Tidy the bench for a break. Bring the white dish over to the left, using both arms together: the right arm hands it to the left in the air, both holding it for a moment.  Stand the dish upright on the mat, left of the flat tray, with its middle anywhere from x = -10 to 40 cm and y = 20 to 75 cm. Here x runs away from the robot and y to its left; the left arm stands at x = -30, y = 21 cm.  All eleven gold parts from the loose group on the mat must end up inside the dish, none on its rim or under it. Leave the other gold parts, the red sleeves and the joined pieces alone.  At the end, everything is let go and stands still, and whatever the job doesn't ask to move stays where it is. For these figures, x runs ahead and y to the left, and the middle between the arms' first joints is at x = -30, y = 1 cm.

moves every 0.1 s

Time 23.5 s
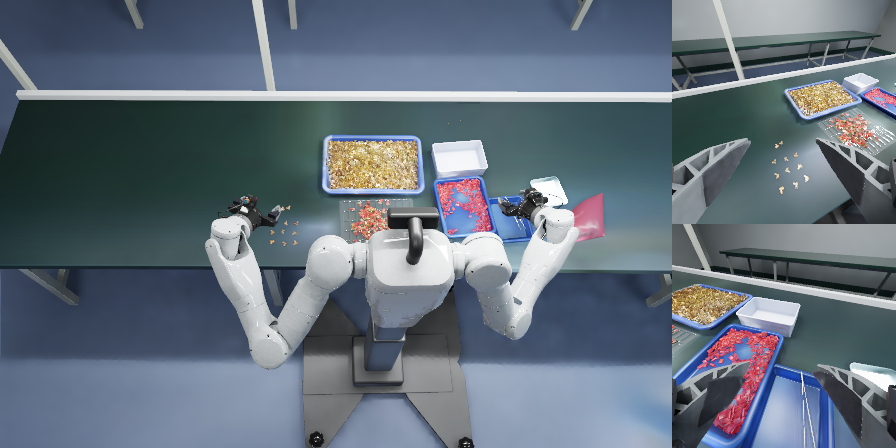C563 R655889476471557577594500535080e632875365 L451855452532556576592499462079e463853339

R507504503497501497494
R514508506495502495494
R527516513490504490480
R539524517485507485483
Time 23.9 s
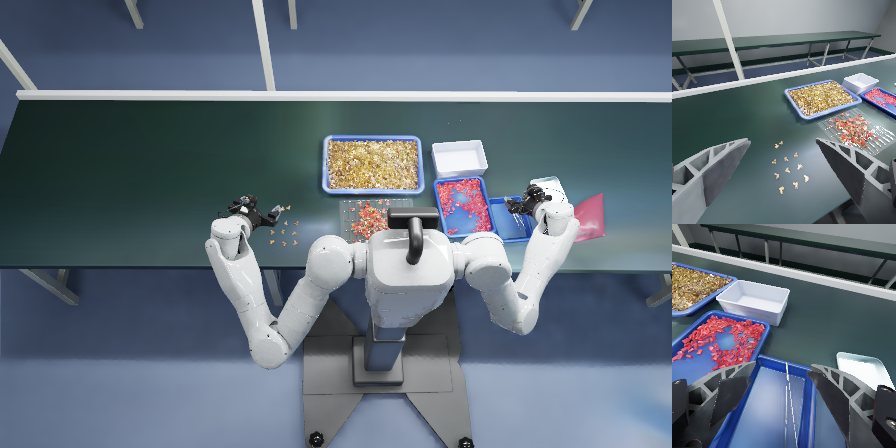C563 R664895480482568571595493530063e639872369 L451855452532556576592499462079e463853339

R543525520483507484474
R544525521482508484481
R544524522482509484475
R542523522483509485483
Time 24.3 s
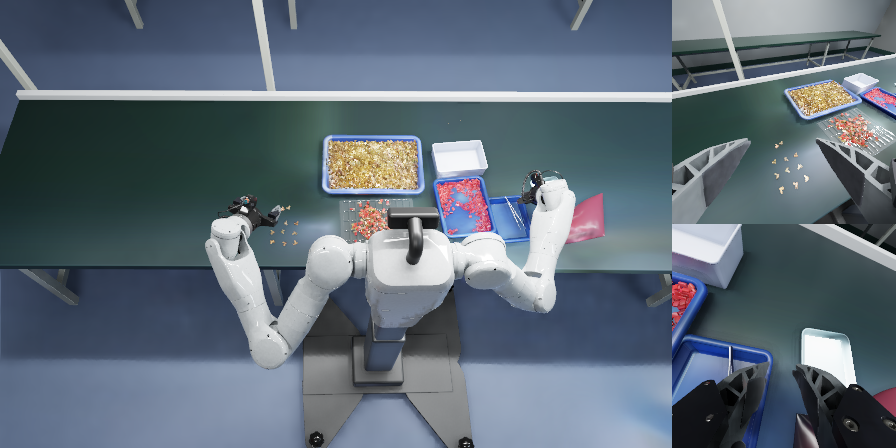C563 R683906488509585551595477521030e651865381 L451855452532556576592499462079e463853339

R530516516487507490485
R519509512492505494492
R510503507497502497500
R503500503e497502506
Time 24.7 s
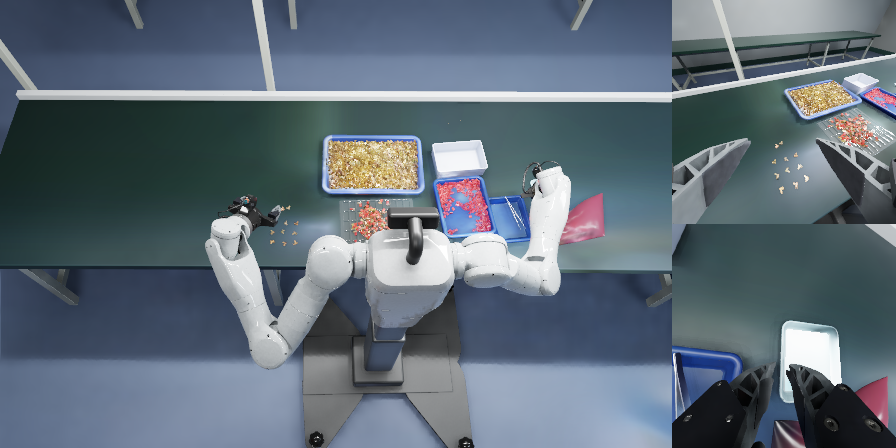C563 R690910491520589542594471519019e654862391 L451855452532556576592499462079e463853339

Re497503502
hold
hold
hold
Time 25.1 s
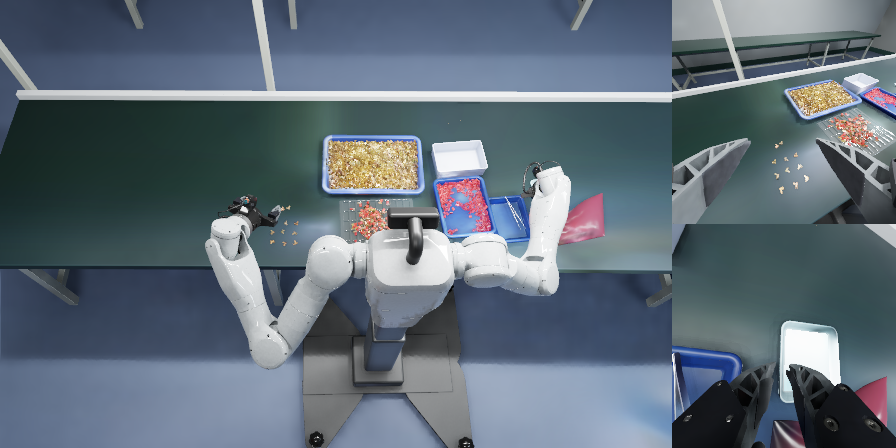C563 R690910492519589542594471519019e653863391 L451855452532556576592499462079e463853339

hold
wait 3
R500505503
R501510506
R501518510
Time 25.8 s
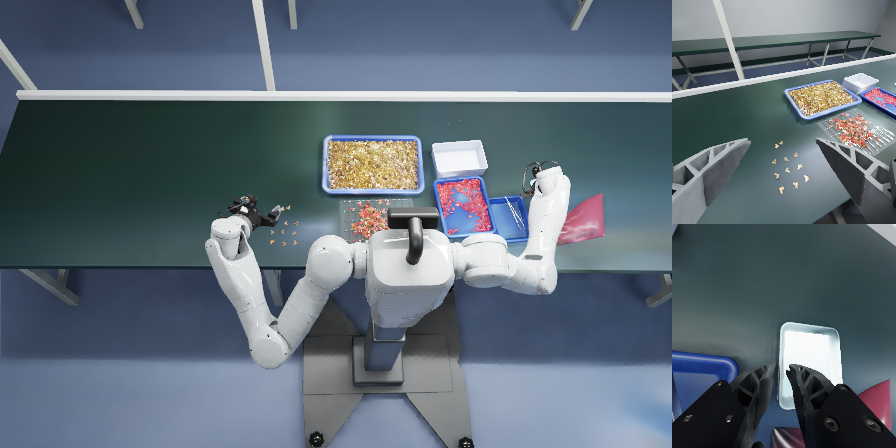C563 R690912493519589542594471518019e653863393 L451855452532556576592499462079e463853339

R502522513
R502522512
R503520511e488507517
R502514507e489506514
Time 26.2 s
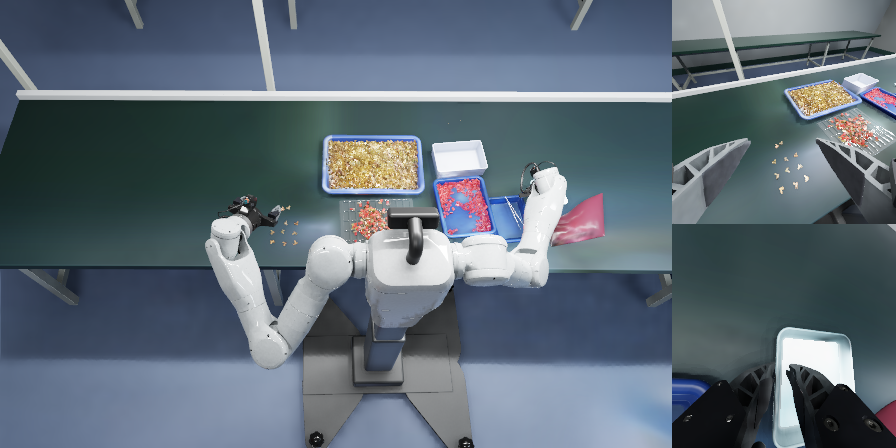C563 R693920498521588543593469518019e649866399 L451855452532556576592499462079e463853339

R498511505
R497511500499500501482
R497510497498500501482
R497509495498500501494
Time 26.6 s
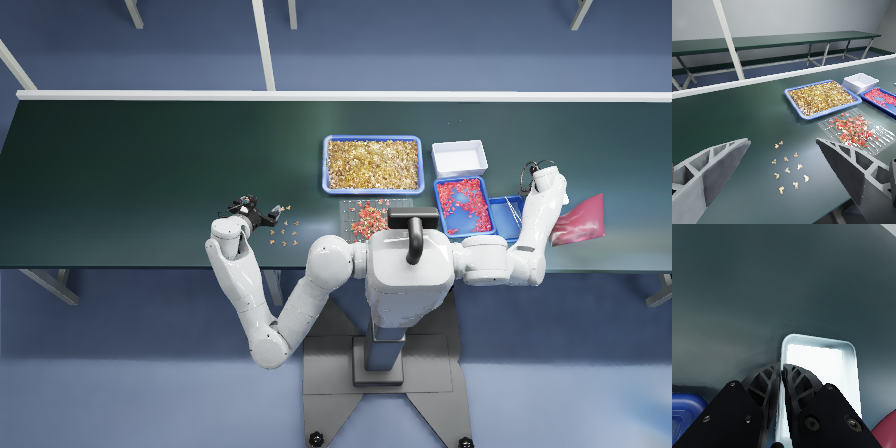C563 R693920500520588544594470518005e647866401 L451855452532556576592499462079e463853339

R498509495
R498509495
R498509495
R498503495
R498496495
R498482496
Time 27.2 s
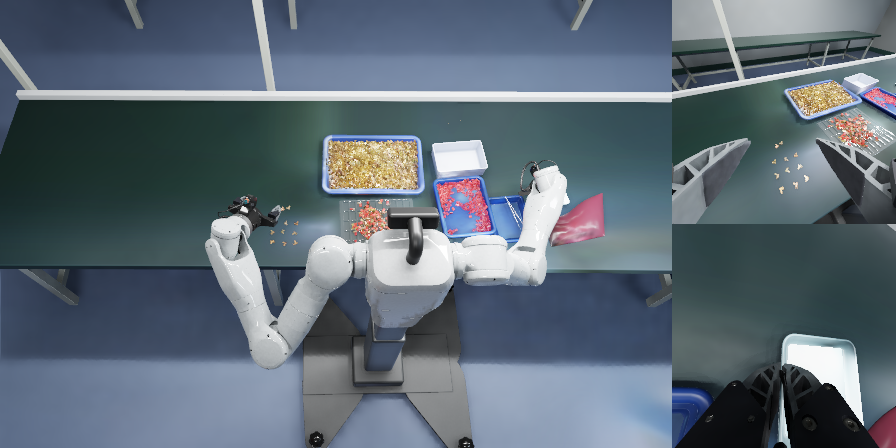C563 R692919499519589542594471518003e648866401 L451855452532556576592499462079e463853339

R499469498
R502471500
R502481500e501499503
R500492499e497502504
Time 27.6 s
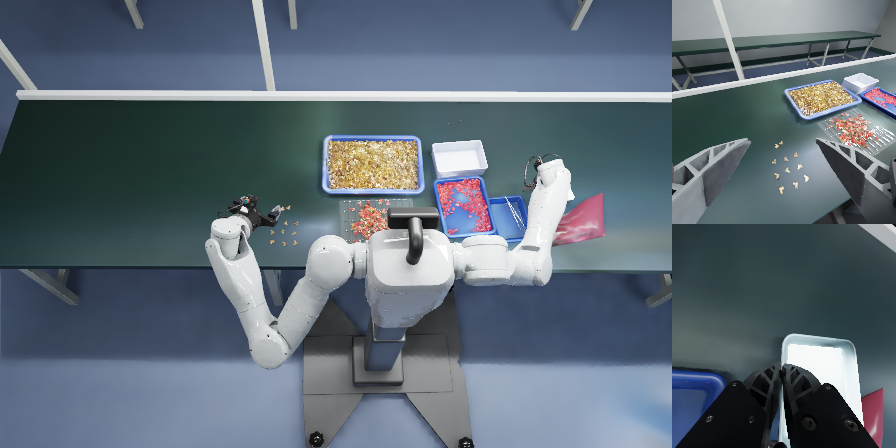C563 R692910498520589541594470519003e651863400 L451855452532556576592499462079e463853339

R499496503
R500499501
hold
hold
R492498497500497500498 L504502502
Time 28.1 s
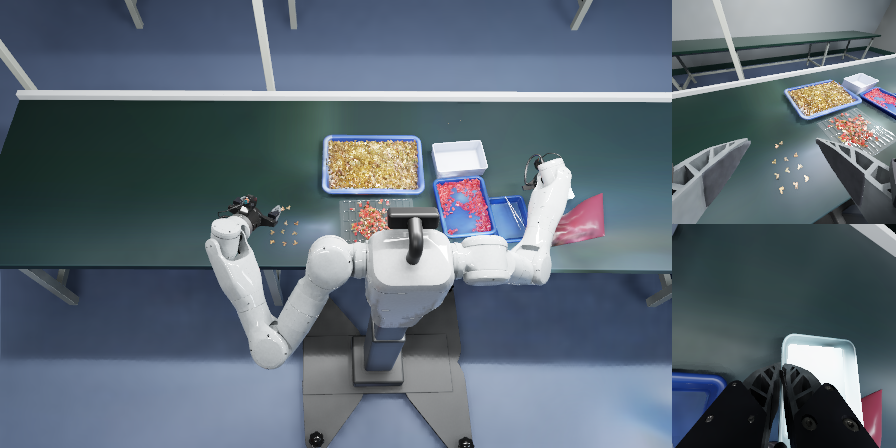C563 R691909499519589542594471519003e650864400 L452856452532557576592499462079e463853339

R485496494500494500498 L508504503500501499500
R469493487500487500498 L518508507499504498494
R456490481499481500498 L525511510499505498494e497499502
R448489477499477499498 L533514513499506498491e496499503
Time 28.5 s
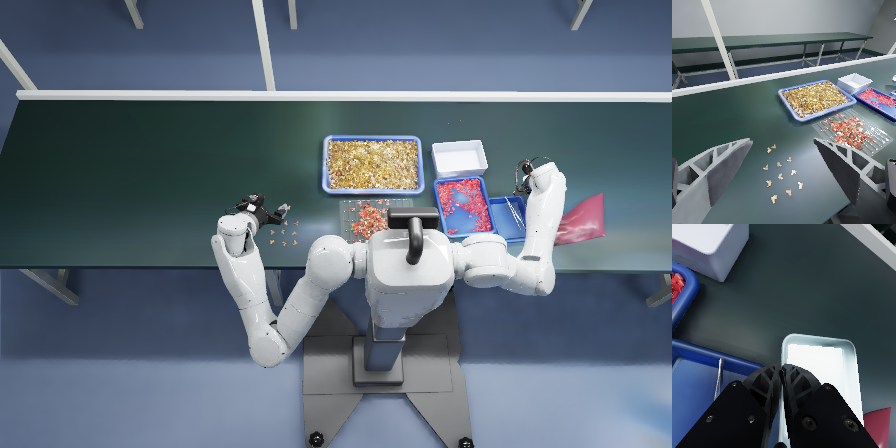C563 R677905493509589545588471539003e652864391 L459859455537556574591497458072e463854340

R445489476500476499498e501500467 L536517513498507498494
R443490477500475499498e502498470 L538517513498508497491
R441491478499475500498 L538516514499508497494
R441492479499475499498 L538516514499507497491
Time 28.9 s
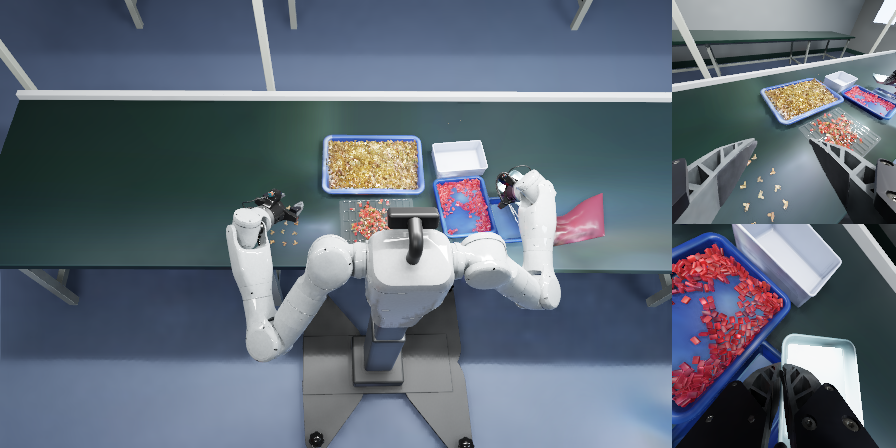C563 R653900484493589546568471568003e653863380 L473866461546556569586492449061e460855344

R441493481500474499498 L537516514499507498493e488498512
R439495482500474500498e515482488 L537516514498507498491e485496514
R438495483499474500498e519477494 L538517512497508497494
R440498482499473498498 L538516513498508497491
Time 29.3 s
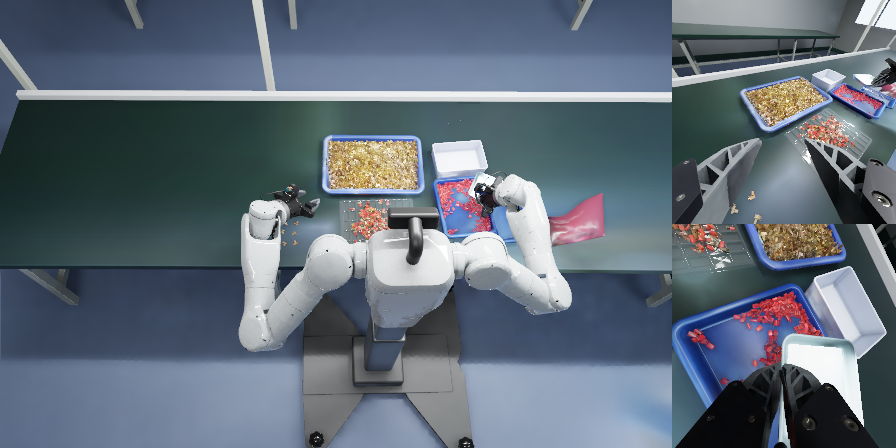C563 R628898477476588540538470588003e658857377 L488873467554556563580488441050e455855350

R438498485499473499498 L536517514498507497493
R437498488499473500498e514484520 L537517514497507498491
R437498491500473500498e515483528 L537517514496507499494e483498530
R439500491500473499498 L536516513494507501492e479494538
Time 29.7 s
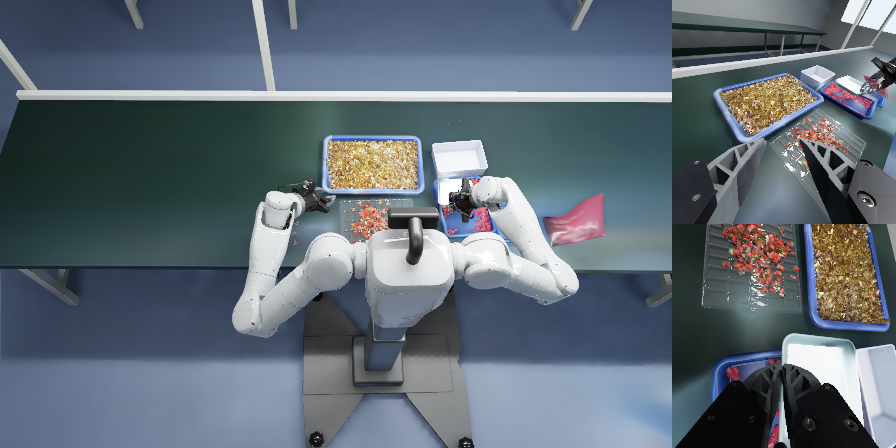C563 R602898471463589527501472596003e661854386 L503880474561558554574483435039e449856362

R438498492501473500498 L535518513491507503494
R437497493501473500498 L535517513488506506493
R436497493501473500498e487505547 L534515514486506508495
R436497494501473501498e483504550 L531511513485506509494e473456576
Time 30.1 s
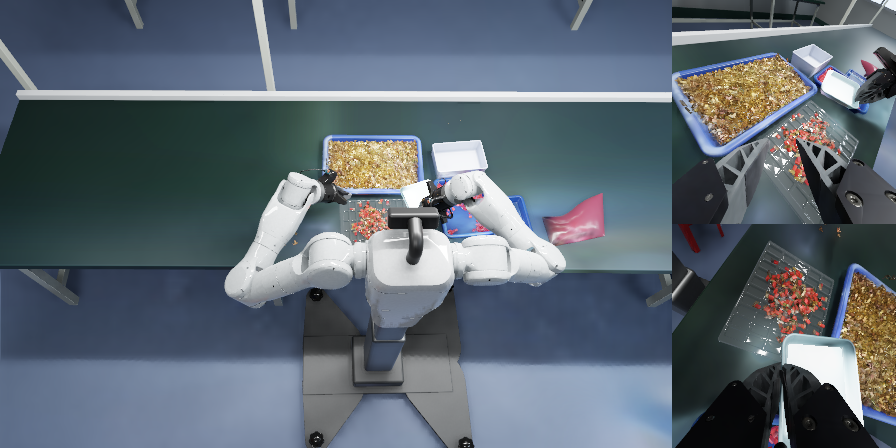C563 R576898466455589511464471589003e655857402 L517886479560571537570475433030e442852385

R438498494501473500498 L523514511484506512500
R440498494500475500498 L518514511485506512500e493447574
R443498494500477501498e469502546 L517514512485505512500e504448572
R459498496500483501498e481493535 L510511511488503511500e507453558
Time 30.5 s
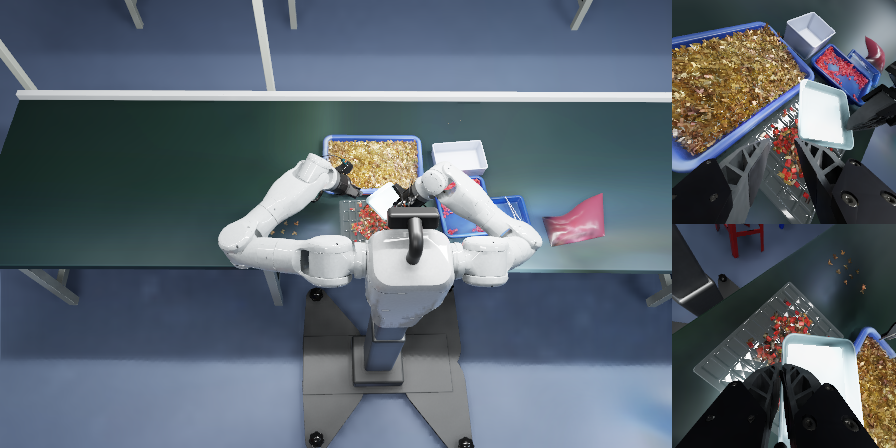C563 R553897462454589495436471572003e644860419 L526891481555581518568469433027e438837408

R476499498501489499498 L504508510492503510500e509461545
R489499500501495499498 L499504509497501507500e506477525
R496500500 L498501506
hold
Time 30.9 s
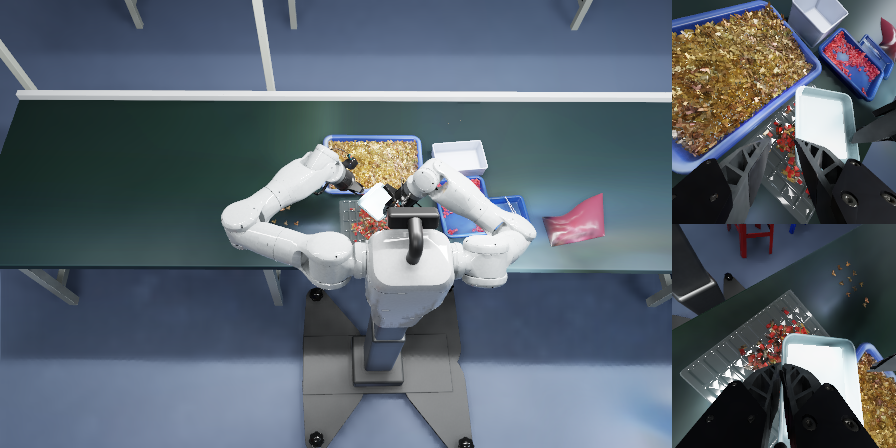C563 R549897462455589493431471567003e641859424 L526893483549586513569471434027e440828418

Re503496502
Re503496501
hold
hold
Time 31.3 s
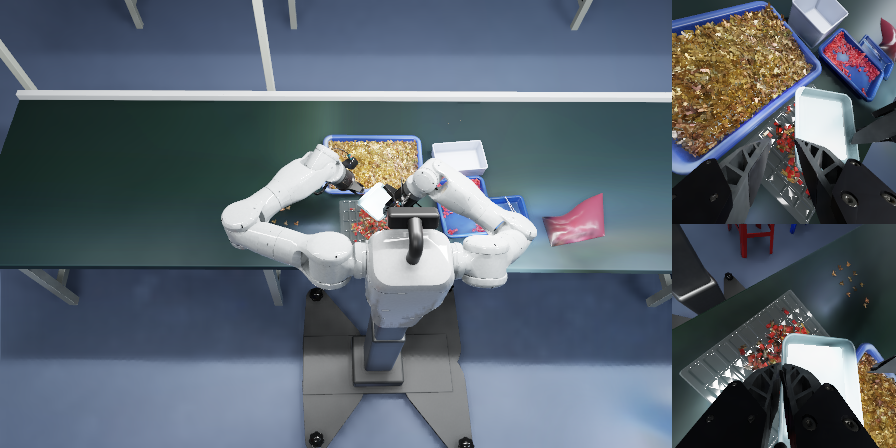C563 R549897462455589492431471566003e641858424 L526893483549586513569471434027e440829418

hold
L506498499500501499500
L513497498501501498500
L518502499
L521508498501501498500e507498511
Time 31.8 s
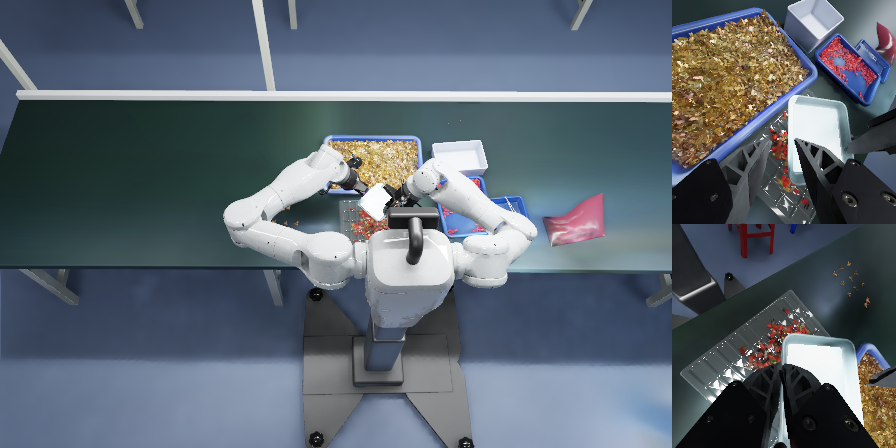C563 R549897462455589492431471566003e641858424 L532893484551585515568470433027e441829420

L516511498e505495510
L506512499
L503506500500501500472
L501502500499501500472
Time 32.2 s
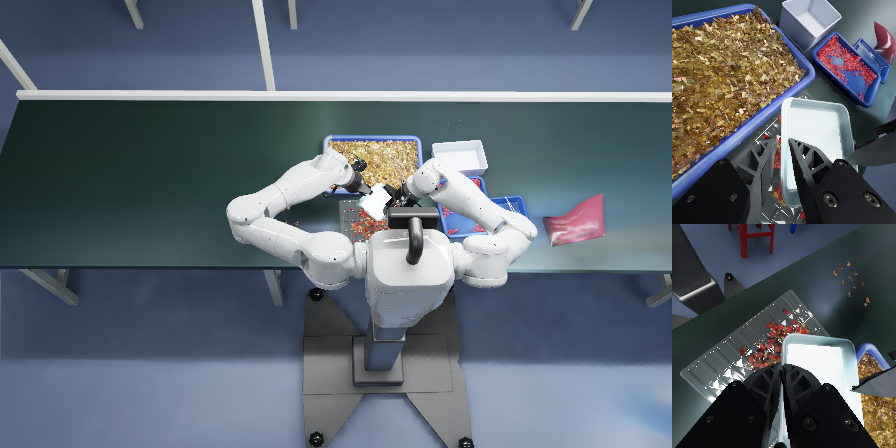C563 R549897462455589492431471566003e641858424 L535896484552584514567470432013e443828423

L500501500499500500487
hold
hold
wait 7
R500500500500500500520
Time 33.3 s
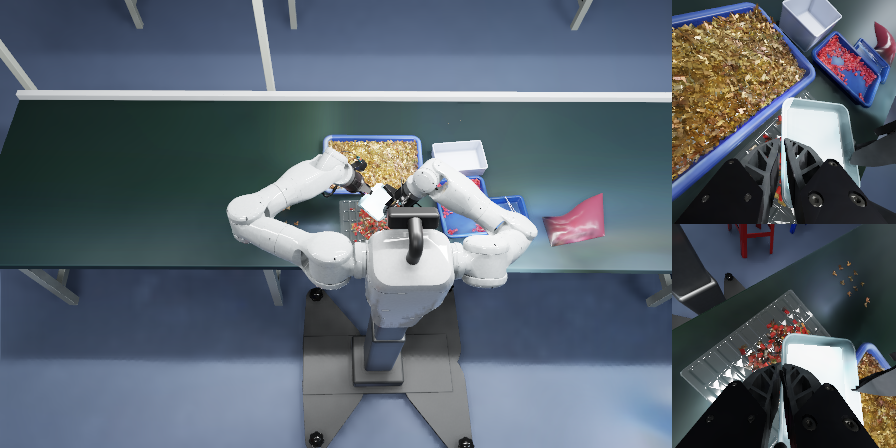C563 R549897462455589492431471567005e641858424 L535896484552584514567469432003e443829423

R500500500500500500520
R500499500500500500514
hold
hold
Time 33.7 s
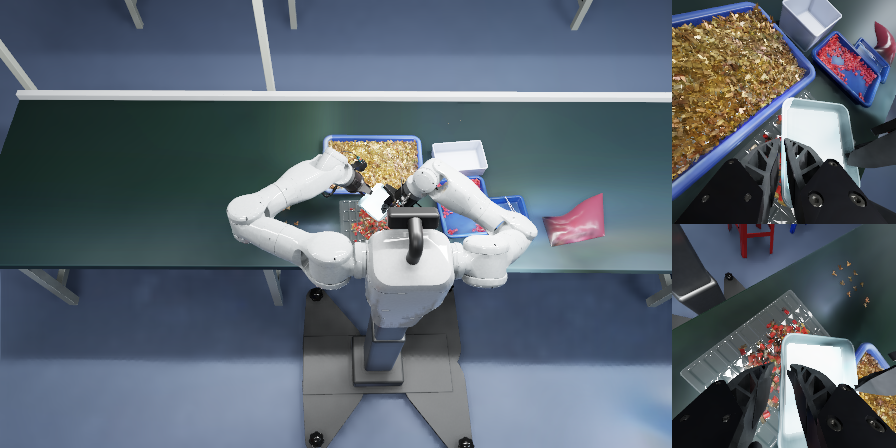C563 R549897462455589492431471567021e641858424 L535896484552584514567469432003e443829423

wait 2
R504492500
R508485501
R519476503500502500500
R528470502500503500500e529470498 Le499490503
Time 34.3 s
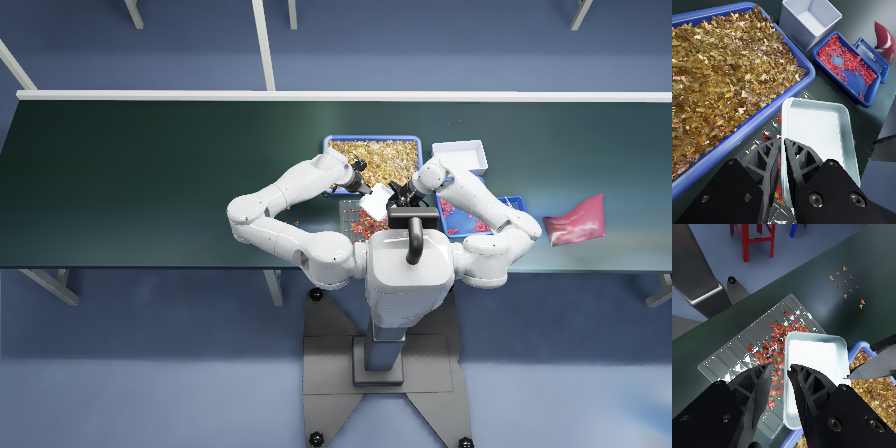C563 R554890461454588491432472568021e646854423 L535896484552584513567469433003e442828422

R545476501501506500500e543463482 L491501498500498500498e494487496
R560486500502509498500 L481500498501497501498
R564491496501511499500 L462501494500494500498
R564491494501511499500 L448502491500491500498
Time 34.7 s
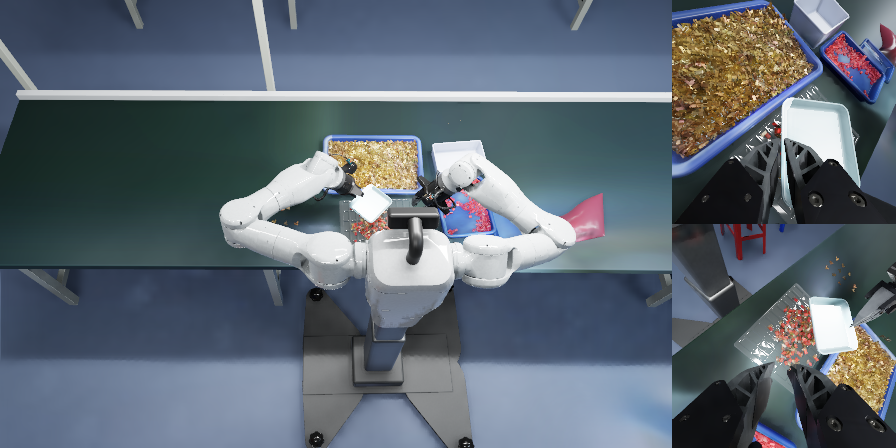C563 R573883461453588497440470574021e661842413 L527896482552584516570469435003e439824417

R563492494500511498500e534449449 L437505490500488501498
R561493494500510499500e526443451 L437505487499489500498
R547496495500507498500 L435505487499489500498
R533499496499505498500 L435505488500488500498
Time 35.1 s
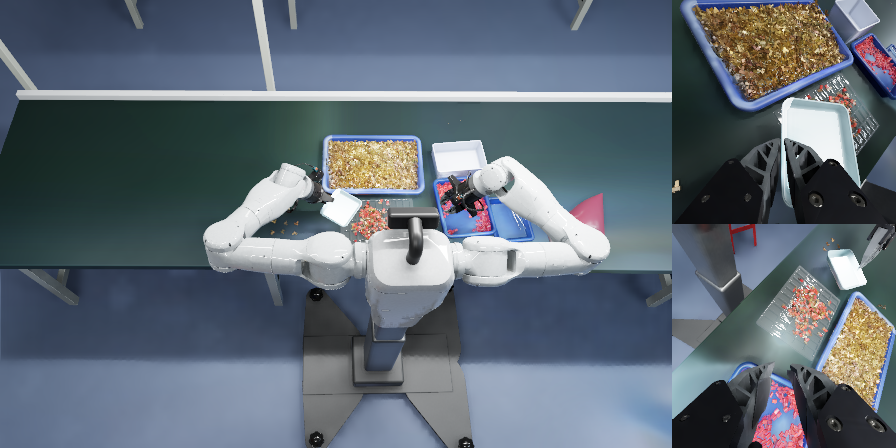C563 R596880460453588504450470581021e673822394 L497898477547585525581470449003e431818395

R514500497 L435506488499488500498
R507501500 L434507488499488500498
L433508490500488500498
L433509489499489500498
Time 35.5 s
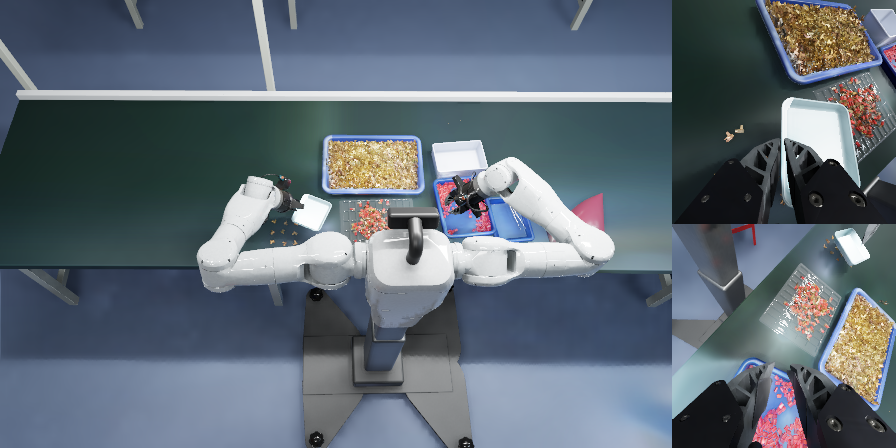C563 R599880459454589504451471582021e673818392 L470900471542585531588470463003e430812380

L433510489499489500498e502483483
L432510489500488500498e502483489
L431511487499489501498
L431512487499489501498
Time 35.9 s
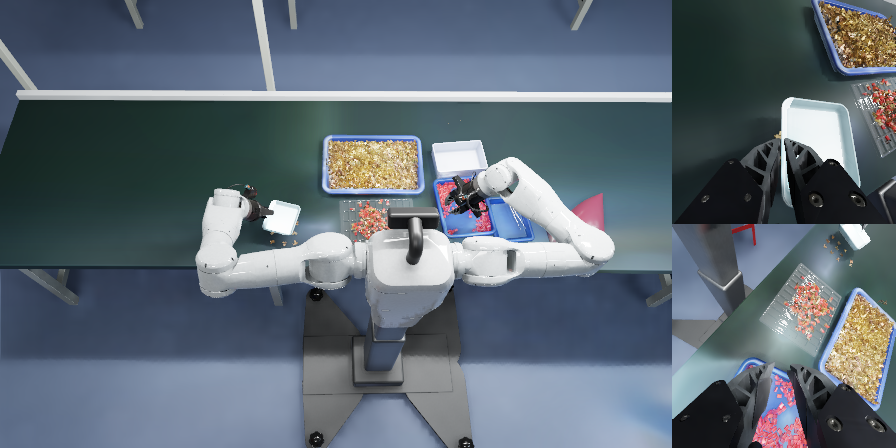C563 R599880459454589504451471582021e673818392 L443904466537586537593470477003e431807376

L432512488500489500498
L432512487499490500498
L442518489499492501498
L454523493500493501498
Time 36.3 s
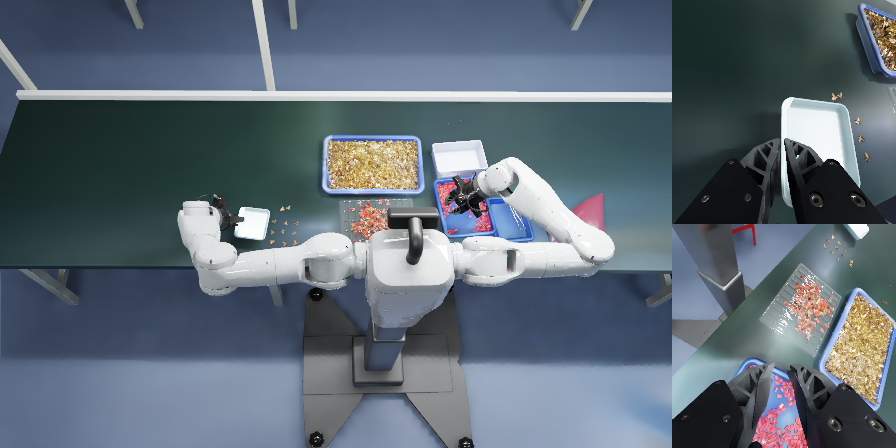C563 R599880459454589504451471582021e673818392 L418910462531586541595471489003e431809378

L472524494500496500498
L484521495
L495512498
L499504499
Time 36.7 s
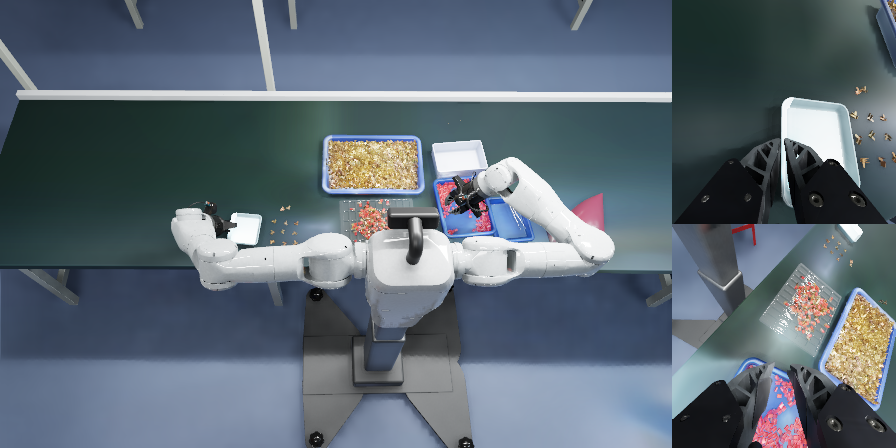C563 R599880459454589504451471582021e673818392 L412916460530586541595471491003e430812382

hold
hold
hold
L501502500
L500502501
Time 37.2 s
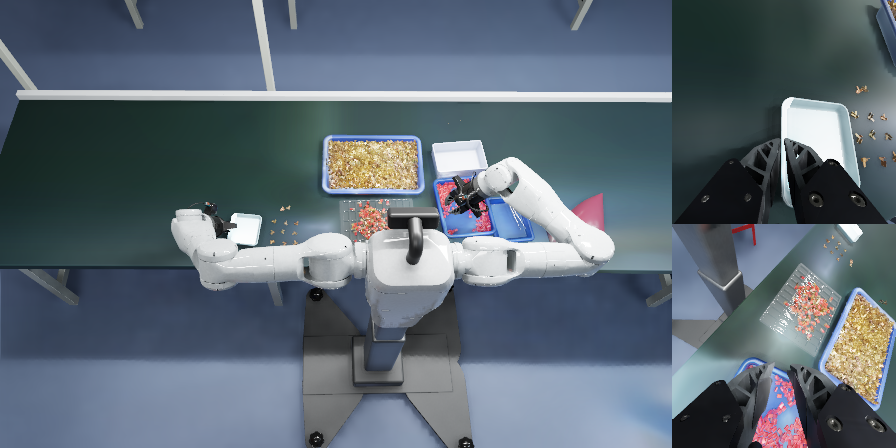C563 R599880459454589504451471582021e673818392 L412917460530586541595471491003e430812382

L500502501
L501503501
L501503500
L500503500
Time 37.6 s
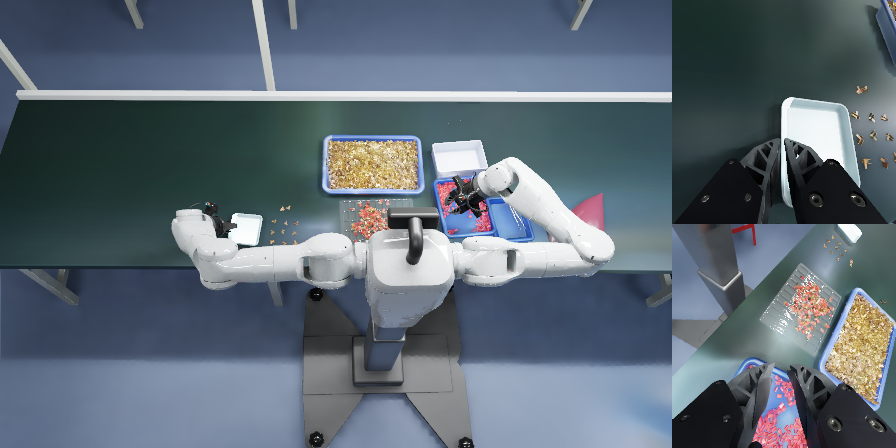C563 R599880459454589504451471582021e673818392 L413917460530586541595471491003e430813382

L499503500
L500503500
L500503499
L500503499
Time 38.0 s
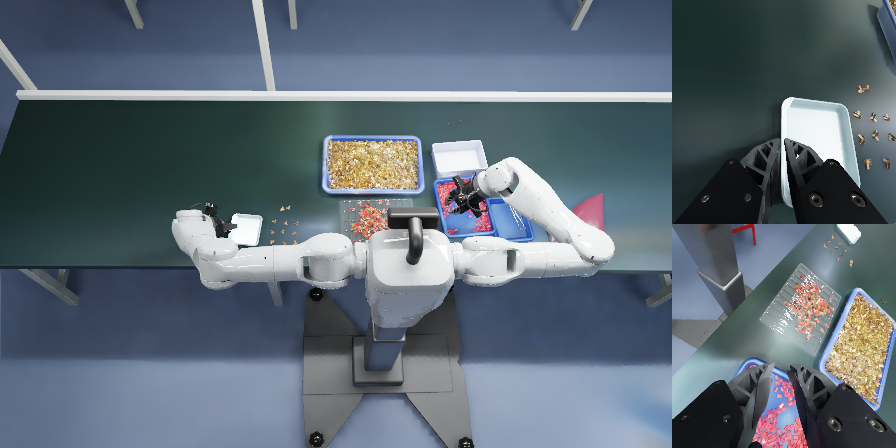C563 R599880459454589504451471582022e673818392 L413918460530586541595471491003e430813383

L499503500
L499503500
L500504500
L500503499
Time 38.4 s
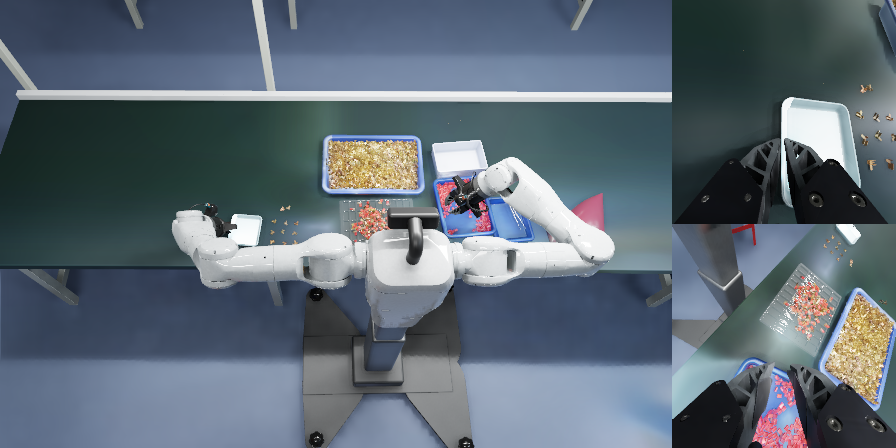C563 R599880459454589504451471582022e673818392 L412919460530586541595471491003e430813383

L501503499
L500500500
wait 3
L500500500500500500514
L500500500500500500513
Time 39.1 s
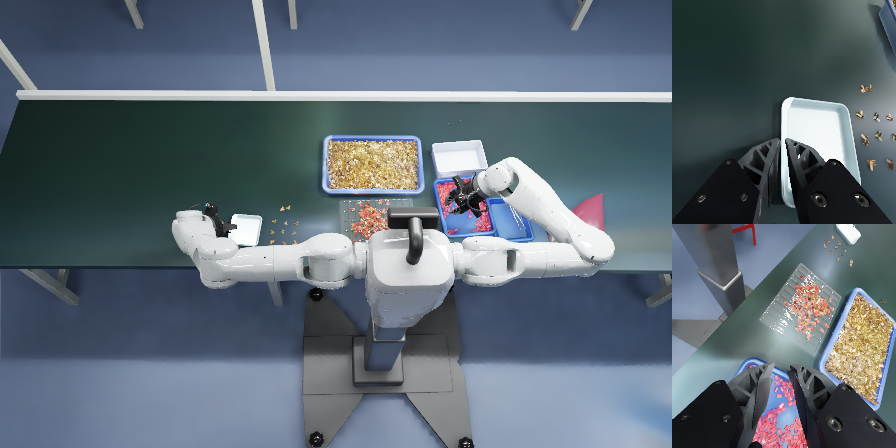C563 R599880459454589504451471582022e673818392 L412919460530586541595471491009e430813383

L498493496500500500509
L495485493
L508484492496509504500
L524487493493519508500
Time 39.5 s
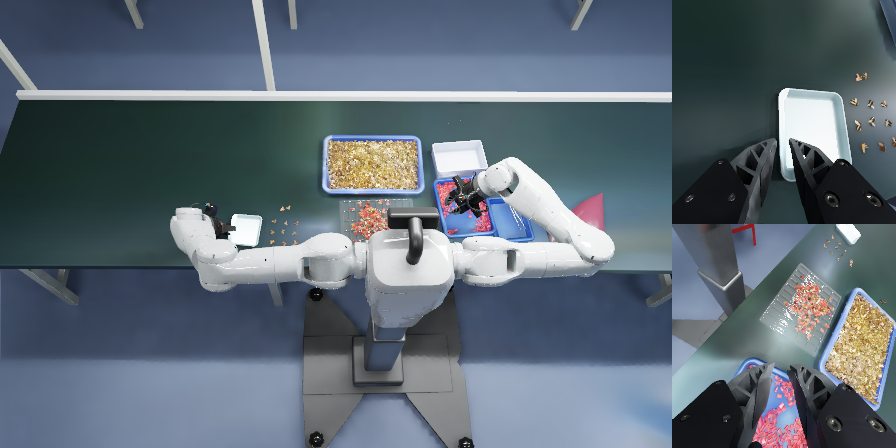C563 R599880459454589504451471582022e673818392 L414915456529590533595475484014e430811380

L539491499493525509500
L542496500492526511500
L546497501492526513500
L548498501494527513500
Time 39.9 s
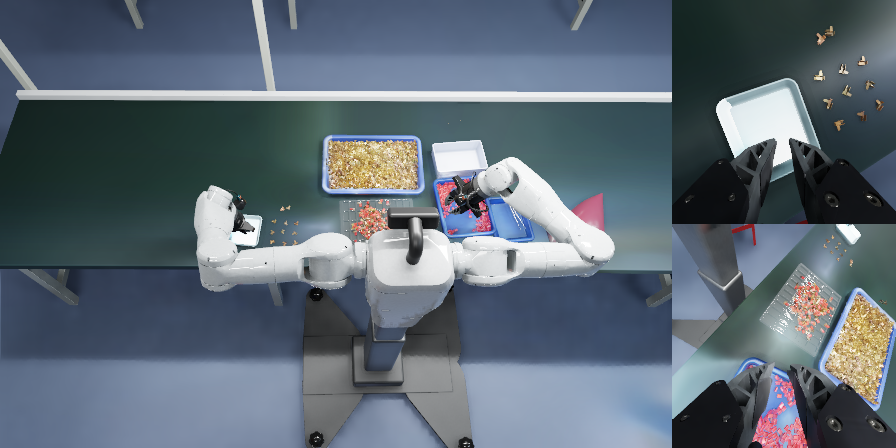C563 R599880459454589504451471582022e673818392 L429914455519598510587488452014e430811381

L549500501495527514500
L549503499495526514500
L541506499497521510500
L530507498499515507500
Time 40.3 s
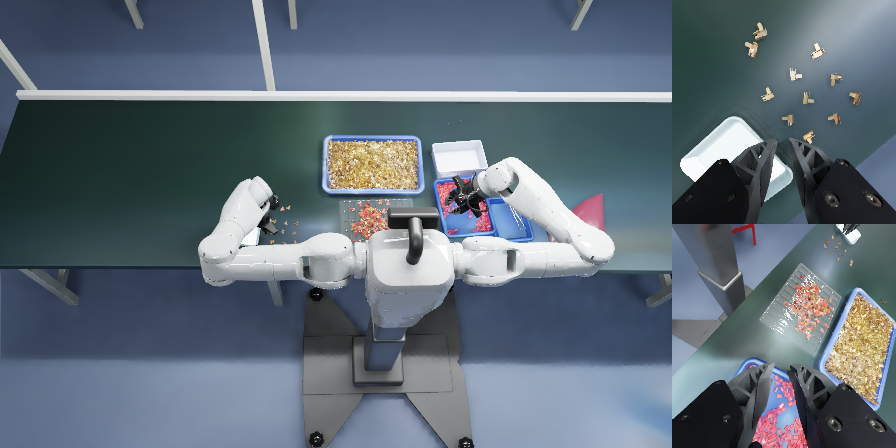C563 R599880459454589504451471582022e673818392 L444916455502600501568499426014e430814385

L514504498499507504500
L507501499
hold
hold
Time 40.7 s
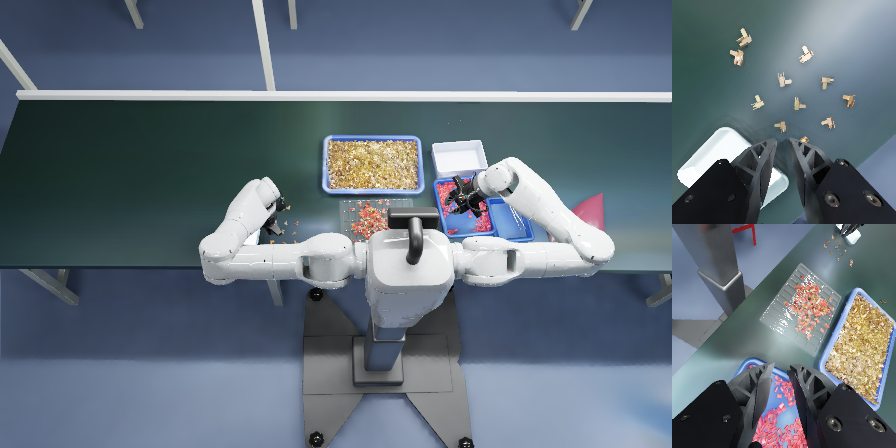C563 R599880459454589504451471582022e673818392 L447916455500600500565500424014e430815387

hold
L503506501
L505511503
L504512502
L502512501
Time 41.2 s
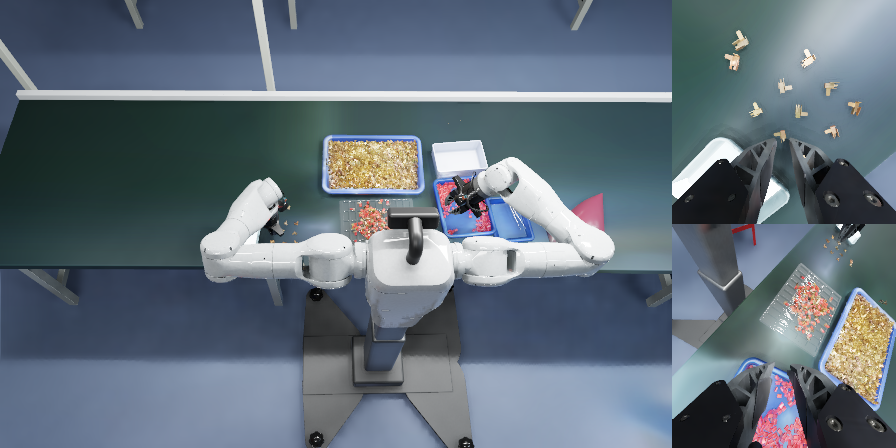C563 R599880459454589504451471582022e673818392 L448920456500600500565500424014e430817389

L501507500500500500485
L501503499500500500485
L500501499500500499495
L500501499500500499495
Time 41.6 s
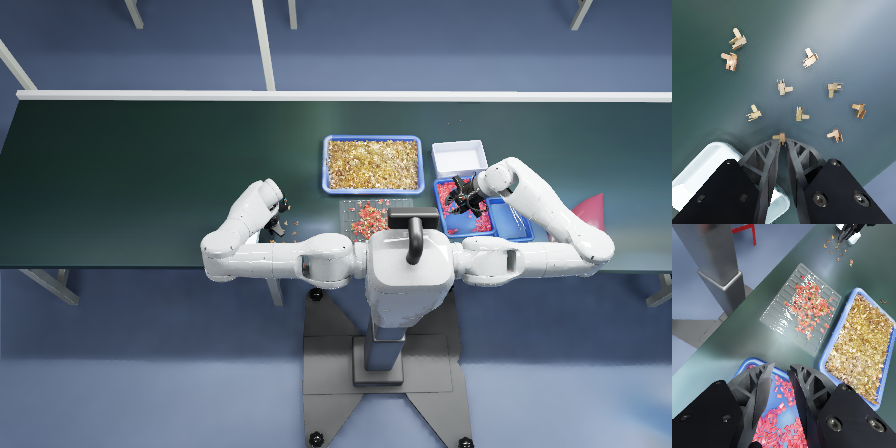C563 R599880459454589504451471582022e673818392 L449921456500600500565500424006e430817389

L500500499500500500495
L498489499
L496477499
L474479506501501500495
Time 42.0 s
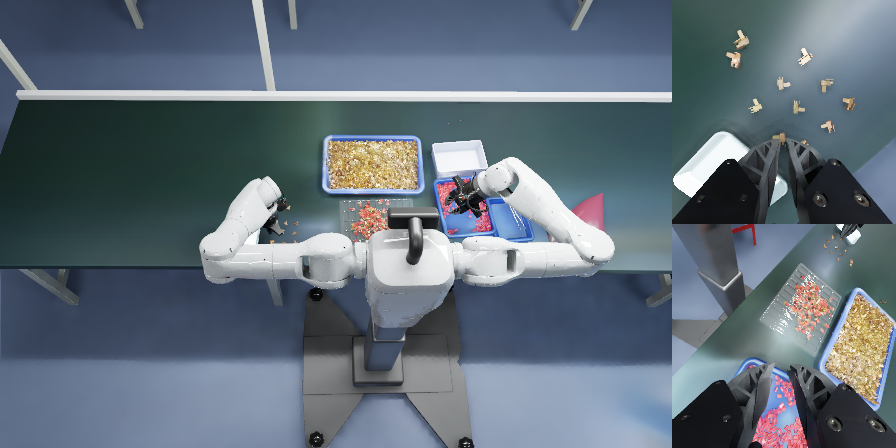C563 R599880459454589504451471582022e673818392 L447917456501600499564499423006e430815388

L454487510501503500495
L453496509501502501495
L465501507
L483501503
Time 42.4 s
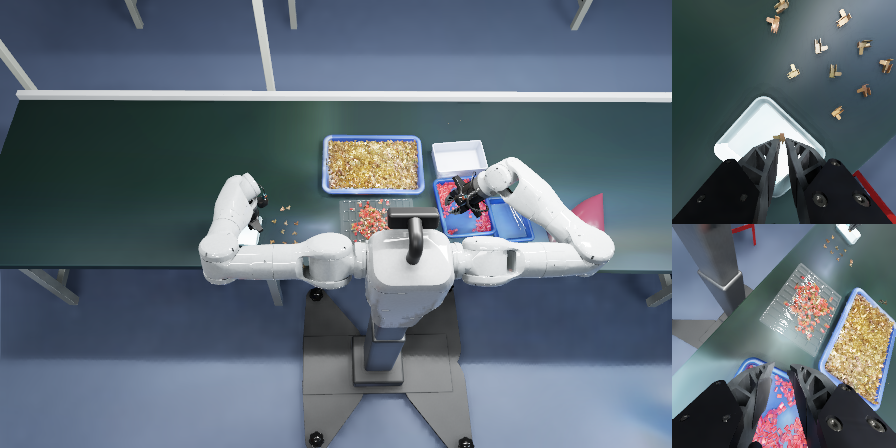C563 R599880459454589504451471582022e673818392 L432915458500600500562500421006e430814387

L495500501
hold
hold
L501505501
L500509501
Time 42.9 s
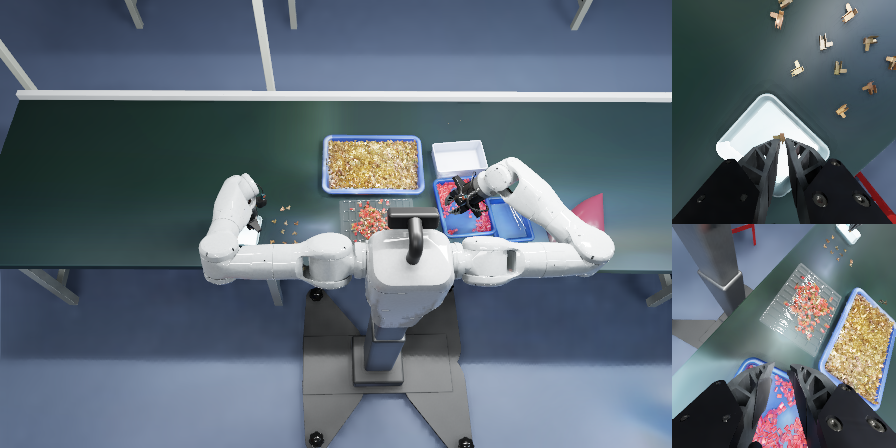C563 R599880459454589504451471582022e673818392 L430915458500600500562500421006e430815387

L500511500
L500511499
L500506499499501500514
L500502499499501500513
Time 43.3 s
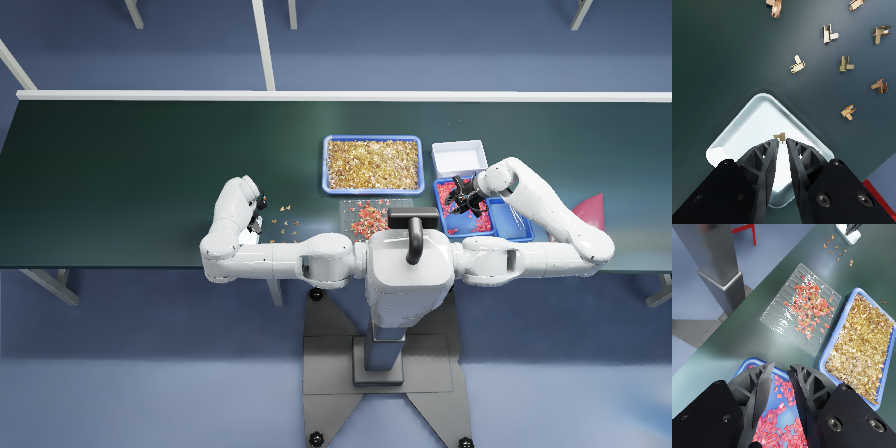C563 R599880459454589504451471582022e673818392 L430919458500600499561500421012e430816388

L500500501500500500509
hold
hold
hold
L501491501
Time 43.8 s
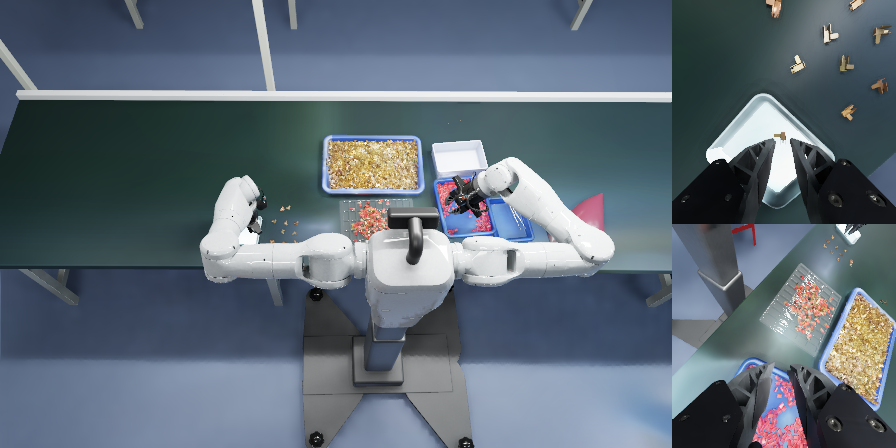C563 R599880459454589504451471582022e673818392 L431919458500600499561499421017e430816388

L503482500
L523483500501501500500
L544490500501503500500
L557499499500504499500
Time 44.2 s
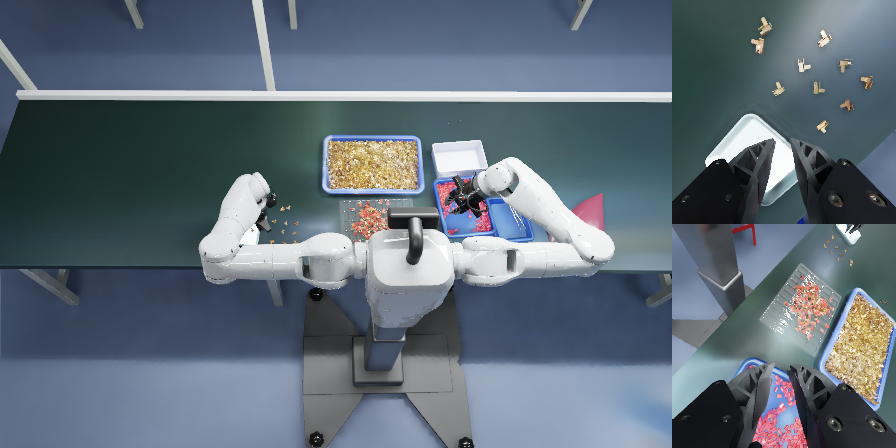C563 R599880459454589504451471582022e673818392 L442914458499600499560500420017e430815388

L558504500500504499500
L544506500500504499500
L530507498
L513505498
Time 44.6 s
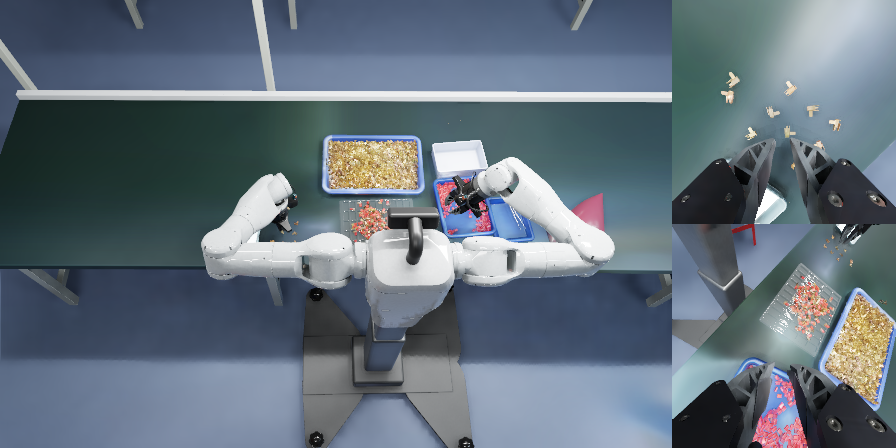C563 R599880459454589504451471582022e673818392 L456916459500600500558500418017e431818391

L506502498
hold
hold
L502506500
L504511501
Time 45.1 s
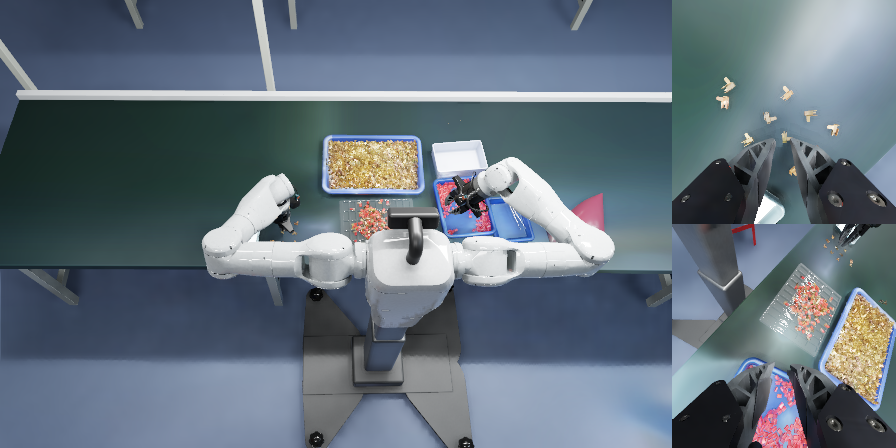C563 R599880459454589504451471582022e673818392 L458918459500600500557500418017e431819392

L503512500
L502511499
L500507499500500500483
L500503499500500500483
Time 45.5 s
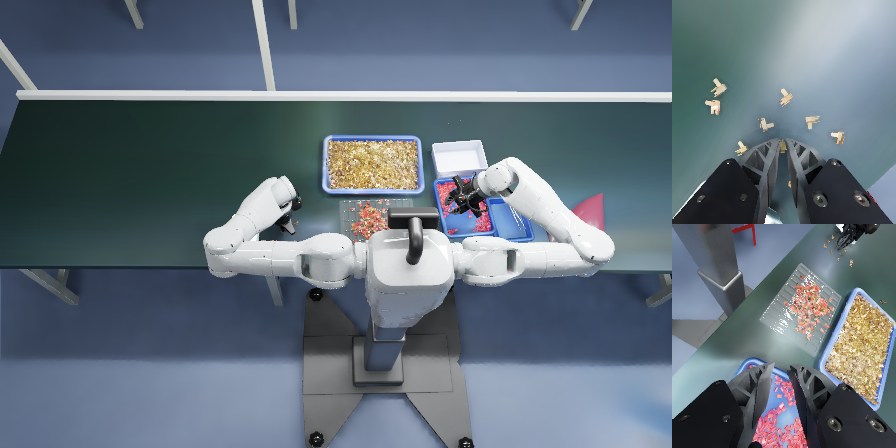C563 R599880459454589504451471582022e673818392 L459921459500600500557500418006e431821394

L500501499500500500495
L500501499500500500495
L500501499500500500495
L498490499
L496480499
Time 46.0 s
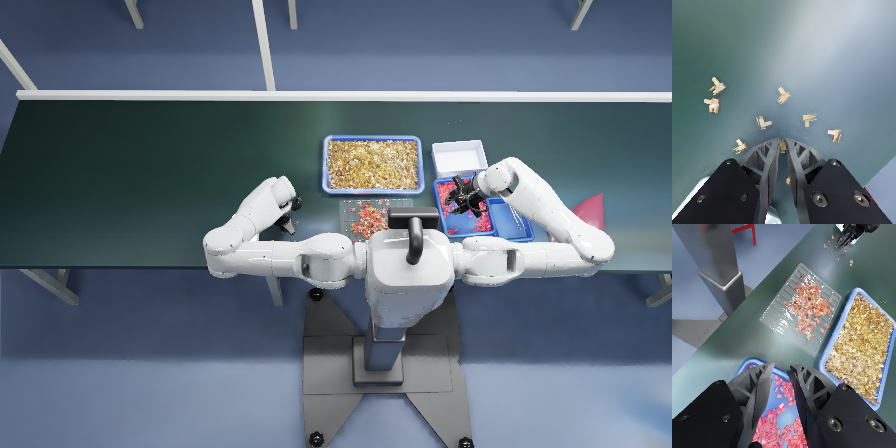C563 R599880459454589504451471582022e673818392 L459919458500600499557499418005e431820393

L476478500
L458482499
L442493498
L438501498
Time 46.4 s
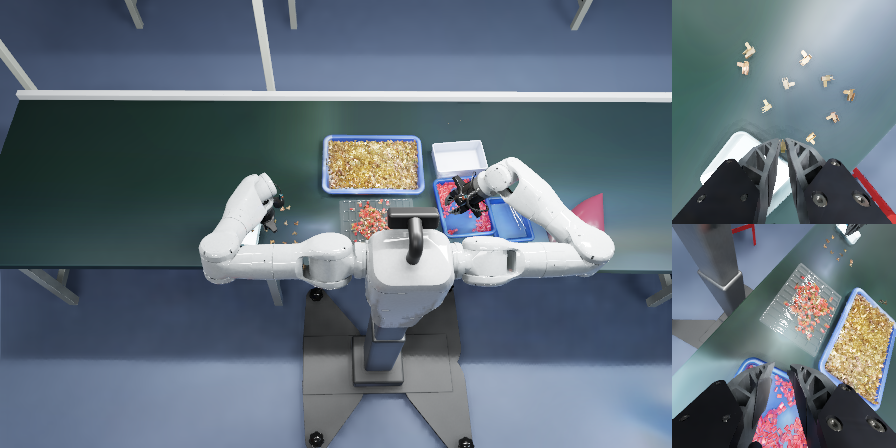C563 R599880459454589504451471582022e673818392 L442914458501600501556500417005e430815387

L450504496
L465503495
L484502497
L493500498
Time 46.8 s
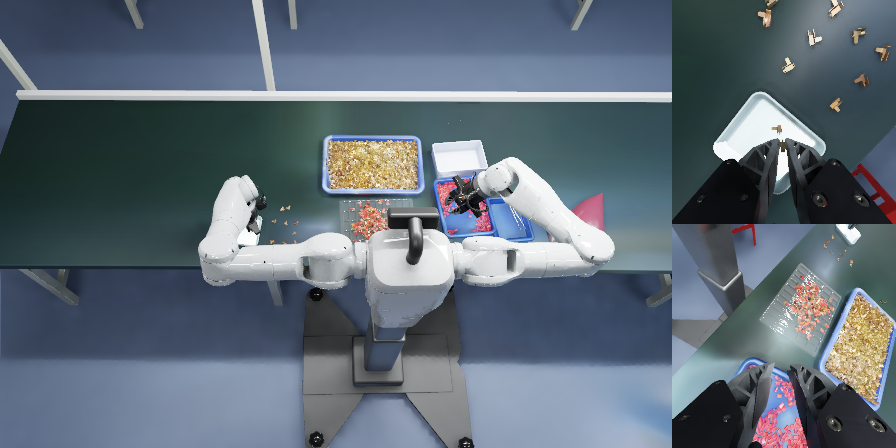C563 R599880459454589504451471582022e673818392 L431915456500600500557500418005e430814385

hold
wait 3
L499504500
L499509500
L500511500
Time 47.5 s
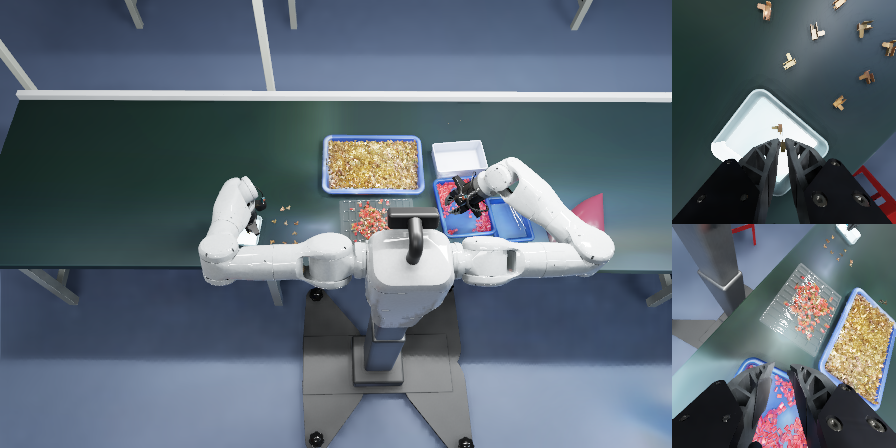C563 R599880459454589504451471582022e673818392 L430917456500600500557500418005e430814386

L501511500
L501507500500500500514
L502503500500500500513
L502501500500500500509
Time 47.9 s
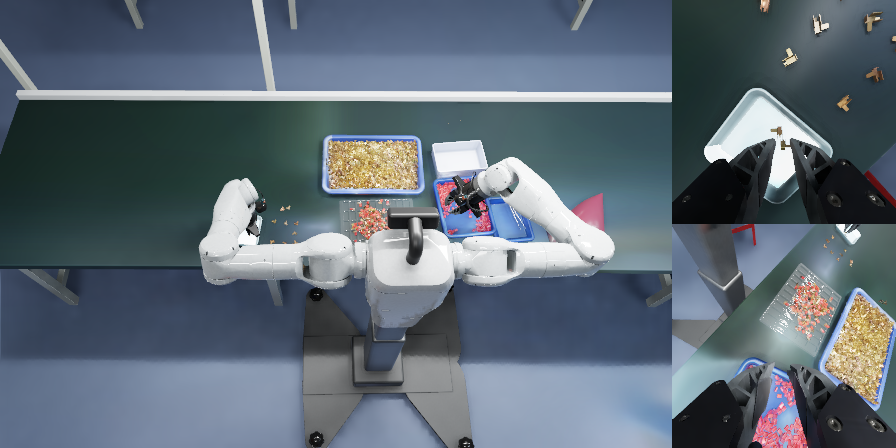C563 R599880459454589504451471582022e673818392 L430919456500600500557500418016e430815387

hold
hold
hold
L503492500
L504482499
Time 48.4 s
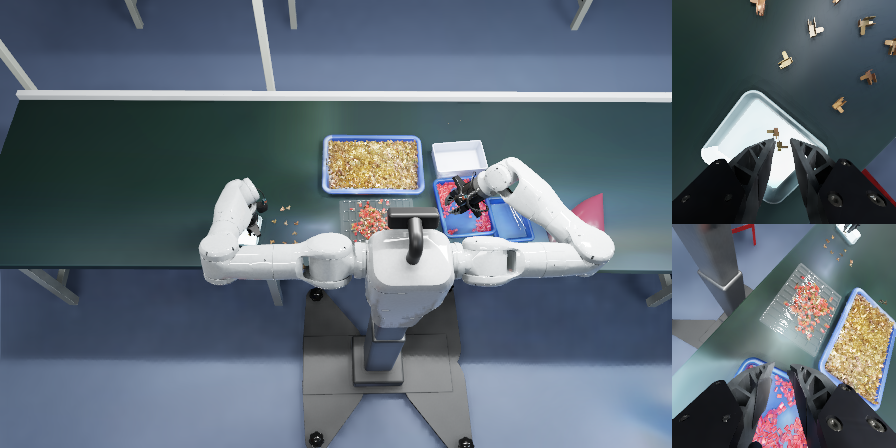C563 R599880459454589504451471582022e673818392 L431917455500600499557499418017e430814386

L521482494500502500500
L540488489501505500500
L554496484501507499500
L555499481500507499500
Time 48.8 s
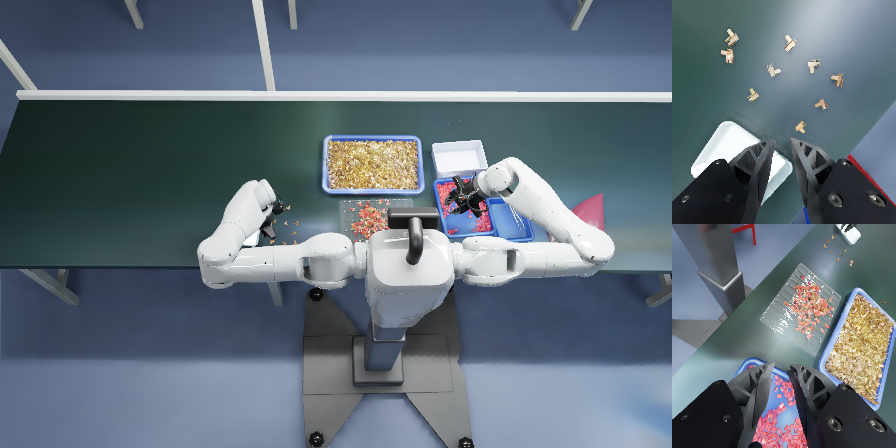C563 R599880459454589504451471582022e673818392 L447914451500600500552500415017e430812383

L555503480499507500500
L553505481500506500500
L542507486500505499500
L528507490499504499500
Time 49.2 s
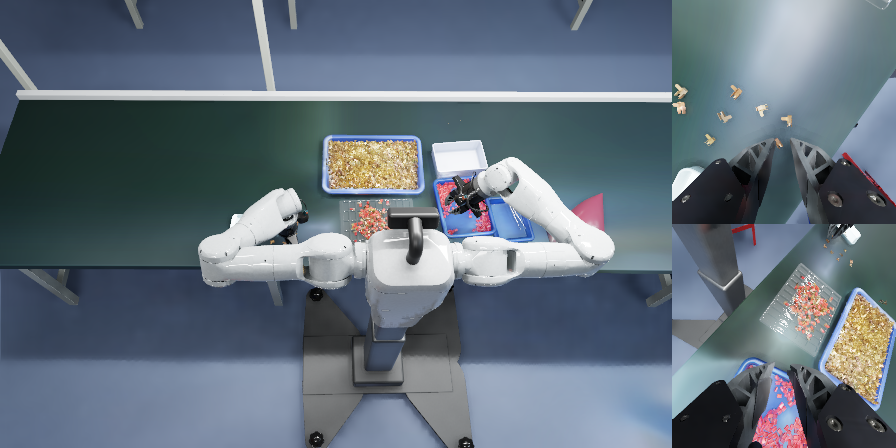C563 R599880459454589504451471582022e673818392 L465916446500600500546500411017e430813385

L513504495
L505502498
hold
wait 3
L501505501
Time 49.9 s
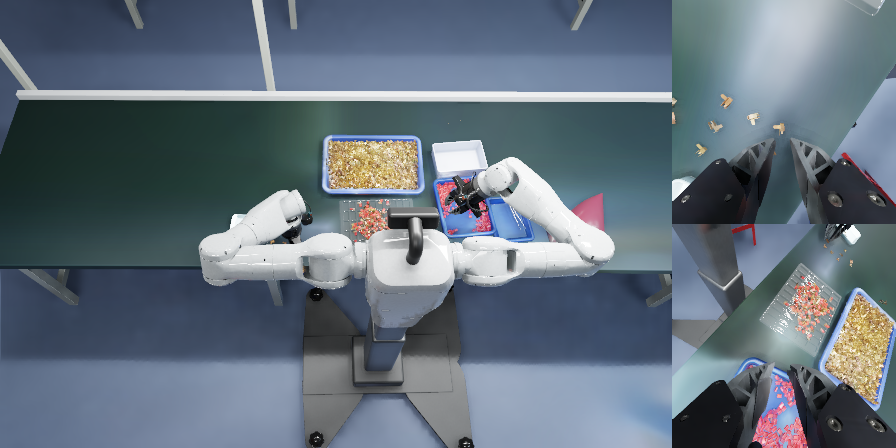C563 R599880459454589504451471582022e673818392 L468917445500600500544500410017e430815386

L503510502
L502512502
L501511501
L500506500500500500483
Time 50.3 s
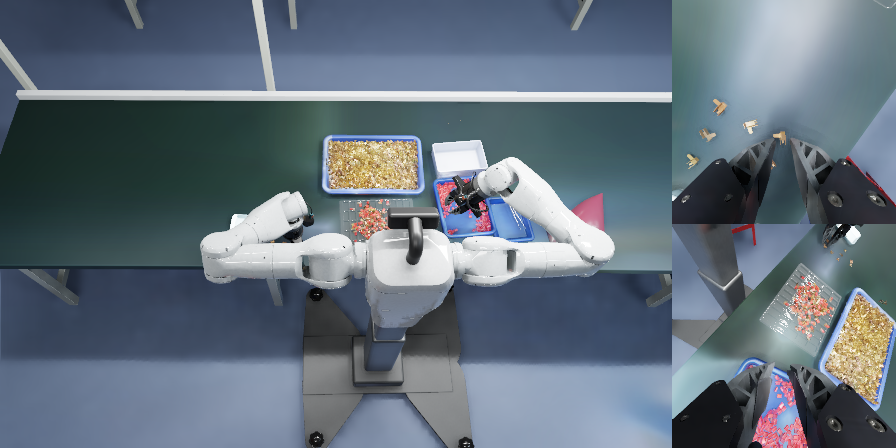C563 R599880459454589504451471582022e673818392 L469921445500600500545500410011e430817388

L500502500500500500483
L500501501500500500495
L500500501500500500495
L499500500500500500495
L498490501
L496479502
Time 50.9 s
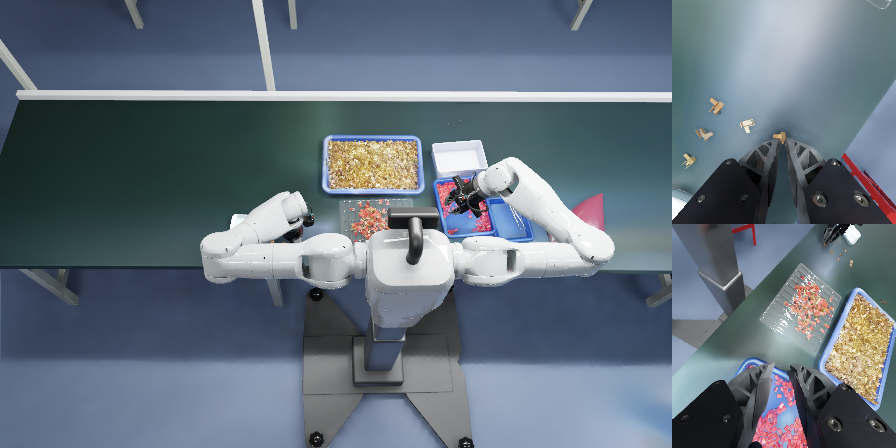C563 R599880459454589504451471582022e673818392 L469920445500600498544498410005e430817388

L478477514
L460481523
L446491529
L442499531
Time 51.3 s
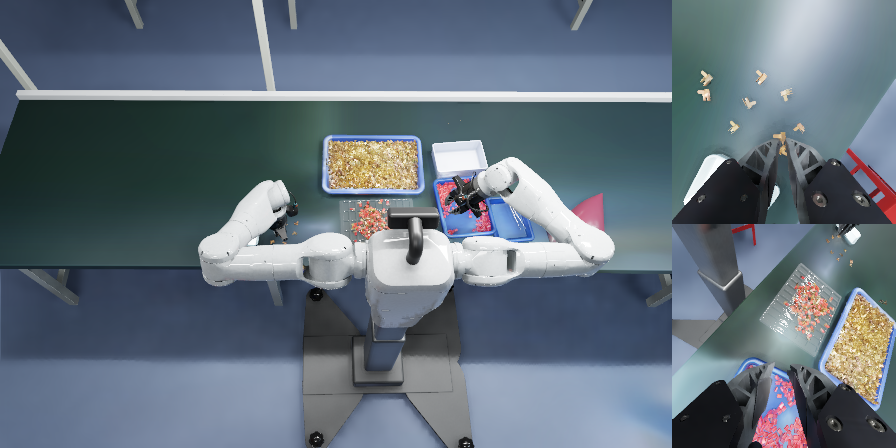C563 R599880459454589504451471582022e673818392 L453914453501600499543499410005e430814386

L441502530
L442502530
L455501523
L468500517
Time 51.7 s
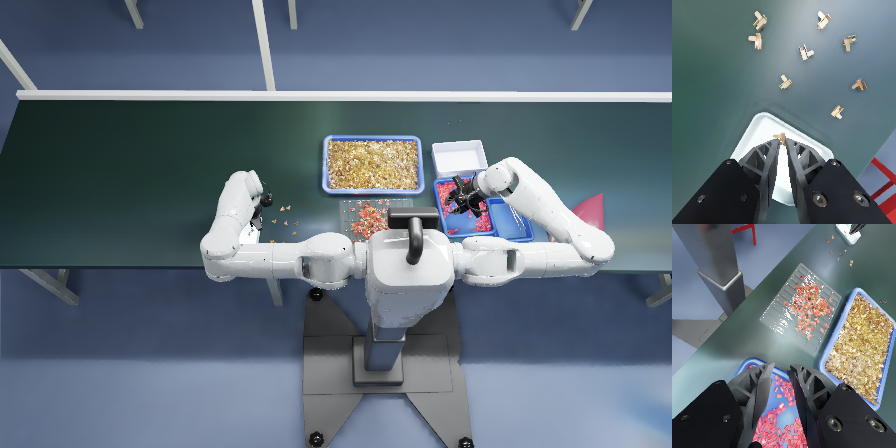C563 R599880459454589504451471582022e673818392 L433915462500600499544499410005e430817390

L485499509
L495498504
L500499502
L499499502
L499498502
L499498501
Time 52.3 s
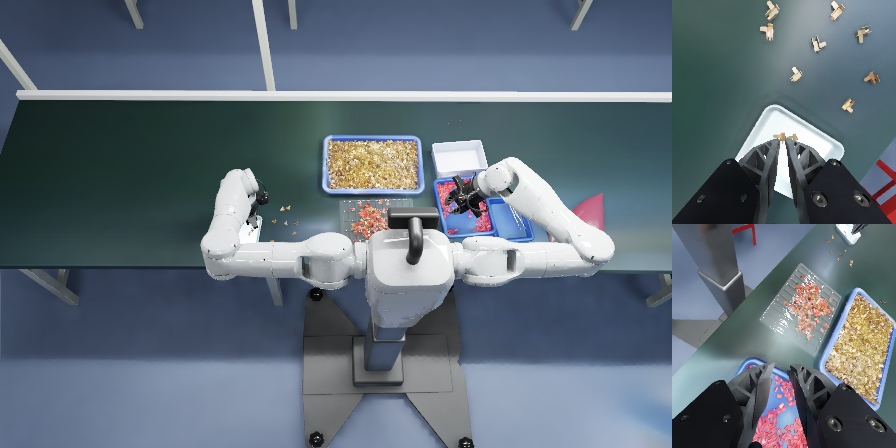C563 R599880459454589504451471582022e673818392 L430915463500600499545499411005e430818391

hold
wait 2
L500504500
L500508500
L500511499
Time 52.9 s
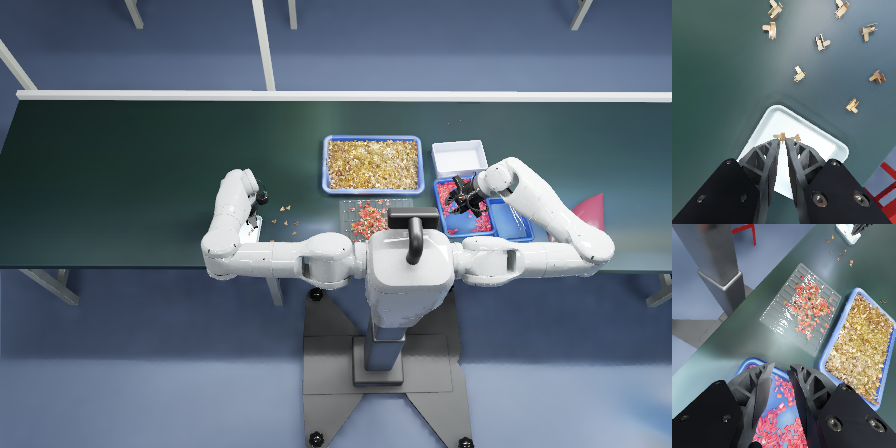C563 R599880459454589504451471582022e673818392 L430916464500600500544500410005e430818391

L501513498
L501509498500500500514
L501504498500500500513
L501502499499500500509
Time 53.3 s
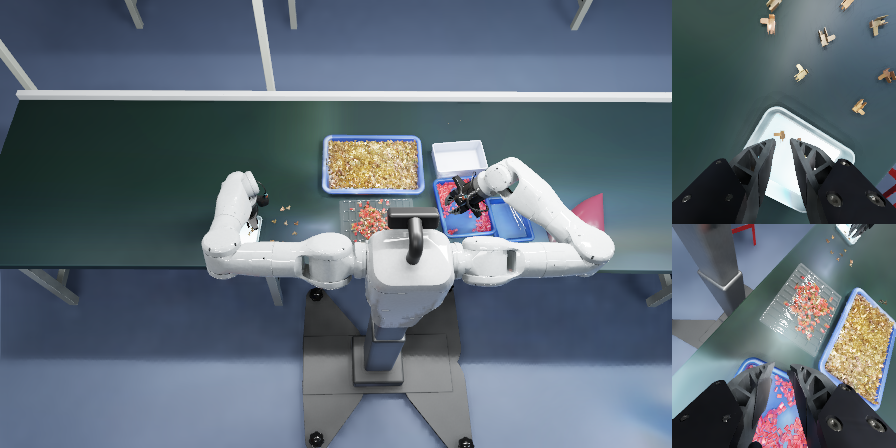C563 R599880459454589504451471582022e673818392 L430919464500600500544501410016e431819392

L501501498
hold
hold
L502491500
L503482501
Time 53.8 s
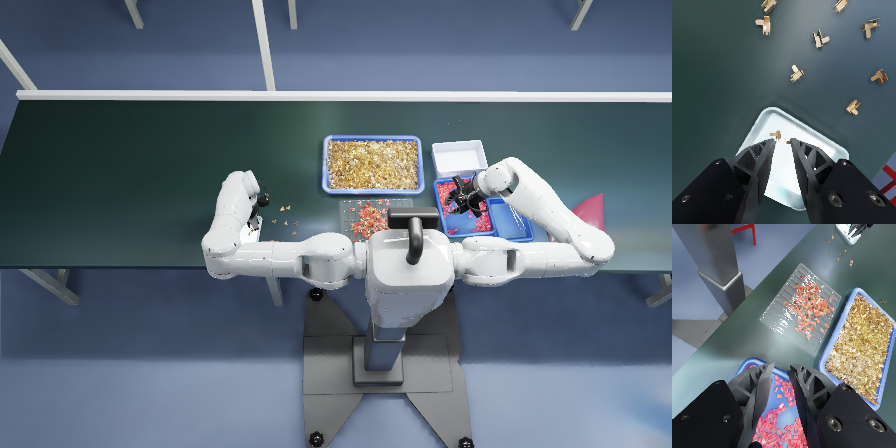C563 R599880459454589504451471582022e673818392 L431917463500600499544499410017e431819393

L521483516501501500500
L540490528501502500500
L553499534501504499500
L551503534501504499500
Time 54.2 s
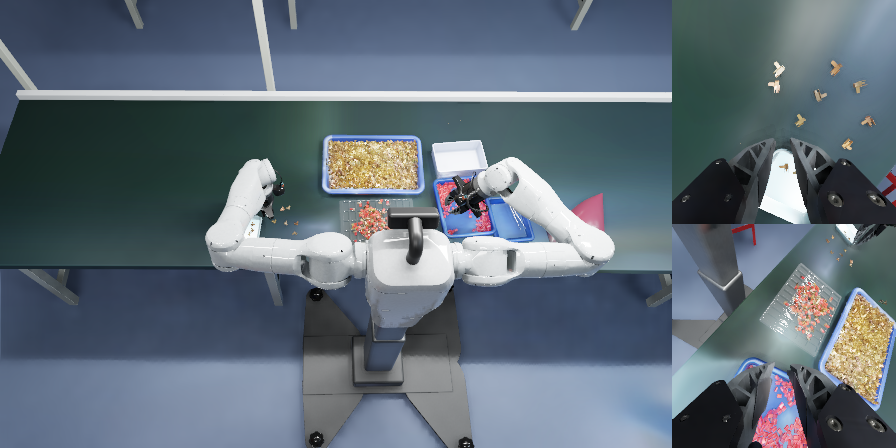C563 R599880459454589504451471582022e673818392 L446915473500600499542500409017e432823400

L538505525
L525505517
L510503508e504510507
L503501503e502507501
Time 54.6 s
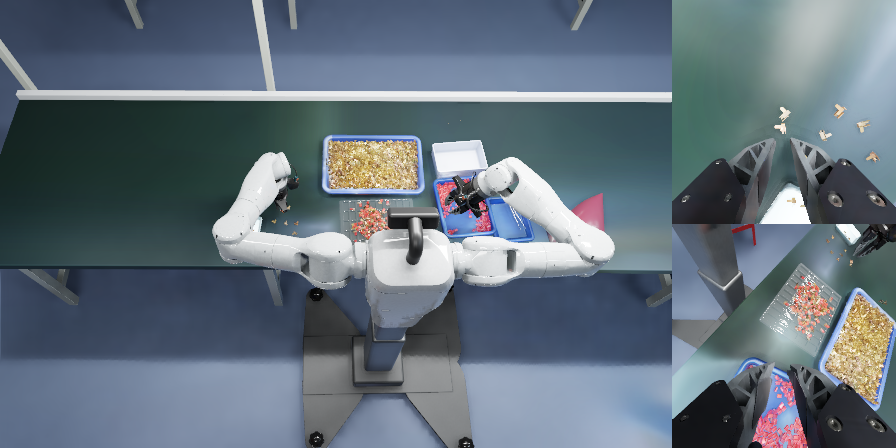C563 R599880459454589504451471582022e673818392 L455916480500600500540500408017e435828407

hold
hold
hold
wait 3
L502505501
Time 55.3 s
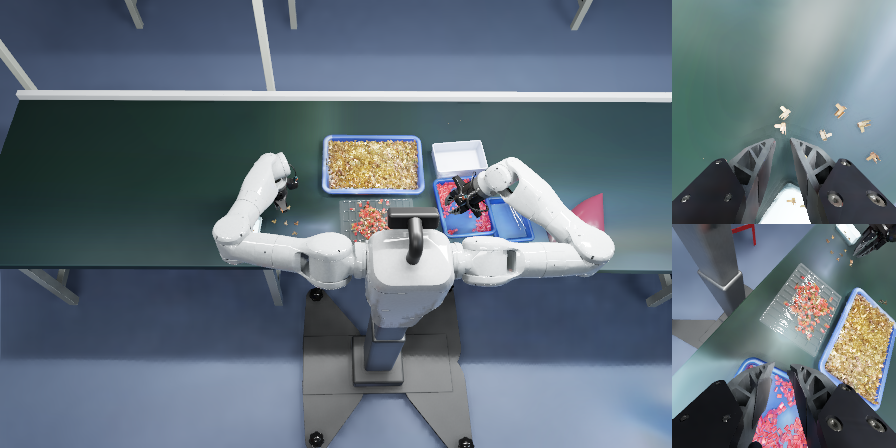C563 R599880459454589504451471582022e673818392 L455916480500600500541500409017e435828407

L504510502
L504512501
L502512500
L501507499500501500483
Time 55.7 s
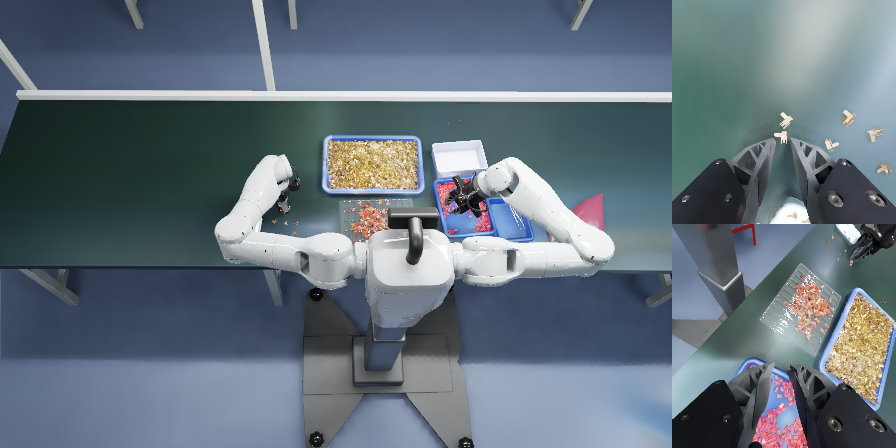C563 R599880459454589504451471582022e673818392 L456921480500600500541500409011e436830408

L501503499500501500483
L500501500500500500495
L500500500500500500495
L501500500500500500495
L500490499
L498479498
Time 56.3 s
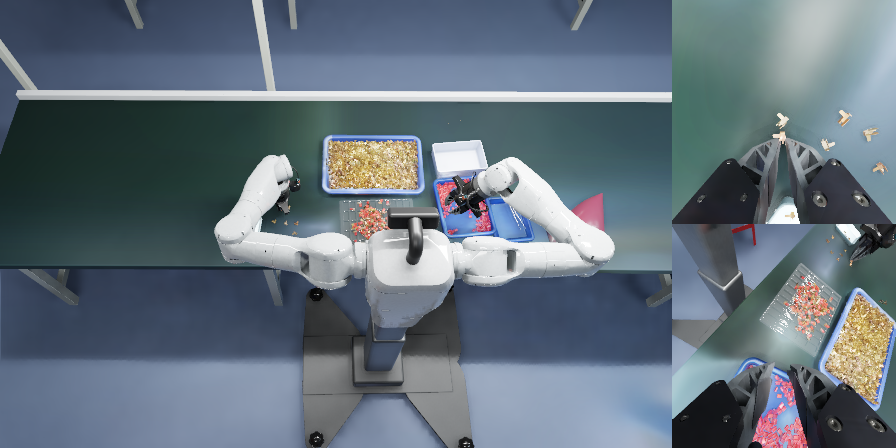C563 R599880459454589504451471582022e673818392 L456919479500600499540499409005e435829406

L483477485
L471481471
L462492460
L460501456
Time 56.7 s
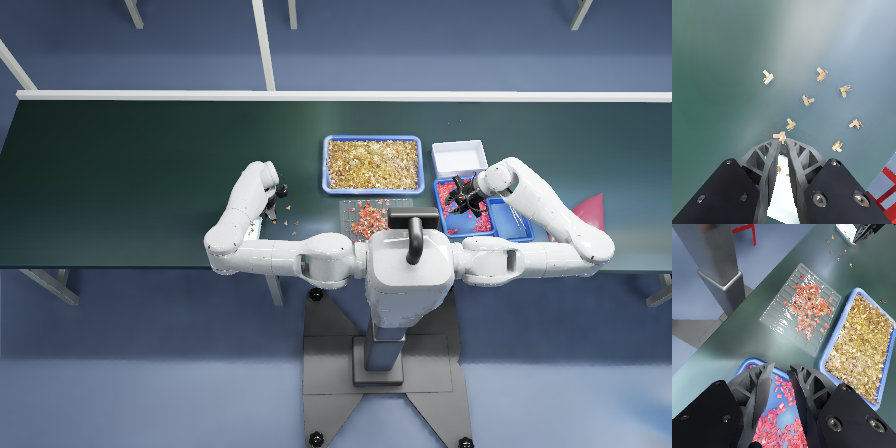C563 R599880459454589504451471582022e673818392 L444913467500600501540500409005e431820394

L458504453
L459504452
L469503463
L478503473
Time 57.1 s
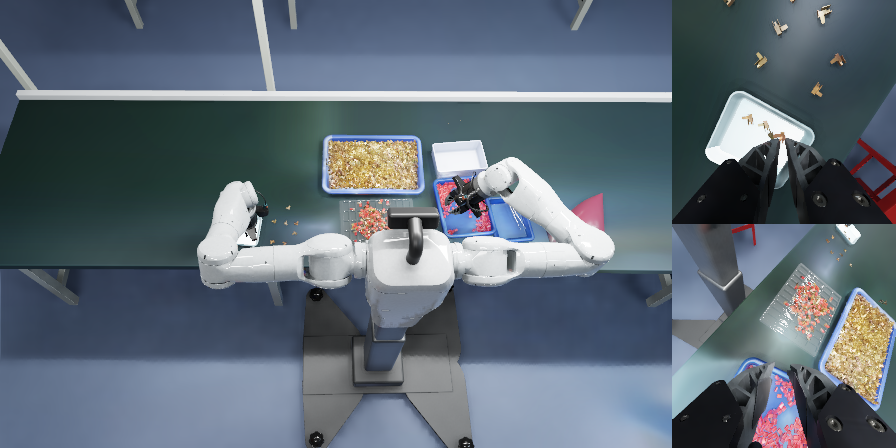C563 R599880459454589504451471582022e673818392 L430915451500600500541500409005e430810382

L491502487
L497501495
hold
hold
L501504500
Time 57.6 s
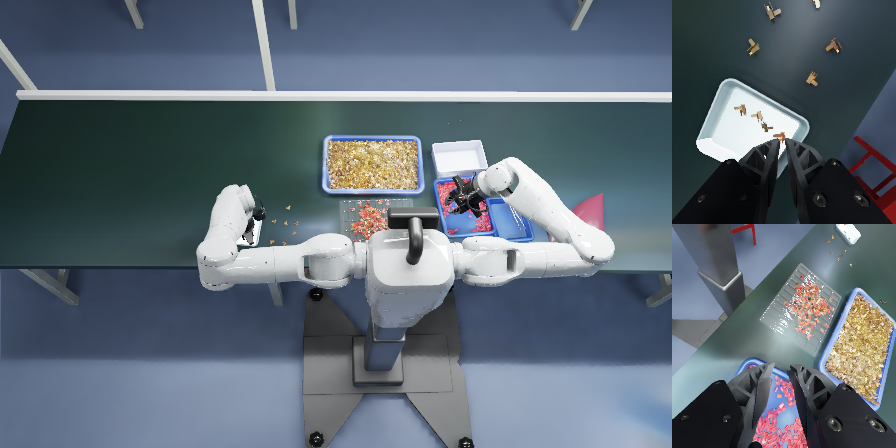C563 R599880459454589504451471582022e673818392 L428915449500600500541500409005e430809381

L501508500
L501510499
L500511499
L500507500500500500514
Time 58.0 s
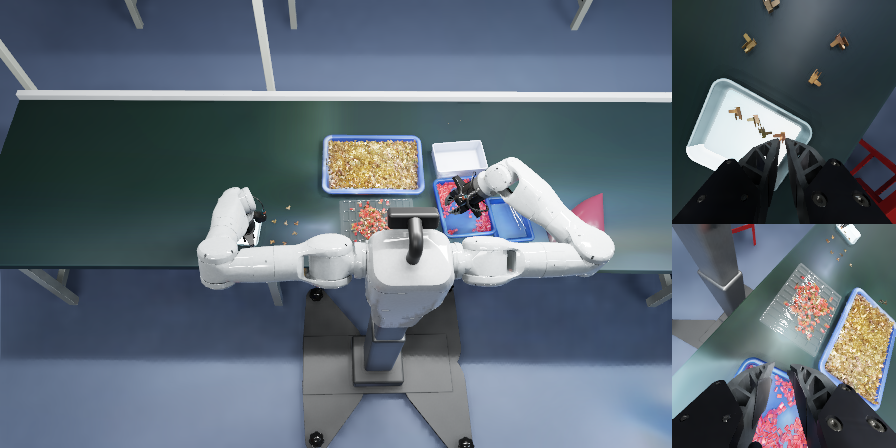C563 R599880459454589504451471582022e673818392 L429919449500600500540500409007e430810382

L500502500500500500513
L499500500500500500509
hold
hold
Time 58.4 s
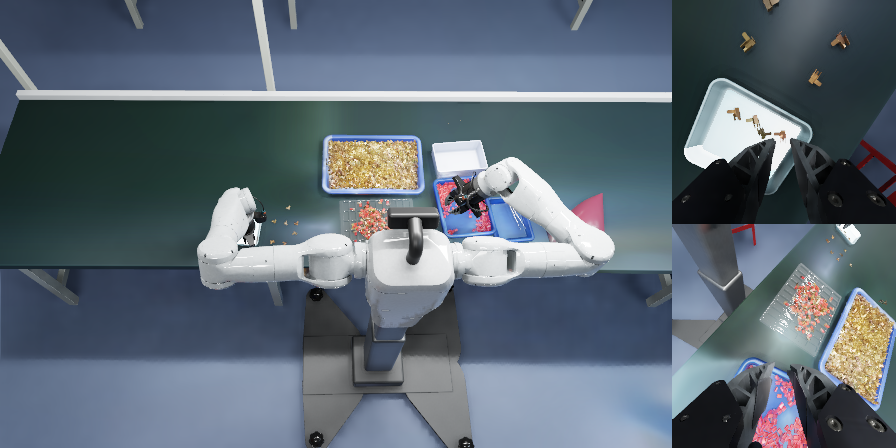C563 R599880459454589504451471582022e673818392 L429919449500600500540500409017e430810382

hold
L501490500500501500500
L503481500500502500500
L518483501501515500500
L533491501501528500500
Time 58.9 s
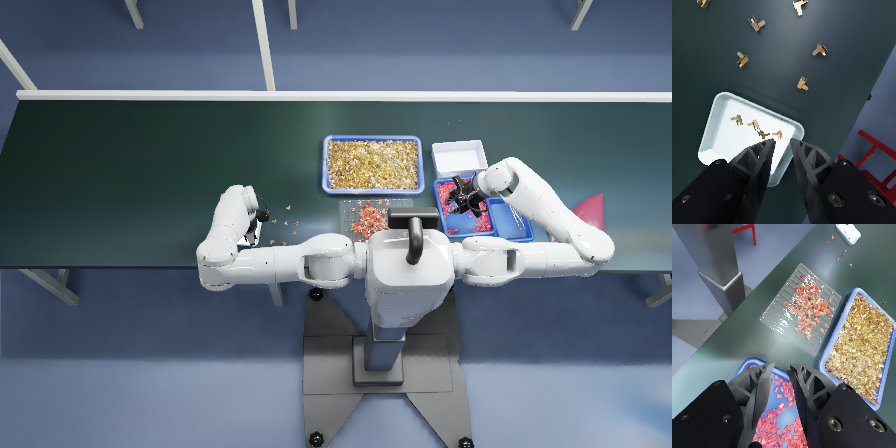C563 R599880459454589504451471582022e673818392 L431914448499600500532500405017e430808380

L542499499500532499500
L541504498500531499500
L533507498499524499500
L524507498499517500500
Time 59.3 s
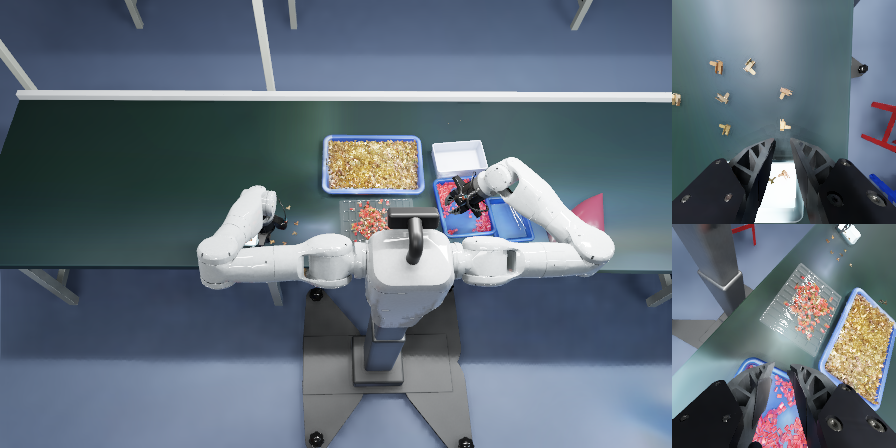C563 R599880459454589504451471582022e673818392 L447916449499600500487500401017e430810382

L512504499500508500500
L506501499
hold
hold
L503505499
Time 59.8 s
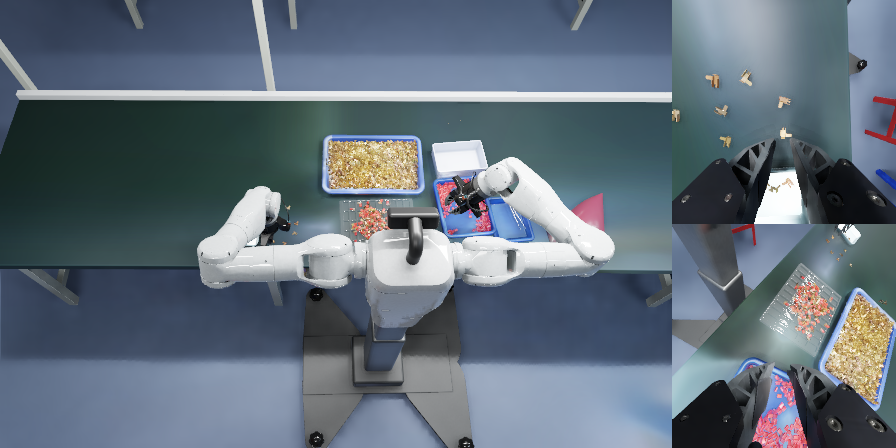C563 R599880459454589504451471582022e673818392 L449917448500600500483500402017e430811383

L506510499
L505512498
L502511499
L499507500500500500483
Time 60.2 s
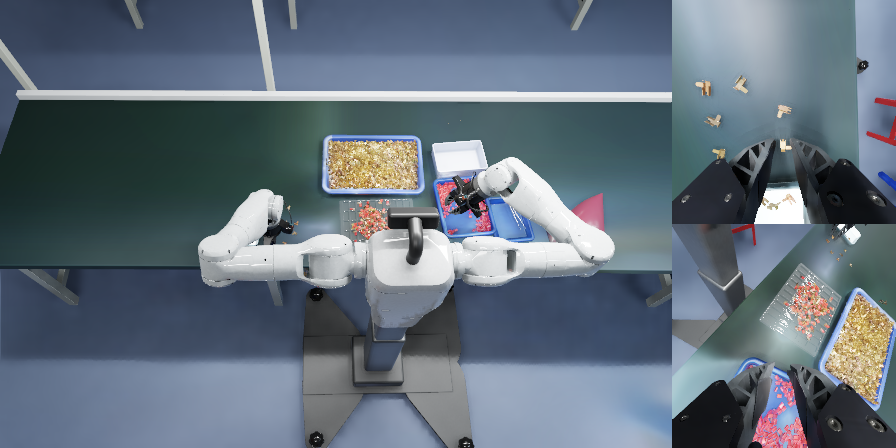C563 R599880459454589504451471582022e673818392 L451921448500600500482500402011e430812384

L499503500500500500483
L499501500500500500495
L500500500500500500495
L500500500500500500495
L498490501
L497480501
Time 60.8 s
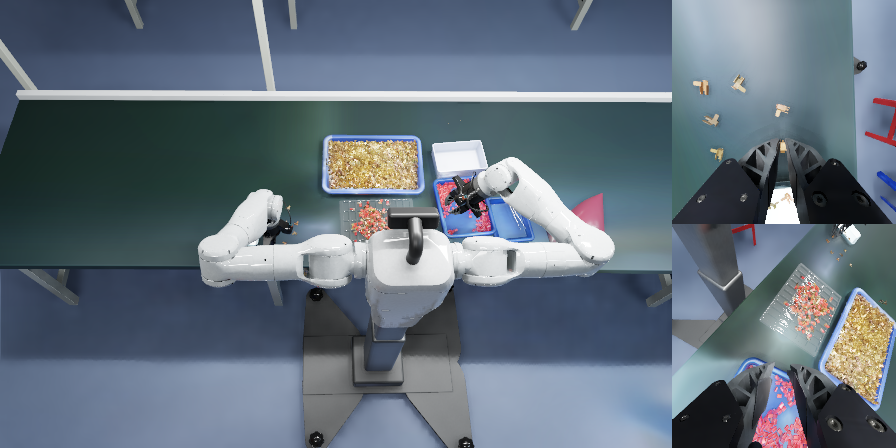C563 R599880459454589504451471582022e673818392 L450919448500600499482499402005e430812384

L481478513
L466482523
L451492530
L449500532
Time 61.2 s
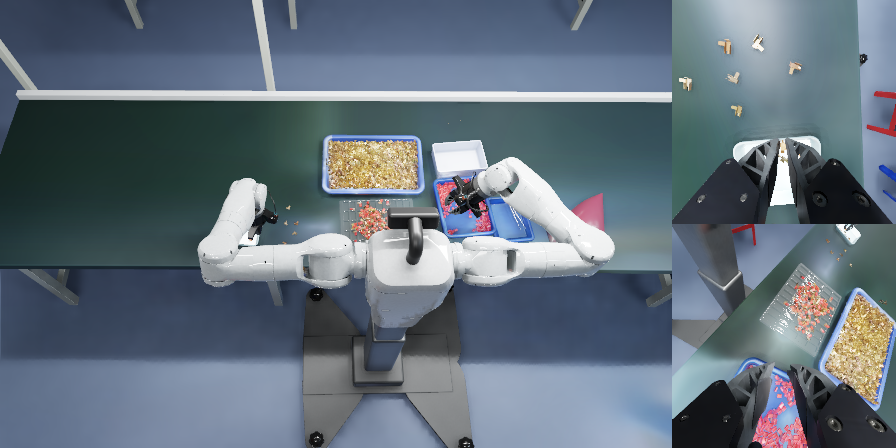C563 R599880459454589504451471582022e673818392 L436914456501600499481499402005e430813385

L459502524
L471501518
L486500510
L495498504
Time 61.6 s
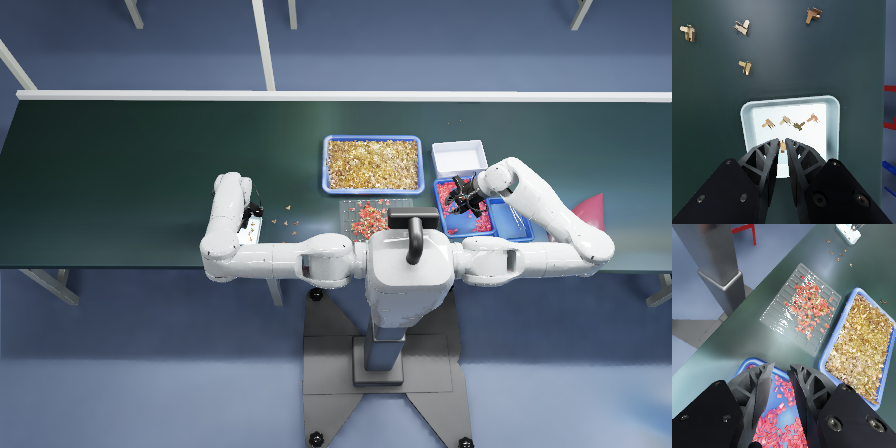C563 R599880459454589504451471582022e673818392 L426915461500600500482500402006e430816389

L500498501
L500498501
L500498502
L500498501
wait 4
L500504500
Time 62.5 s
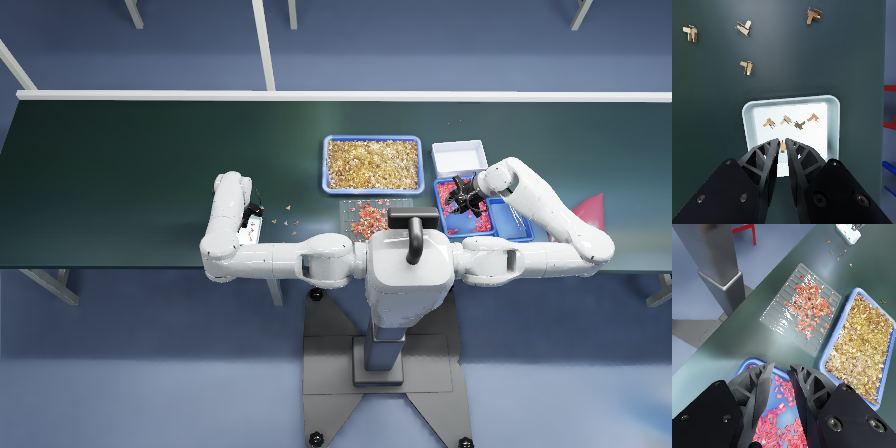C563 R599880459454589504451471582022e673818392 L426915461500600500482500402006e430816389

L500509500
L500512500
L500513499
L500508499499500500514
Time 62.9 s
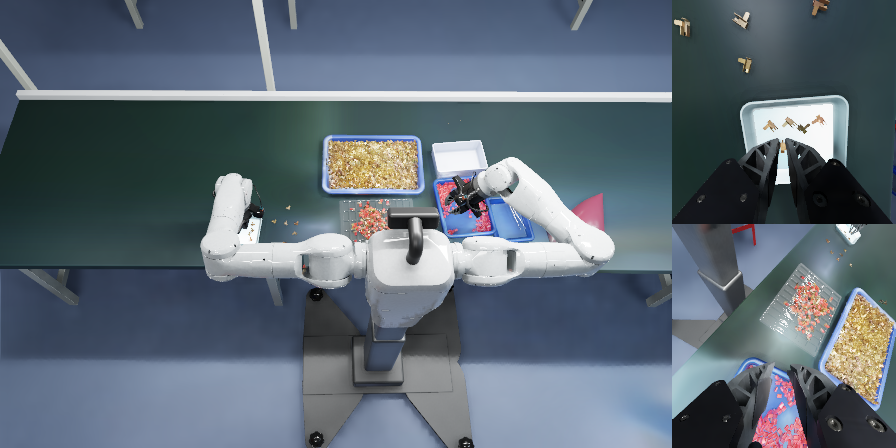C563 R599880459454589504451471582022e673818392 L426918462500600500482500402007e430818390

L500504498499500500513
L500502498500500501509
L500502499
L500502498
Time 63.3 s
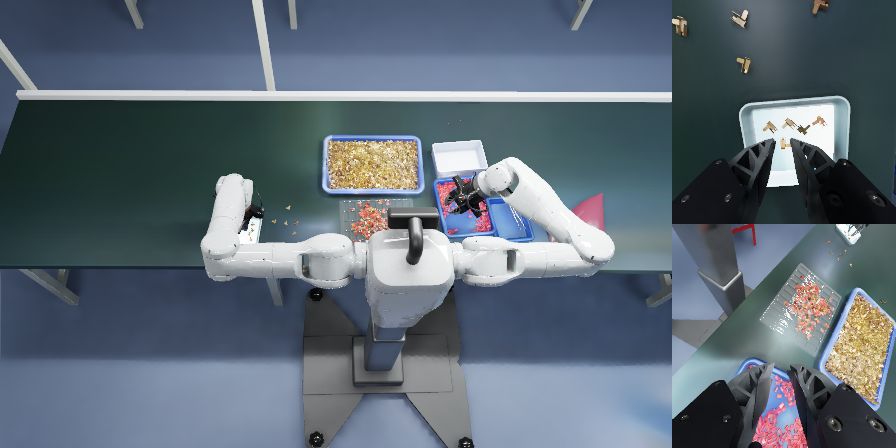C563 R599880459454589504451471582022e673818392 L426919462500600500482500402017e430818390

L499502498
L501492499
L503481500
L526483504501502500500
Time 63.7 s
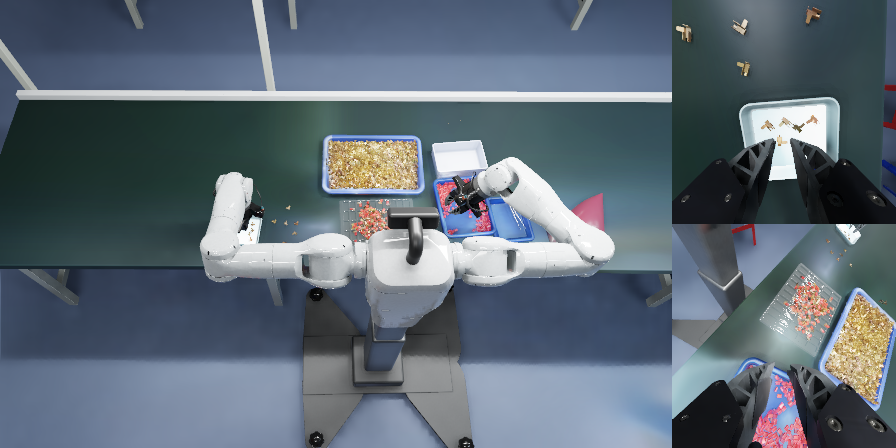C563 R599880459454589504451471582022e673818392 L428915461499600499482499402017e430817390

L549490507501504499500
L562497507500505499500
L562499508500505500500
L563502507501506499500
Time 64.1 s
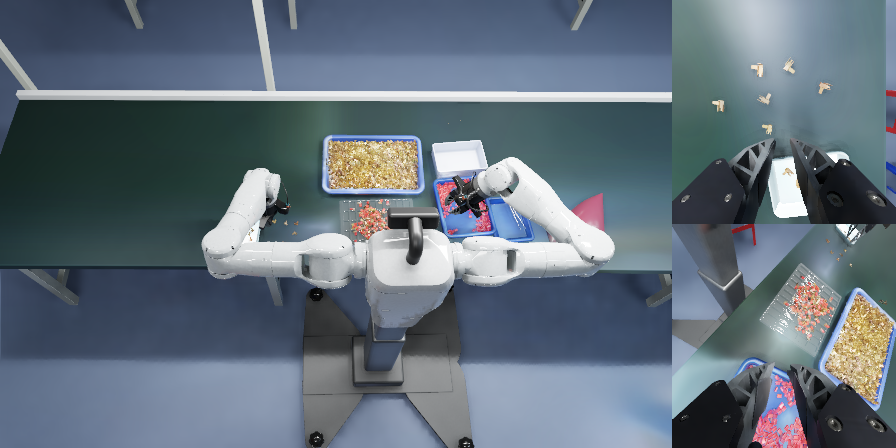C563 R599880459454589504451471582022e673818392 L451914464499600499477499403017e431820393

L562503508501506499500
L546505505500504499500
L532506504500503499500e505518511
L514504501e503512504
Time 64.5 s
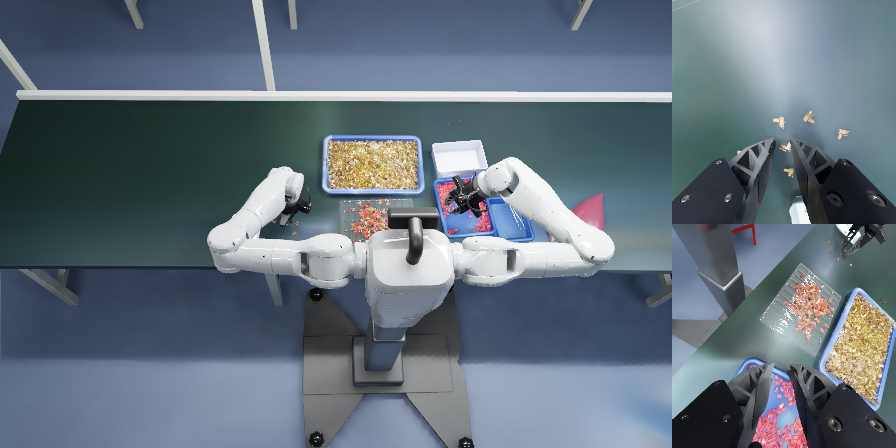C563 R599880459454589504451471582022e673818392 L467916467500600500472500404017e433826399

L508502499
hold
hold
hold
L503505500
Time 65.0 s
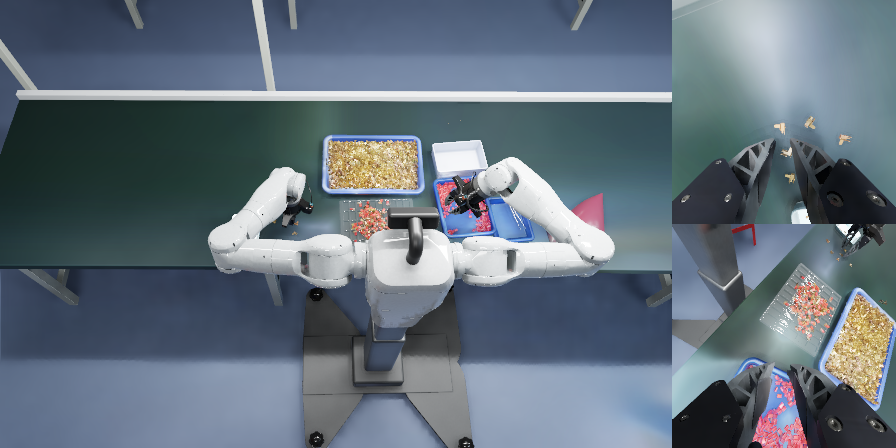C563 R599880459454589504451471582022e673818392 L468917466500600500472500404017e433827399

L505511499
L504513499
L501512499
L500507500500500500483
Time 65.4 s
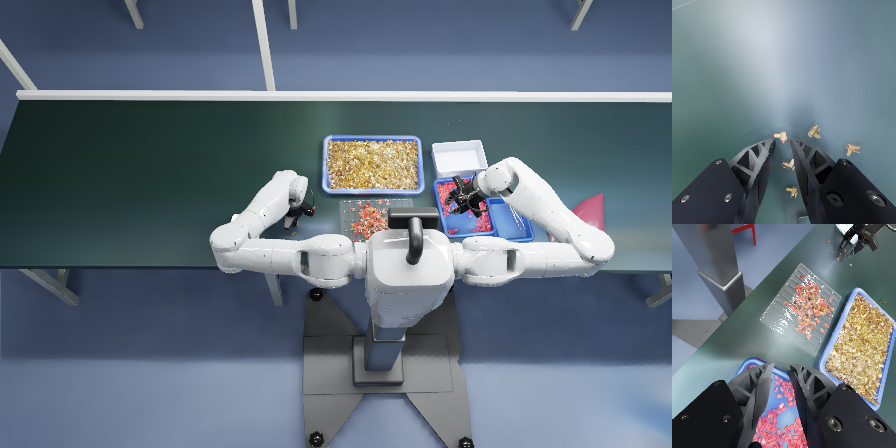C563 R599880459454589504451471582022e673818392 L469920466500600500472500404017e434829400

L500503499500500500483
L500501500500500500495
L499501500500500500495
L500501500500500500495
L498489500
L496478500
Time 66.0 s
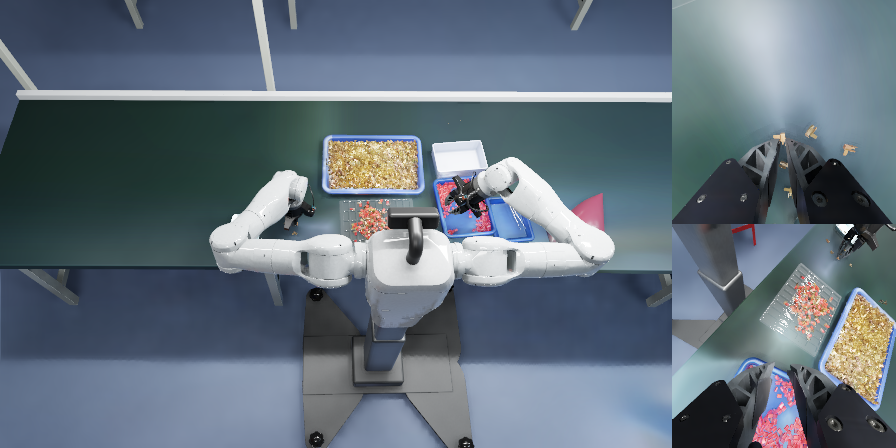C563 R599880459454589504451471582022e673818392 L469919465500600499472499404005e433828399

L474477502
L453483503
L437492503
L435499503
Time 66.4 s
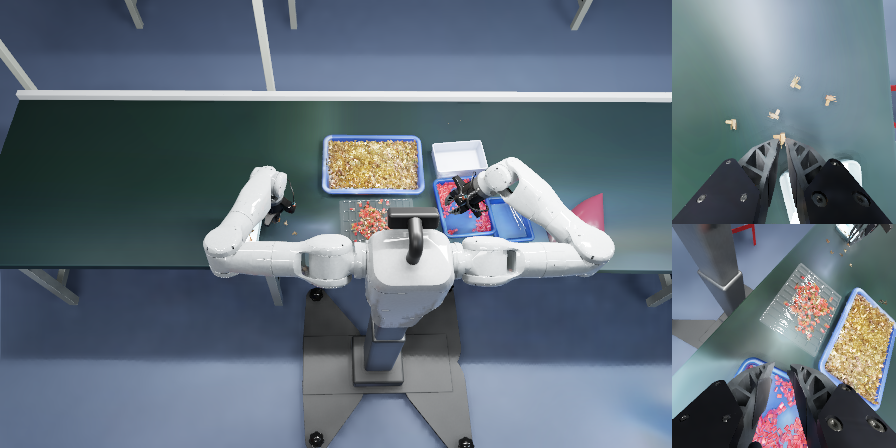C563 R599880459454589504451471582022e673818392 L450914466501600500470500405005e431821394

L433502501
L433503499
L448503499
L462502499
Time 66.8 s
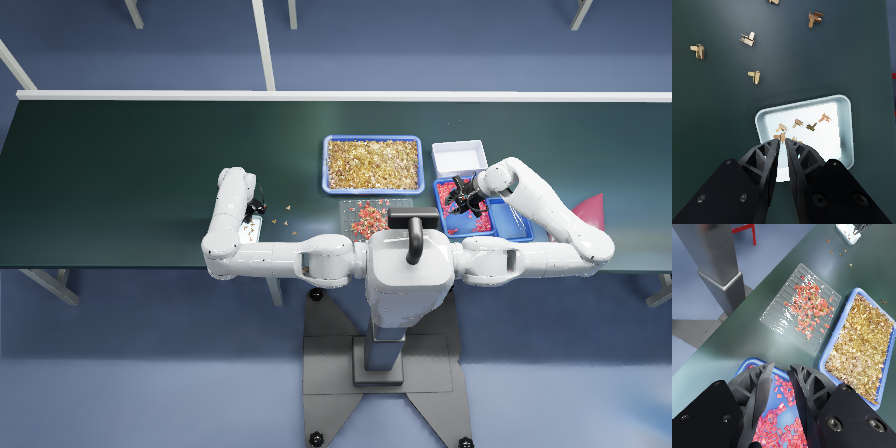C563 R599880459454589504451471582022e673818392 L427915465500600500471500404005e431819392

L482501499
L494500500
hold
hold
L500504500
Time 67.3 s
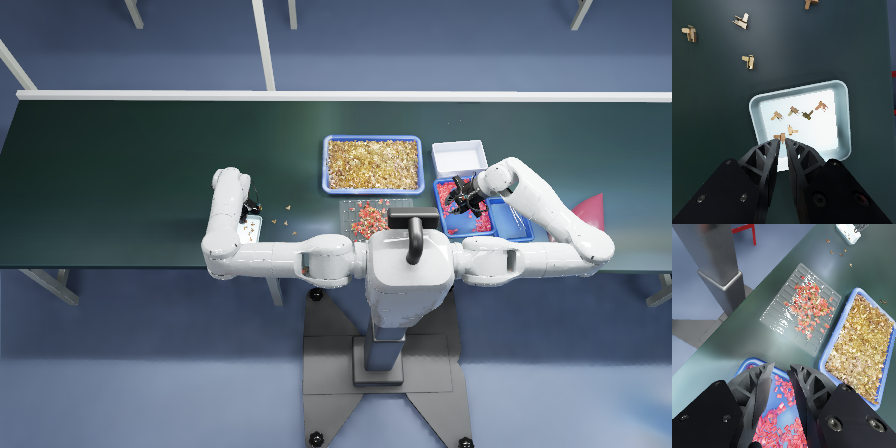C563 R599880459454589504451471582022e673818392 L424915465500600500472500404005e431819392

L500508500
L500511500
L500511500
L500507499500500500514
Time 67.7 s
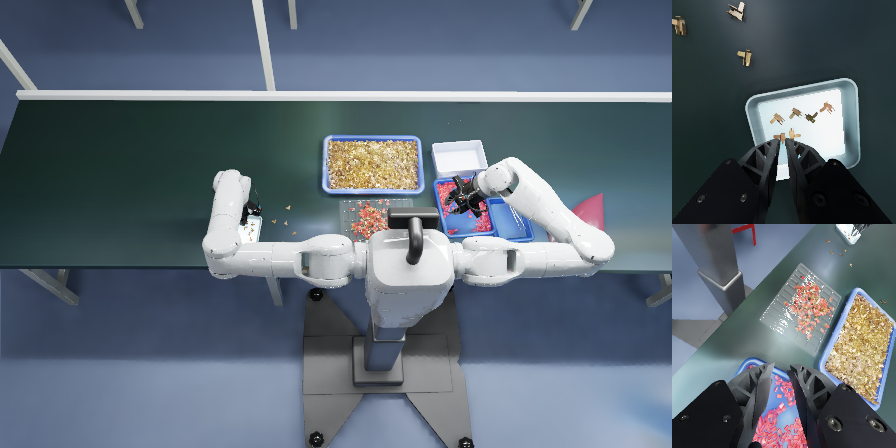C563 R599880459454589504451471582022e673818392 L424919465500600500472500404007e431821393

L500502499500500500513
L500500500500500500509
hold
hold
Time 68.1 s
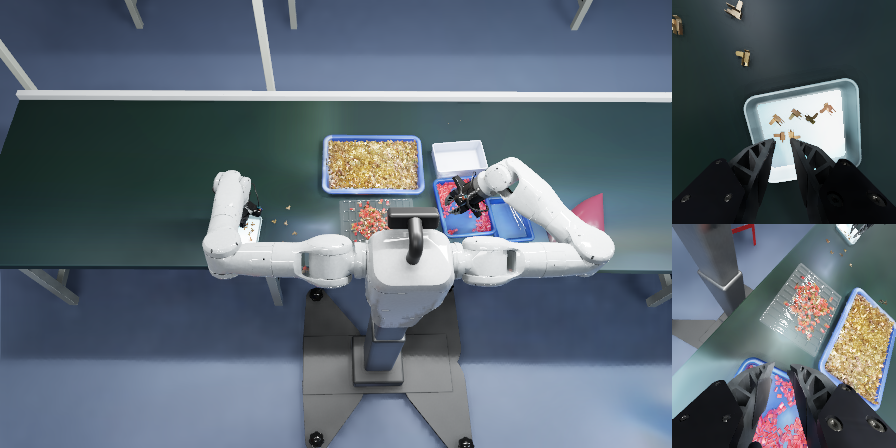C563 R599880459454589504451471582022e673818392 L424919465500600500472500404017e431821393

hold
L501491501
L502482501
L522482512501502500500
L541488522501504500500
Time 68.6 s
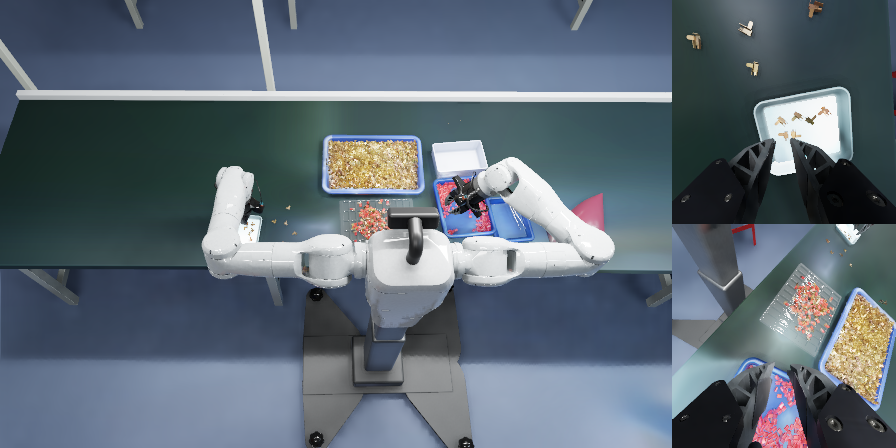C563 R599880459454589504451471582022e673818392 L426915466499600499472499404017e431820392

L554496527501507499500
L554498527501507499500
L554501527501506499500
L553503527501506500500
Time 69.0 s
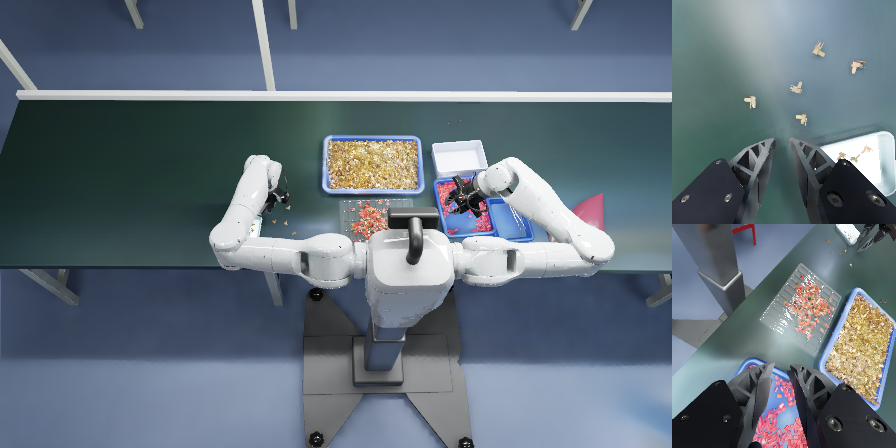C563 R599880459454589504451471582022e673818392 L450915478499600499462499407017e434828403

L540505520501505500500
L527506513500503499500
L511503505
L503500503
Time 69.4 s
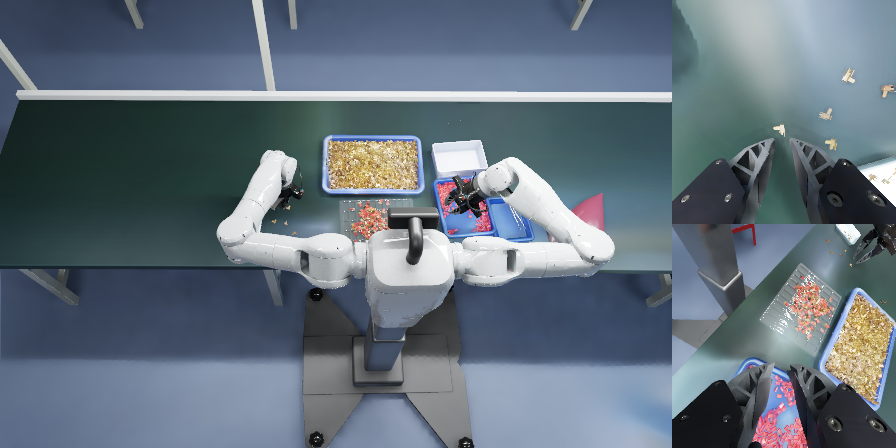C563 R599880459454589504451471582022e673818392 L460917483500600499459499409017e437833409

L499499501
hold
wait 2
L502504500
L504510499
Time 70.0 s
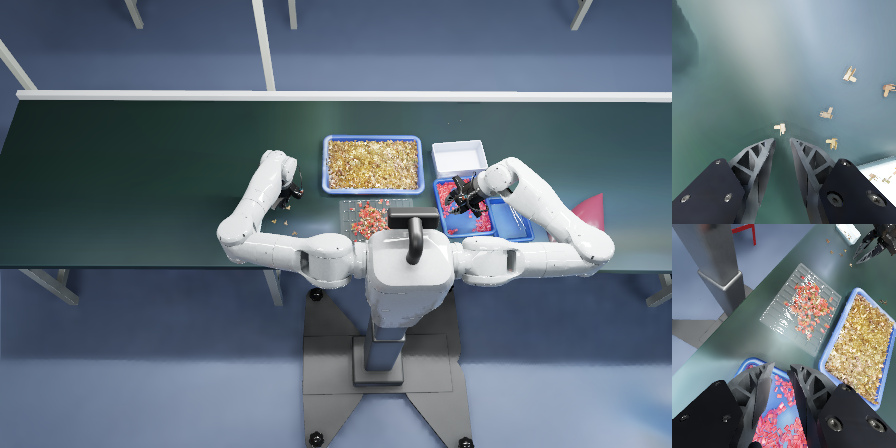C563 R599880459454589504451471582022e673818392 L460917483500600500459500409017e437833409

L504513499
L502513498
L501507498500500500483
L500503498500500500483
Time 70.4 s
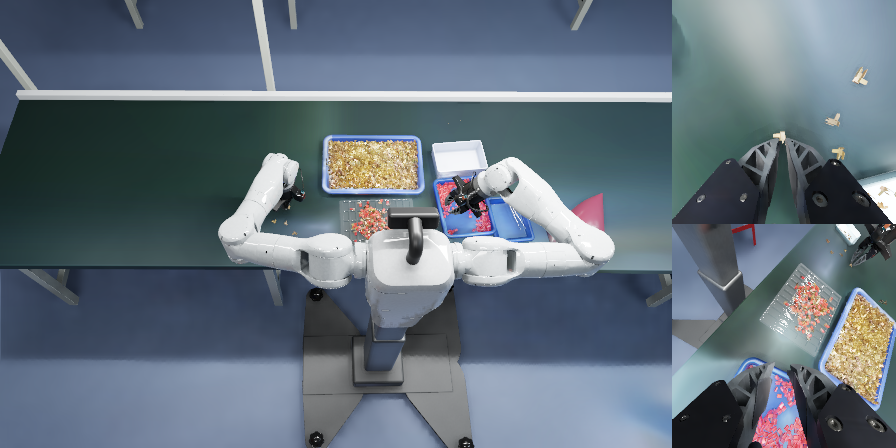C563 R599880459454589504451471582022e673818392 L461921483500600500459500409006e438835410

L500501499500500500495
L500501499500500500495
L500501499500500500495
L499493499
L498484498
L486478491
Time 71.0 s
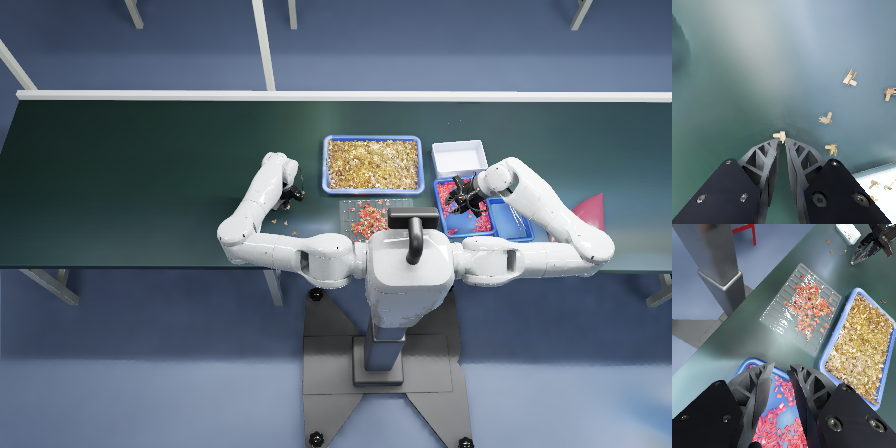C563 R599880459454589504451471582022e673818392 L460917481500600499459499409005e437832407

L474477484
L461488476
L457499471
L454504467
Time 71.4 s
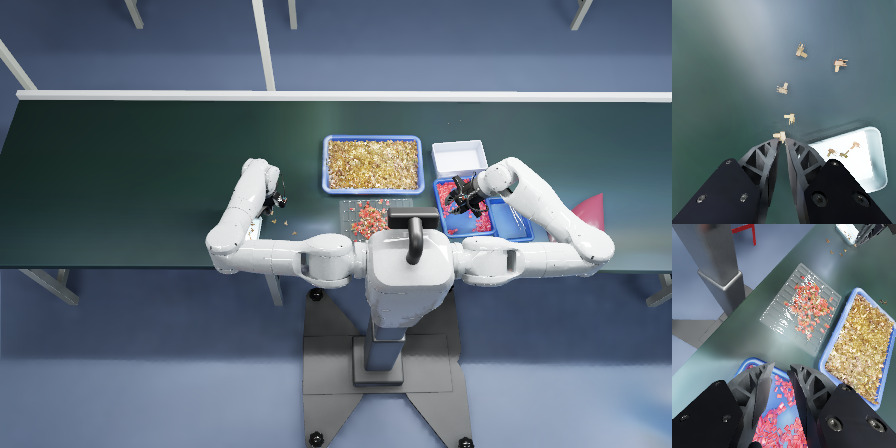C563 R599880459454589504451471582022e673818392 L444913471500600501459501409005e432823396

L455504466
L456504467
L456504468
L466503475
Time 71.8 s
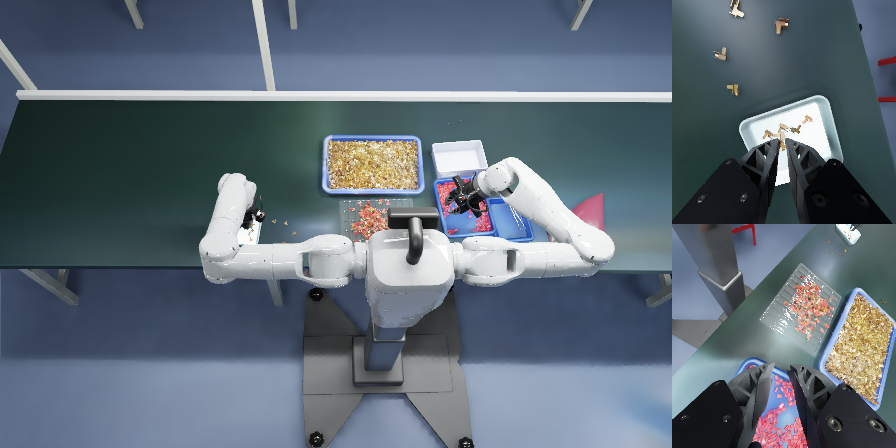C563 R599880459454589504451471582022e673818392 L427914459500600500458500409005e430814387

L477502482
L490501492
L496501497
hold
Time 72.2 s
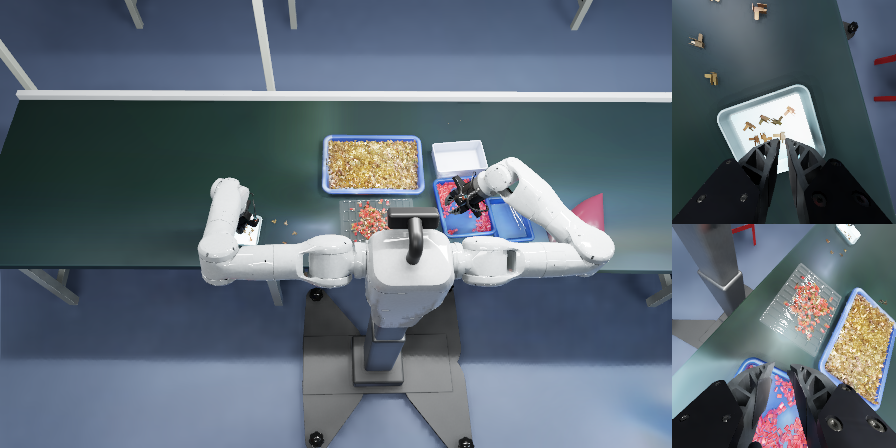C563 R599880459454589504451471582022e673818392 L423915455500600500459500409005e430812385

hold
L499504500
L499509500
L501511499
L501511499
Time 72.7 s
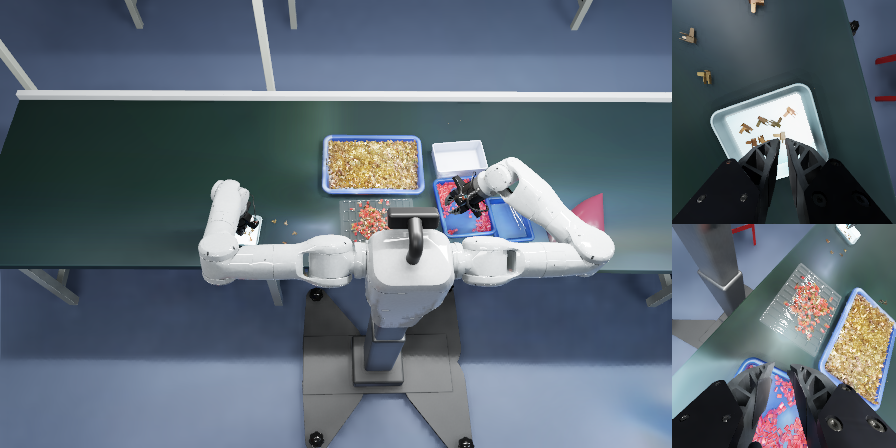C563 R599880459454589504451471582022e673818392 L423918455500600500459500409005e430813386

L500507500500500500514
L500503500500500500513
L500501500500500500509
hold
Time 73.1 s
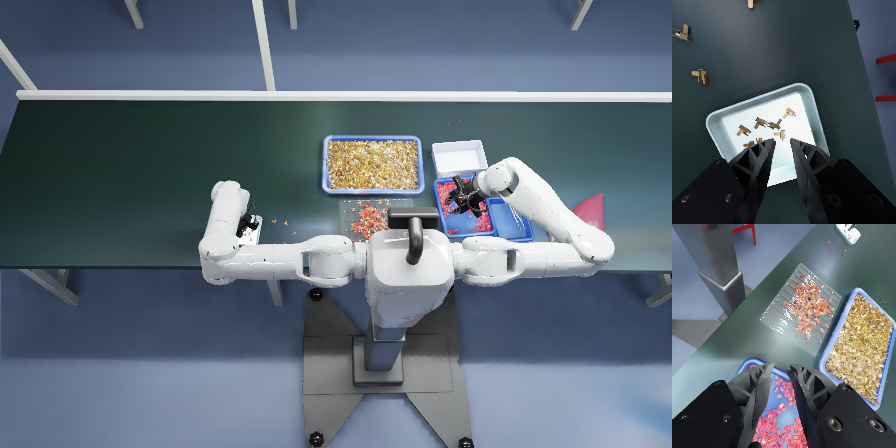C563 R599880459454589504451471582022e673818392 L423919455500600500459500409017e430814386

hold
hold
L501491501
L503481502
L522482514501502500500
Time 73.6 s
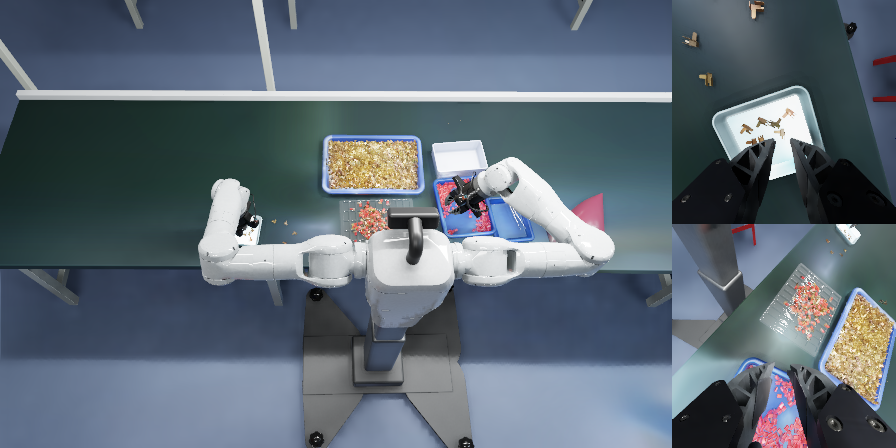C563 R599880459454589504451471582022e673818392 L424915456499600499459499409017e430814386

L540489524501505500500
L553498529501507499500
L552503530501507499500
L540505523501506499500
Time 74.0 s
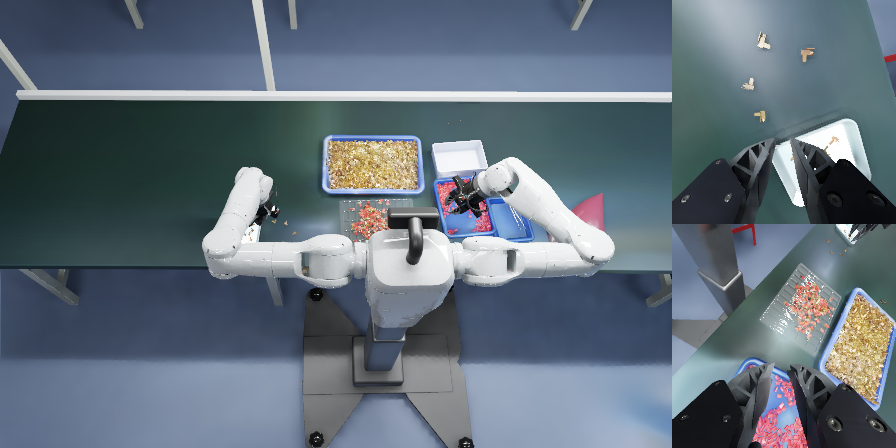C563 R599880459454589504451471582022e673818392 L443916466499600499451499413017e431821393

L527505516501504499500
L512502507
L504499503
L499498502
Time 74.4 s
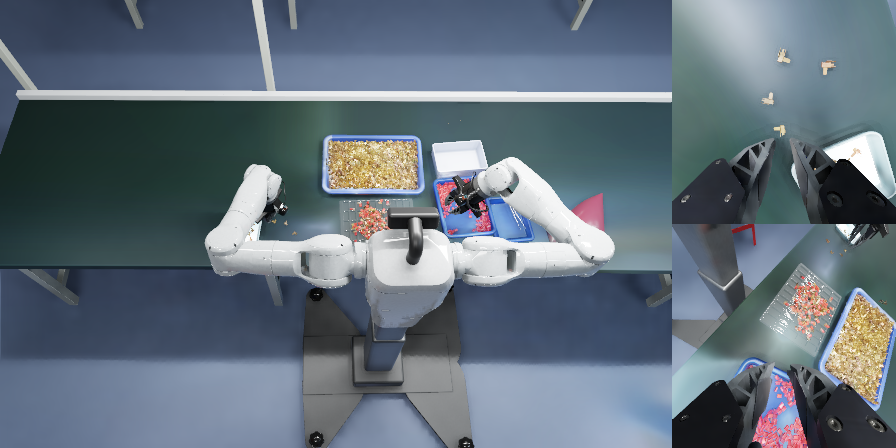C563 R599880459454589504451471582022e673818392 L448917469500600500449500414017e432824396

L499498502
L499498501
hold
hold
L502504499
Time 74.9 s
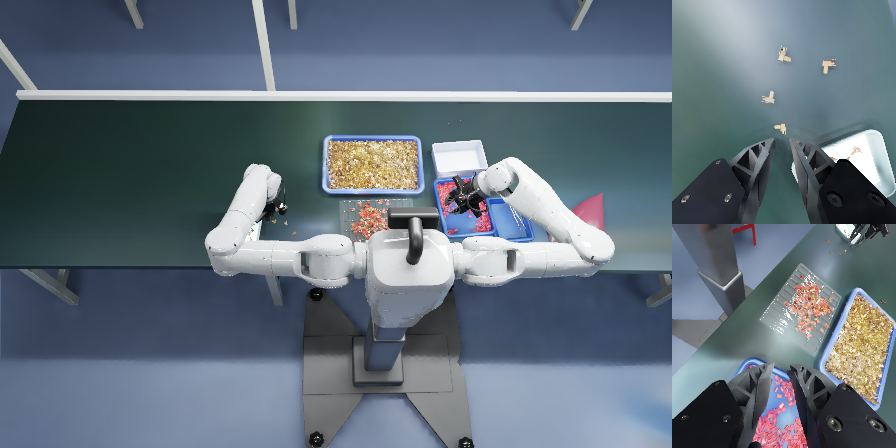C563 R599880459454589504451471582022e673818392 L447917469500600500449500414017e432824396

L503510498
L504513497
L503513496
L501508497499499500483
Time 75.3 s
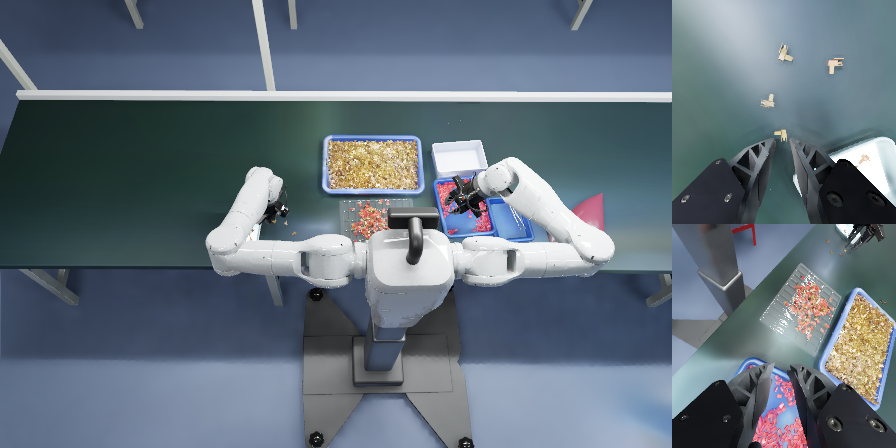C563 R599880459454589504451471582022e673818392 L448920469500600500449500414011e432825397

L501504498499499500483
L501502499500500500495
L500502499500500500495
L500502498500500500495
L499490497
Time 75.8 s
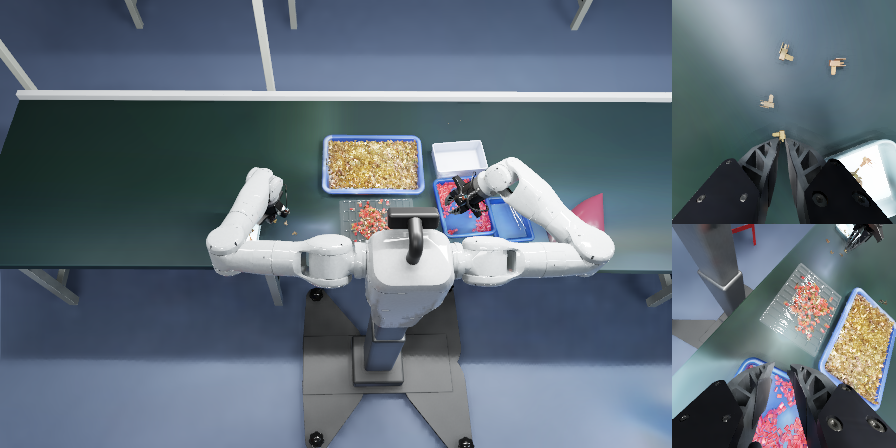C563 R599880459454589504451471582022e673818392 L449921469500600500450500414006e432825397

L497478497
L478478487
L461485476
L448496466
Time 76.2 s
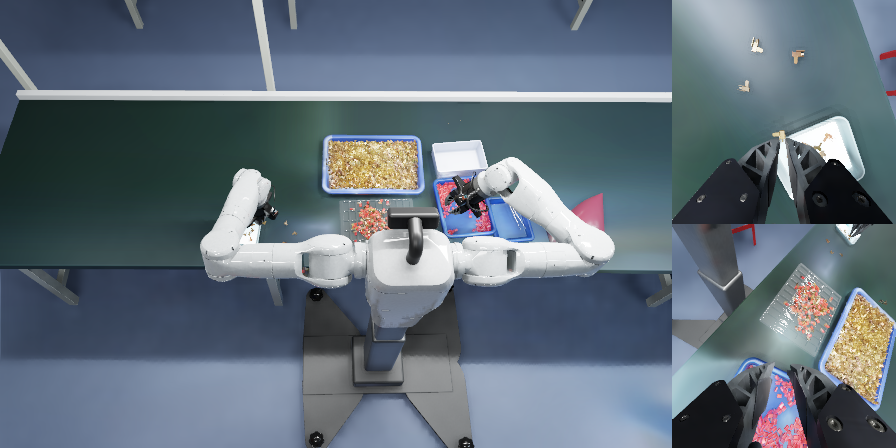C563 R599880459454589504451471582022e673818392 L438913462500600501449501414006e430816389

L448504464
L457506469
L469504477
L485502489
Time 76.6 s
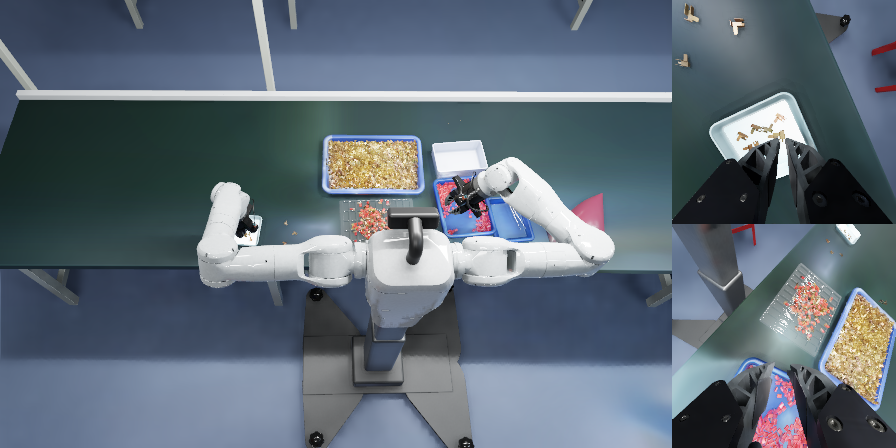C563 R599880459454589504451471582022e673818392 L423915451500600501450500414006e430809382

L493501495
L500500499
hold
hold
L500504499
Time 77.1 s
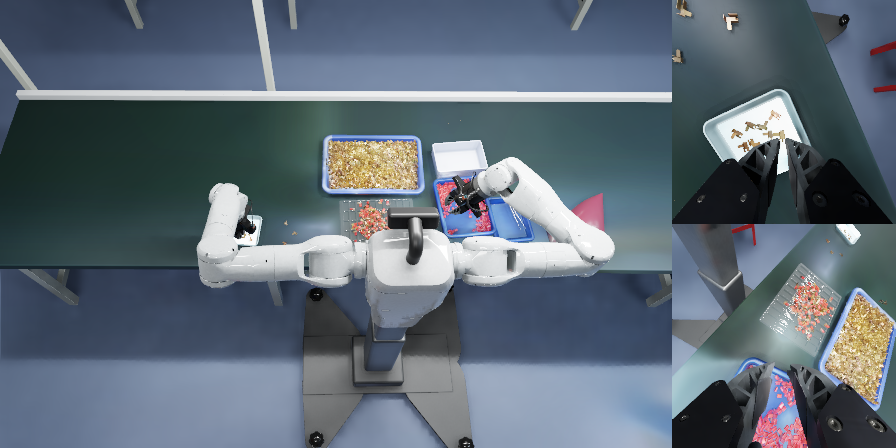C563 R599880459454589504451471582022e673818392 L423915451500600501450500414005e430808382

L500509499
L500511500
L500511500
L500507500500500500514
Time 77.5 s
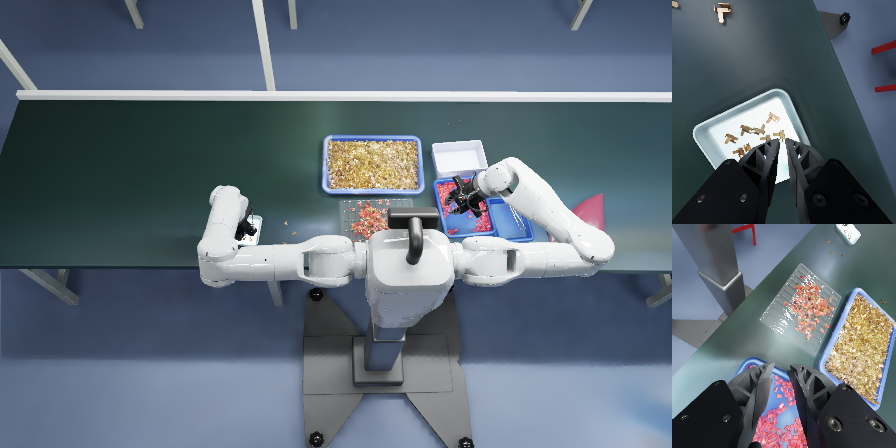C563 R599880459454589504451471582022e673818392 L423918450500600500449500414007e430810383

L500503500499500500513
L500501501500500500509
hold
hold
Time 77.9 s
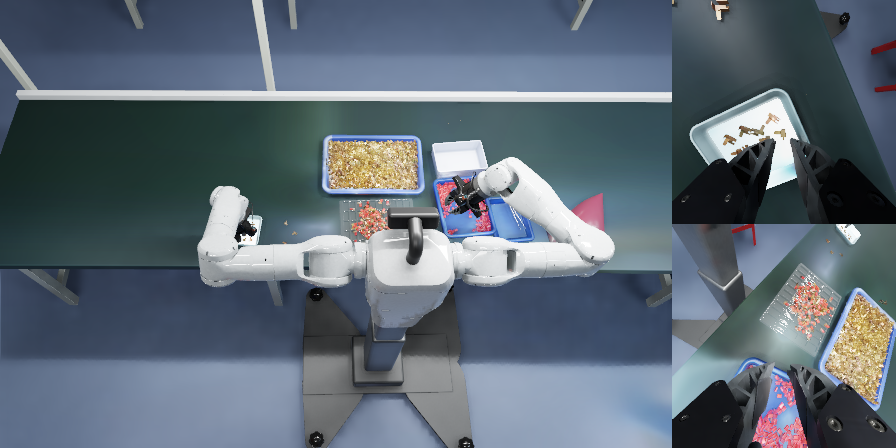C563 R599880459454589504451471582022e673818392 L422919450500600500450500414017e430810384

hold
L501492500
L502483500
L522483499
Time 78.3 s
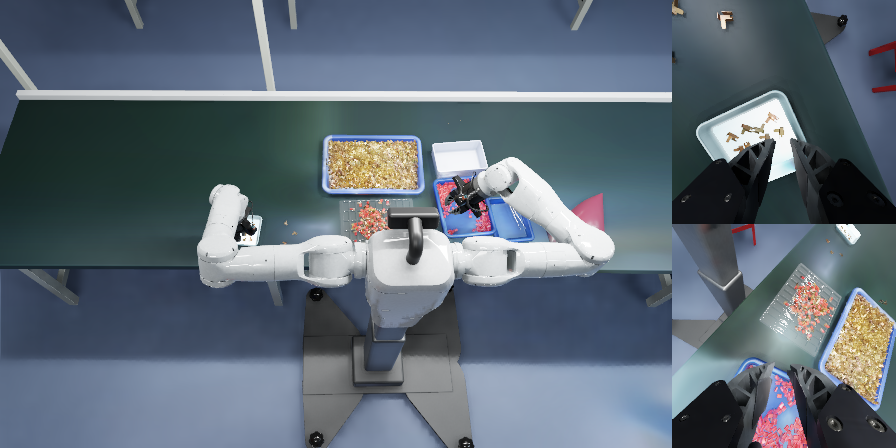C563 R599880459454589504451471582022e673818392 L424915450499600500450499413017e430809382

L542488497
L555496494500501499507
L556499494500501499507
L556502493500501499506
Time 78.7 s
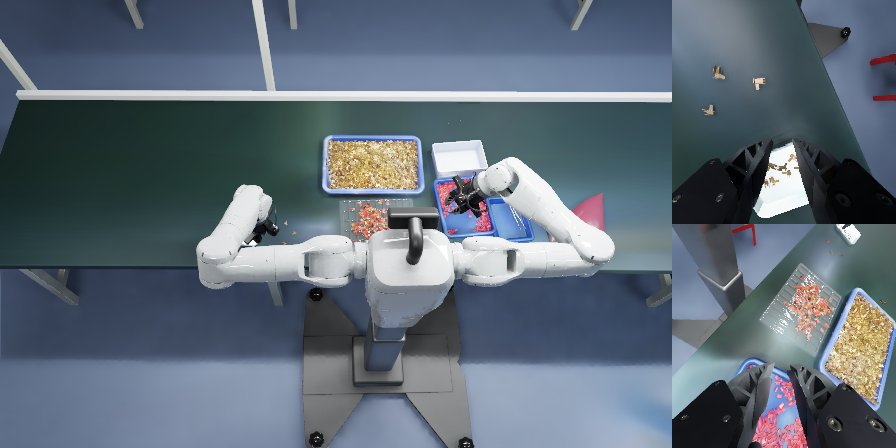C563 R599880459454589504451471582022e673818392 L444914448499600500451499413024e430807381

L556505494
L542507495
L529507496
L513504497
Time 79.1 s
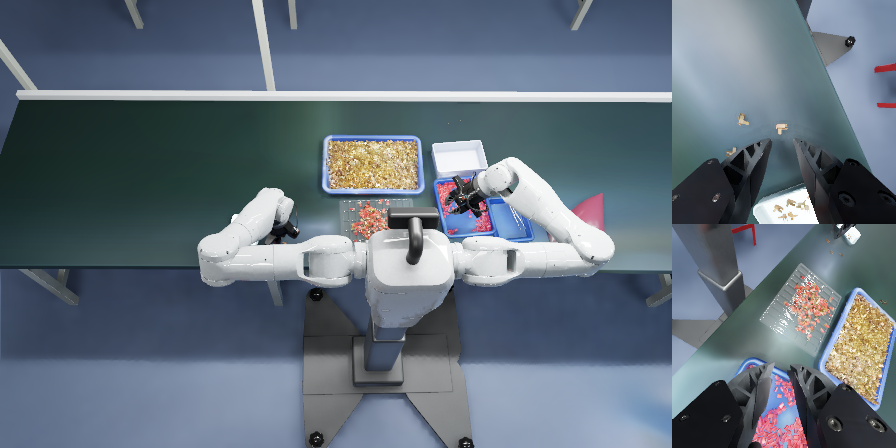C563 R599880459454589504451471582022e673818392 L458916447500600500450500413026e430811384

L506502498
hold
hold
L503505499
L504511497
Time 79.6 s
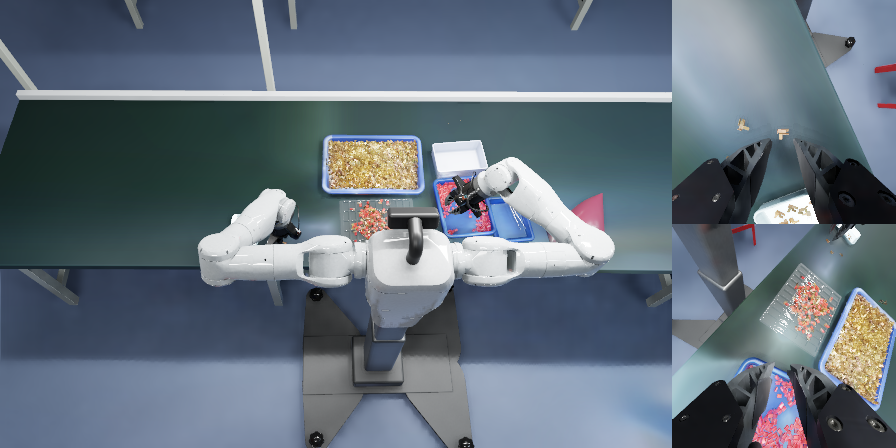C563 R599880459454589504451471582022e673818392 L460918447500600500450500414026e430812385

L504512497
L502511498
L500507500500500500474
L499503500500500500474
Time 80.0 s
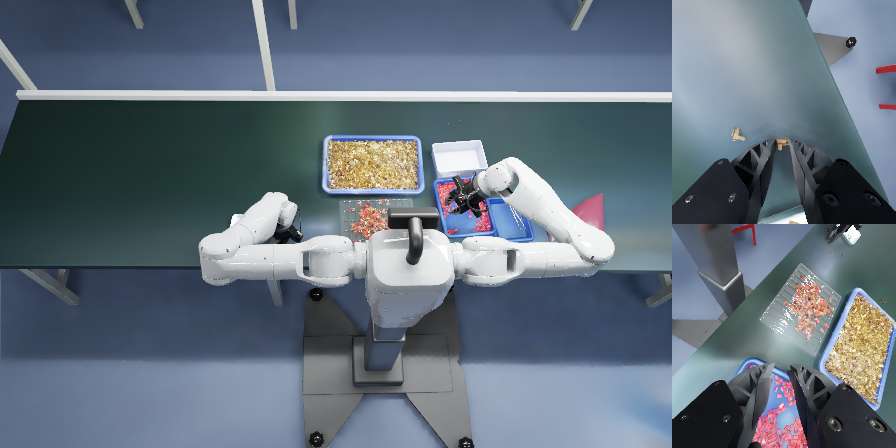C563 R599880459454589504451471582022e673818392 L461921446500600500449500414014e430813386

L499501500500500500487
L499501500500500500487
L499501500500500500487
L498490501
L496479502
L477477511
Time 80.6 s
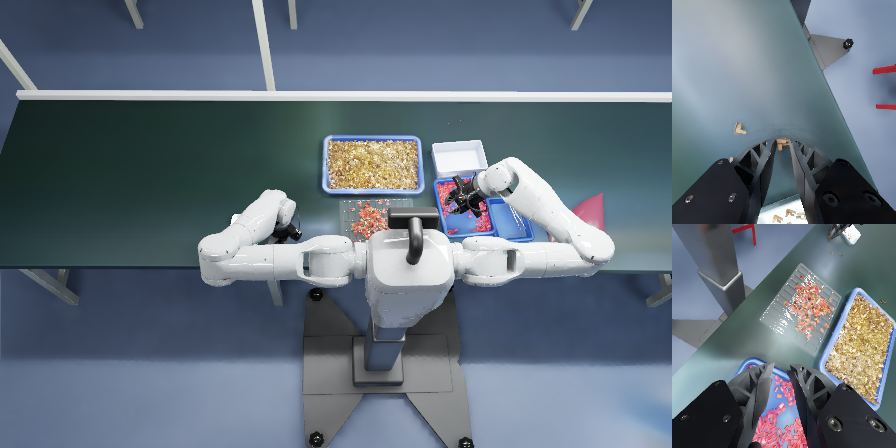C563 R599880459454589504451471582022e673818392 L460917445500600499449499414014e430811384

L460482519
L444492524
L440500526
L440503526
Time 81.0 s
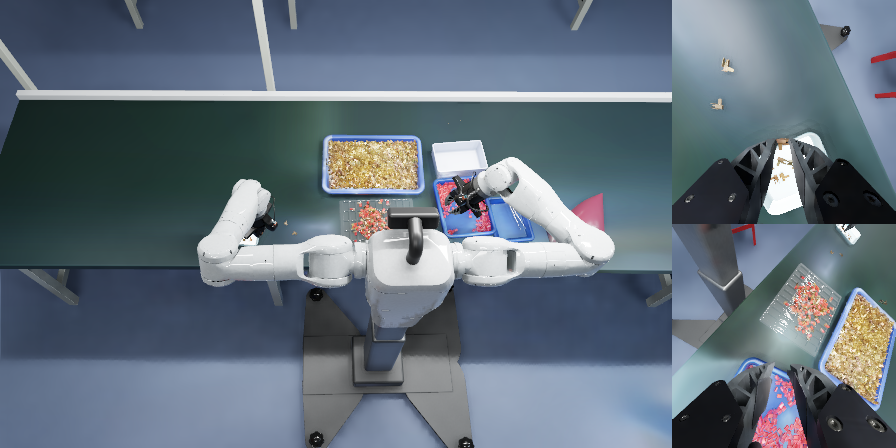C563 R599880459454589504451471582022e673818392 L437914454500600499448499414014e430811384

L441503526
L454501521
L468500515
L485500509
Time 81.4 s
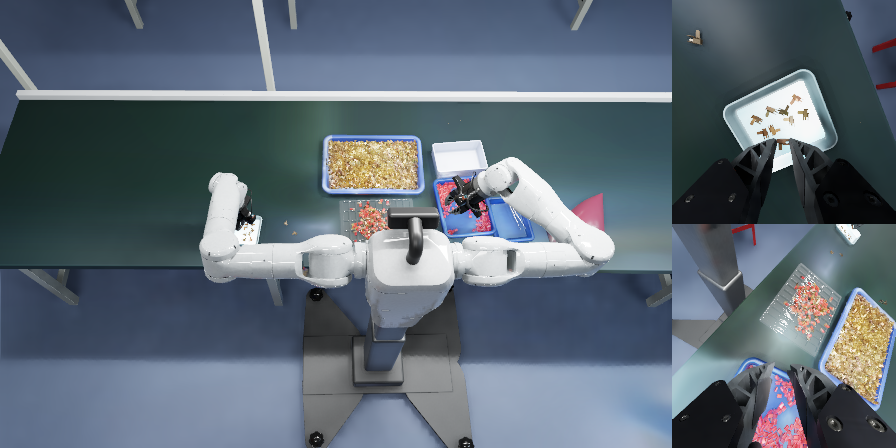C563 R599880459454589504451471582022e673818392 L421915460500600499449499414014e430816389

L495499504
L500499502
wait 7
L500504500
L500508500
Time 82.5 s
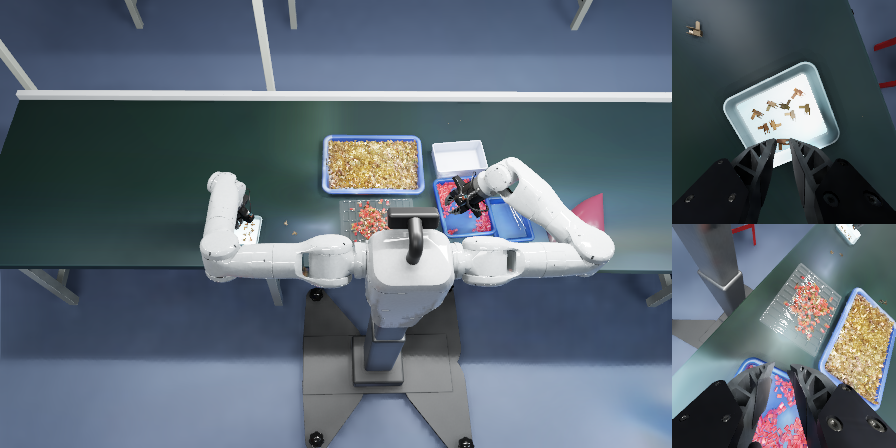C563 R599880459454589504451471582022e673818392 L420915461500600500449500414014e430817389

L500511499
L500512498
L500508498500499500514
L500504498500499500509
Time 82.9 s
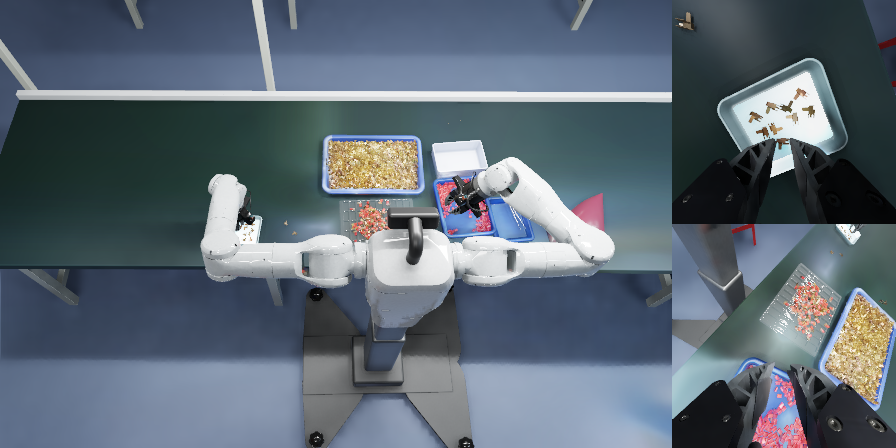C563 R599880459454589504451471582022e673818392 L420919461500600500449500414019e430818390

L499502498499500500505
L499501498
hold
hold
L502491500
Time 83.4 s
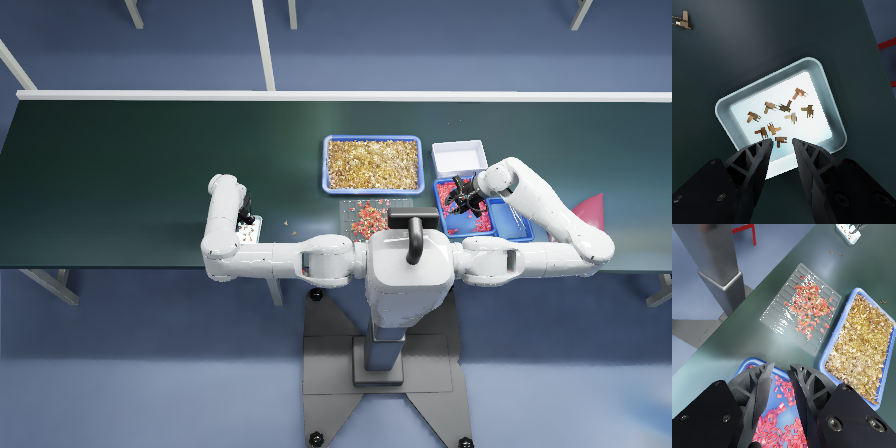C563 R599880459454589504451471582022e673818392 L420919461500600499449499414022e430818390

L503482500
L524483506501504500500
L544489509501507500500
L558496511501509499500
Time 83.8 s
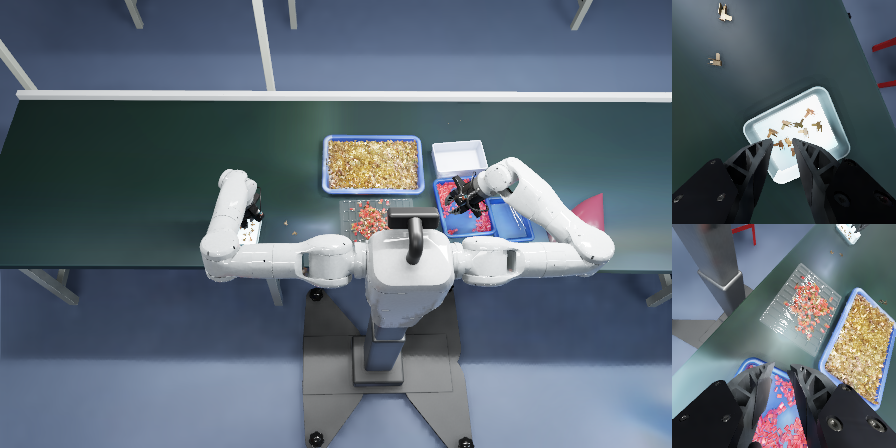C563 R599880459454589504451471582022e673818392 L432914462499600499445499417022e430817390

L560499511501509499500
L560502511500510500505
L558504511500510500505
L544505509501507499500
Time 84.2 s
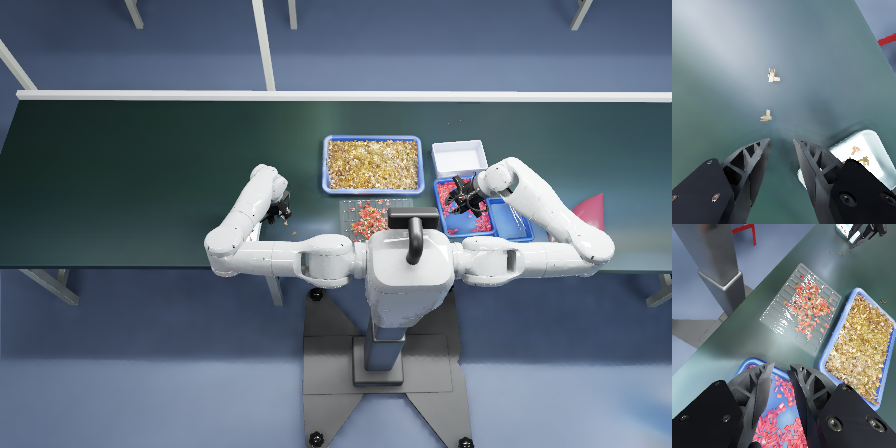C563 R599880459454589504451471582022e673818392 L454915467499600499435499424026e432823395

L529505506501504499500
L512503503e503511503
L505501501e501507500
hold
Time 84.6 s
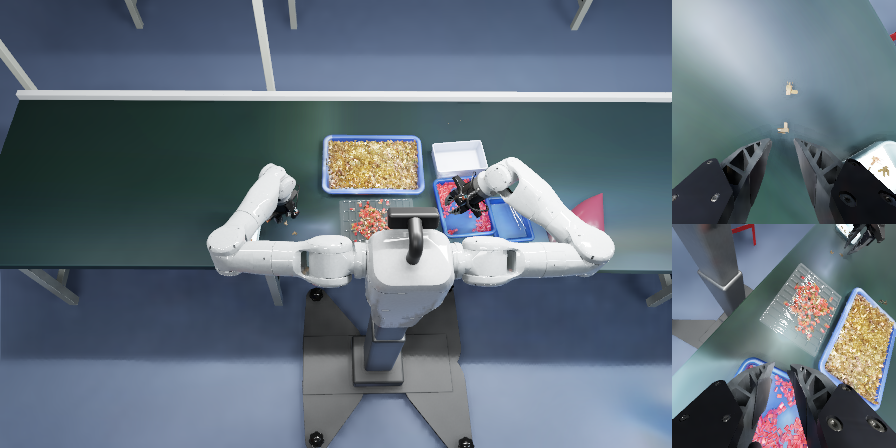C563 R599880459454589504451471582022e673818392 L459916468500600500433500426026e432827397

hold
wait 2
L502505498500499500500
L504510496500497500500
L504512496
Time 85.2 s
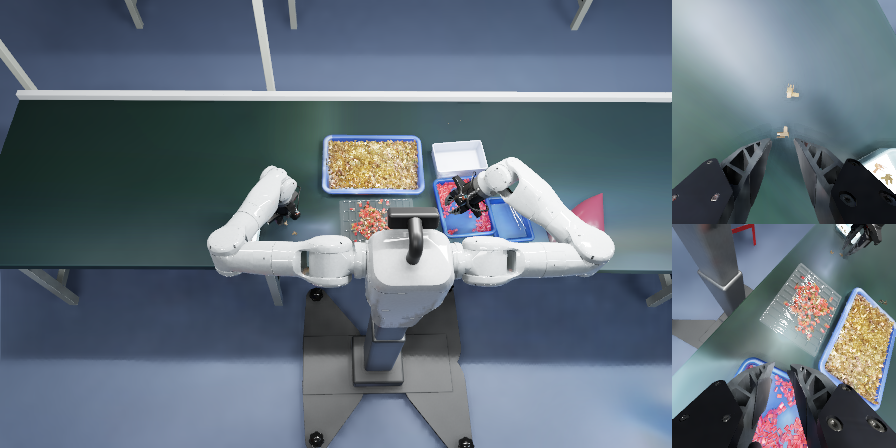C563 R599880459454589504451471582022e673818392 L460919468500600500435500424026e433827397

L503511498
L501506499500499500473
L499503499500499500473
L499501500500500500487
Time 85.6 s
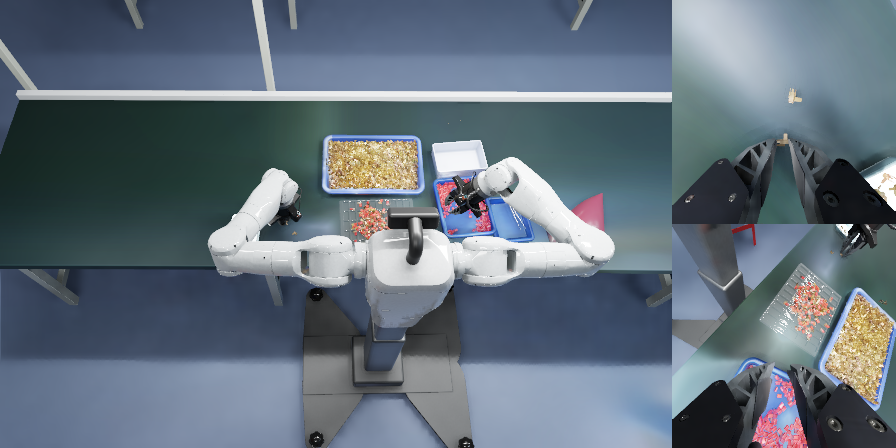C563 R599880459454589504451471582022e673818392 L461921467500600500435500424014e433828398

L499500500500500500487
L499500500500499500487
L497490500
L496480500
L477477503
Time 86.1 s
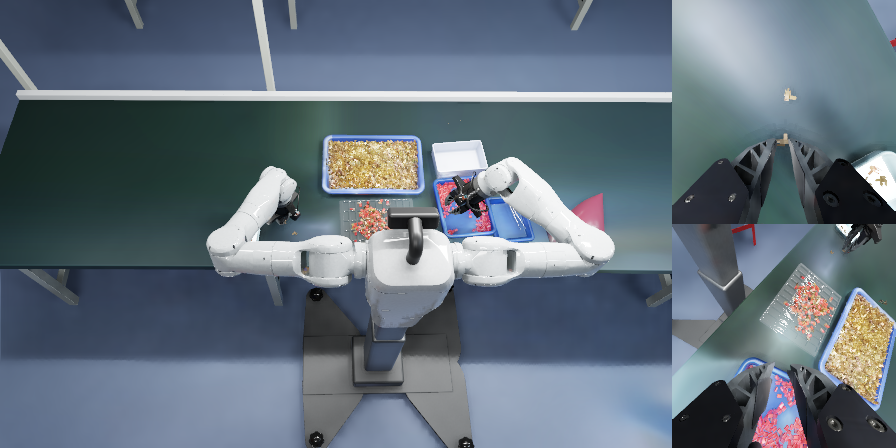C563 R599880459454589504451471582022e673818392 L459917467500600499435500424014e432826396

L459481503
L442491503
L439499503
L437503502
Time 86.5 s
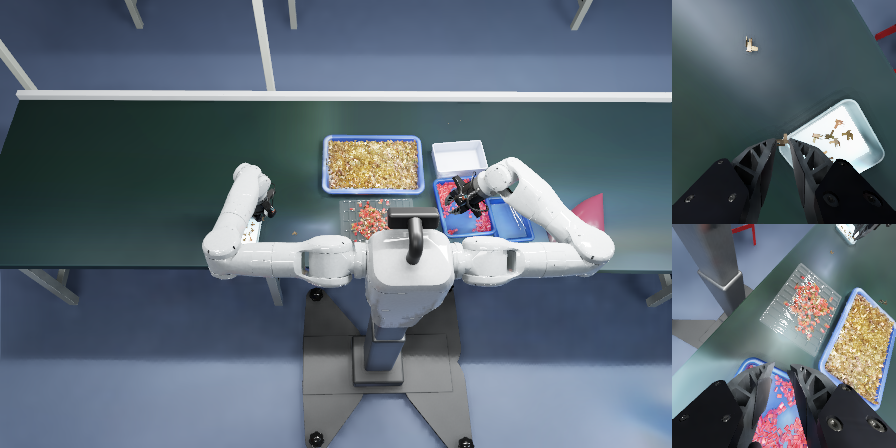C563 R599880459454589504451471582022e673818392 L440913467501600501435501424014e431821393

L437504501
L451503500
L467502500
L486501502
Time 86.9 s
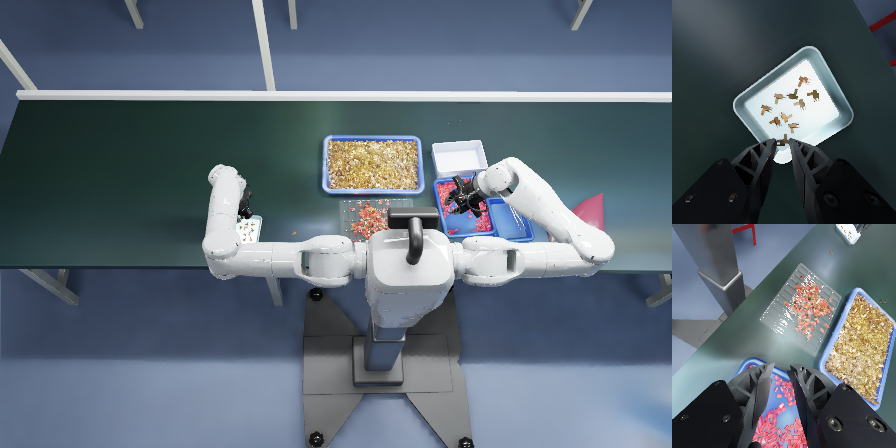C563 R599880459454589504451471582022e673818392 L420915466500600500435500424014e431821393

L495500502
L501499502
L501499502
L501499502
L501499502
hold
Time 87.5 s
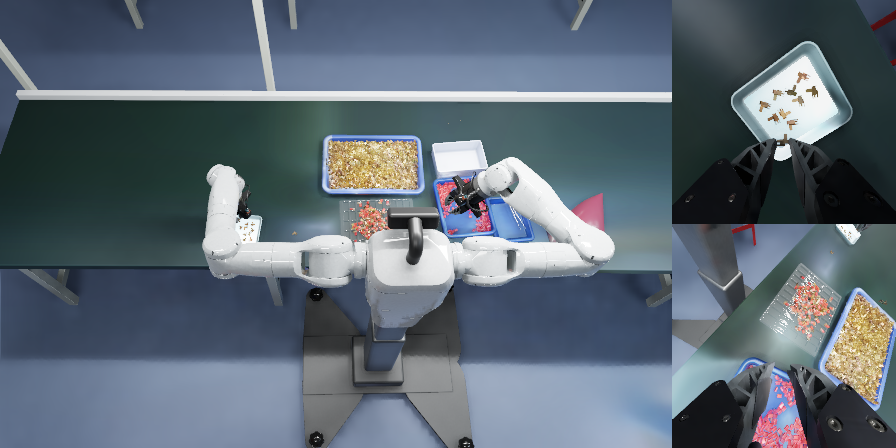C563 R599880459454589504451471582022e673818392 L419915467500600500436500423014e431821393

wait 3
L500504500
L500508500
L499511499
L499513497
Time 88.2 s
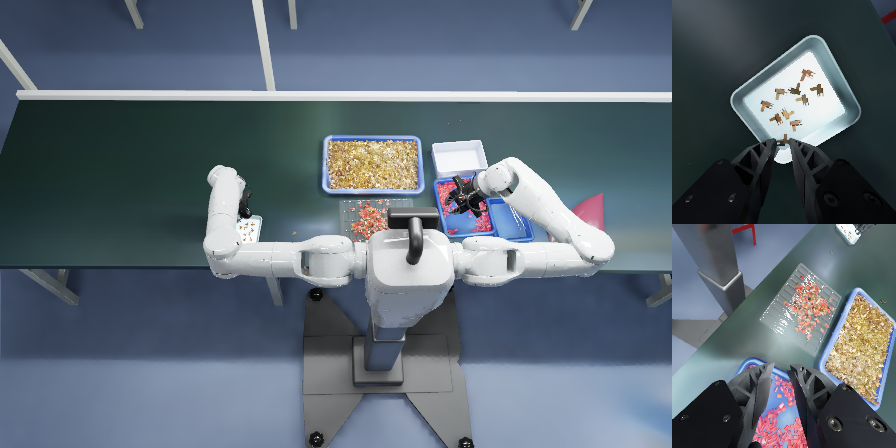C563 R599880459454589504451471582022e673818392 L419917468500600501435501424014e431823394

L499508497499500500514
L499504498499500500509
L499501498499500501505
L499501498
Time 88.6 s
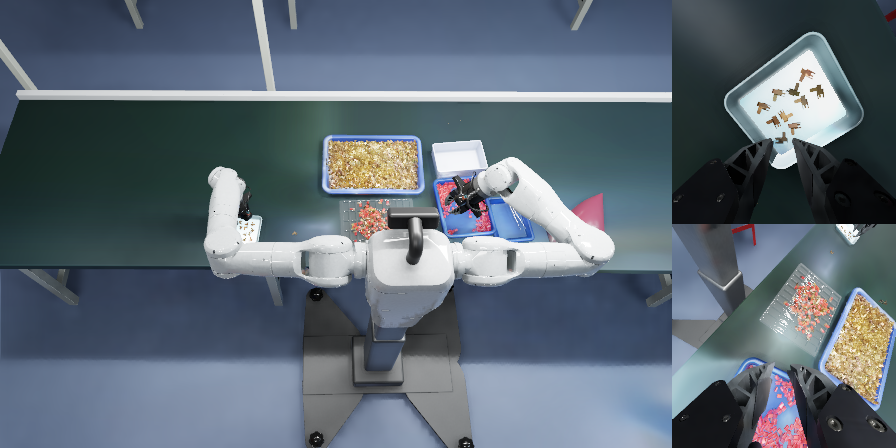C563 R599880459454589504451471582022e673818392 L419919467500600500435500424022e431823394

hold
hold
L501491499
L502482499
L522483496501502500500
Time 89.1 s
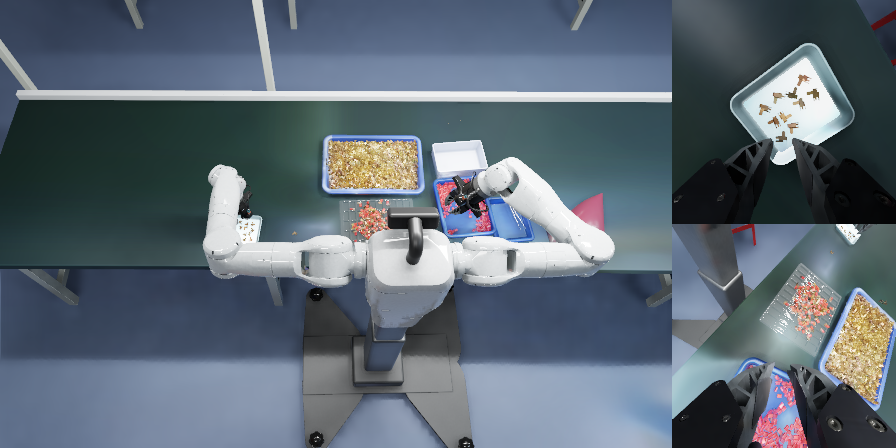C563 R599880459454589504451471582022e673818392 L421915467499600500435499424022e431821393

L542489492501504500500
L556497486499507499500
L557501484499507500500
L557502484499507500500
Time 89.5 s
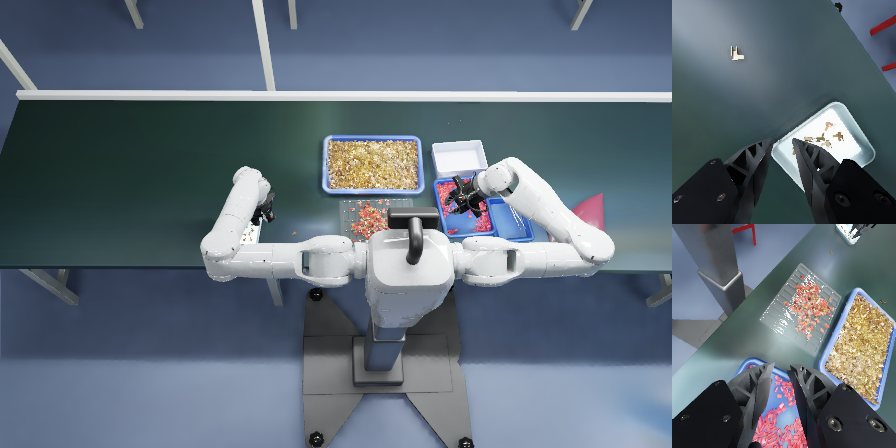C563 R599880459454589504451471582022e673818392 L443913463500600500430500429022e430818390

L556502484499507500500
L555503485500506500500
L557506485500506499500
L543507488499505499500
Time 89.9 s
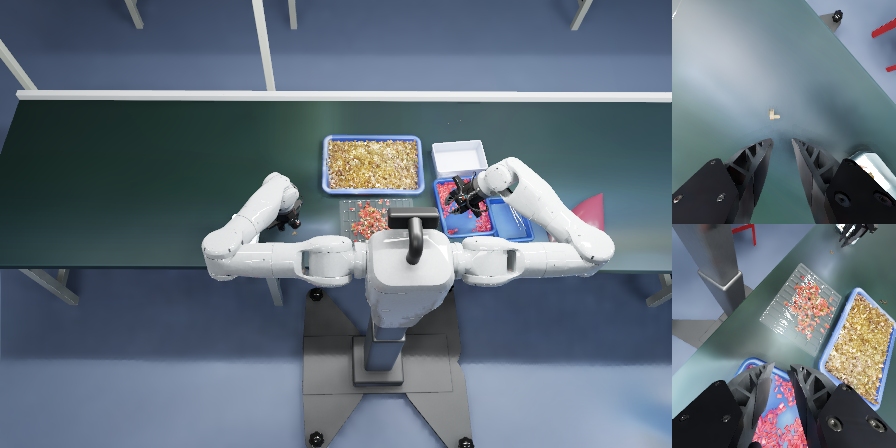C563 R599880459454589504451471582022e673818392 L464915459500600501425500434022e431820392

L529508491499504500500
L512505496
L505502497
hold
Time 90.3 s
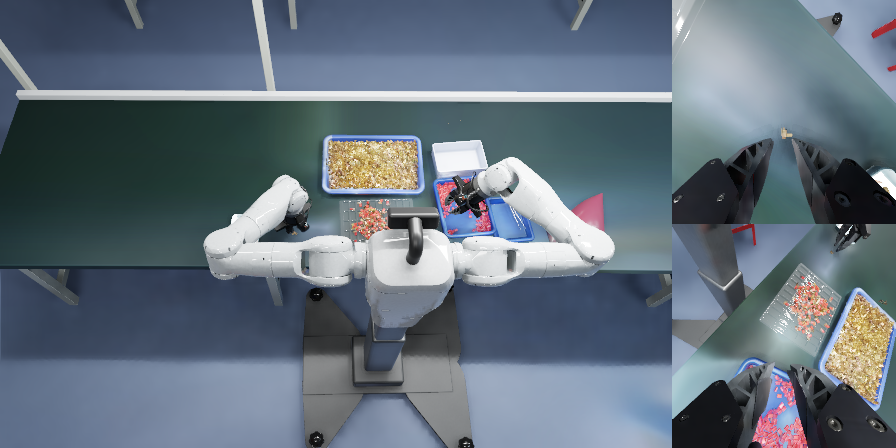C563 R599880459454589504451471582022e673818392 L469916457500600500423500436022e431823393

hold
L501506497
L502511495
L503513495
L502512496
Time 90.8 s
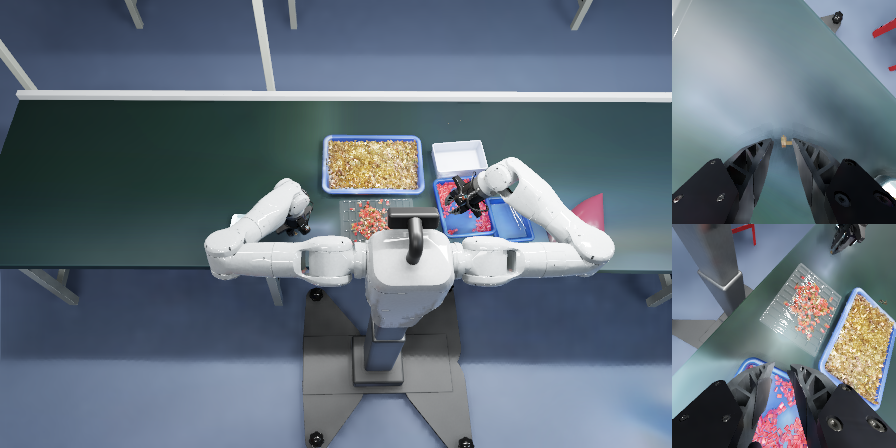C563 R599880459454589504451471582022e673818392 L470920456499600500423500436022e431824394

L500507498500499500478
L500503499500499500478
L499501500500500500491
L499501499499500500495
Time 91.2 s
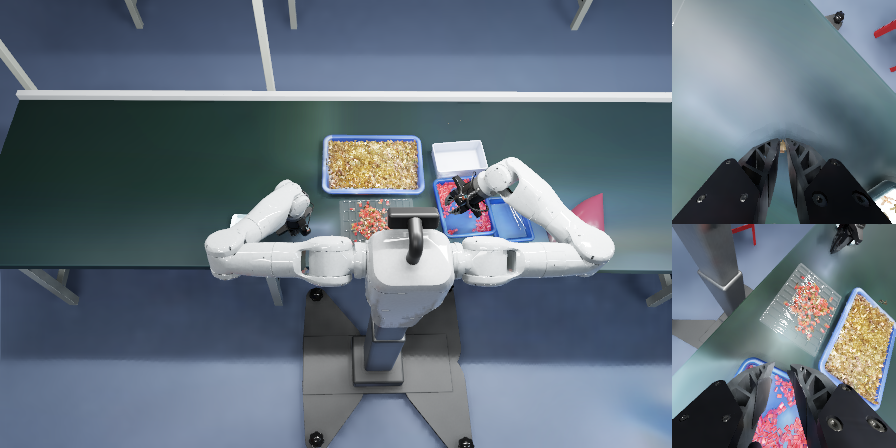C563 R599880459454589504451471582022e673818392 L470921456499600500423500436005e431824394

L500501499499500500495
L500501499500500500495
L498491500
L497481499
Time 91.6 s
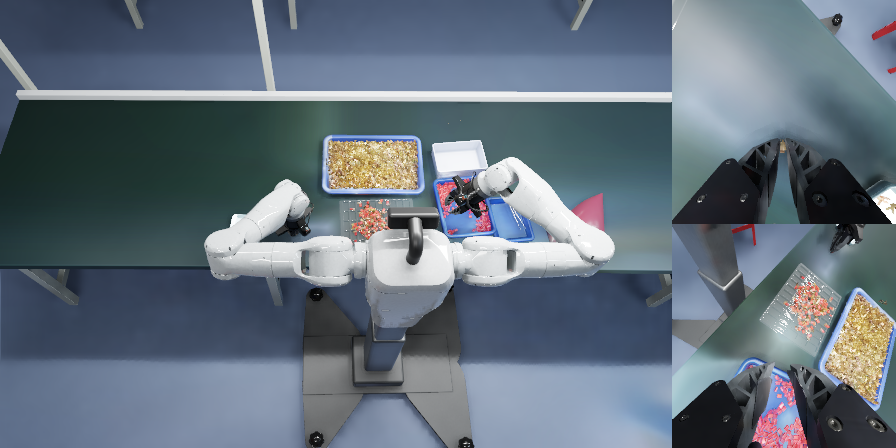C563 R599880459454589504451471582022e673818392 L470920455500600499423499436005e431824393

L480477502
L463479504
L448489505
L443498505
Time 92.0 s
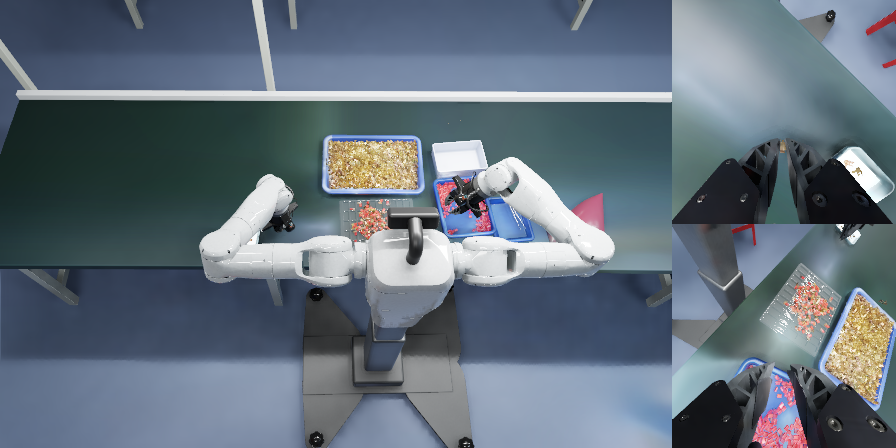C563 R599880459454589504451471582022e673818392 L455913456500600500422501437005e430815388

L439503503
L438504501
L439503501
L440502501
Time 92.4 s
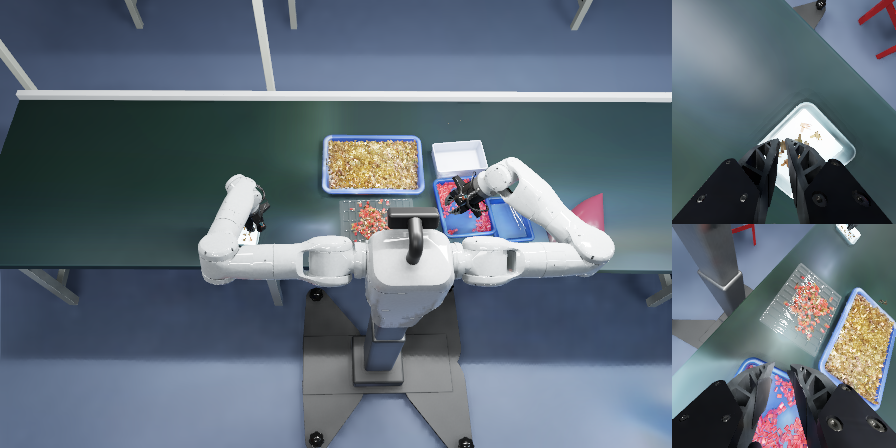C563 R599880459454589504451471582022e673818392 L431914457500600500422500437005e430812386

L454502500
L468502500
L487502500
L496501500
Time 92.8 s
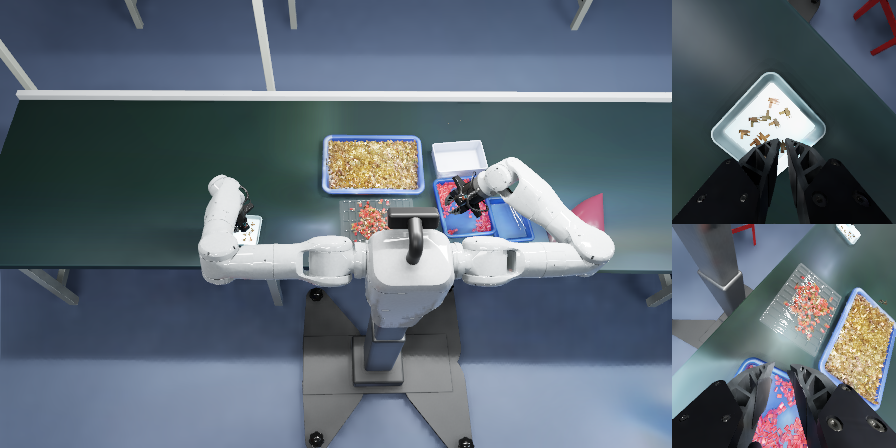C563 R599880459454589504451471582022e673818392 L420915456499600500423499436005e430812386

hold
hold
L501505500
L501509500
L500511499
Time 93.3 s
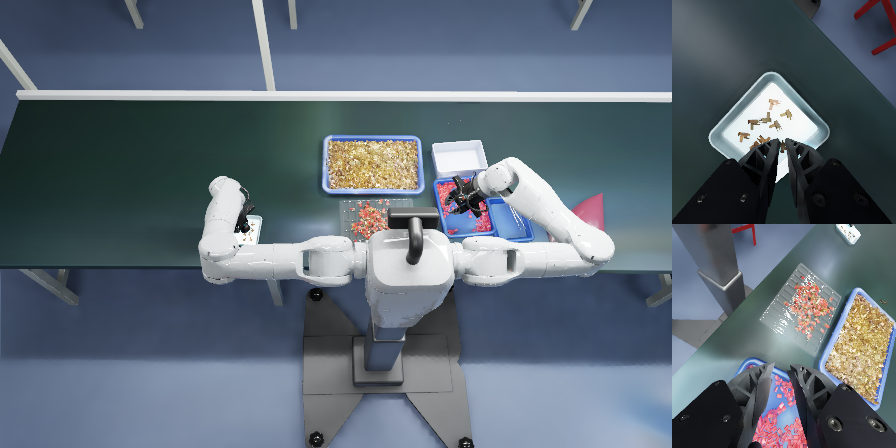C563 R599880459454589504451471582022e673818392 L421917456499600500423500436005e430813387

L499511500
L499506500500500500514
L500502500500500500513
L499500500500500500509
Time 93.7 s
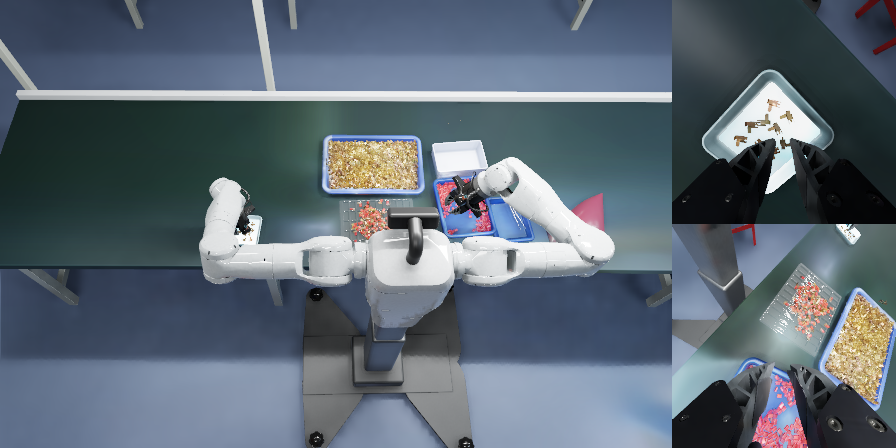C563 R599880459454589504451471582022e673818392 L421919456500600500423500436016e430814387

hold
hold
hold
L500493500
L500485500
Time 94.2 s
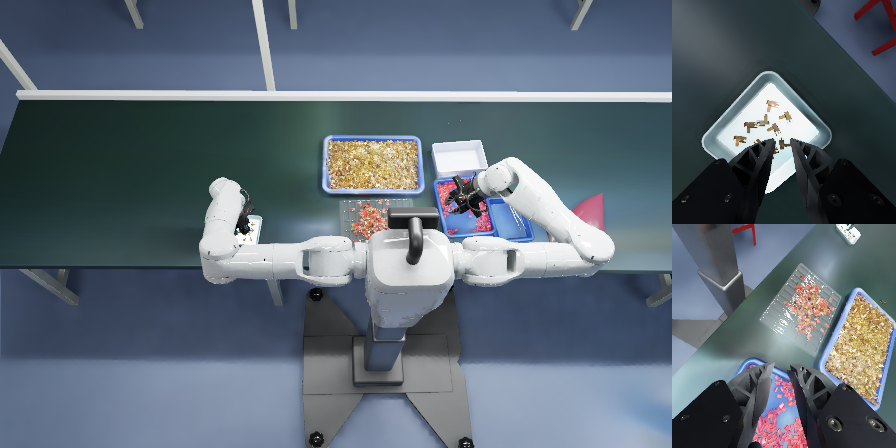C563 R599880459454589504451471582022e673818392 L421918456500600500423500436017e430813387

L499469498500495500505
L500457495500490500505
L498461494501486501511
L499469492502484501509
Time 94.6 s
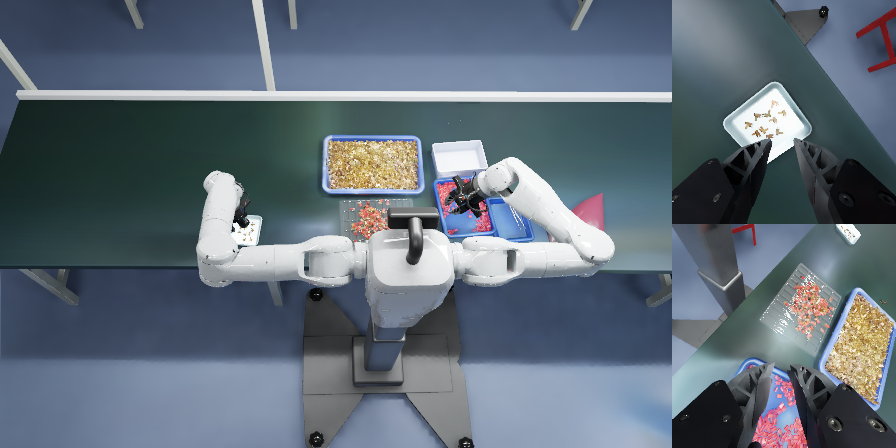C563 R599880459454589504451471582022e673818392 L420904453500600499435500424027e431806382

L500474489501483500512
L499475489500484500508
L499481493500489501506e504480493
L500487496501493501500e504484496
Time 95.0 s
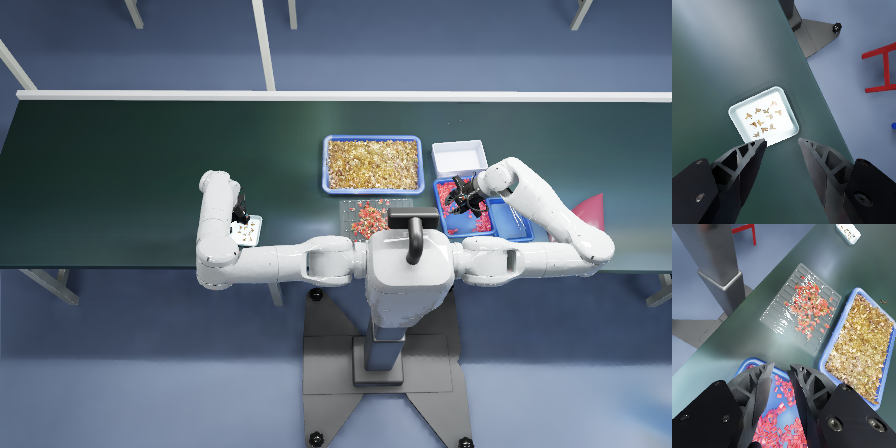C563 R599880459454589504451471582022e673818392 L420895449500600500452500413038e432798377

L501495497500496500500
L501498499
hold
hold
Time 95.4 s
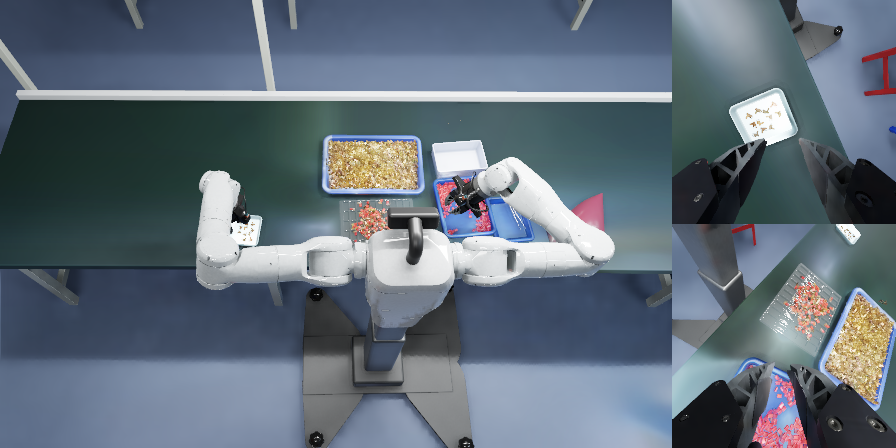C563 R599880459454589504451471582022e673818392 L421894449500600500453500412039e432797377

hold
hold
hold
hold
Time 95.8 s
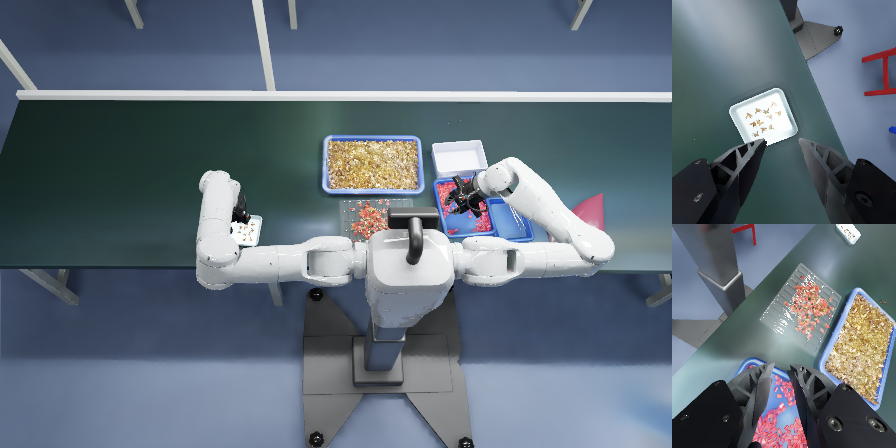C563 R599880459454589504451471582022e673818392 L421894449500600500454500411039e432797377

hold
hold
hold
hold
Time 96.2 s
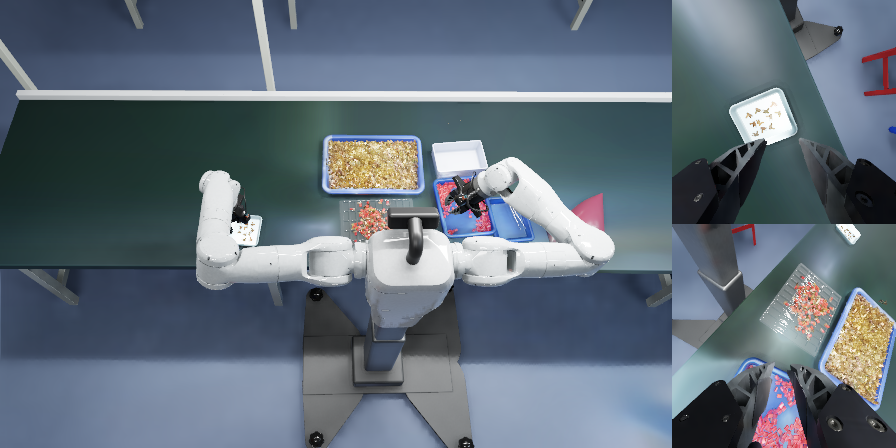C563 R599880459454589504451471582022e673818392 L420894449500600500454500411039e432797377

hold
hold
hold
hold
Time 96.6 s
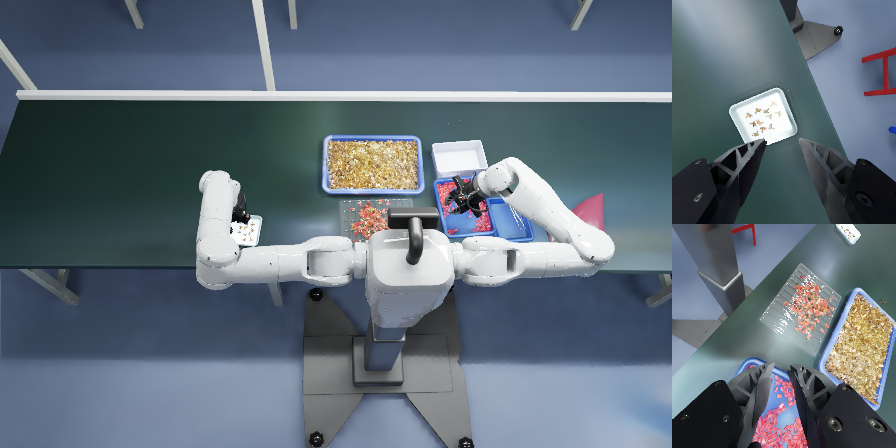C563 R599880459454589504451471582022e673818392 L420894449500600500454500411039e432797377

done
